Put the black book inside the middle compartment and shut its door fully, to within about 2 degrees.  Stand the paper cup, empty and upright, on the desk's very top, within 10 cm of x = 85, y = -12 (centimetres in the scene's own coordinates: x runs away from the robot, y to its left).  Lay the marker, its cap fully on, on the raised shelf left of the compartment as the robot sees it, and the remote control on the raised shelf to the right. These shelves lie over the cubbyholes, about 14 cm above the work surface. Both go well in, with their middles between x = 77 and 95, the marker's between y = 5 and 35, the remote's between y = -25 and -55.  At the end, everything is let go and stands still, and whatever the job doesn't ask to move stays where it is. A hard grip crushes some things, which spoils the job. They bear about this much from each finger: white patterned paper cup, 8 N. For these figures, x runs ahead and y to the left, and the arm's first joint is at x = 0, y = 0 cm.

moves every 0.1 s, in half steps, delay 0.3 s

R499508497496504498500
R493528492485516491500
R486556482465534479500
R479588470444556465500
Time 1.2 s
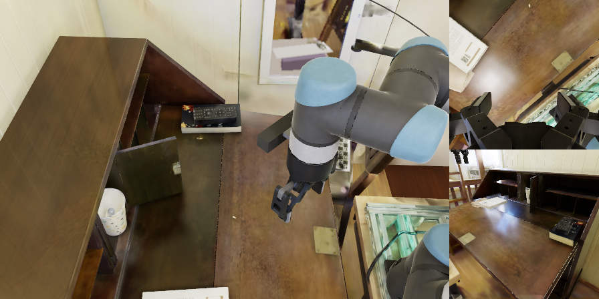C549 R538662351503600499574499568085

R471610458424582449500
R461620451406606432500
R447618449394628415500
R429606458384644399500
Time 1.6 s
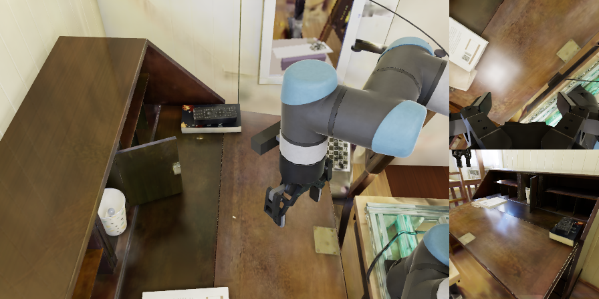C549 R536669349511598482583501555085

R409590477378654383500
R389576506377658372500
R374568538376654363500
R368566571380644360500
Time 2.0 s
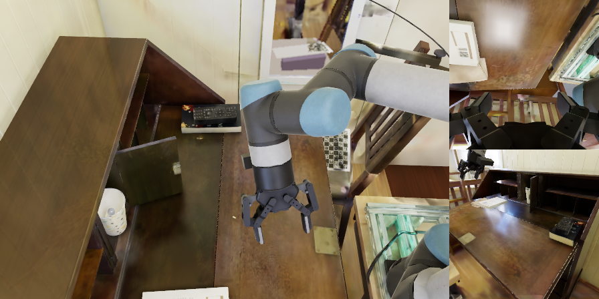C549 R529684343518572433598482508085

R372568595384628366500
R386570608394608378500
R407568605409586398500
R433556586432562424500
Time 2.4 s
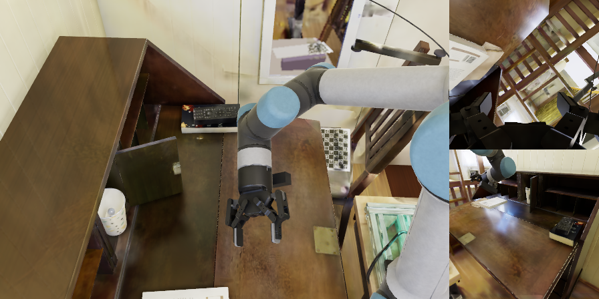C549 R514692347491524403565428476085

R460540558455540450500
R477526536473524472500
R490514517485512484500
R497508507493506492500
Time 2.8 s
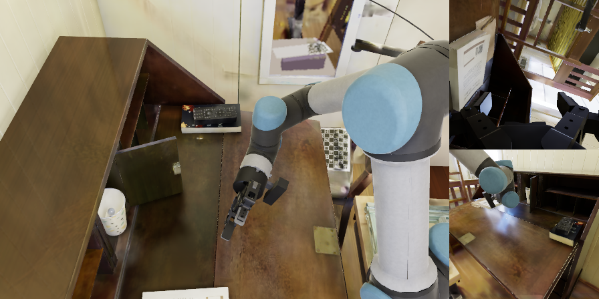C549 R504699359462499407524403491085

R499504502495502496500
hold
hold
hold
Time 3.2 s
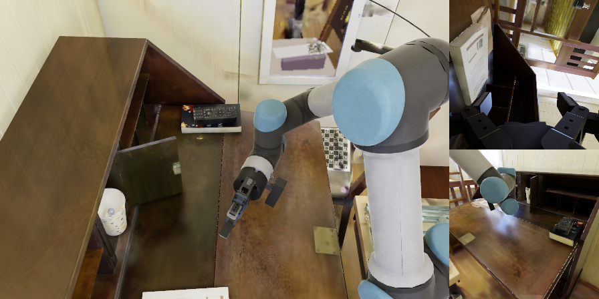C549 R502701361458497409518402495085

hold
hold
R496500498500502500500
R487502499498504495500
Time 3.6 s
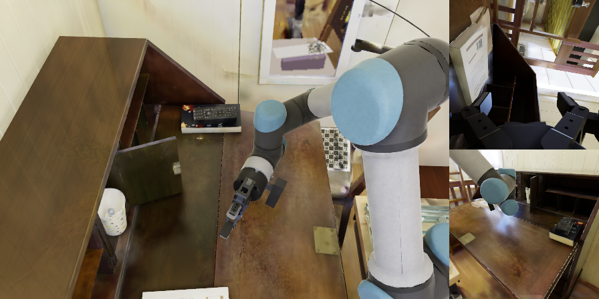C549 R502701361457496410517402496085

R471504500494510489500
R452508500490516478500
R430510498484522468500
R412514499477530459500
R396518500472536452500
R382524502465542446500
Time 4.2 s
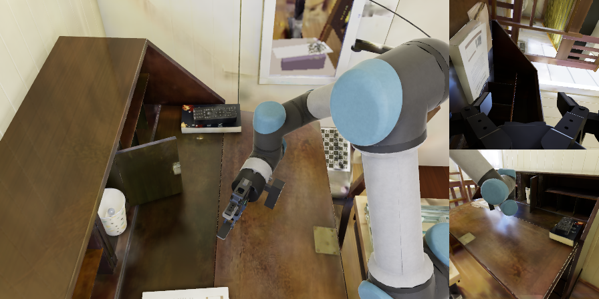C549 R498701361453496412511401498085

R373528507459546441500
R366532513452552438500
R364536518446556435500
R365540525440560435500
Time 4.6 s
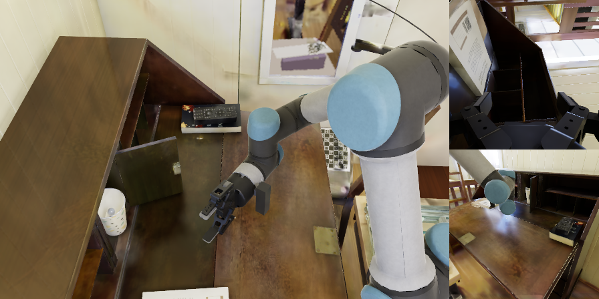C549 R486704361439497421491401511085

R368544531435562436500
R375546537429566438500
R384548541427568444500
R395550546424568449500
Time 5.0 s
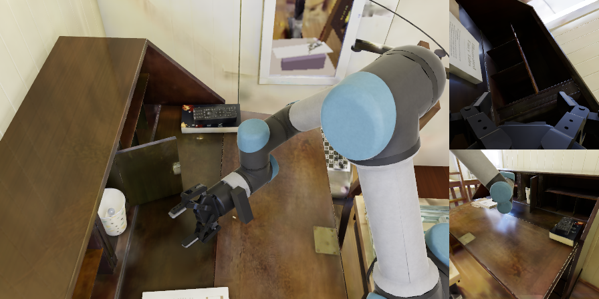C549 R469708363422501438470412537085

R407552547423570453500
R422552550424570460500
R435552549425568467500
R449550549427566472500
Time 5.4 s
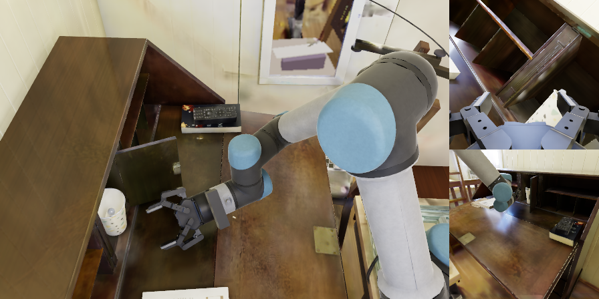C549 R455715369408506462467437570085

R461546546431564479500
R473542543437560484500
R482536538443554489500
R489532533451548492500
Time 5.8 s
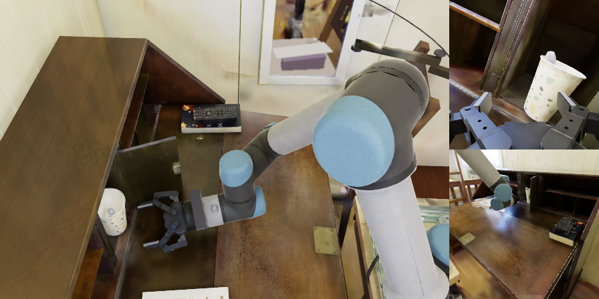C549 R448721375402512487484467593085

R494526528459542494500
R497520521468534498500
R498514514477524498500
R498508508487516500500
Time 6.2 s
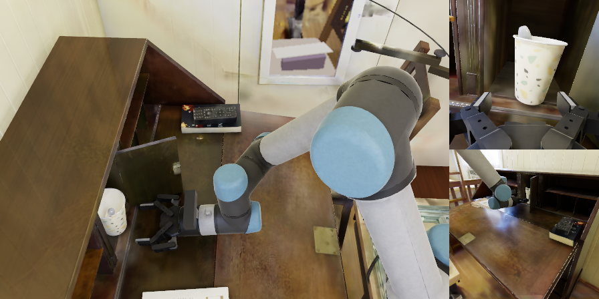C549 R446726379401516506505490599085

R498502504493508501500
hold
hold
hold
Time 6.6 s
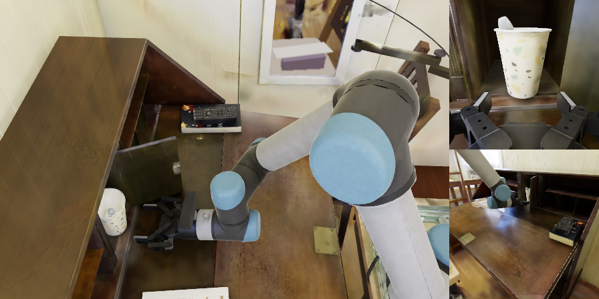C549 R446728381403518514515500599085

hold
hold
hold
hold
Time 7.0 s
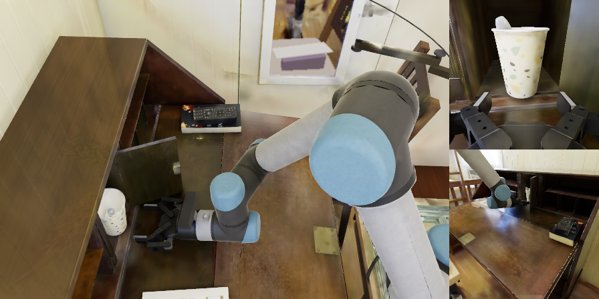C549 R446727381403517515515500599085

hold
R488502501500498500492
R477502502500498500492
R466502502500496500492
R457502502
R453502502500494500500
R450502503
R454502503
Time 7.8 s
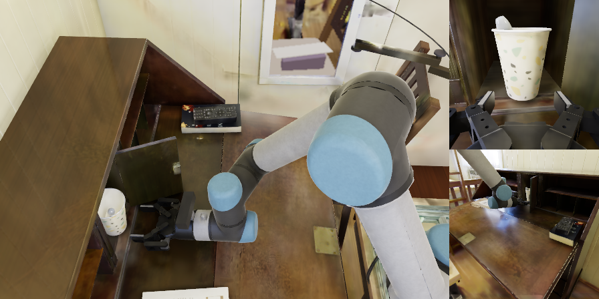C549 R443728381403517514514500599077

R454502503
R456502504
R456500504
R458500505
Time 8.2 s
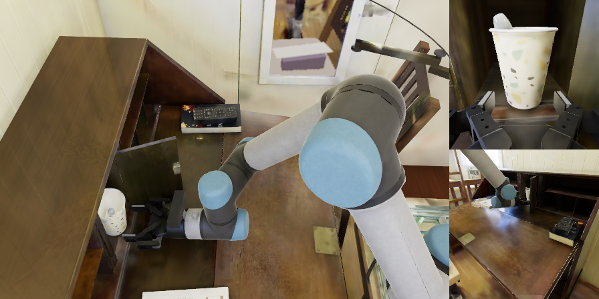C549 R437728382402517512512500599077

R462500506
R464500505
R469500505
R476500504
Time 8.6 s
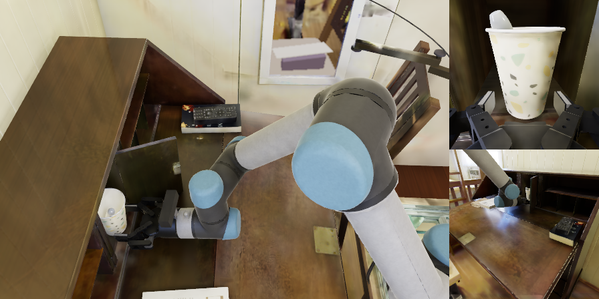C549 R433728382402517512512500599077

R480488504500500509500
R485474504502500519500
R488474503502500519500
R490466502503500526500
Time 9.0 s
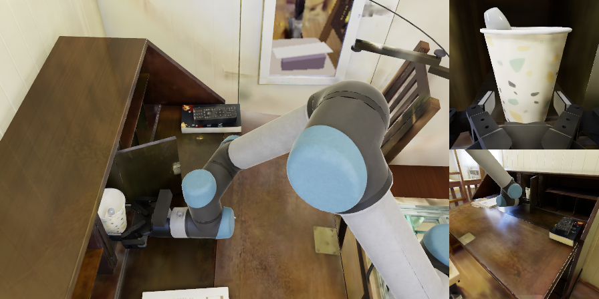C549 R429728382402517512512500599077

R491462500503500528500
R494468499502500525500
R496476500500498518500
R498486499501498512500
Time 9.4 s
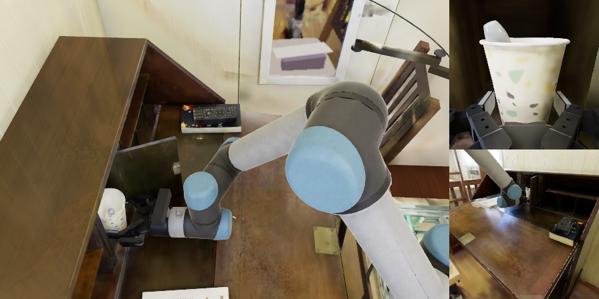C549 R428724383401508512512500599077

R500494500
hold
hold
hold
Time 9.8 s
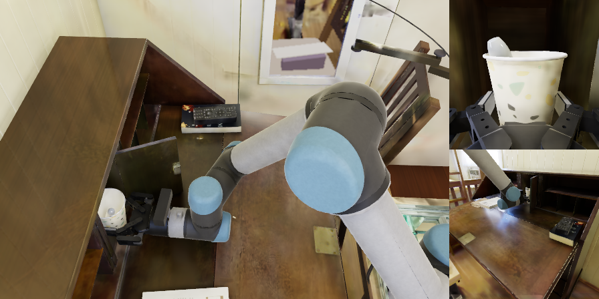C549 R427721383401500511511500599077

hold
hold
hold
hold
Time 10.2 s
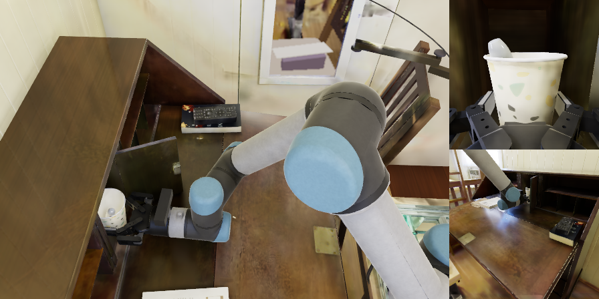C549 R427721383401499511511500599077

R500488500
R500476500
R500464500
R500452500
R498446499
R497450501
R506452501
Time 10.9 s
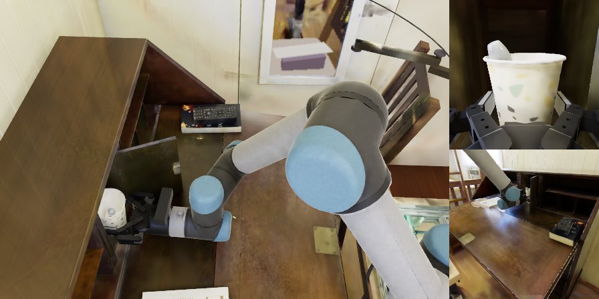C549 R427719383401500511511500599077

R515454500
R524454500
R524462500
R529466496
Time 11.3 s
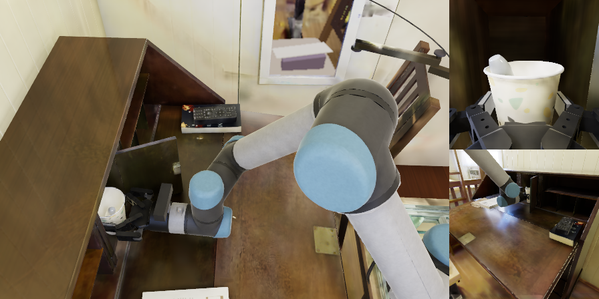C549 R428715383401500511511500599077

R532468493500496500500
R536468490
R538468489500494500500
R541468488502492501500
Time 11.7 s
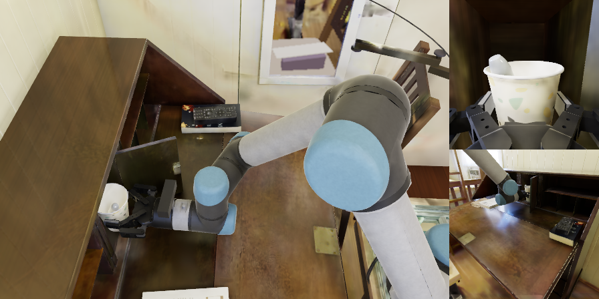C549 R431712383401500511511500599077

R543468487502492501500
R543468487501492503500
R542468486501492503500
R531474490501494503500
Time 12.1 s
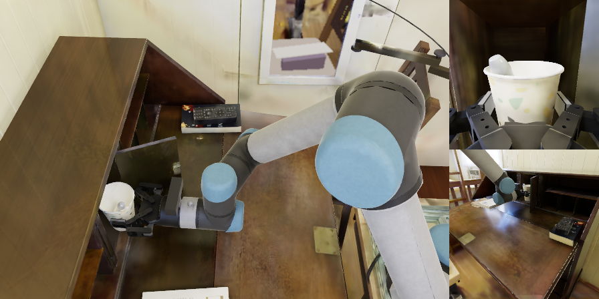C549 R436709381400501508508501600077

R530472492
R531470495
R535466496
R538464498
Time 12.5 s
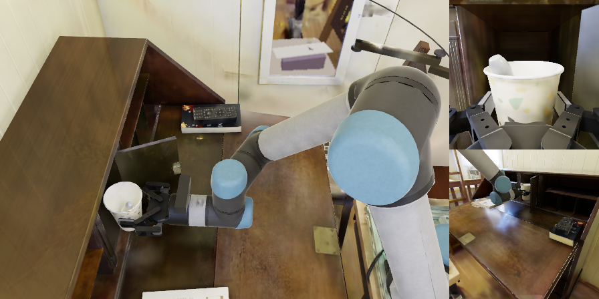C549 R441707380400501505505501600077

R538462498
R540462499
R540462499
R540462499
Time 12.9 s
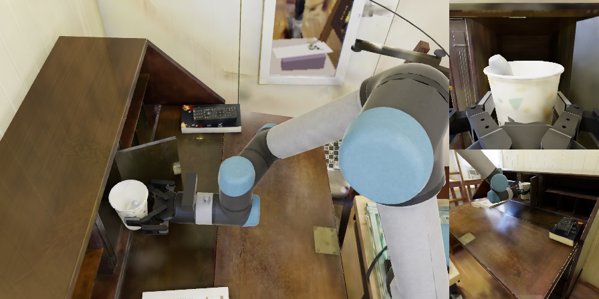C549 R445704379400500505505500600077

R532468497
R523476498
R514482498
R507486499
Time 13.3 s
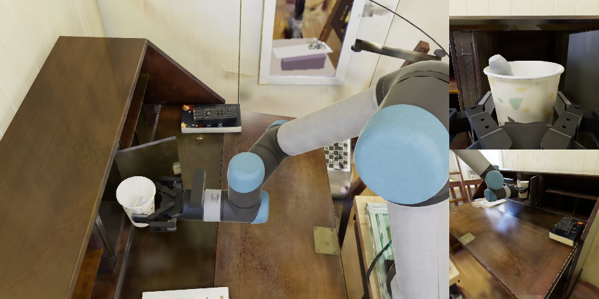C549 R450700379400500505505500600077

R503490499
R500490500
R500492500
R500494500
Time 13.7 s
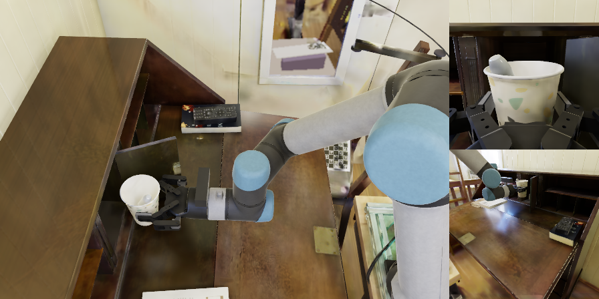C549 R451699379400500505505500600077

hold
hold
hold
hold
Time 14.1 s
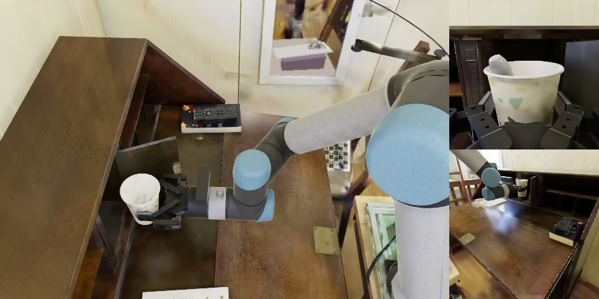C549 R451698379400500505505500600077

hold
R497482501500498500500
R494432504500494500500
R495362506500488500500
R501290503500484500500
R515240496500480500500
R517284492500484500500
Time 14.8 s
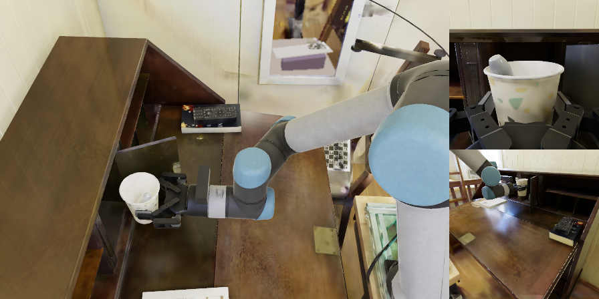C549 R451694379400500503503500600077

R530290483500486500500
R531332481500488500500
R523380484502492501500
R516422490
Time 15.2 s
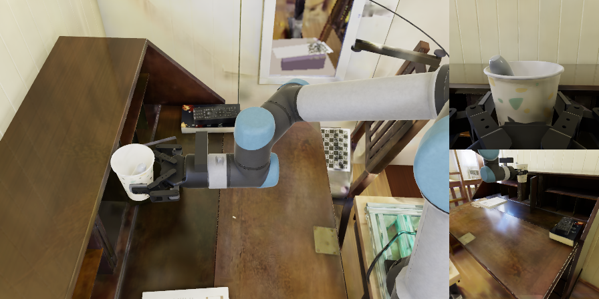C549 R452667379400500496496501600077

R509456495
R504476497
R500486500
R500492500
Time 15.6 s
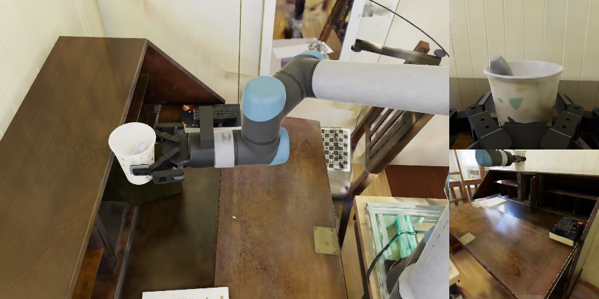C549 R455654377400500493493500600077

R499494502
hold
hold
hold
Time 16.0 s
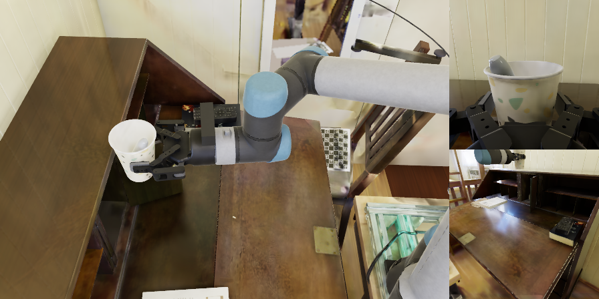C549 R455652377400500493493500600077

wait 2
R484500501
R446496508498494499500
R390496513498490499500
R339500513498484499500
R306508509498480499500
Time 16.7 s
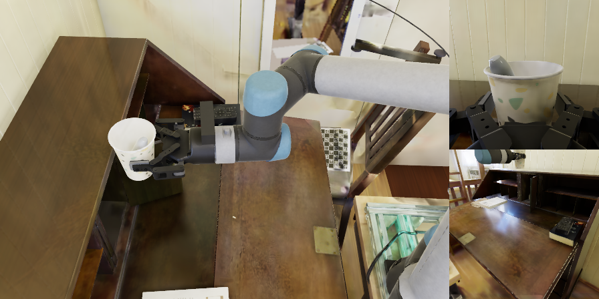C549 R454651377400500492492500600077

R301518500498480499500
R333524495498482499500
R383522492498488499500
R428520493500492500500
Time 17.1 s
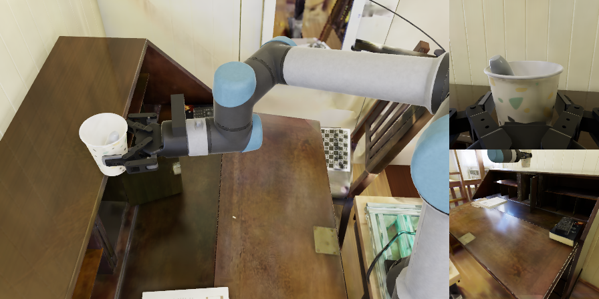C549 R435650380401499486486500599077

R463516494
R482512496
R491510496
R495508497
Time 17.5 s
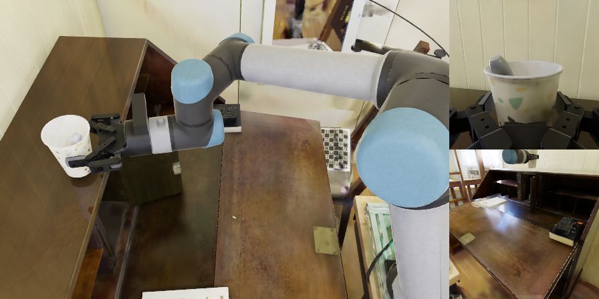C549 R422652379402499481481500598077

R497506496
R499506497
R498502499
R500502500
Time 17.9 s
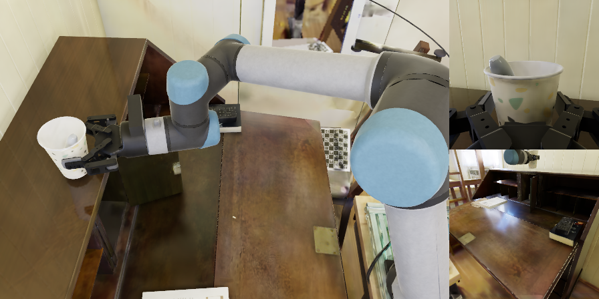C549 R421653379402499481481500598077

hold
hold
hold
R502502501
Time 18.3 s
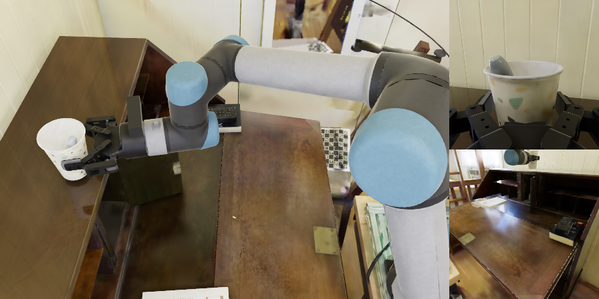C549 R420653378402499480480500598077

R502506501
R502508501
R502510501
R502512501
R500512500
R500512500
R500512500
R500512500
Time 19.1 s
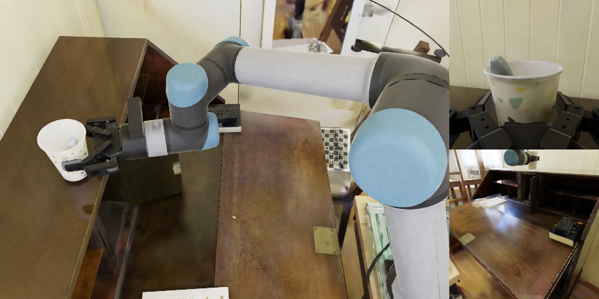C549 R421654378402499480480500598077

R500512500
R500512500
R502512501
R502512501
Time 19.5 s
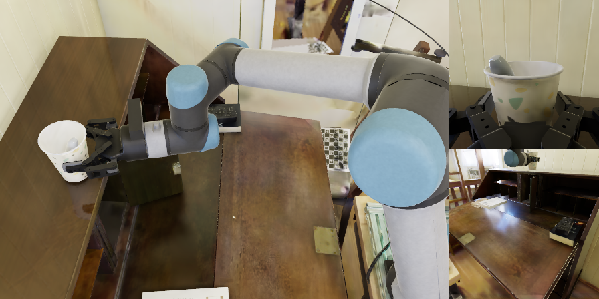C549 R421655378402499480480500598077

R502512501
R500512500
R500512500
R499512502
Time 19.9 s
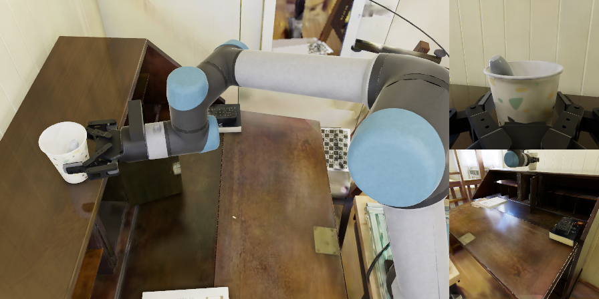C549 R421656378402499480480500598077

R499510502
R500508500
R500506500
R502506501
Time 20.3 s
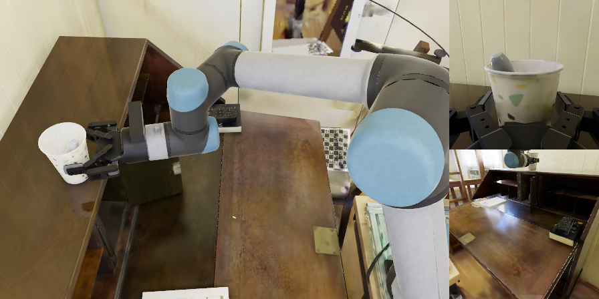C549 R421657378402499480480500598077

R502504501
hold
hold
hold
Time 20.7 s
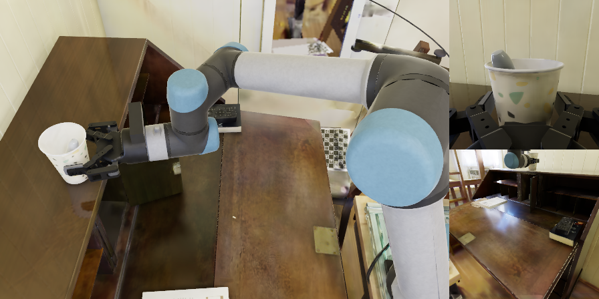C549 R421657378402499480480500598077

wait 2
R499510502
R499522502
R499534502
R499532502
R512524503
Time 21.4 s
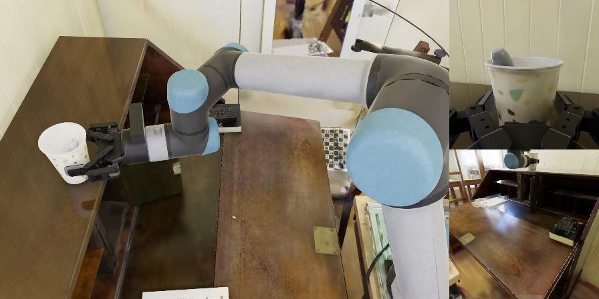C549 R421658378402499481481500598077

R522514506
R534506507
R542498509
R547492509
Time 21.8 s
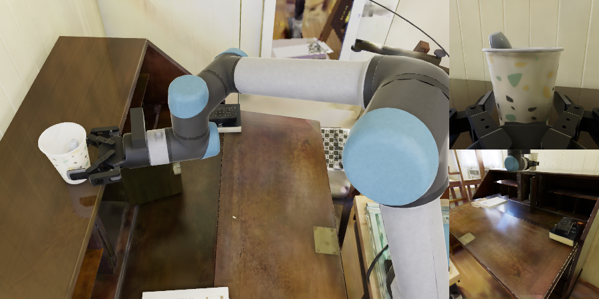C549 R421662379402500481481500598077

R549490508
R549488508
R546488506
R536478499499512497500
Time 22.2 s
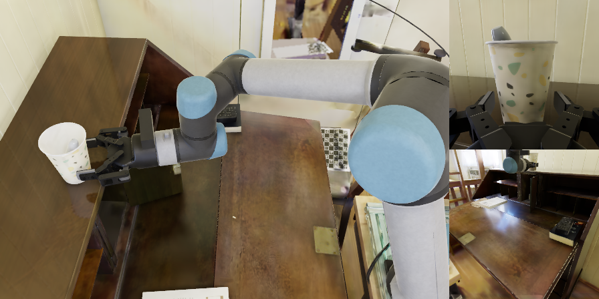C549 R426663380402500481481500598077

R523468493500522496500
R515460487499532493500
R510456483500538491500
R507452479500540491500
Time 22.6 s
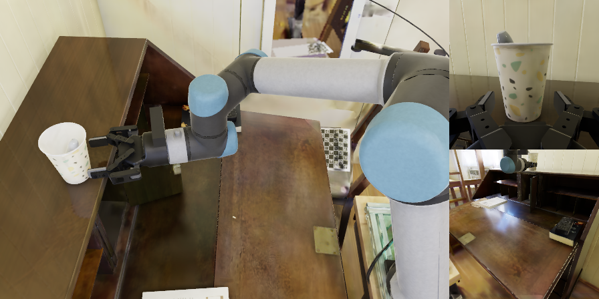C549 R431662381401501483483501599077

R507452479498542490500
R508450477498542490500
R508448477498544490500
R508446477500544491500
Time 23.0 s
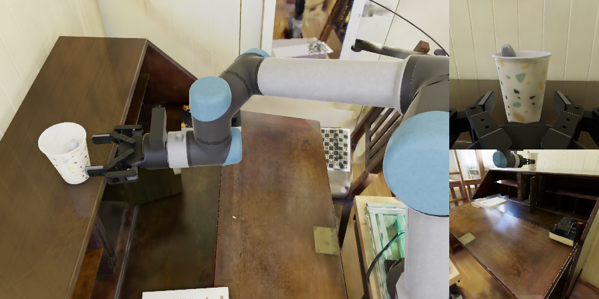C549 R432658379400505499499502600077

R508446477500544491500
R507444477499544493500
R507444477499542493500
R507444477499544493500
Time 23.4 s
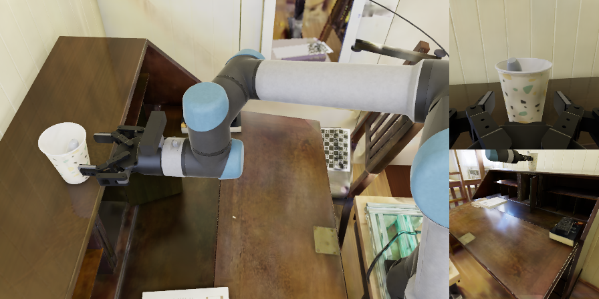C549 R433653377402509517517502598077

R508442477499544493500
R507446479497544492500
R507448479498544490500
R507450477498544490500
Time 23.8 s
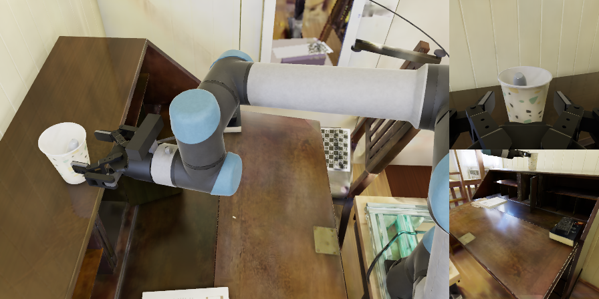C549 R433648375407513535535502594077

R507450477498542490500
R505462480499532493500
R504472486500522496500
R502482490499512497500
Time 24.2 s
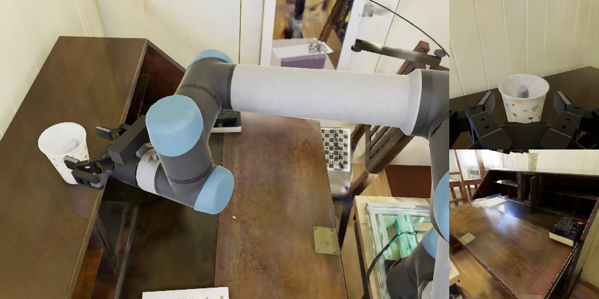C549 R434642373416517551552501586077

R501488494500506500500
R500492496
R499494497
R499496497
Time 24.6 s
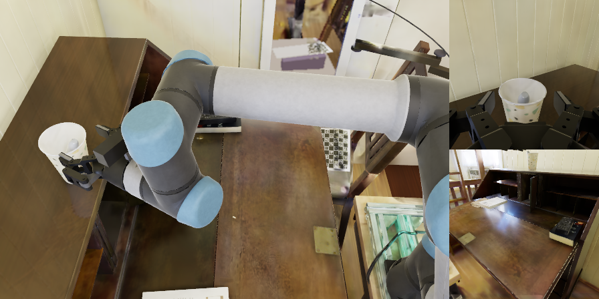C549 R435640371421519558559500581077

hold
hold
hold
hold
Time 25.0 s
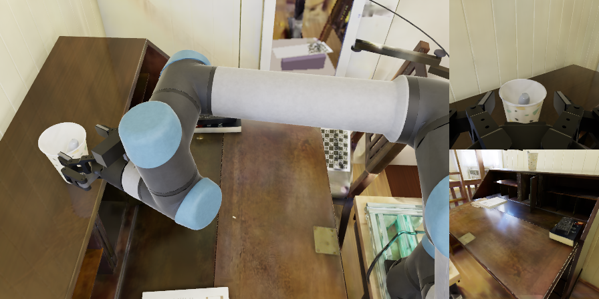C549 R435639371421519559560500580077

hold
R496502503500496500460
R493504506500494500460
R492506507500492500460
R491506509500492500490
R493504510500492500467
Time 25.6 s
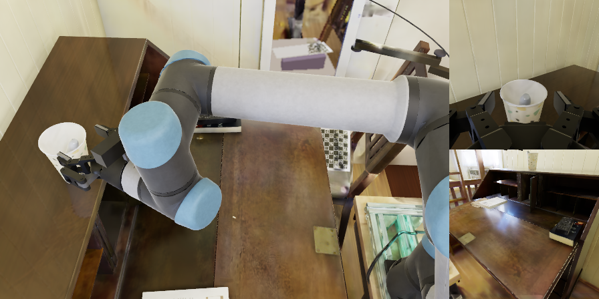C549 R434639371421519558559500581076

R495502511500494500481
R496502509500494500493
R496500509500494500493
R497500507
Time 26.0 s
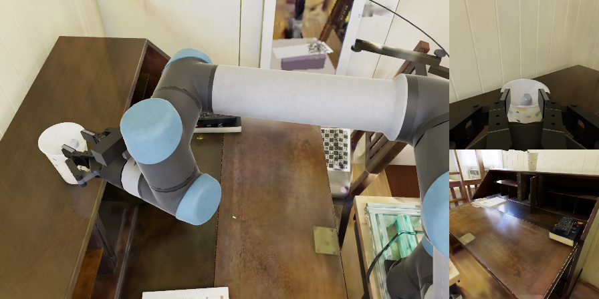C549 R433640372419519555556500583037

R497500507500494500500
R499500506
R499500506
R499500506500496500500
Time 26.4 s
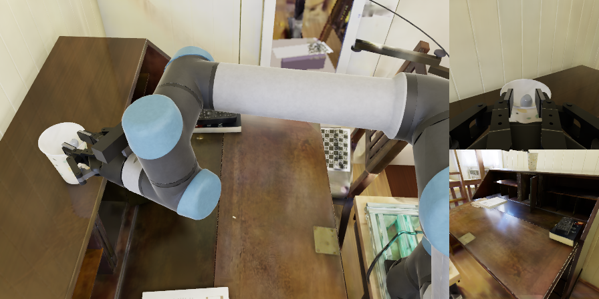C549 R432641372418519553554500584030

R499500506500494500500
R498500508
R498500508
R498498508500494500500
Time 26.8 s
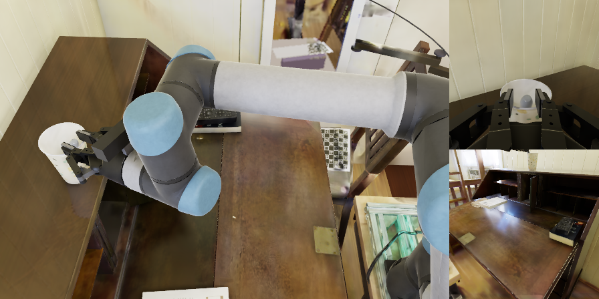C549 R431641373417519552553500585030

R499498506
R500498504
R501498503
R503496504
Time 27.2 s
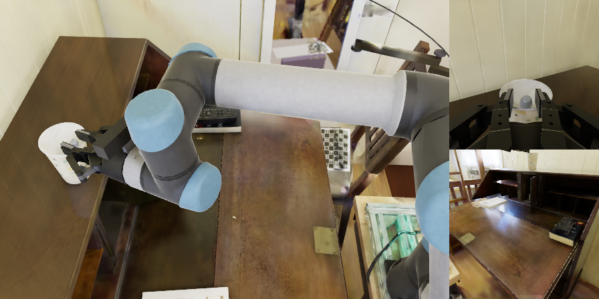C549 R430642374415519550551500586030

R504496502
R504496502
hold
hold
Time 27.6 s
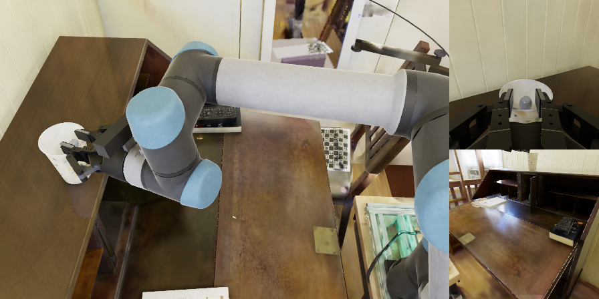C549 R430641374415519549550500587030

hold
hold
hold
R498502499500500500470
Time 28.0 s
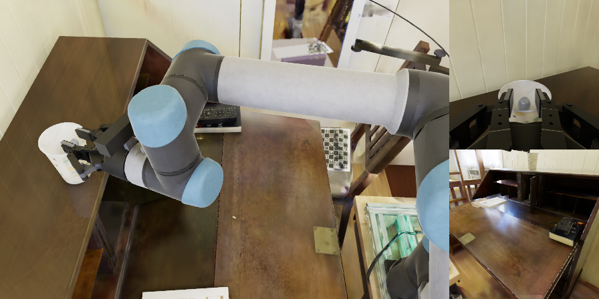C549 R431641374415519549550500587030

R498502499500500500470
R498502499500500500470
hold
R498502499500500500484
R498502499500500500485
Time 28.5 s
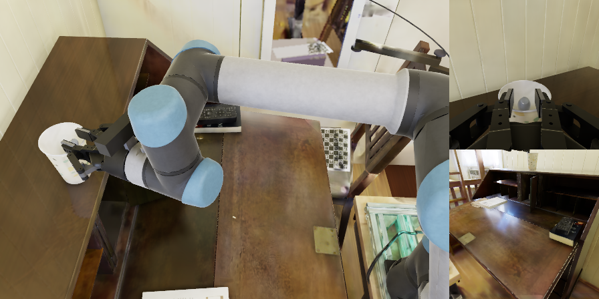C549 R431641374415519549550500587016

R498502499500500500485
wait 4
R504490497502500501490
R508478497503500504490
R511468494504500506490
R514456493505500509490
R517450492505500509490
R518448491507500510490
R518452491505500509490
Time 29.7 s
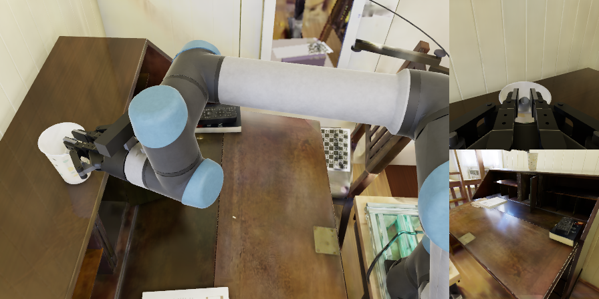C549 R431639374415518549550500587015

R520452490506500511490
R524452487507500512490
R528452487508500515490
R531452486509500518490
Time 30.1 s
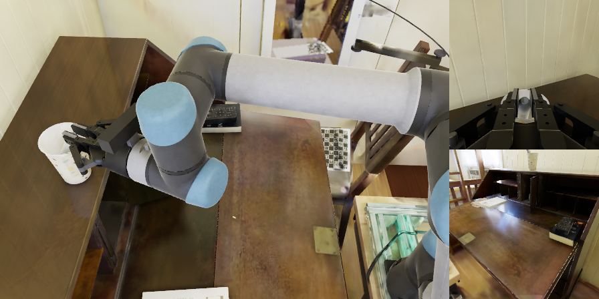C549 R432634373414513549550500587015

R531452486511500518490
R532452484511500518490
R528456487510500516490
R529456485510500516490
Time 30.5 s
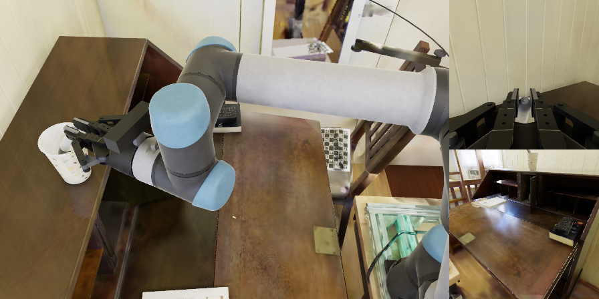C549 R435629371413507550550500587015

R531458486510500516490
R532456484509500518490
R534456483509500518490
R534454483509500518490
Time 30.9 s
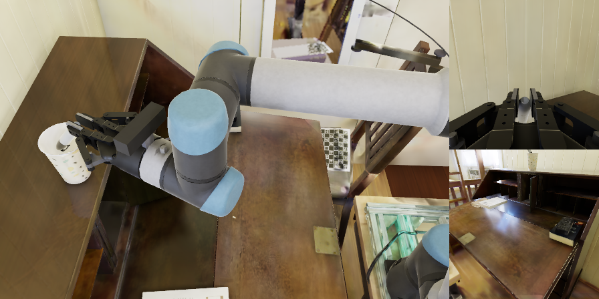C549 R438625370413499550550500587015

R534454483509500518490
R532456484509500518490
R526466488549506490490
R519474491587514461490
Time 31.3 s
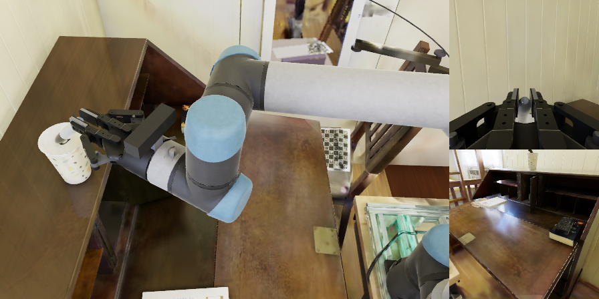C549 R441620368414491549550500587015

R513484495623520436490
R510488498648526419490
R507492499660528412490
R507492499667530406490
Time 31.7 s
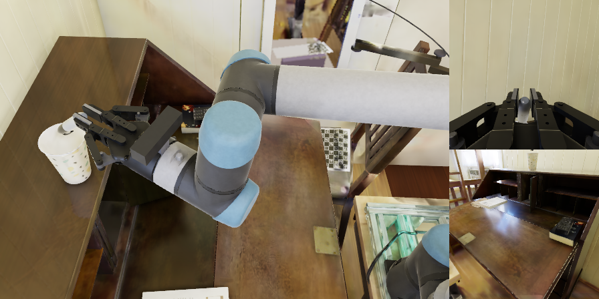C549 R444617366414485549551477583015

R505492498674530402490
R505492498680532398490
R505492498685534397490
R505492498691534393490
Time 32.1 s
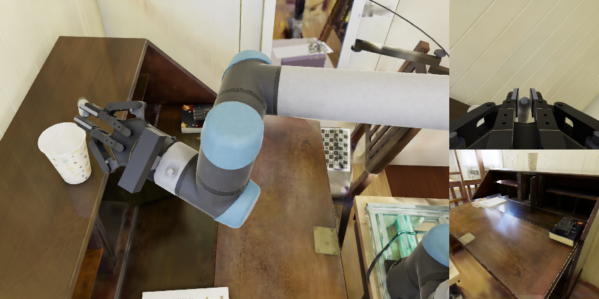C549 R444617366414485549540420545015

R505492498656528412490
R507494499622522433490
R506494501586516452490
R506494501553510472490
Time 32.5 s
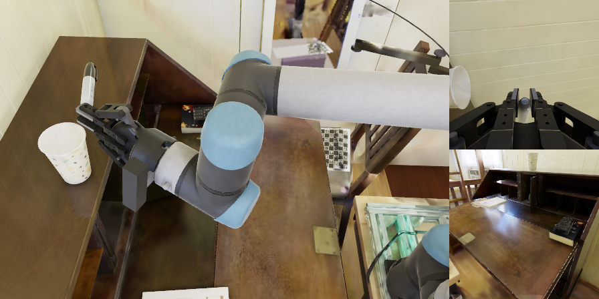C549 R444617366414485549509401486015

R504494500527506484490
R504492500512502493490
R504492500506500496490
R504492500
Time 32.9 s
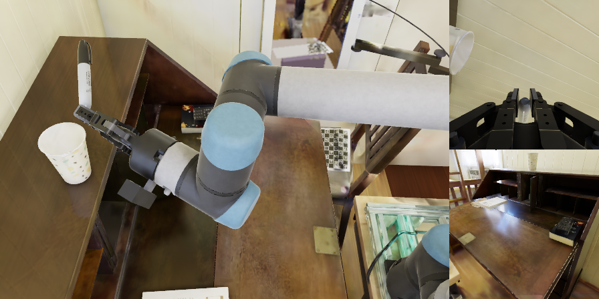C549 R444617366414485549489413453015

R504492500
R504492500
R502496501
R502498501
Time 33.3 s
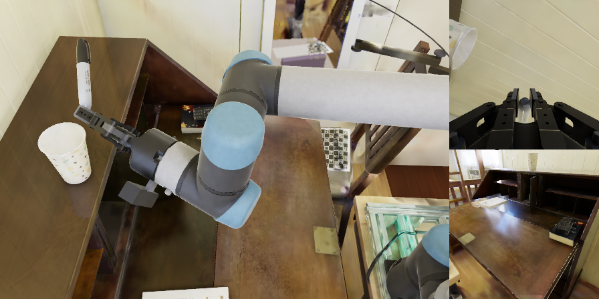C549 R444617366414485549487414450015

hold
hold
hold
hold
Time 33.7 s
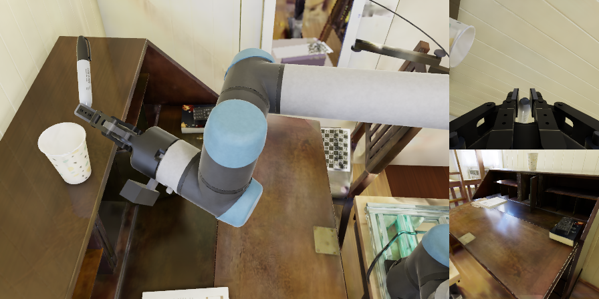C549 R445616366414485548487414450015

R501518494503500495490
R504556478508498477490
R511612452518494453490
R525674423529486423490
R547732394541476398490
R544698410534478412490
R572724392540468400490
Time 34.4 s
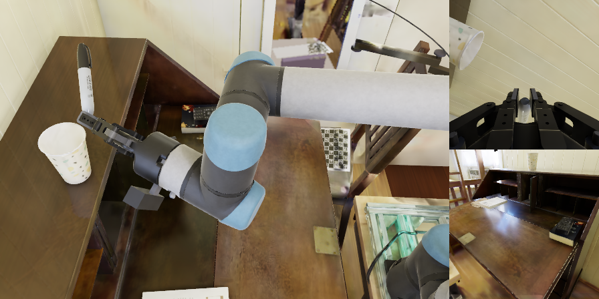C549 R446623363412493547478418447015

R601738382545458389490
R590692403537464411490
R616702393539456401490
R638696392540448400490
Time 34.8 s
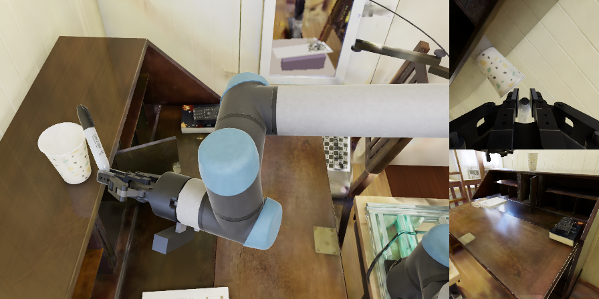C549 R452649351411522539456442431015

R615654415530458421490
R626644415530454421490
R621622426526456430490
R603598440521462441490
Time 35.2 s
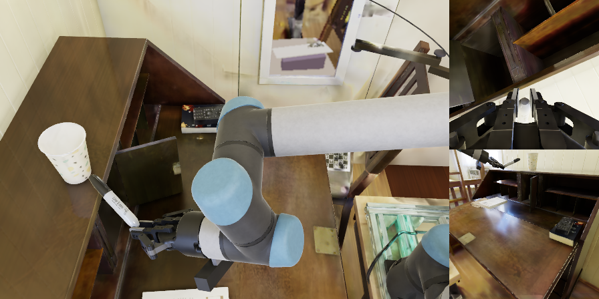C549 R466673338420552529453474416015

R575570458515472458490
R548544474508482473490
R525526485504490486490
R513516491502496492490
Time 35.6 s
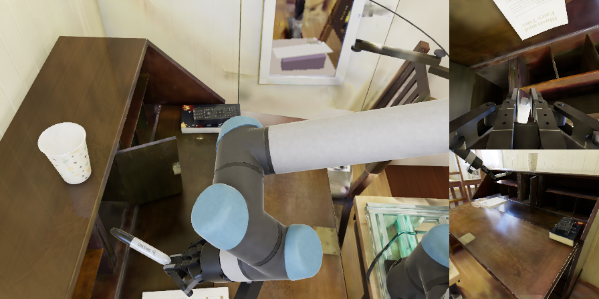C549 R480686331432569523463494407015

R505510494
R503508495
R501506498
hold
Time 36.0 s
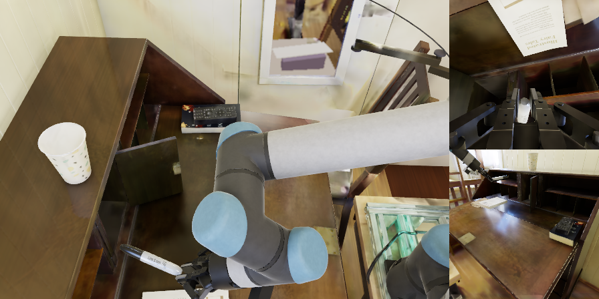C549 R483688329435573521467498406015

hold
hold
R497496501
hold
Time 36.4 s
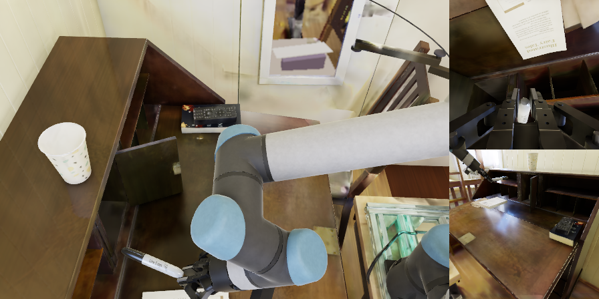C549 R483689328436574521467498406015

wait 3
R487498499500498500490
R455498497501492498490
R408500494501486494490
R358506493501476489490
R313516494500470485490
R288528496499464484490
R283542498499462484490
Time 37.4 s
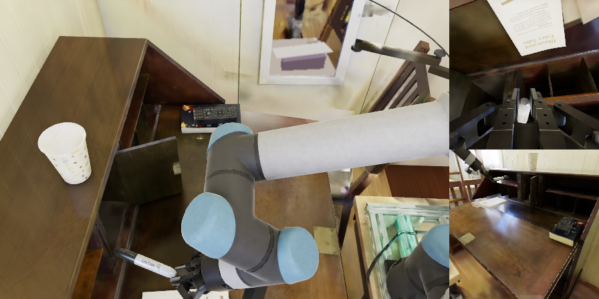C549 R476688328436574519470499405015

R295552499497464483490
R326554500498468486490
R369548501498474490490
R418536501499482493490
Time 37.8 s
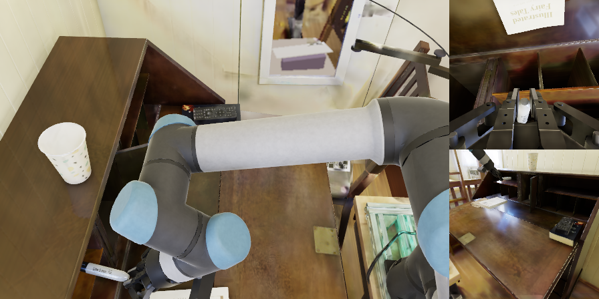C549 R450691327438578510485500401015

R453524502498490495490
R477516502
R490510502
R496506500
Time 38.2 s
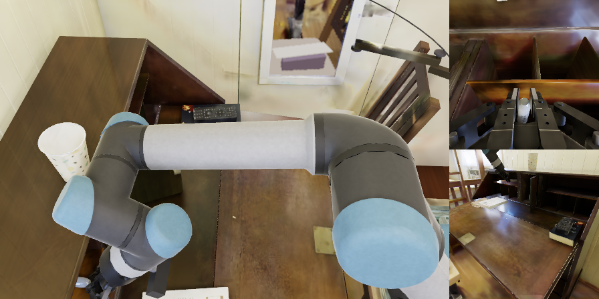C549 R435696327441581503495500400015

R499506502
R500504500
hold
hold
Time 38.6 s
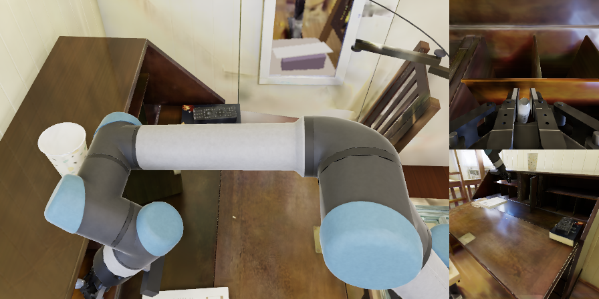C549 R434697327442581503495500400015

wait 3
R500502500
R499504502
R497504501
R497506501
R497508501
R497510501501500498490
R497510501
R496510500
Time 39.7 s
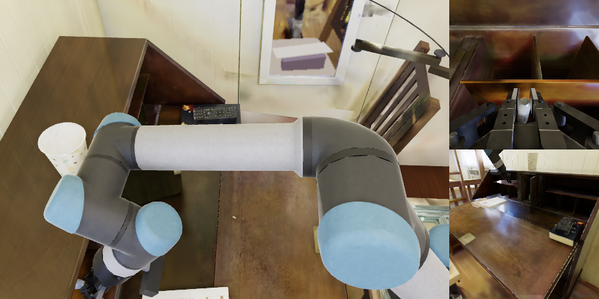C549 R434698328442581502495500400015

R496508500500500496490
R496508500
R498506499
R498504499
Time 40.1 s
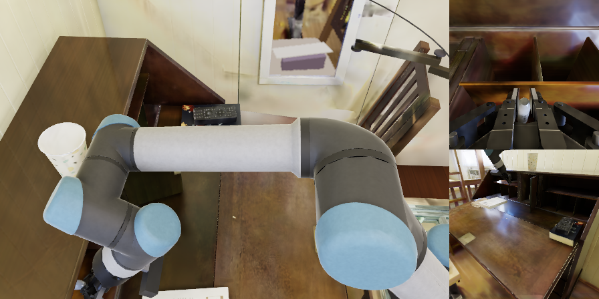C549 R433699328443582502495500400015

hold
hold
hold
hold
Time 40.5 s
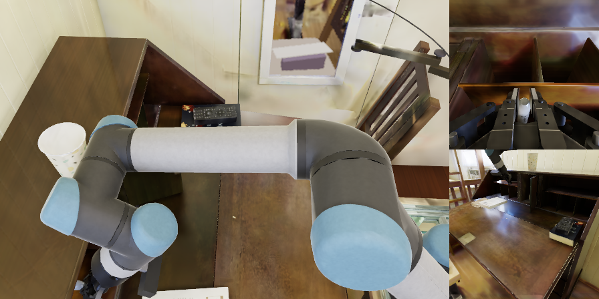C549 R433700328444583502495500400015

hold
R500500500500500500540
R500500500500500500540
R510492498500500500540
R521486499500500500540
R529478498500500500540
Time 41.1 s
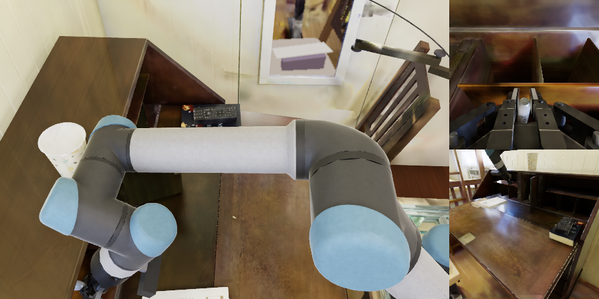C549 R433700328444583502495500400015

R537472497500500500540
R540468499502500501532
R540466499501500503530
R542464500501500503519
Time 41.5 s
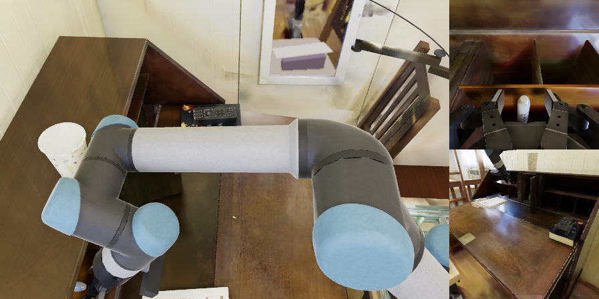C549 R435699327444583502495500400055

R542464500499500502506
R533470500
R524476500
R515482500
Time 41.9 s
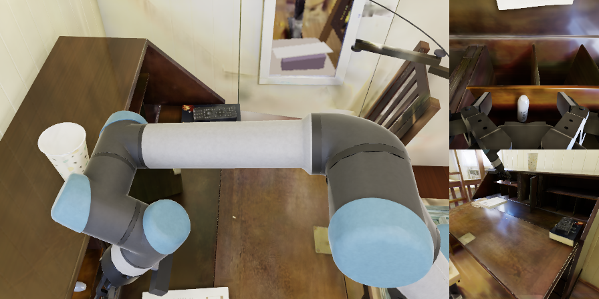C549 R440696327444583502495500400085

R508488502
R505490503
R504492502
R504492502
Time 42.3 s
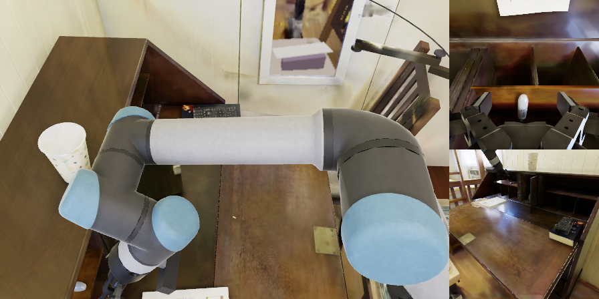C549 R443694327444583502495500400085

R502494501
hold
hold
hold
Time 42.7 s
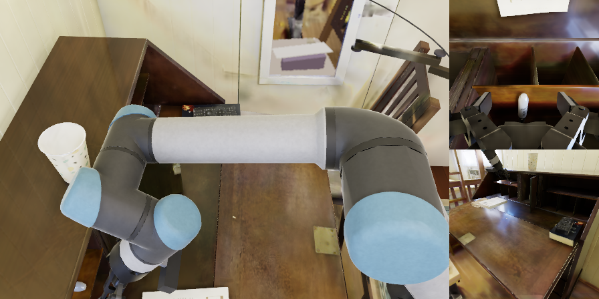C549 R443693327444583502495499400085

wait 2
R497504505
R494508522497498505500
R491514549495498511500
R488522583492496518500
R490526617489494528500
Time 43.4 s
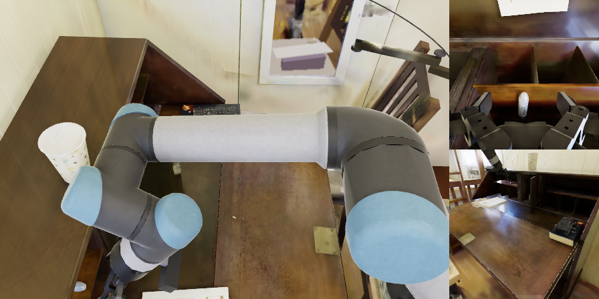C549 R443693328444583502495499400085

R495528648489492537500
R507526673490490544500
R526524691493488552500
R548518701500486557500
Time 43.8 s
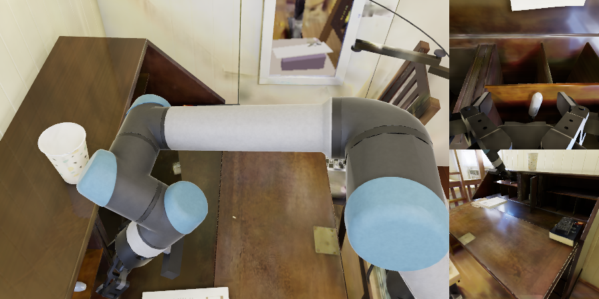C549 R442695338437577498498495400085

R574512702509486561500
R599506694516486565500
R622502678523486564500
R639498655530486563500
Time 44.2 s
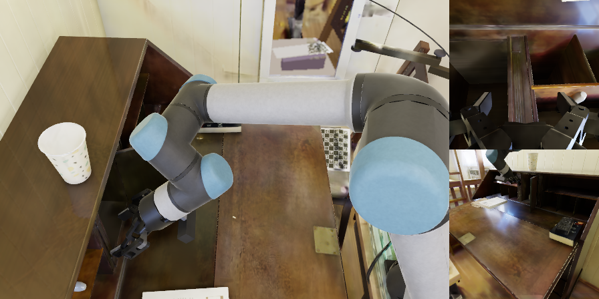C549 R445698361422562492504493400085

R649496629537486559500
R651496601539488554500
R643498576540490547500
R630500552538492537500
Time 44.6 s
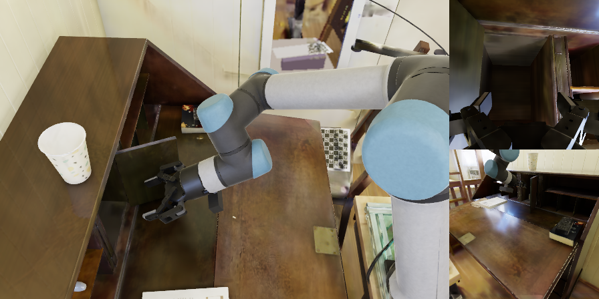C549 R459699383408540492510504401085

R608502533532494530500
R579502519526496521500
R553502509516496514500
R529500505510498507500
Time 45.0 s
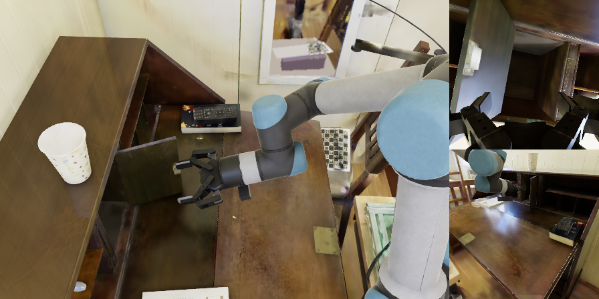C549 R476698392403523493512522403085

R514500502
R506500501
hold
hold
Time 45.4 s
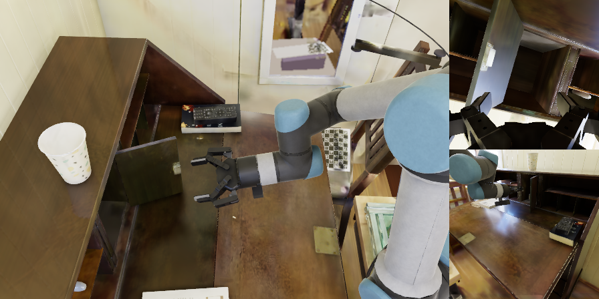C549 R482698393402518493512529405085

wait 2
R499498502
R497494507505498504500
R493488515514494509500
R491482524524492515500
R486474535535488521500
R483470545545484526500
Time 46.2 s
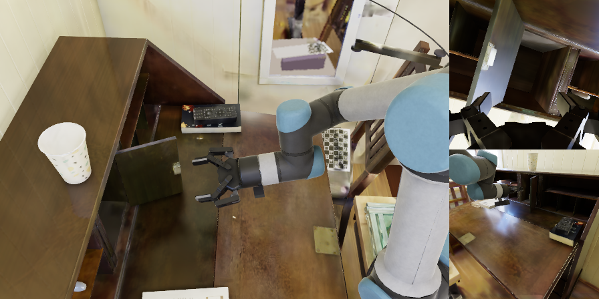C549 R482698393402517493512531406085

R484466554556482531500
R486464559568478534500
R489464566578476536500
R494468570587474536500
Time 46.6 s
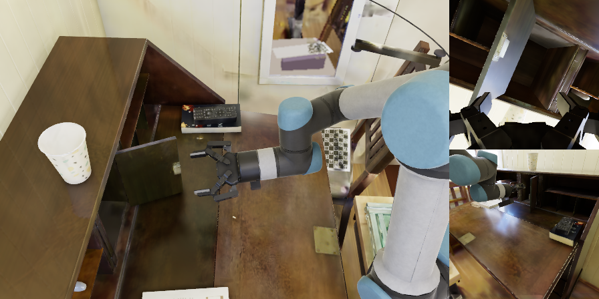C549 R480694397401509490513546412085

R501474573596472536500
R508484579605472536500
R515496582612472535500
R523510588619472533500
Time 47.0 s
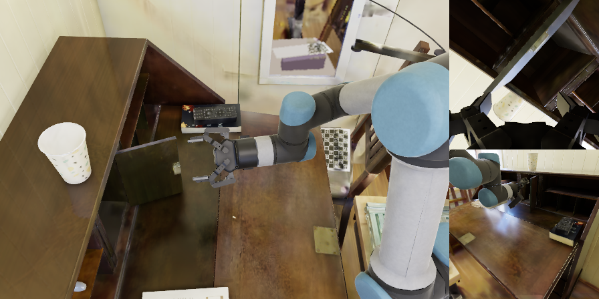C549 R479690405402499481512574434085

R529524593623472529500
R536538603628472524500
R542552612630474519500
R549564622632474515500
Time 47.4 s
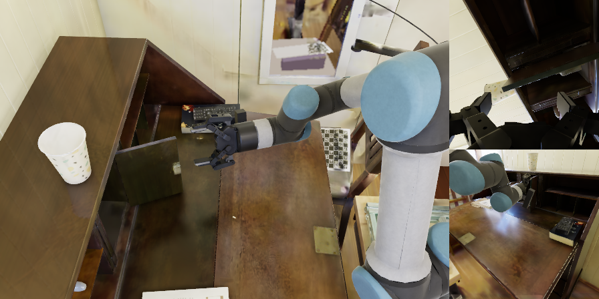C549 R481689415405497468505597477085

R553574633632476511500
R557580643630478505500
R561584654628482500500
R565582663623484496500
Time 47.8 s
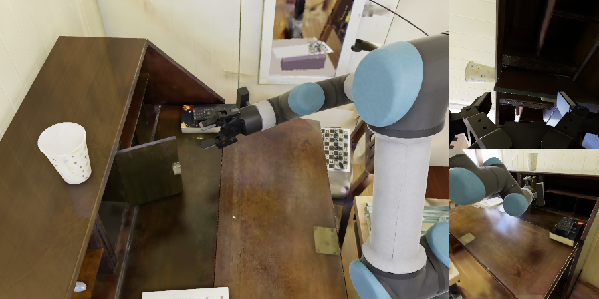C549 R487695427409509459496595531085

R568580666618486493500
R569574669612490491500
R571566665605492487500
R569556660595494485500
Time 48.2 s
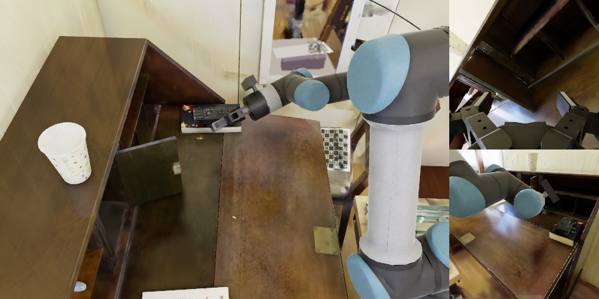C549 R494704445412531463491566574085

R566548648585496484500
R561538634573496485500
R554530616561498487500
R545524594549498490500
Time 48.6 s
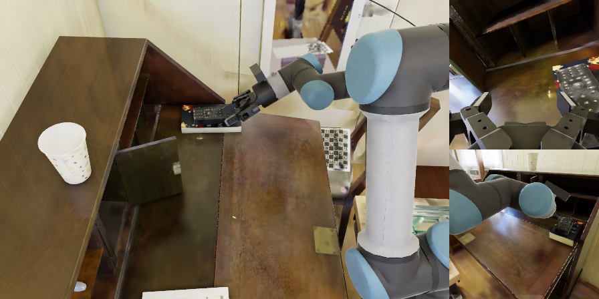C549 R502712464416548477491529595085

R532516568535500492500
R521512545522500495500
R511508527512500497500
R506506516505500498500
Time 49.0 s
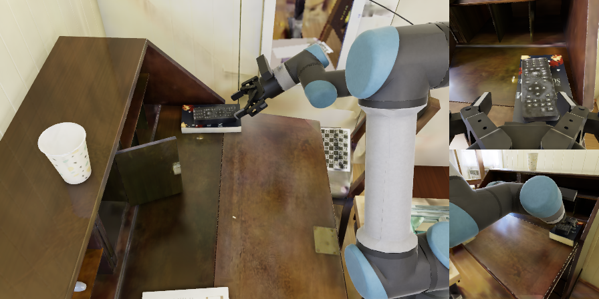C549 R509715478418557489491505599085

R503506508
R500504504
R498504504
R499504502
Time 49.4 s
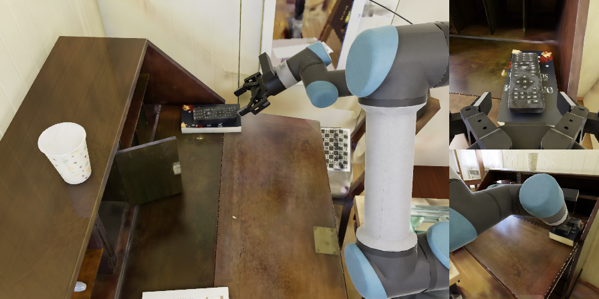C549 R510715480419558492491500600085

hold
hold
hold
hold
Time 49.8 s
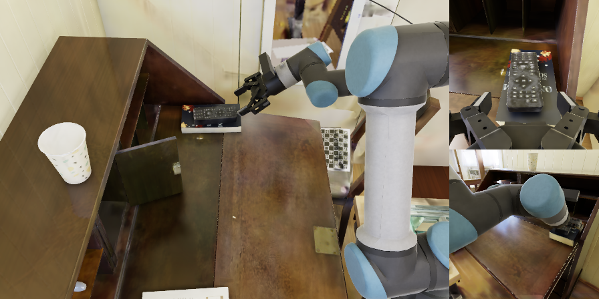C549 R510716481419559492491500600085

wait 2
R492506498501500503500
R486512498500500504500
R481518498499500506500
R478522496498500508500
R478522496498500508500
R478522494498500508500
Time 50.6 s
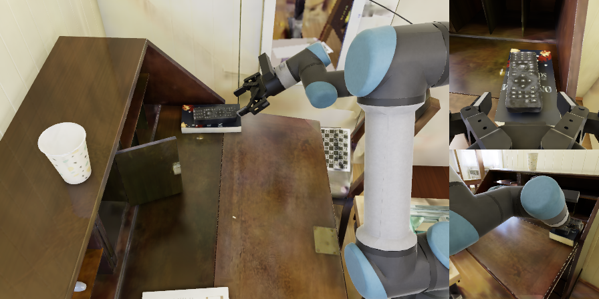C549 R509717481419558493491500600085

R482518496499500506500
R483518494
R485516495500500504500
R485516495
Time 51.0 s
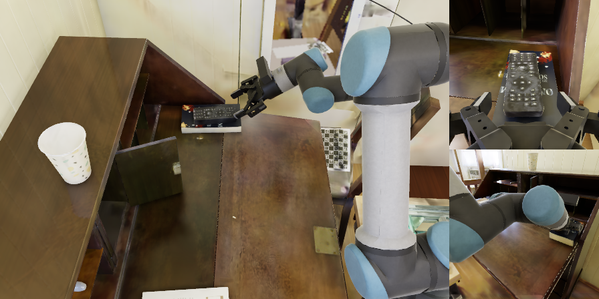C549 R507719481417555492491500600085

R487514494498500504500
R487514494
R489512495498500504500
R489512495
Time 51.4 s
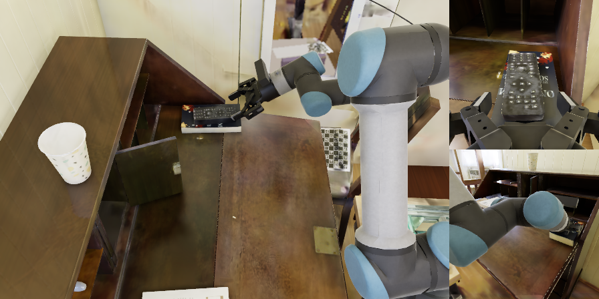C549 R505721481416554493491499600085

R491510496498500504500
R491508496
R491508496498498504500
R493506497
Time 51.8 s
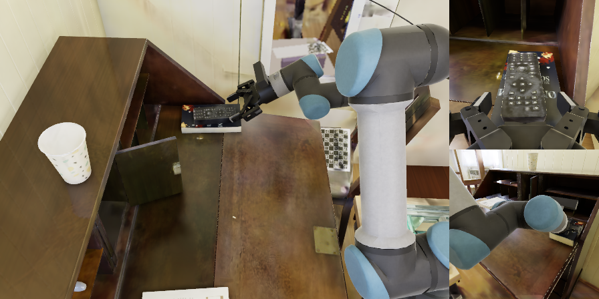C549 R504722481416553493491500600085

R493506497
R492506498500500504500
R492506498
R492506498
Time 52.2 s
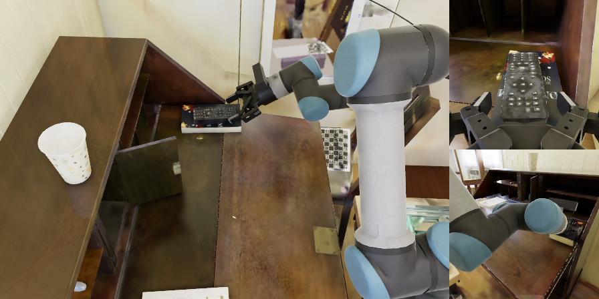C549 R503723480415552492491500600085

R493506497
R493506497
R493506497
R493506497
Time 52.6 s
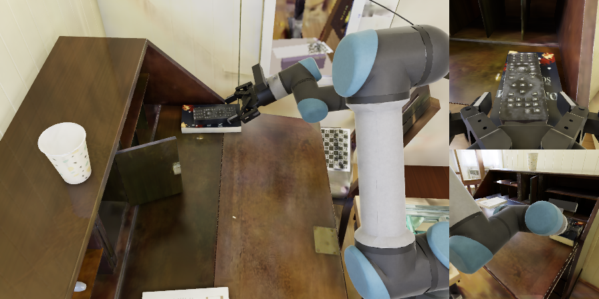C549 R502724481414551492491500600085

R495506497
R496504498
R496502498
hold
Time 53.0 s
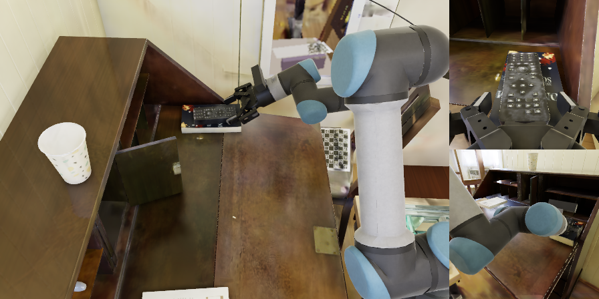C549 R502724480414551492491500600085

hold
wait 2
R500500500499500502460
R500500500499500502460
R500500500499500502460
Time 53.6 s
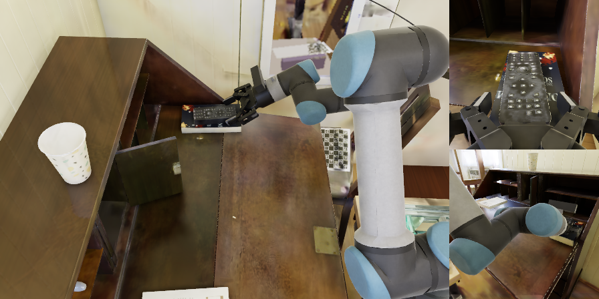C549 R501725480414551492491500600085

R502500501499500502460
R502500501500500500460
R502500501500500500460
R502500501500500500460
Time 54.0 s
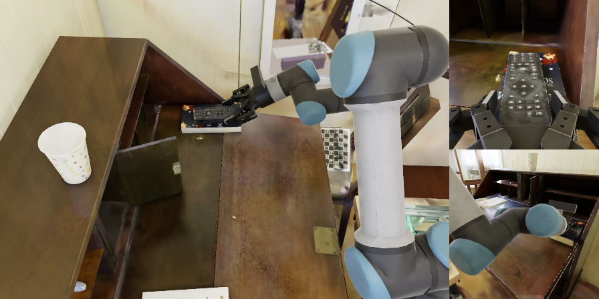C549 R501725480414550492491500600057

R502500501500500500460
R502500501500500500460
hold
hold
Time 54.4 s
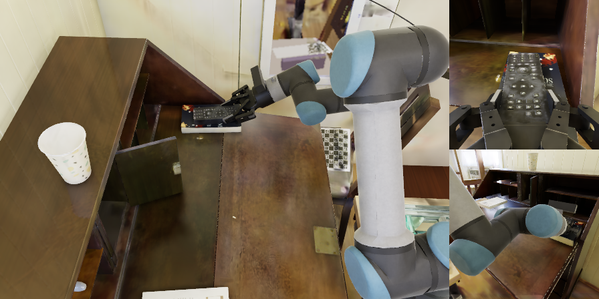C549 R501725480414550492491500600055

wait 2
R500488500
R500476500
R500464500
R500454500
R500448500
R500444500502498501490
R500444500
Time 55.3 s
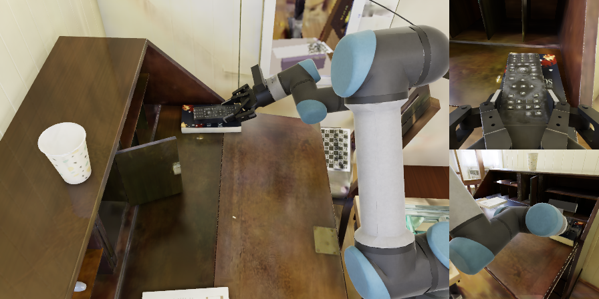C549 R501723480414550492491501600055

R499442502
R497452501
R497450501
R496450500
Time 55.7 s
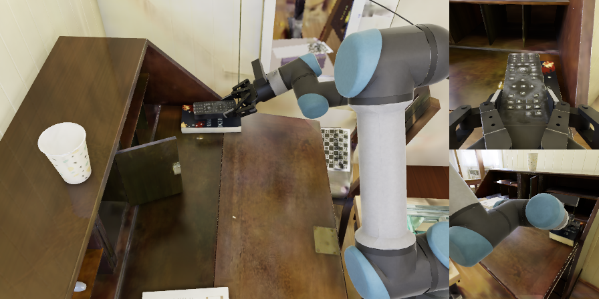C549 R501717480414550491490501600055

R494446499502498501490
R493444501
R491442500
R491442500
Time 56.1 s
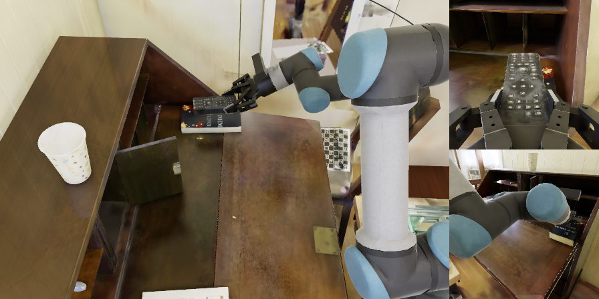C549 R501712480414550491490501600055

R489442499
R490440498502498501490
R490452498
R487452499
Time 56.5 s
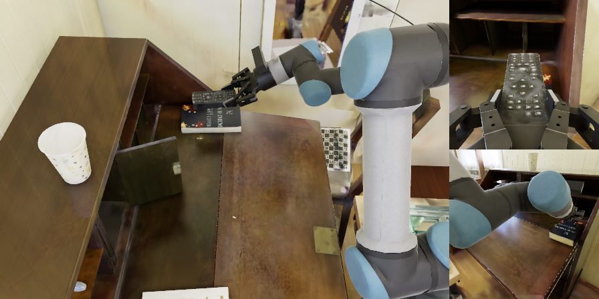C549 R501707480414550491490501599055

R483454499
R478452499502498501490
R477450498
R474448499
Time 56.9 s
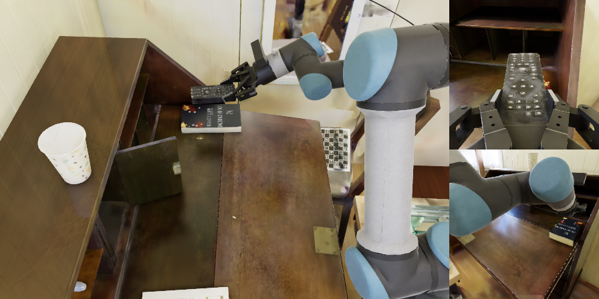C549 R500702480414550490489501599055

R474446499500496500490
R474446499
R474448499
R479458497
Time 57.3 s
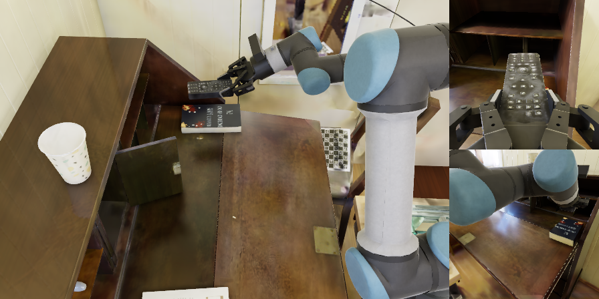C549 R497697480414550490489501599055

R486468498
R490478498
R493484497
R495488497
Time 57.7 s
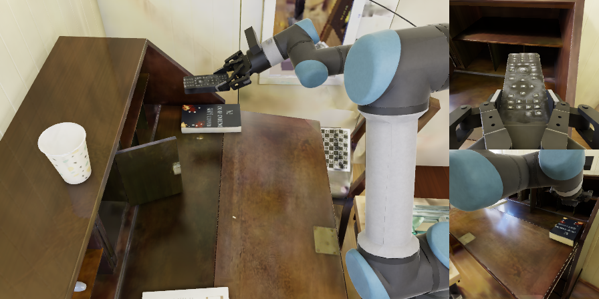C549 R495692481414550488487501599055

R496490498
R496492498
R498494499
hold
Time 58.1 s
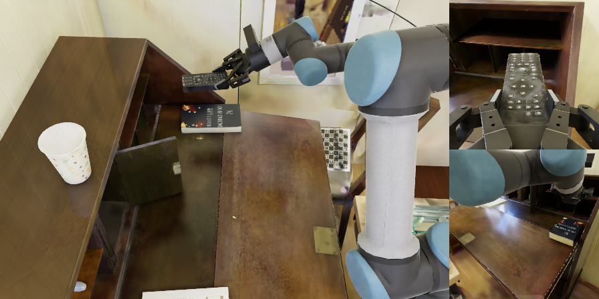C549 R494691480414550488487501599055

hold
hold
hold
hold
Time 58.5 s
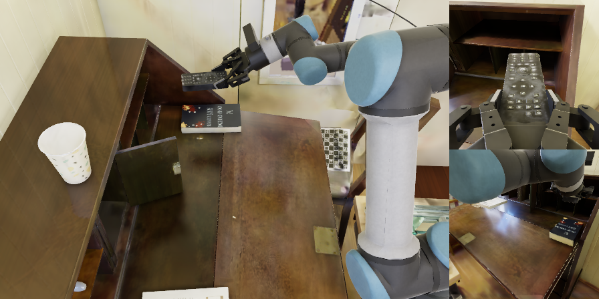C549 R494690480414550488487501599055

R487504500
R452508500502500496490
R398512497
R337522490501498494490
R280528475
R237532454
R286528458
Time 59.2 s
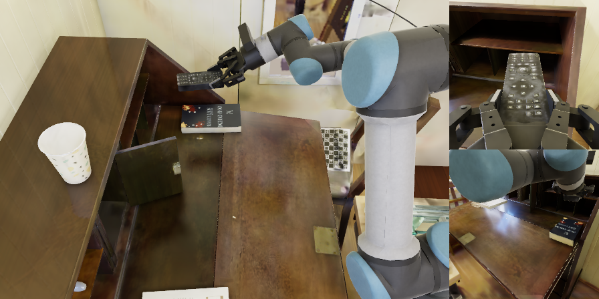C549 R487690480415551489487500599055

R277528438500500500490
R285528426498502504490
R296528418
R330524425497502505490
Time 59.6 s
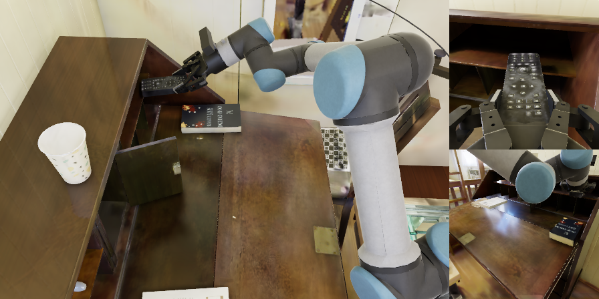C549 R459692476415552488486500599055

R382520445
R428516464
R463514480
R482512492
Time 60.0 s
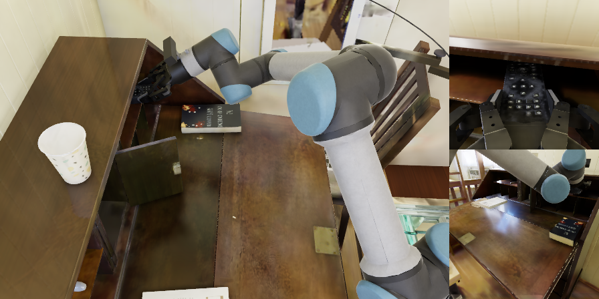C549 R436694467414551489487500599055

R495512497
R502508501
R505504503
R507502503
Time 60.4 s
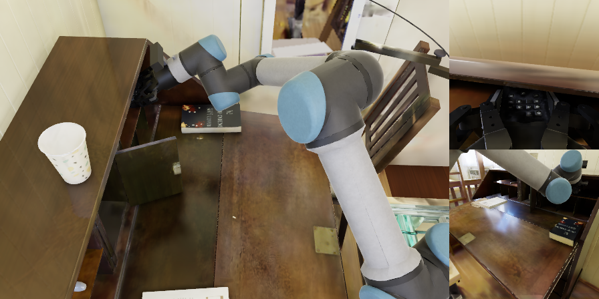C549 R431695464414550489487500599055

R507500503
R507500503
R505498503
R504496502
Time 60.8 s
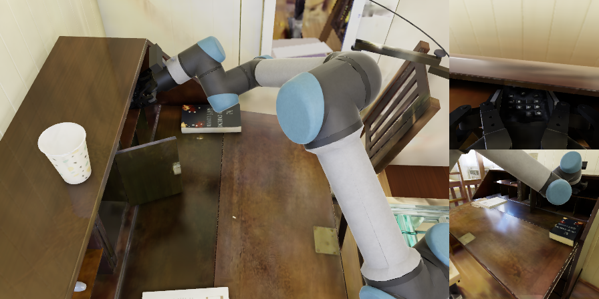C549 R431696464414550489487500599055

R500494500
R500494500
R498494499
R498494499
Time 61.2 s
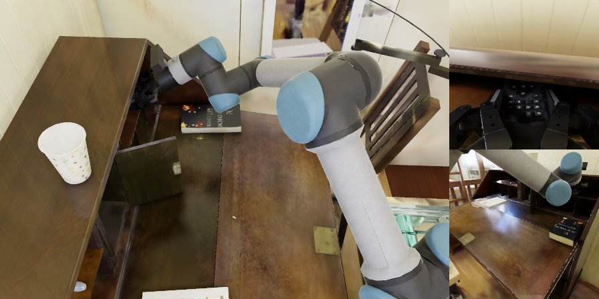C549 R432697465414550489487501599055

R498496499
hold
hold
hold
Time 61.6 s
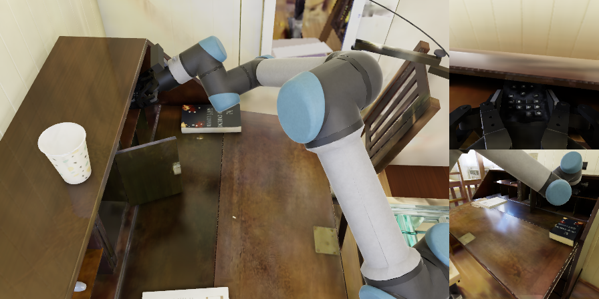C549 R432696465414550489487501599055

R498500499
R498502499
R496504498
R496506500
R496510500
R497512501
R497516501
R497518501
R497520501
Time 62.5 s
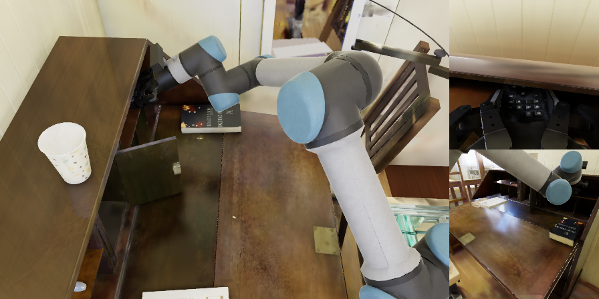C549 R431696465414550489487500599055

R497520501
R497520501
R497518501
R499516502
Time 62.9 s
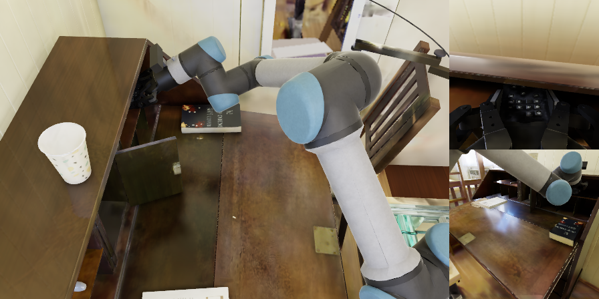C549 R431696465414549489487500599055

R499516502
R499514502
R499512502
R500510500
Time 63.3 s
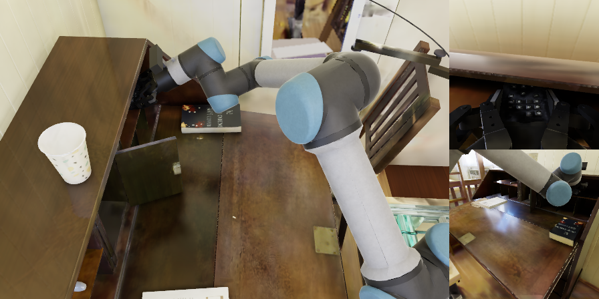C549 R431697465414549489487500599055

R500506500
hold
hold
hold
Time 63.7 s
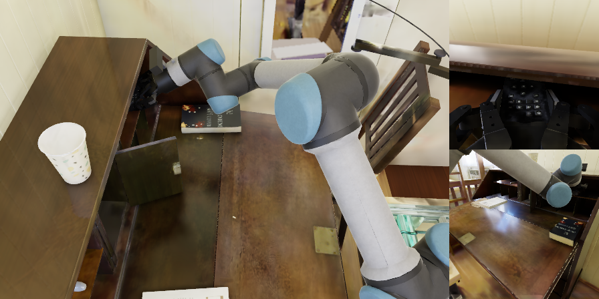C549 R430698465414550489487500599055

R500500500500500500530
R500500500500500500530
R513498501500500500530
R523496502500500500530
R536494503500500500522
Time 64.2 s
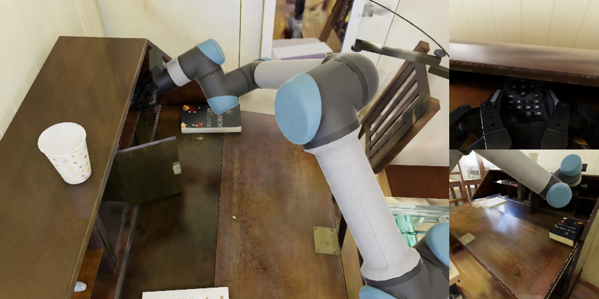C549 R430698465414550489487500599055

R544488505500500500509
R548484507
R550482506
R550480506
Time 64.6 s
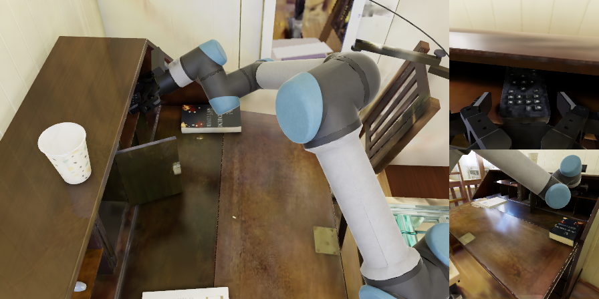C549 R433699465414550489487501599085

R550480506
R538482504
R538476504
R538472504
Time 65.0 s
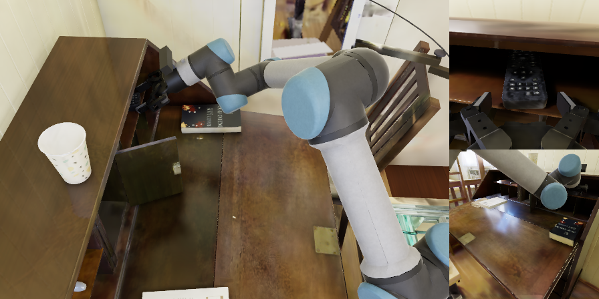C549 R439698466414550488487501599085

R540468505
R542464504
R542462504
R544462505
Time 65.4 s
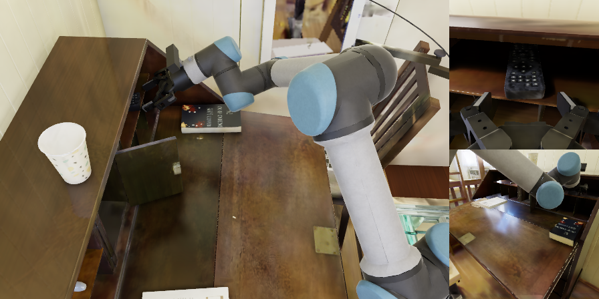C549 R443697466414550488487501599085

R544460505
R545460503
R534468503
R526474501
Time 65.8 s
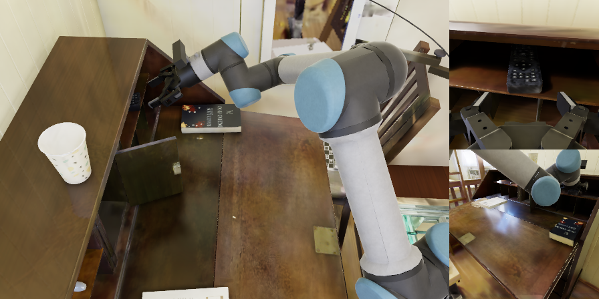C549 R448694467414550488487501599085

R515480500
R509484500
R506486501
R504488500
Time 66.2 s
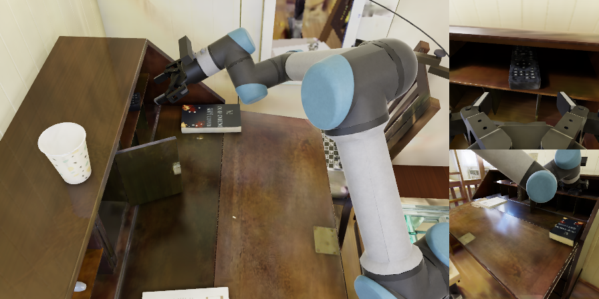C549 R451692467414550488487501599085

R504488500
R503492499
R500494500
hold
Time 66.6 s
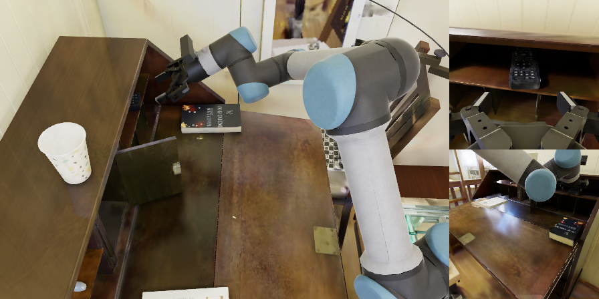C549 R452691467414550489487501599085

hold
hold
hold
R500512504500502496500
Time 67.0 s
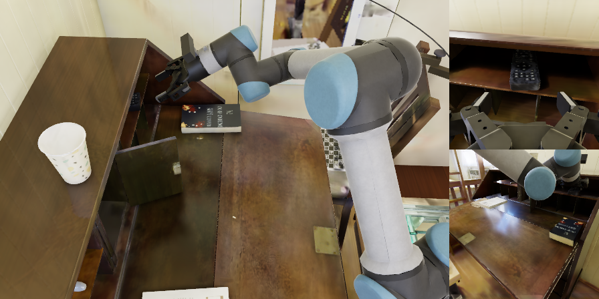C549 R452690467414550489487501599085

R505536518501506483500
R515570534503510466500
R530606549504516444500
R553638558504516425500
R578654556504516411500
R601652549505512403500
R613638537505508403500
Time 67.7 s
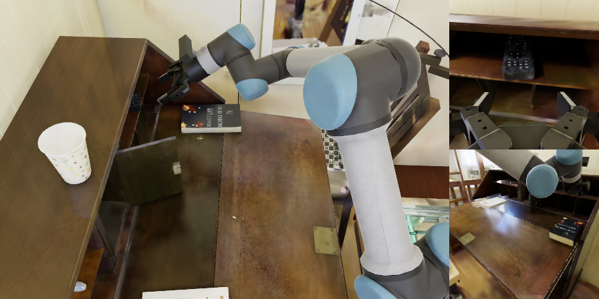C549 R454698472423563494492501600085

R613612528505502414500
R594582517503500431500
R564552510501498454500
R538532504502498472500
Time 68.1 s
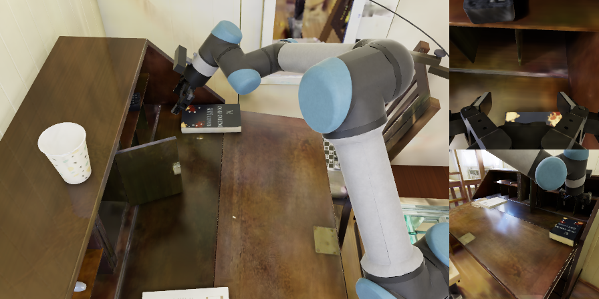C549 R466715478452588499498501600085

R519520502500498485500
R509514500499500493500
R504512500
R501510498
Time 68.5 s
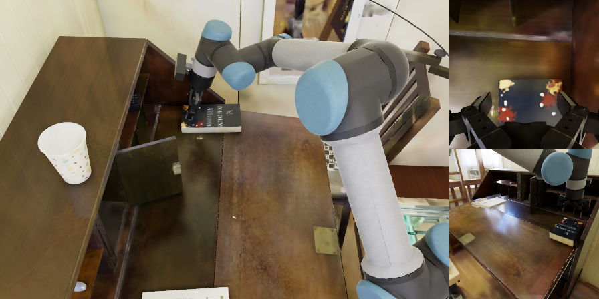C549 R474720479469595500498500600085

R500508500
R500506500
hold
hold
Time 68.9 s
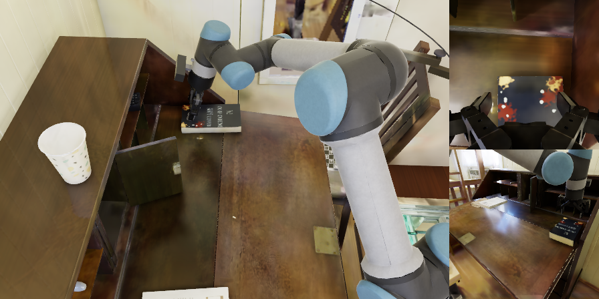C549 R474721479471596499498500600085

hold
hold
hold
R488500501501498503487
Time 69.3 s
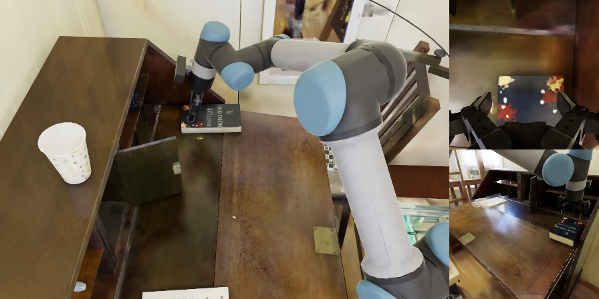C549 R474722479471596499498501600085

R476502504503498504487
R464504505502498505487
R455506506501498507490
R458506505501500507500
R457506507501500507500
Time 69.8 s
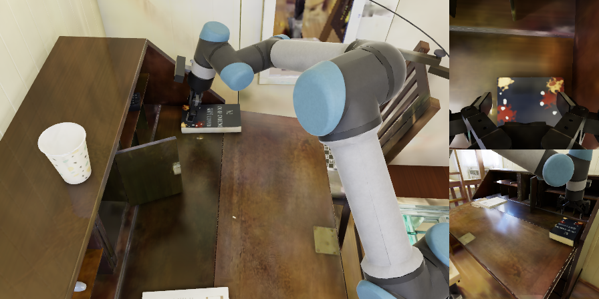C549 R473722479470595499498500600072

R455506506501500507500
R455508508501500507500
R452508508501498507500
R457506507499498506500
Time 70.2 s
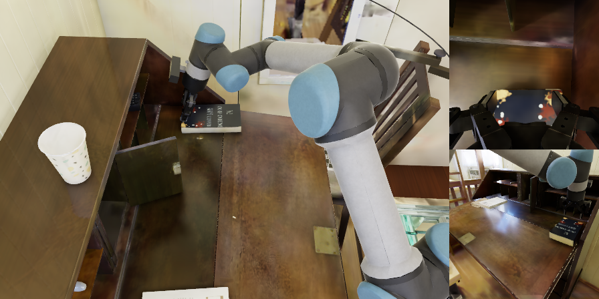C549 R468723480467595499497500600072

R469516505499498502500
R479526503499500497500
R488538501
R496544500499500493500
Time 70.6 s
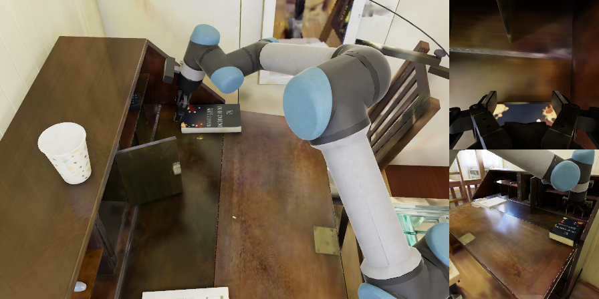C549 R462724481465594499497499600072

R498548499500500491500
R500550500501500489500
R500542500500500491500
R512530499499502493500
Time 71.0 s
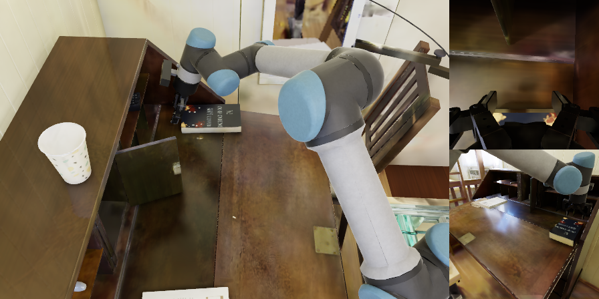C549 R461728481467594499497500600072

R525518498
R536510499499504497500
R545506499501506498500
R549500499500506500500
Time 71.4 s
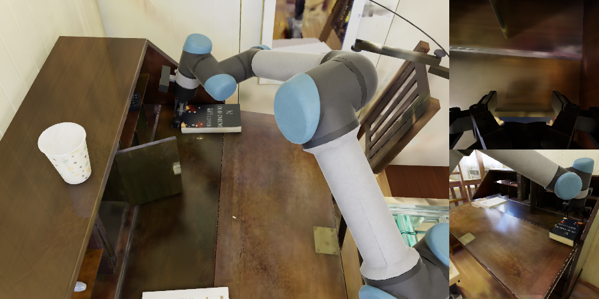C549 R462733481470595499497500600072

R551496500502508501500
R554496499500508500500
R554494499500508500500
R542494500
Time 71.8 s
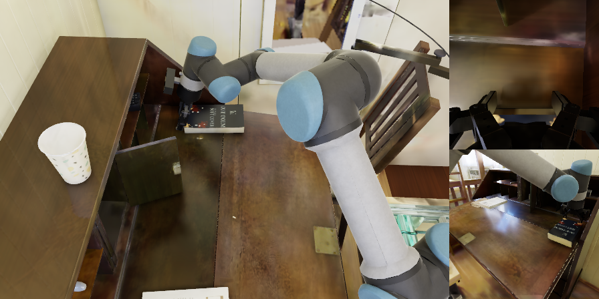C549 R466734481471596499499501600072

R542492500
R542492500502506501500
R547492500502506501500
R549492499502506501500
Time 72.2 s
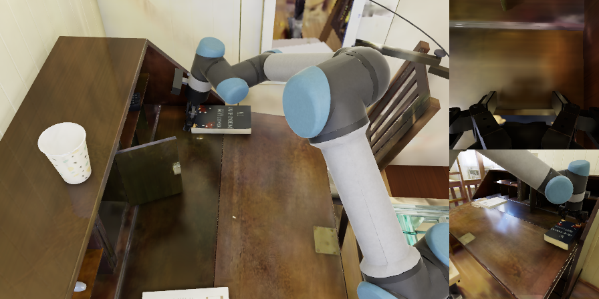C549 R472734480471596500502501600072

R552492498502508501500
R554494499502508501500
R554494499500508500500
R554494499500508500500
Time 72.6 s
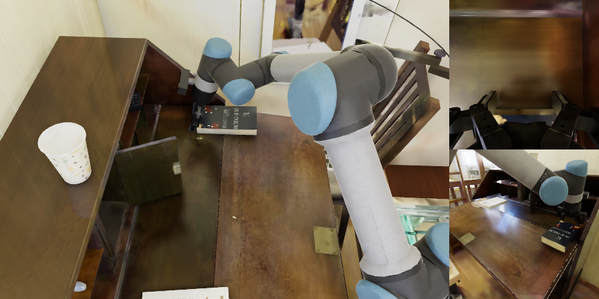C549 R477734480471596501504500600072

R543494498
R543492498501506503500
R543492498500506504500
R546492497502506505500
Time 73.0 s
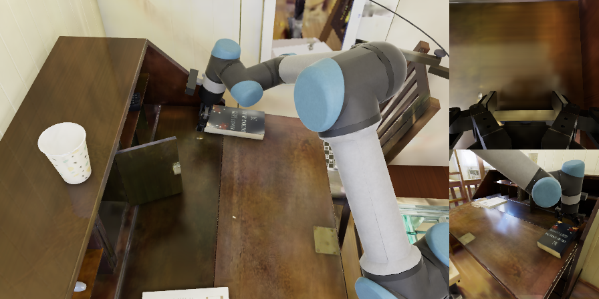C549 R483734480471596502507501600072

R548492496501506507500
R548492496501506507500
R546492497501506507500
R541492497501506507500
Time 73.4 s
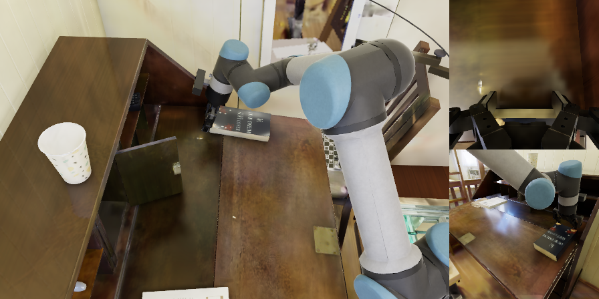C549 R488734479469595502510501600072

R537492495502504505500
R535492496502504505500
R532492497502504505500
R528492497
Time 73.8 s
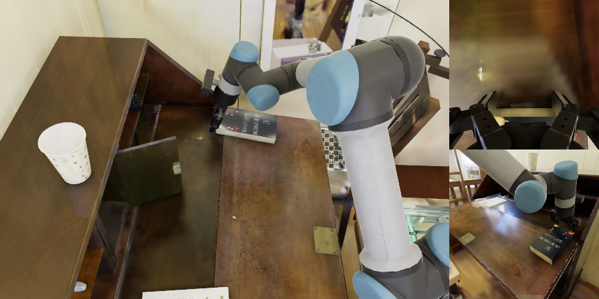C549 R493734479467594503512501599072

R525492498
R523494498500502504500
R521494499
R521494499
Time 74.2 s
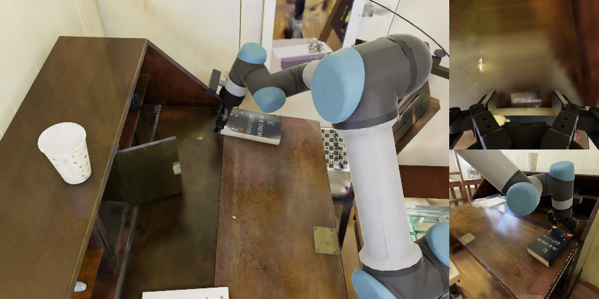C549 R496734478465594504514501599072

R519494498501502503500
R516494499
R516494499
R513494500501502503500
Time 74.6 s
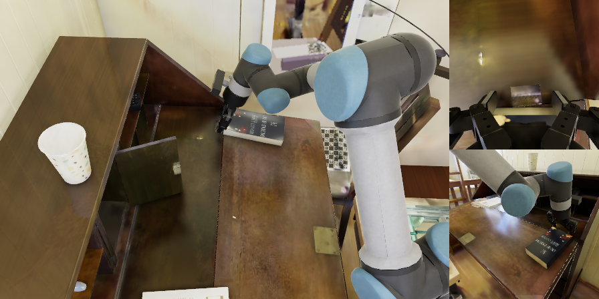C549 R498734478464593504514501599072

R513494500
R512494499
R512494499
R512496499501502503500
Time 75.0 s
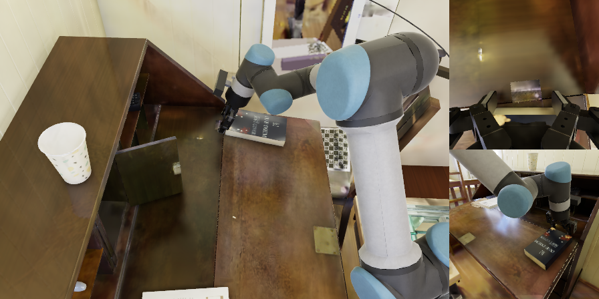C549 R500734478464593504515501599072

R512496499
R512496499
R512494499
R510494498
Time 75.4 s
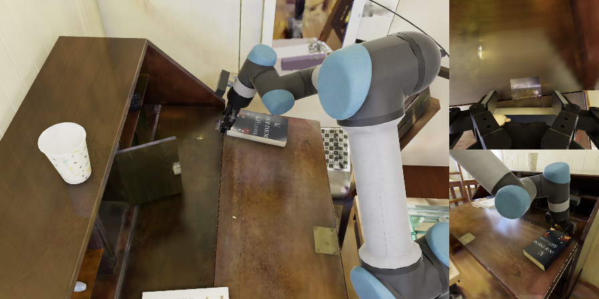C549 R501734478463593505515501599072

R510494498
R509494500501502503500
R509494500
R506494501
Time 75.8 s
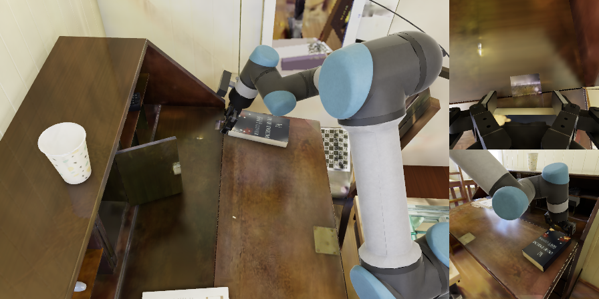C549 R502734478463593505516501599072

R506494501
R504494500
R504494500
R503494499
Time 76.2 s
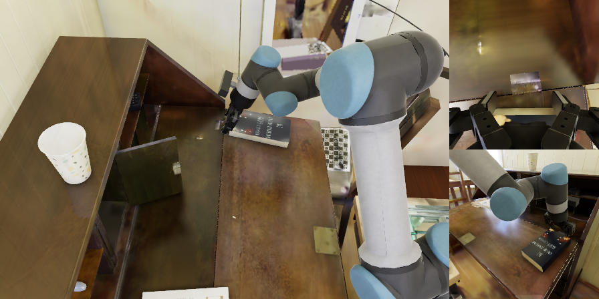C549 R503734478462592505516501599072

R502494501
hold
hold
hold
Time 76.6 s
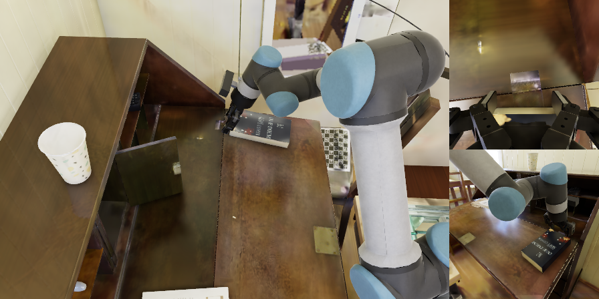C549 R503734478462592505517501599072

hold
hold
R497504512498506499513
R496504522498512499513
R495506535498516499513
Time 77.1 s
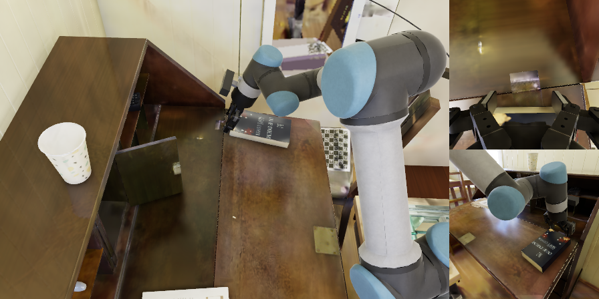C549 R503733478461592506517501599072

R493508543496520498513
R493510548496522498500
R493512548496522498500
R506512534497526501500
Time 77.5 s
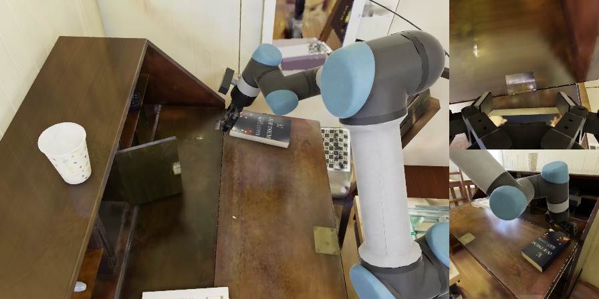C549 R503733480462592507521501598084

R521514521496530503500
R533512511496534503500
R534512503496532503500
R536510499496540505500
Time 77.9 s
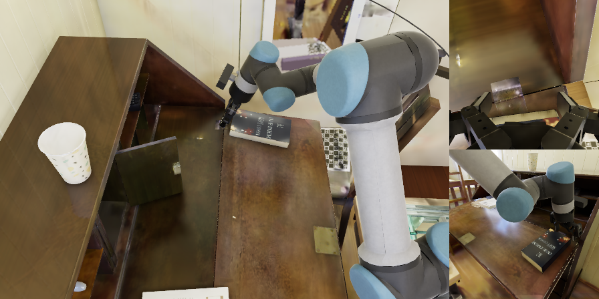C549 R502734485463592510531503595085

R536508499496548505500
R538506498494556504500
R539506496493560506500
R543506493492564503500
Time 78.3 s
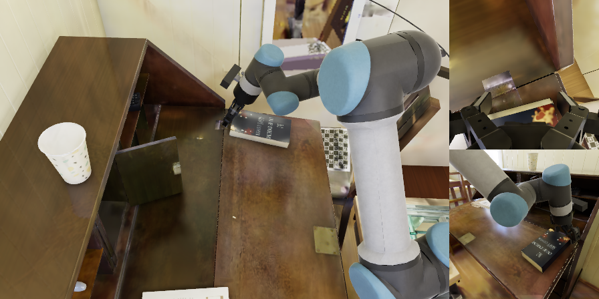C549 R506735486463592514545505589085

R545506492492564503500
R548506492493564501500
R550508492493562501500
R543506493494550499500
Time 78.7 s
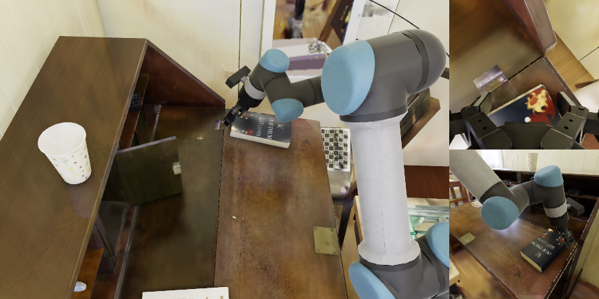C549 R511736485466592520566509575085

R543506493494546499500
R544506492494544499500
R544506492494542499500
R544506490496542500500
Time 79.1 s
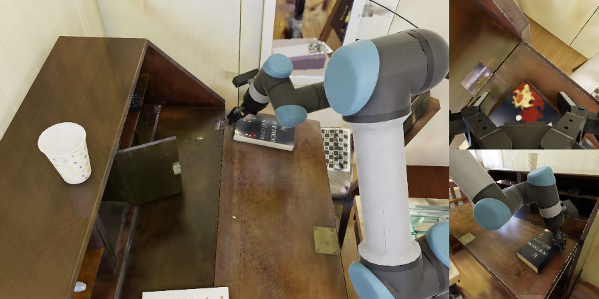C549 R516736484471592525582511557085

R545506488496542500500
R548508487496540500500
R543506487496534500500
R543506487496532500500
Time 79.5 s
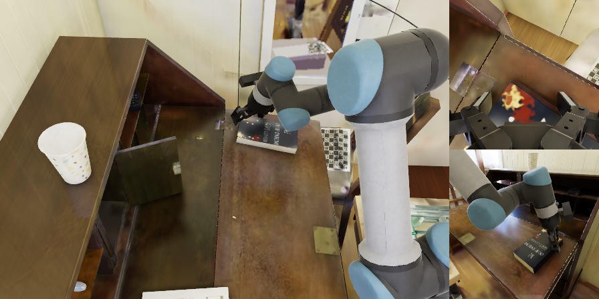C549 R521737483475593527590512541085

R543506485496530500500
R545508484496528500500
R546508482497528501500
R548508483497528501500
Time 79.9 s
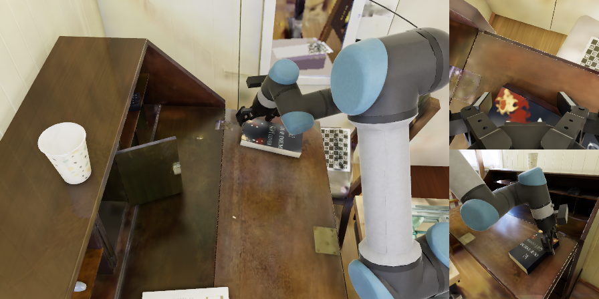C549 R527738481479594529595513528085

R547508480498524499500
R545506479498520499500
R546506477498516499500
R544506476498514499500
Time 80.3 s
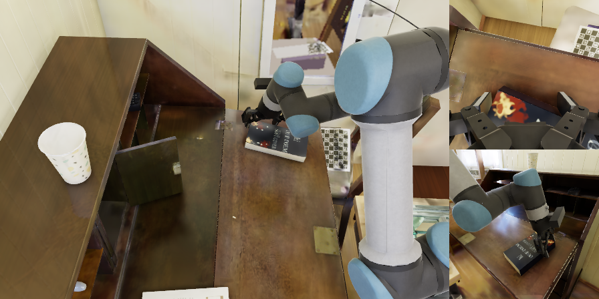C549 R532738479482594529598514516085

R545506475498514499500
R545506475498514499500
R545508475498514499500
R545508475498512499500
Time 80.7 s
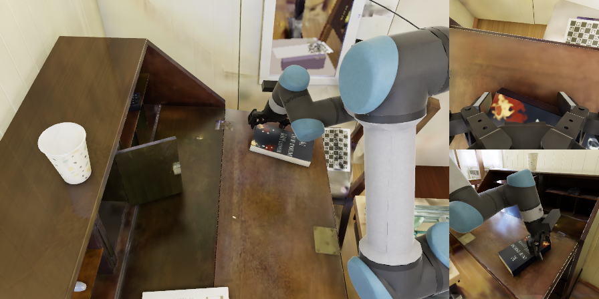C549 R537739477484594530599513510085

R535506481498510499500
R534506478
R533504476500502500500
R535506472
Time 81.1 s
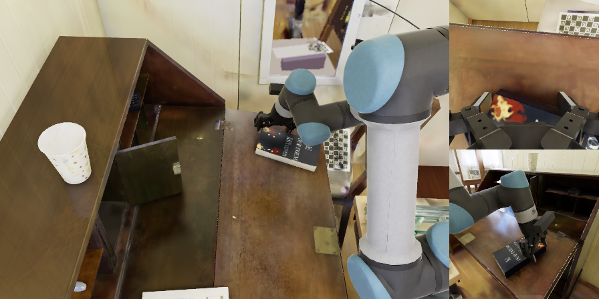C549 R542740474486594530599513504085

R537506469
R537506469500496500500
R538506467
R536506466
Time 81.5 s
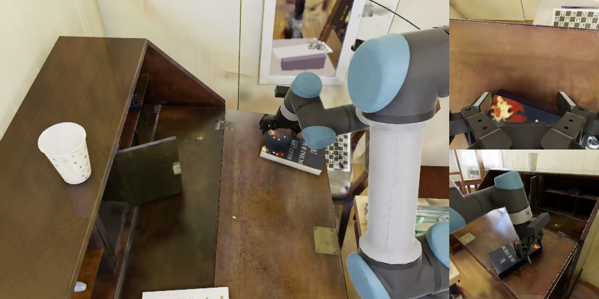C549 R546740471486595530599513503085

R536506466502496501500
R528504473
R527504471502494501500
R523504469502492501500
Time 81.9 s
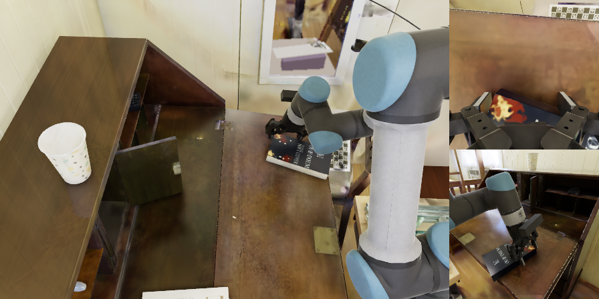C549 R551741467486595529599513504085

R525504465503490499500
R525504461503488499500
R526504459503488499500
R527504457501486498500
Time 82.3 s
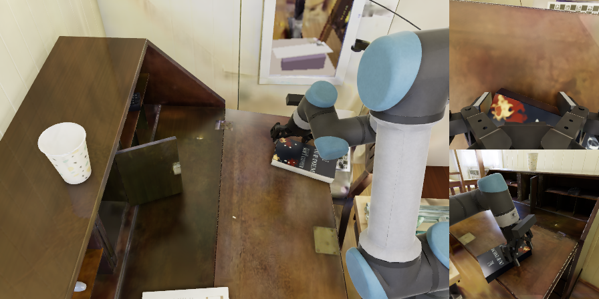C549 R554741463485594530599514507085

R526504459500488500500
R525506461500488500500
R520504467500490500500
R513492477502492501500
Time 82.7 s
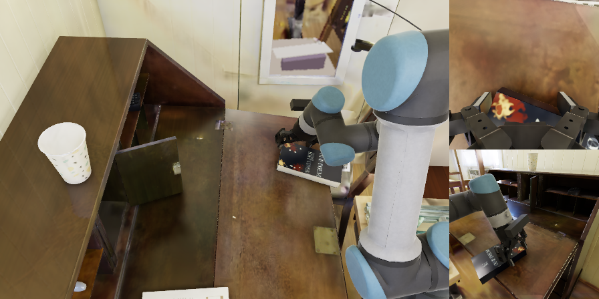C549 R557742459484594530598513512085

R509478486
R503466493
R502458496
R501456498
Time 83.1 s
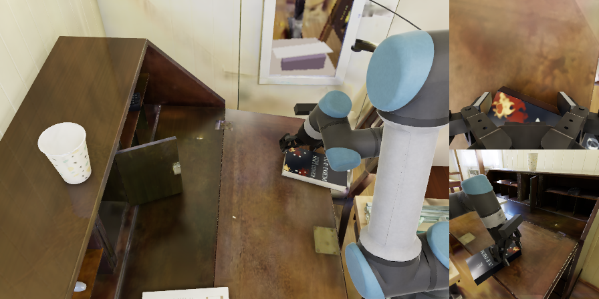C549 R559741455482594529598513516085

R501454498
R500456500
R499466502
R499478502
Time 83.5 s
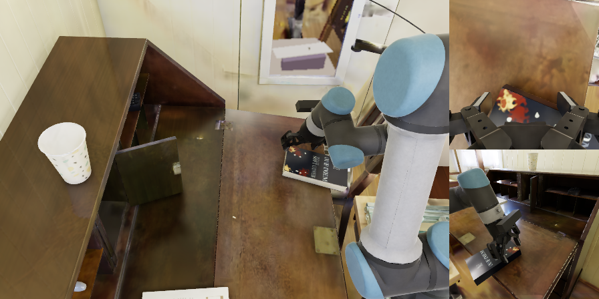C549 R559737455482594530598513517085

R499486502
R499492502
R499496502
hold
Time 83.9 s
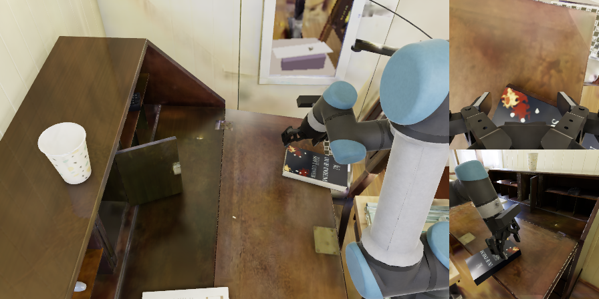C549 R559733454482594530598513517085

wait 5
R512504497496500500500
R543508489490500502500
R584514475479498508500
R626518457471498515500
R654518435465498528500
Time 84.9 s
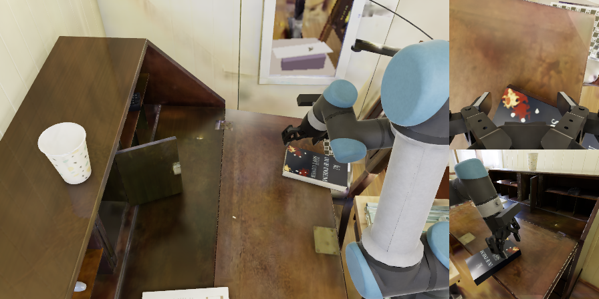C549 R560732455482594529598514517085

R662514419464502539500
R653506408469504547500
R631496409478508552500
R603490420486510549500
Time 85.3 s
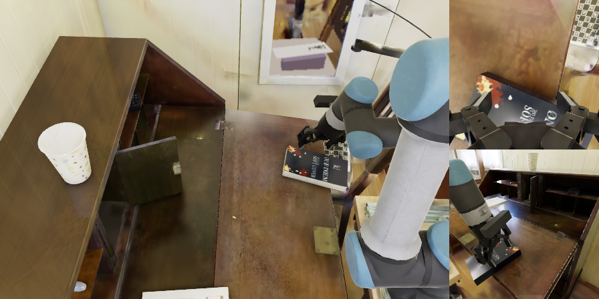C549 R575734450475595517596522516085

R573488439494510541500
R543492460498508528500
R523496475499506517500
R511498485500504509500
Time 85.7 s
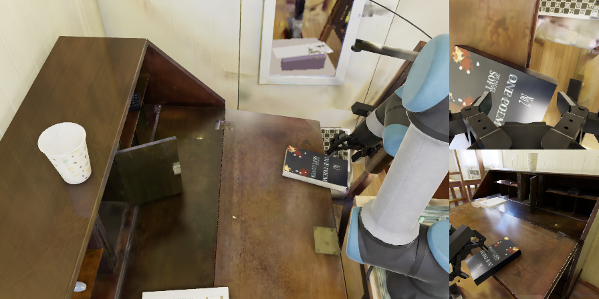C549 R591734440457590509590542510085

R504500491
R501502494
R500502496
R500502496
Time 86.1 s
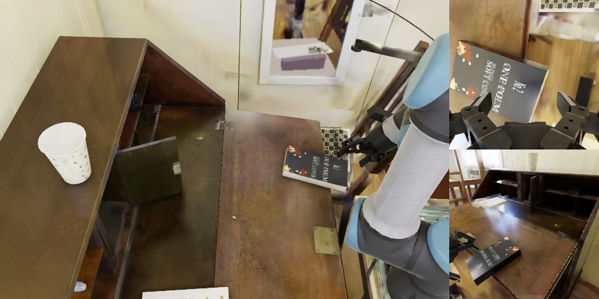C549 R594733437451586510587549508085

hold
hold
hold
R498502499497498501500
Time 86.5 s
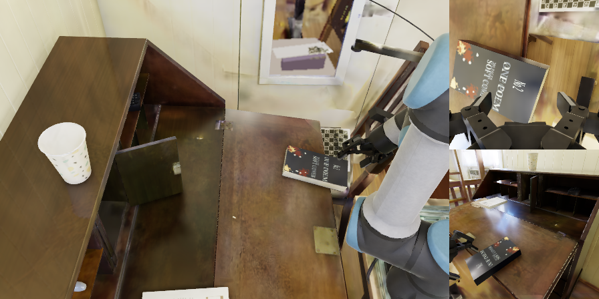C549 R594733437450586511587549508085

R499510497494494508500
R496520494488490516500
R496532489482484529500
R493542486479480541500
R492546483475478554500
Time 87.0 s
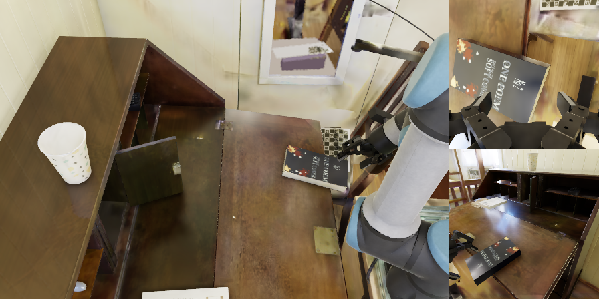C549 R594734436449585509586551508085

R491546481475478568500
R492542483476482579500
R494536489479488587500
R499528497485498594500
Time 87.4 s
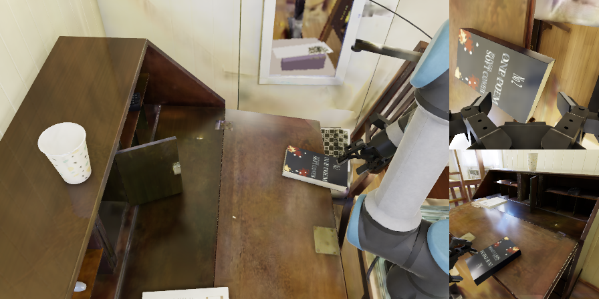C549 R593739434434575496574566509085

R506520507488508596500
R514516518493518596500
R520512527494526592500
R529512533496532584500
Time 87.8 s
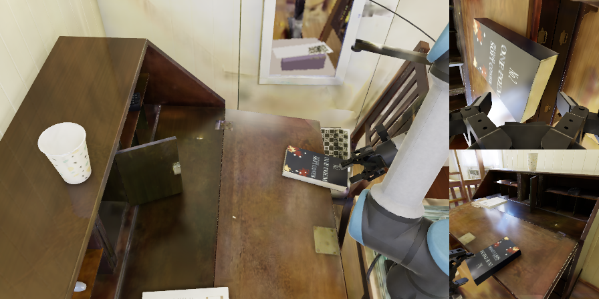C549 R592743432412545486545589506085

R533512538498534574500
R536514537498534561500
R533514533500532548500
R526512525499524535500
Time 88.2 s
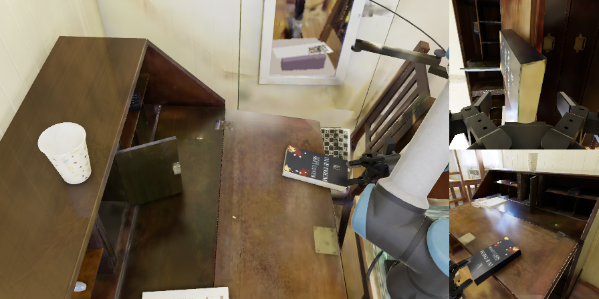C549 R594744435400509495509600501085

R518510517499516522500
R511508510499510513500
R506506505499506506500
R503504504
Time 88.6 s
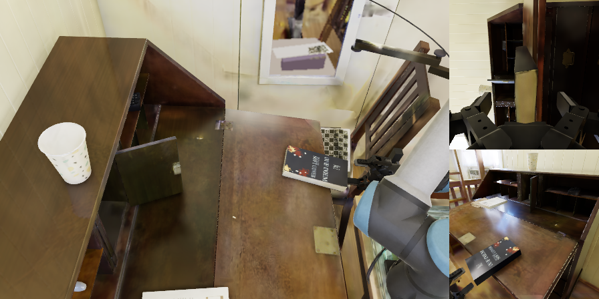C549 R597745438401489507489599500085

R503504504
hold
hold
hold
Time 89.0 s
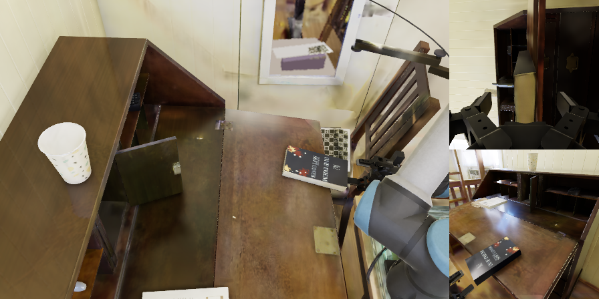C549 R598746439401487510487599500085

hold
hold
hold
R491498500500498500470
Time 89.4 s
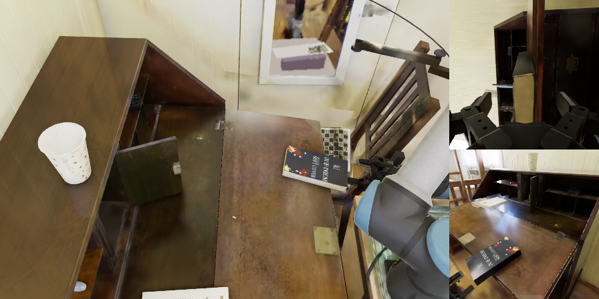C549 R598746439401486510486599500085

R483496499500498500470
R478496501500498500470
R475494502
R473494501500500500485
R475494502
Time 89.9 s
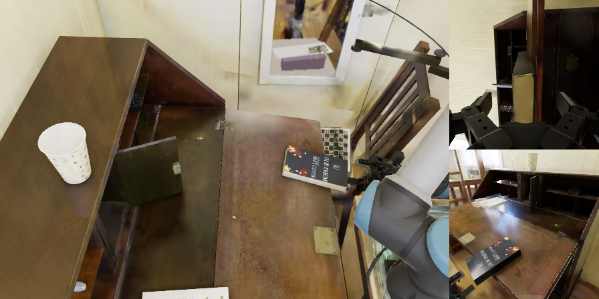C549 R597746439401486510486599500070

R475494502
R478494501
R479494501
R482492500
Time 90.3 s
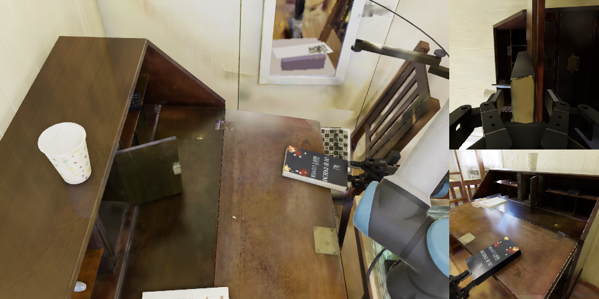C549 R594746439401486510486599500055

R484492501
R485494500
R487494500
R487494500
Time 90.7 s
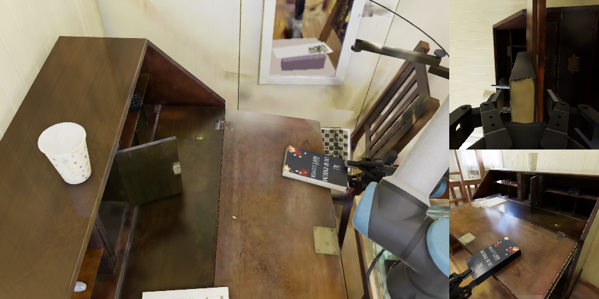C549 R592745440401486510486599500055

R488494501
R489494499
R489494499
R489494499
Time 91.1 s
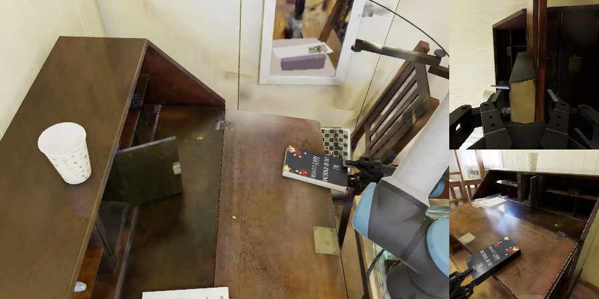C549 R591745440401486510486599500055

R489494499
R489494499
R489494499
R489496499
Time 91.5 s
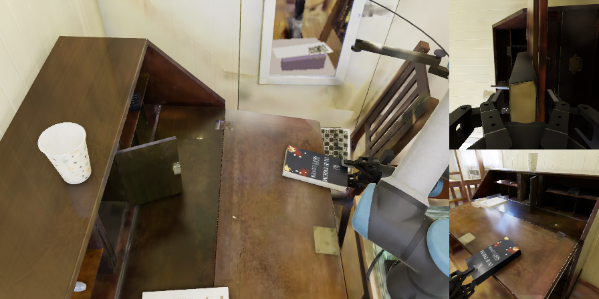C549 R590745440401486510486599500055

R489496499
R491496500
R494496499
R496496500
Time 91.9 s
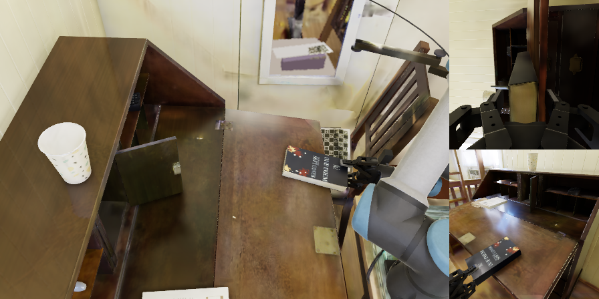C549 R589745440401486510486599500055

R496496498
R496496498
R498496499
R498496499
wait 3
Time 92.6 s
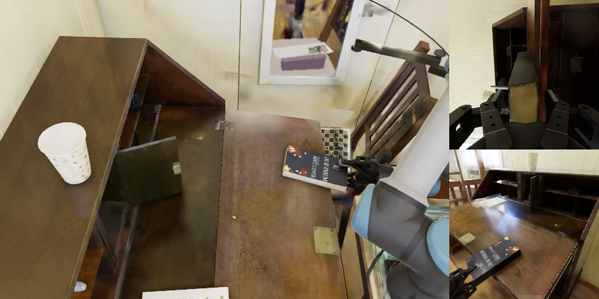C549 R588744440401486510486599500055

hold
R500500500500500500460
R500502500500500500460
R500502500500500500460
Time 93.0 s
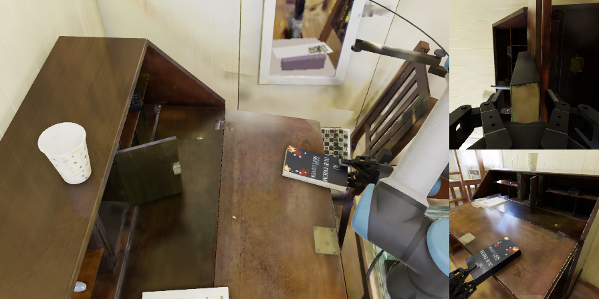C549 R588744440401486510486599500055

hold
R500502500500500500460
R500500500500500500472
R500500500500500500472
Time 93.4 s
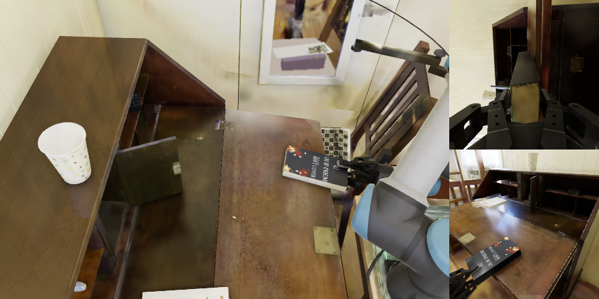C549 R588744440401486510486599500028

R500500500500500500472
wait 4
R500488500
R501476498
R501466498
R500456496
R500452496
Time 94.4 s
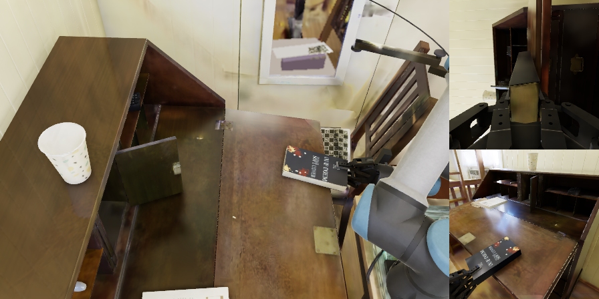C549 R588744440401486510486599500028

R500450496
R500448496
R500448496
R502456496
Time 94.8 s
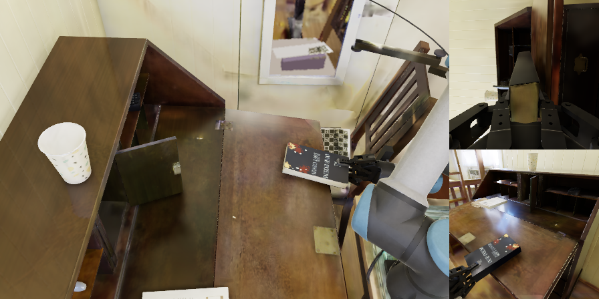C549 R588739440401487510486599500028

R502468496
R502480496
R501488498
R501492498
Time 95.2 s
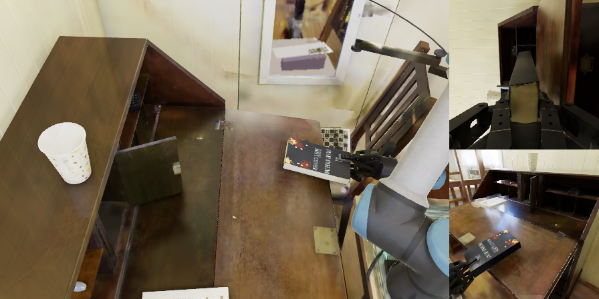C549 R588734439401487510487599500028

R501496498
hold
hold
hold
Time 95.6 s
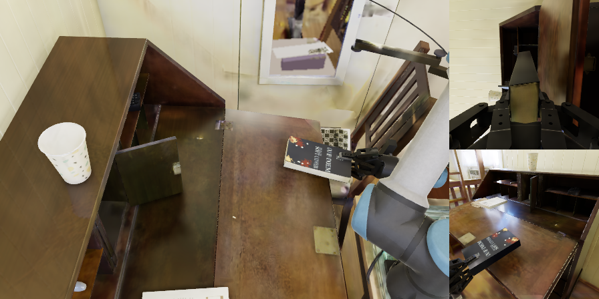C549 R588732439401486510486599500028

hold
R493496501503500499490
R468484503508500497490
R430466503517498497490
R384444499527496495490
R336424487536494493490
R292406467547494489490
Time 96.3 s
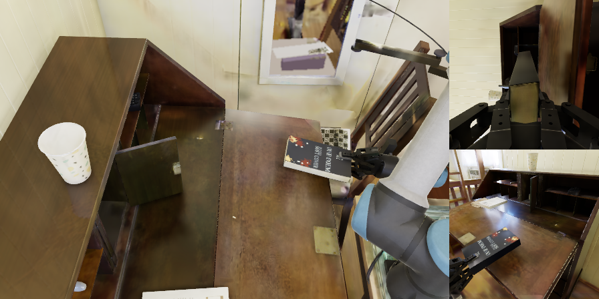C549 R586731439401487509487599502028

R258394438555492486490
R304416442544494490490
R290414411552492489490
R282416376556490489490
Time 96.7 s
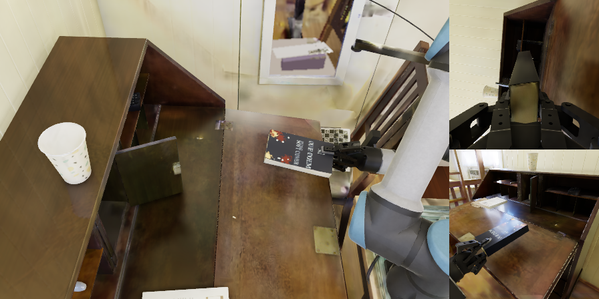C549 R566721437401489505490598517028

R327434393546490491490
R317432357553488490490
R318432322559486488490
R359448353549490490490
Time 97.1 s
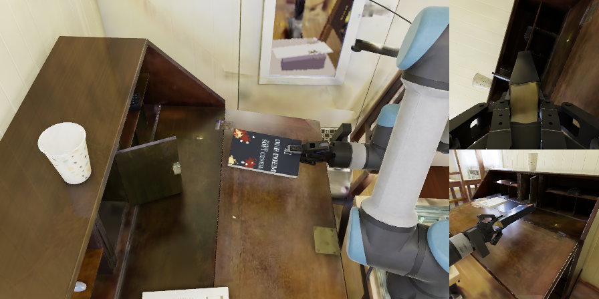C549 R540711426400493500494592538028

R361448320555488490490
R376454298558486489490
R386456277562484489490
R416468320550486492490
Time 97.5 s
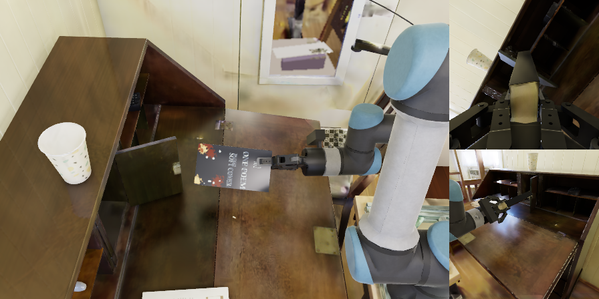C549 R520703408400499494495582557028

R435474322549486494490
R455482336545486494490
R466486350540486494490
R479490380533490496490
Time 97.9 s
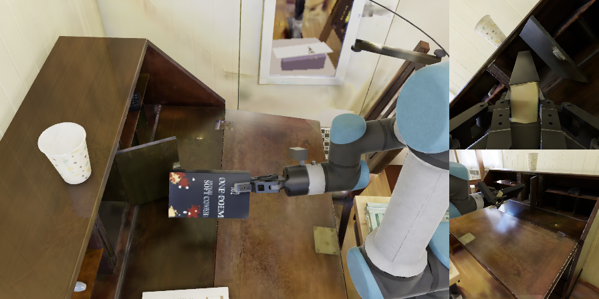C549 R507698384401504488494567574028

R487494419521492497490
R493496453513496500490
R496498476507498499490
R499500488
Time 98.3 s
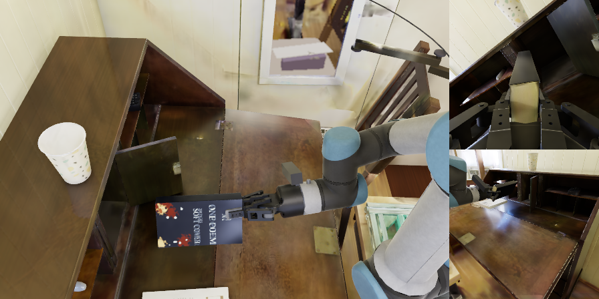C549 R504697368402508484491555583028

R498500495
hold
hold
hold
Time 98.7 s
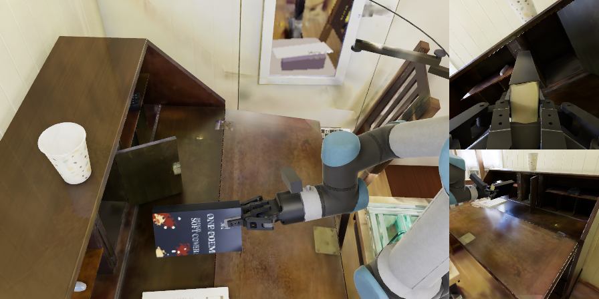C549 R503696365402509484491553584028

hold
R491500509502500501490
R469502529509502500490
R433506559519504498490
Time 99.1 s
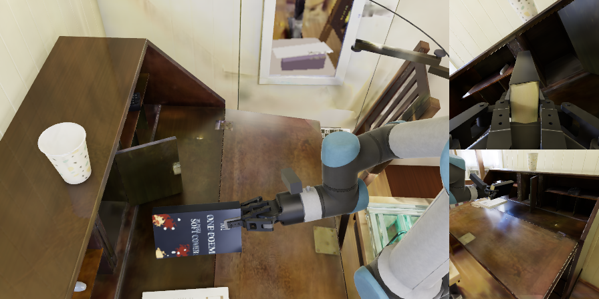C549 R503697365402510484491553585028

R386512588529506496490
R332520609539508496490
R283530615548510496490
R317528589539508496490
R284538576543510498490
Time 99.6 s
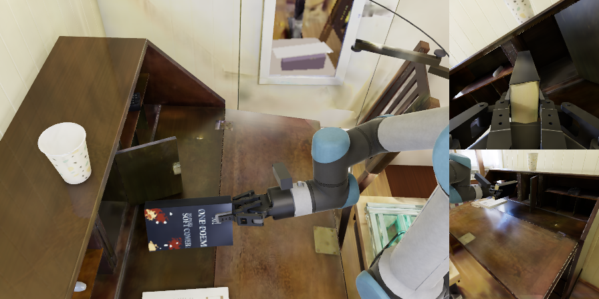C549 R494697372402512486493545589028

R261548554545512499490
R304540537535510501490
R282550518539510503490
R275556494539510503490
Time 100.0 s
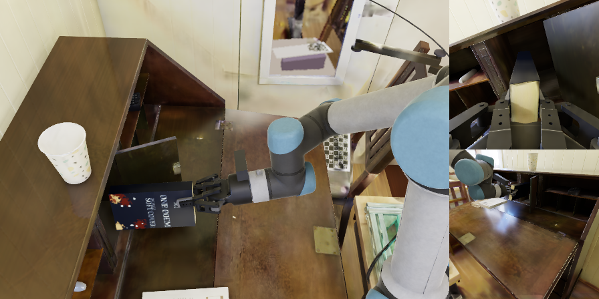C549 R469701383401515493497529596028

R273560476540510503490
R290560462536510503490
R335550461529508505490
R391536469519506502490
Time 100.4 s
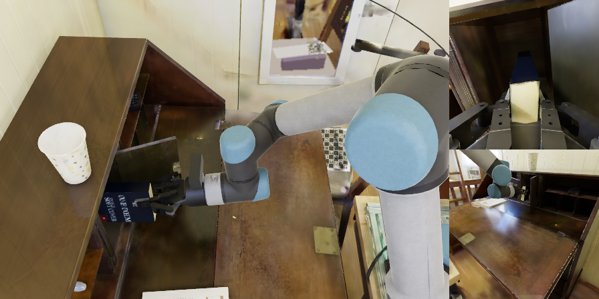C549 R443707385401516499501512599028

R436522481510502502490
R467514491
R484508497
R491504500
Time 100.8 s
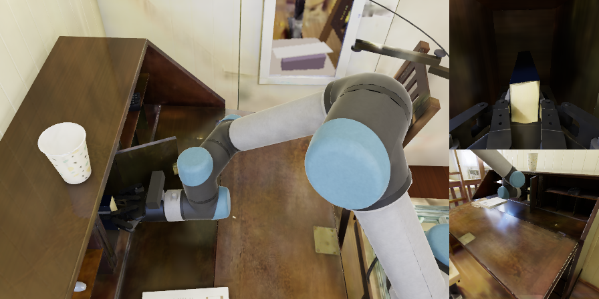C549 R425712381401514504504501600028

R495504502
R497502501
hold
hold
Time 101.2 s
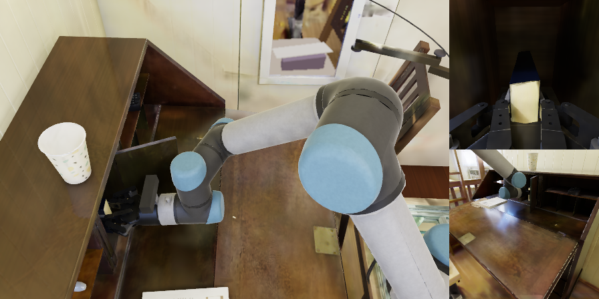C549 R423713380401514504504500600028

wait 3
R500502500
R500504500
R497506501
R497508501
R497508501
R496508500
R496508500
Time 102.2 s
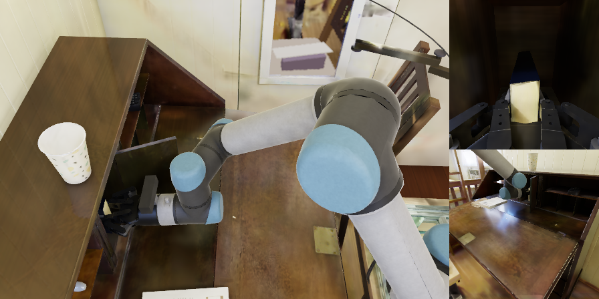C549 R422714380401514504504500600028

R496508500
R496508500
R496508500
R496508500
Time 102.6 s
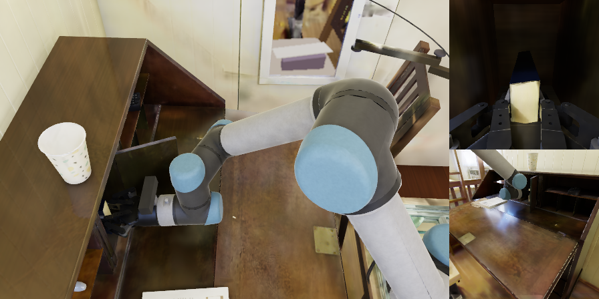C549 R422715380401514504504501600028

R496508500
R496506500
R497504501
R498504499
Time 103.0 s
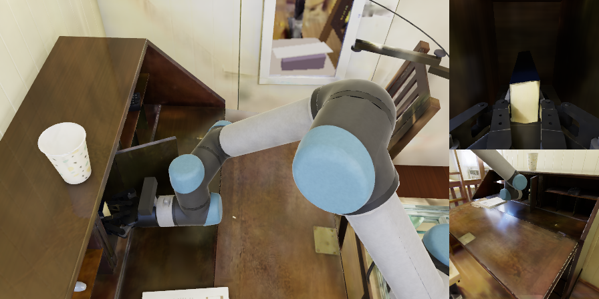C549 R422716380401514504504501600028

hold
hold
R500502500500502500532
R500502500500500500532
R511496501500500500532
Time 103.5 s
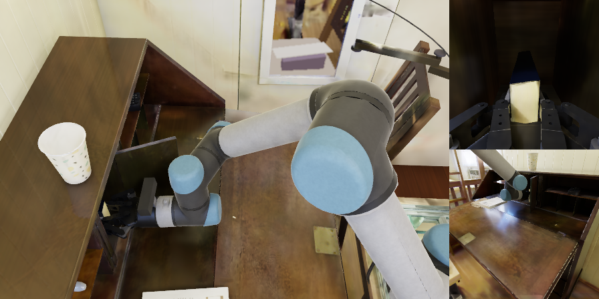C549 R421716380401513504504500600028

R521488499500500500532
R531482499501500498524
R538474498500500500510
R542470500
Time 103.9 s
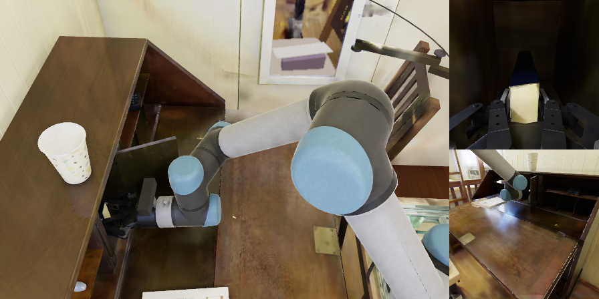C549 R422716380401514504504500600050

R545468499
R545466499
R545466499
R536472499
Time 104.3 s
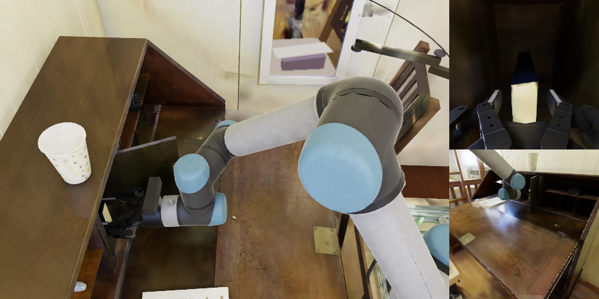C549 R426714380401514504505501600060

R524478500
R515484500
R509488500
R506490501
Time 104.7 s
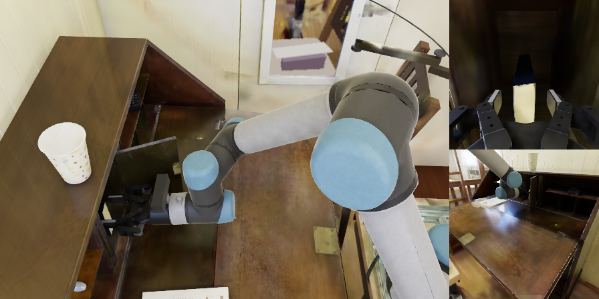C549 R430711380401514504505501600060

R504490500
R504492502
R502494501
hold
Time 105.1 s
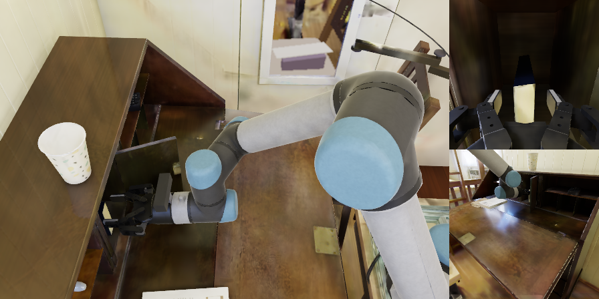C549 R431711380401514504505501600060

hold
hold
hold
hold
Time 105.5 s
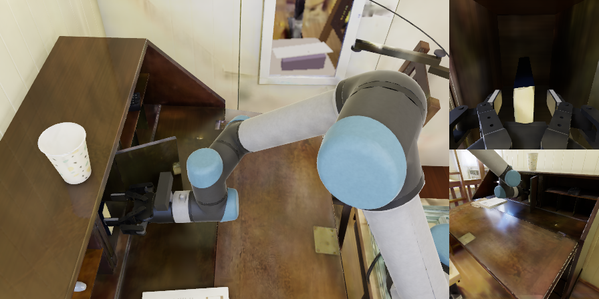C549 R432710380401513504504500600060

R514502509
R556504531501500498500
R618508555502498496500
R688510570503496495500
R749512567503494495500
R709510549502494496500
R732510527501494498500
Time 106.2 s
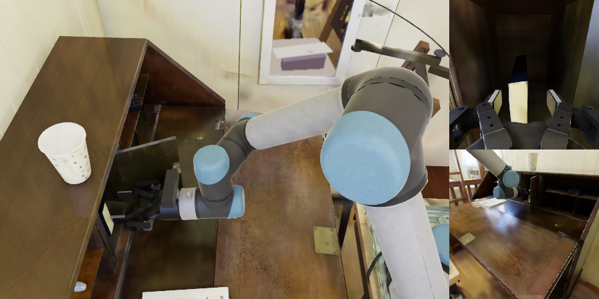C549 R440710384401514504504500600060

R737508498499494502500
R740504473498494504500
R718502454497496505500
R670500449
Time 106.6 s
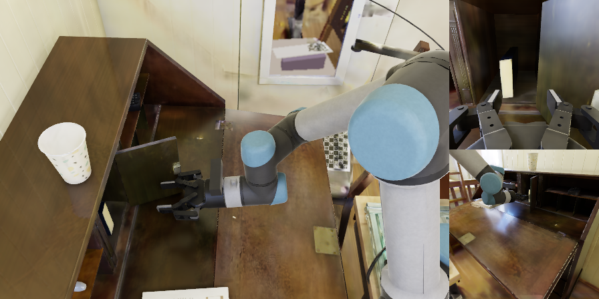C549 R468712390401516502501499600060

R610500459
R564500472
R532500484
R515500492
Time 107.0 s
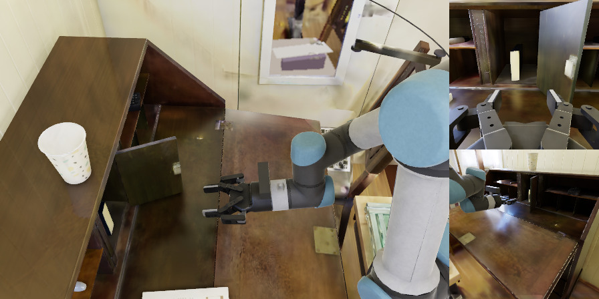C549 R493712386401514500500500600060

R506500496
hold
hold
hold
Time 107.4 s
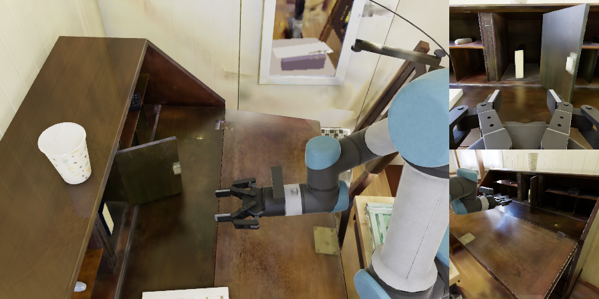C549 R497712384401514500500500600060

hold
R492500512
R476498542500498500500
R454498584500494500500
R428500632500492500500
R405504670500490500500
R393510697500490500500
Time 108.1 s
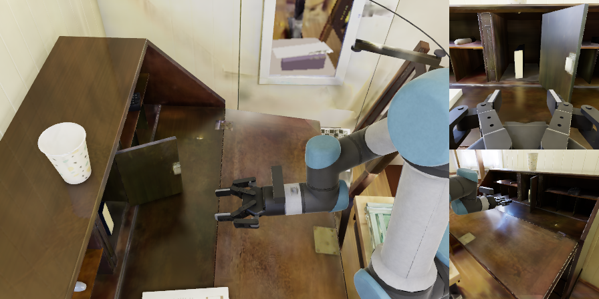C549 R496711387401514499499500600060

R388518706500488500500
R393524695500490500500
R407526671498490499500
R428524630498492499500
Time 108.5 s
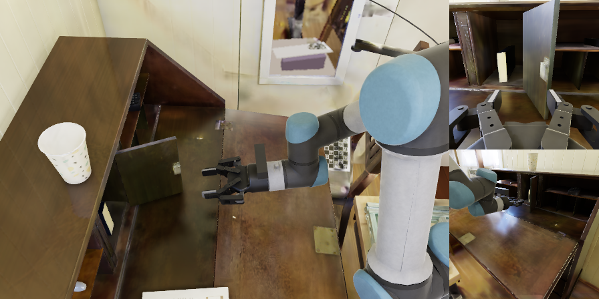C549 R484712407401513495495500600060

R453518586
R472514551
R486510526
R494506513
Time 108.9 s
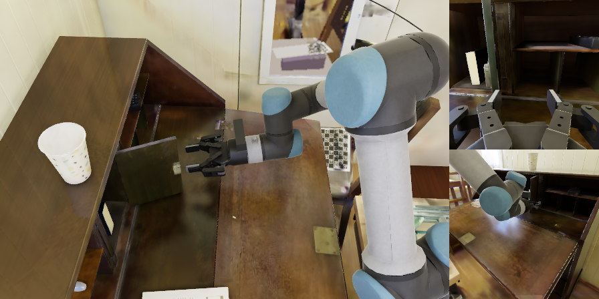C549 R474714426401513491491500600060

R497506507
R498504504
R498504504
hold
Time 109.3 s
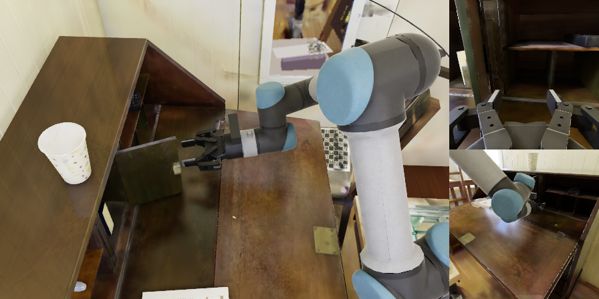C549 R472715429401514491490500600060

hold
hold
hold
hold
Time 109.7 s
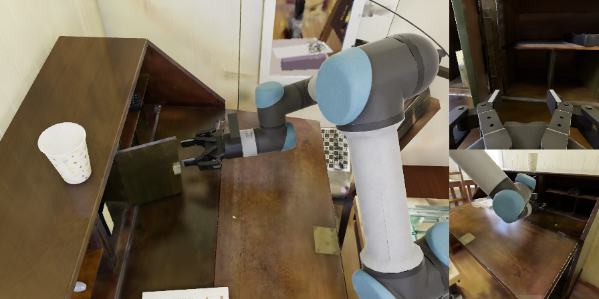C549 R472715430401514490490501600060

R492500489
R482500483
R474500475
R468498470
R465498466
R468496470
R480496467502504501500
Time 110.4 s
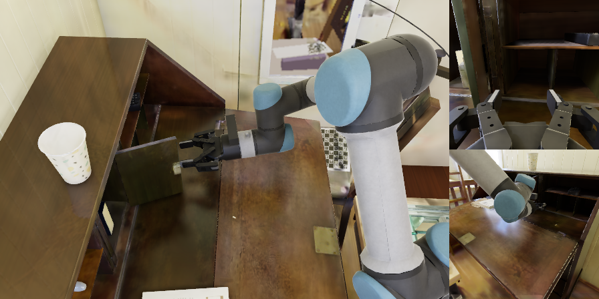C549 R470716428401514490490501600060

R491494463502506501500
R502494457502508501500
R509494453502510501500
R511494452500510500500
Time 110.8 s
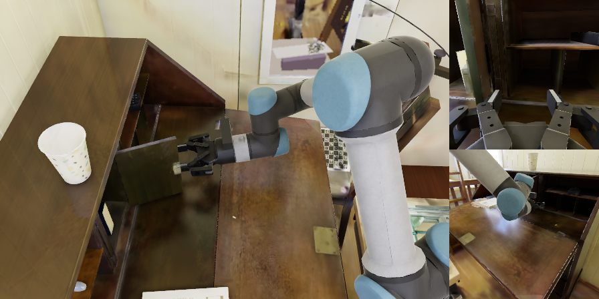C549 R467716424401514491491501600060

R512494450500512500500
R512494450500512500500
R512494450500512500500
R509496451502512501500
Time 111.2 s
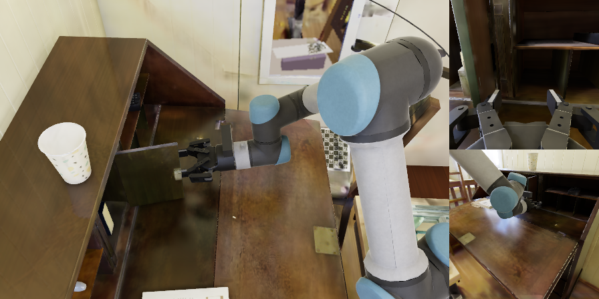C549 R468716419401514495495501600060

R506496450502512501500
R501496450502512501500
R500494449500512500500
R500494449500512500500
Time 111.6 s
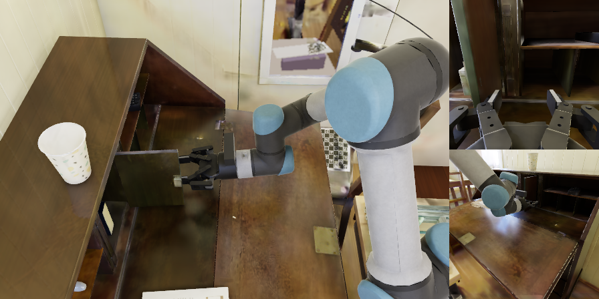C549 R469716414401514500500501600060

R498494448500514500500
R498494448500514500500
R498494448502514501500
R499494460502510501500
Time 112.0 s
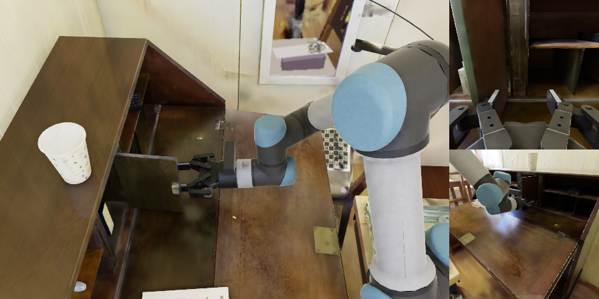C549 R469716408401514505505501600060

R496494461502510501500
R492496461502510501500
R486496458500512500500
R484496455500514500500
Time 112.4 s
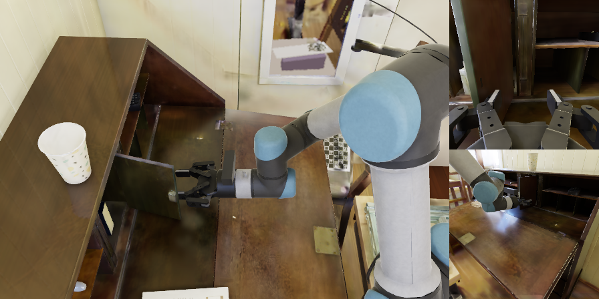C549 R469716403402514510511500599060

R482496454499514502500
R482494454499514502500
R482494454501514503500
R482494454502514501500
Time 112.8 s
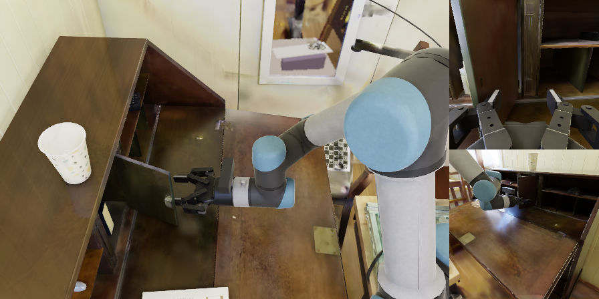C549 R467716398402515515516500599060

R476494456502514501500
R474494457500514500500
R470494460500514500500
R467494462500514500500
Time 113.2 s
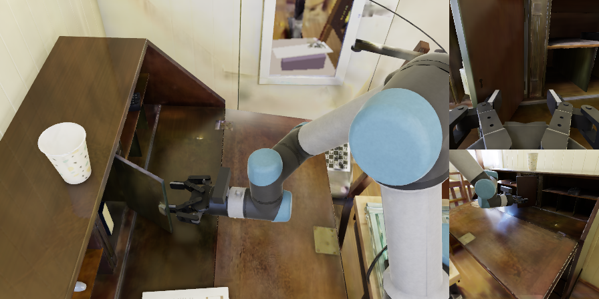C549 R464716393403514521521500598060

R466496464500516500500
R466498464500516500500
R465498466499516502500
R465498466499514502500
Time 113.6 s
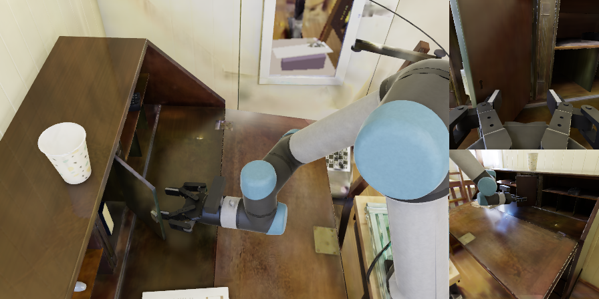C549 R461715388405514527527500596060

R462498469499514502500
R459498474500514500500
R457500478500516500500
R458500481500516500500
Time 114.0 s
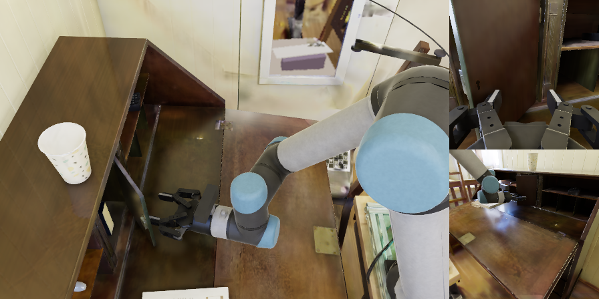C549 R457715384407514533533500594060

R459500483500514500500
R463500485500514500500
R467500487500512500500
R470498488500510500500
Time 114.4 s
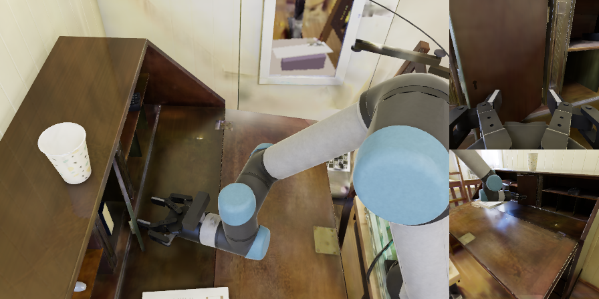C549 R452715382409514539539500592060

R473498487500510500500
R476498489500508500500
R478500490500508500500
R480500491500506500500
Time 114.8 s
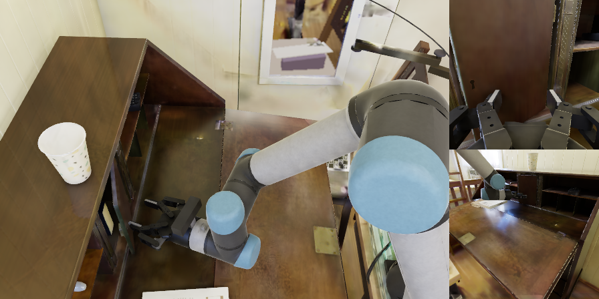C549 R448715381411514543544500590060

R484500492
R485500495500504500500
R486500496
R486500498500504500500
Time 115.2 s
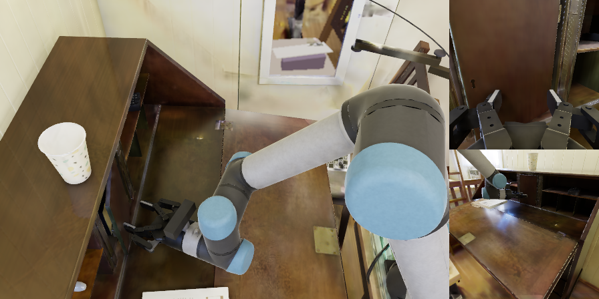C549 R445715380412514546546500589060

R487500499
R487500499
R490500498500504500500
R490500498
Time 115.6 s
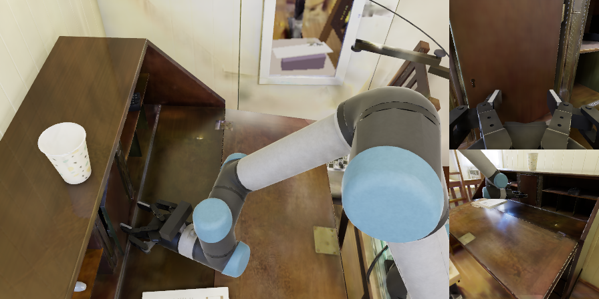C549 R443715379413514547547500588060

R490500498
R492500498
R492500498499504502500
R492500498
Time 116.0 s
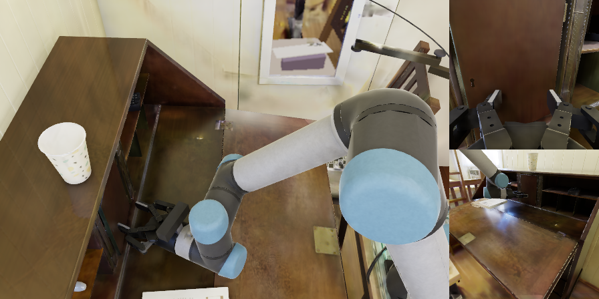C549 R442715379413514548549500587060

R492498498
R492498498
R492498498
R490500498500502500500
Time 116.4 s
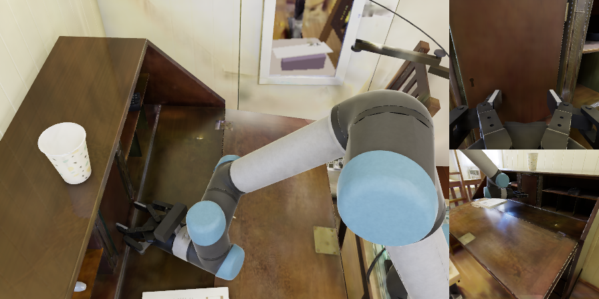C549 R441715379414514549550500587060

R492500498
R494500499
R496500498
hold
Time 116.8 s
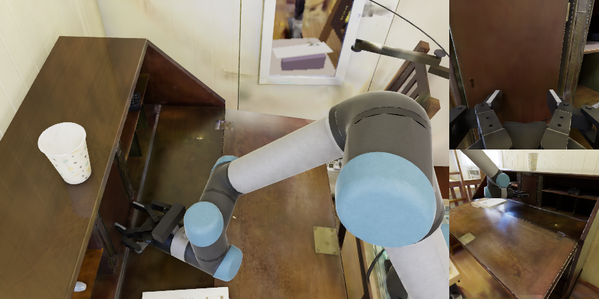C549 R440715379414514550550500587060

hold
hold
hold
R510492498
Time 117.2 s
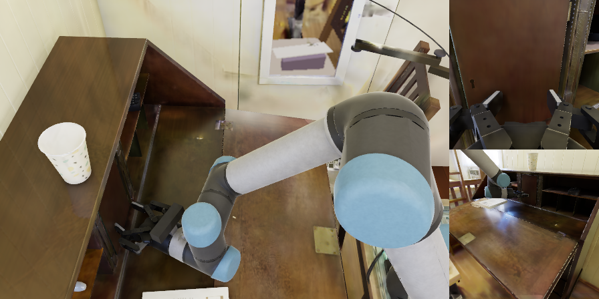C549 R440715379415514550551500586060

R519486498
R529478498
R537472497
R540470499
R542468500
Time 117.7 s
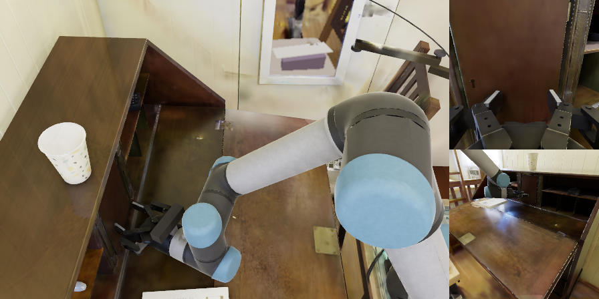C549 R441715379415514550551500586060

R544468501
R545468499
R536474499
R536474499
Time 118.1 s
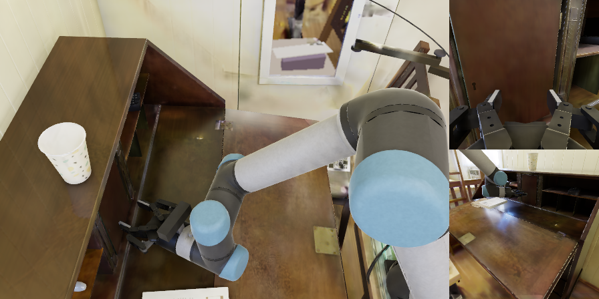C549 R445712379415514550551500586060

R536474499
R539472501
R542470500
R544470501
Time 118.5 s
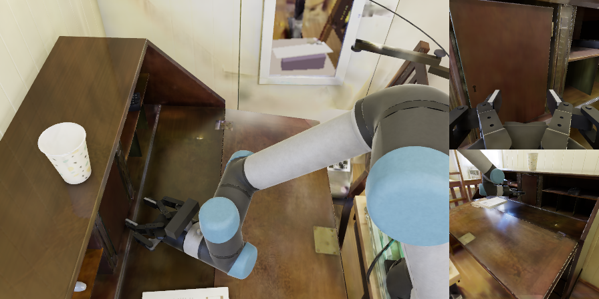C549 R449709378415514550551500586060

R544470501
R546470501
R547470500
R536476499
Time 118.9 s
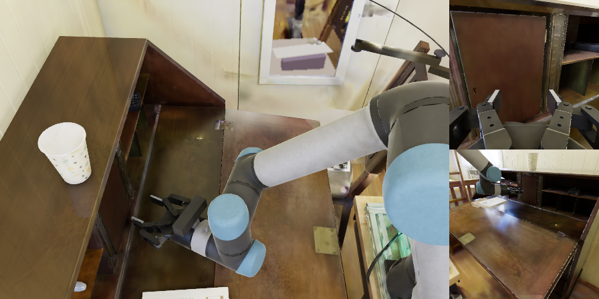C549 R454706378415514550551500586060

R526482501
R517488501
R511492501
R506494501
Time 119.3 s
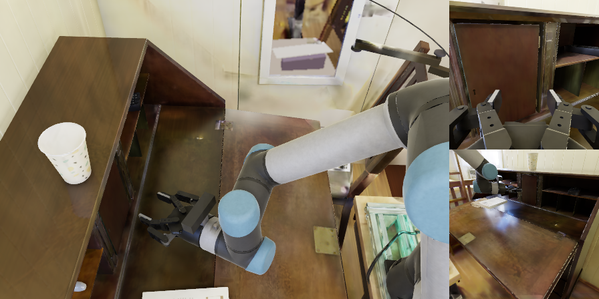C549 R458703378415514550551500586060

R506496501
R504498502
hold
hold
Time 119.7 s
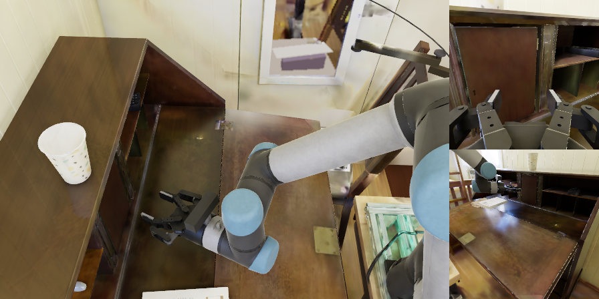C549 R459702378415514550551500586060

hold
hold
hold
hold
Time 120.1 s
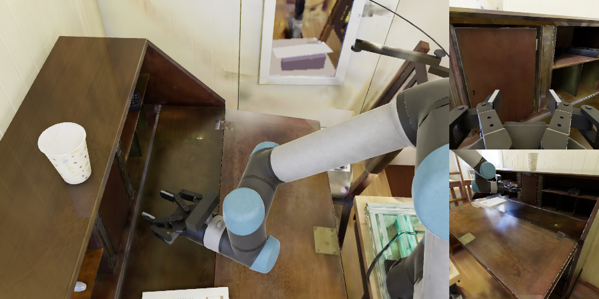C549 R460702378415514550551500586060

hold
hold
hold
hold
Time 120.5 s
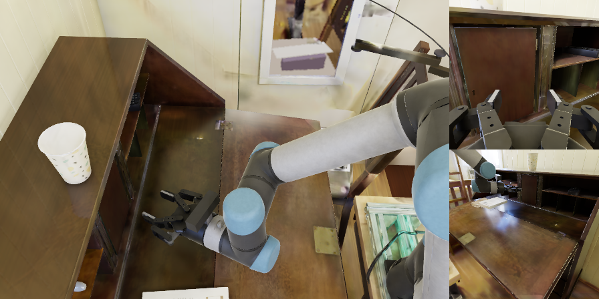C549 R460702378415514550551500586060

hold
hold
hold
hold
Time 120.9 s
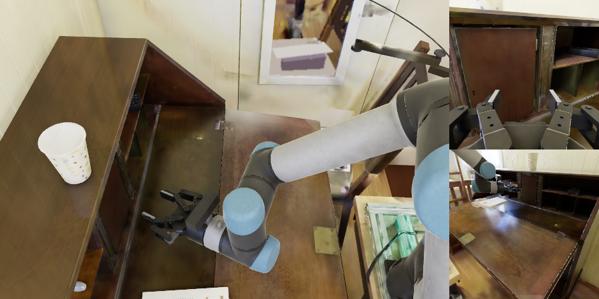C549 R460702378415514550551500586060

hold
hold
hold
hold
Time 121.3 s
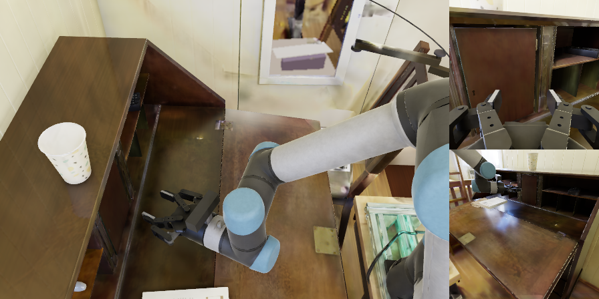C549 R460702378415514550551500586060

done
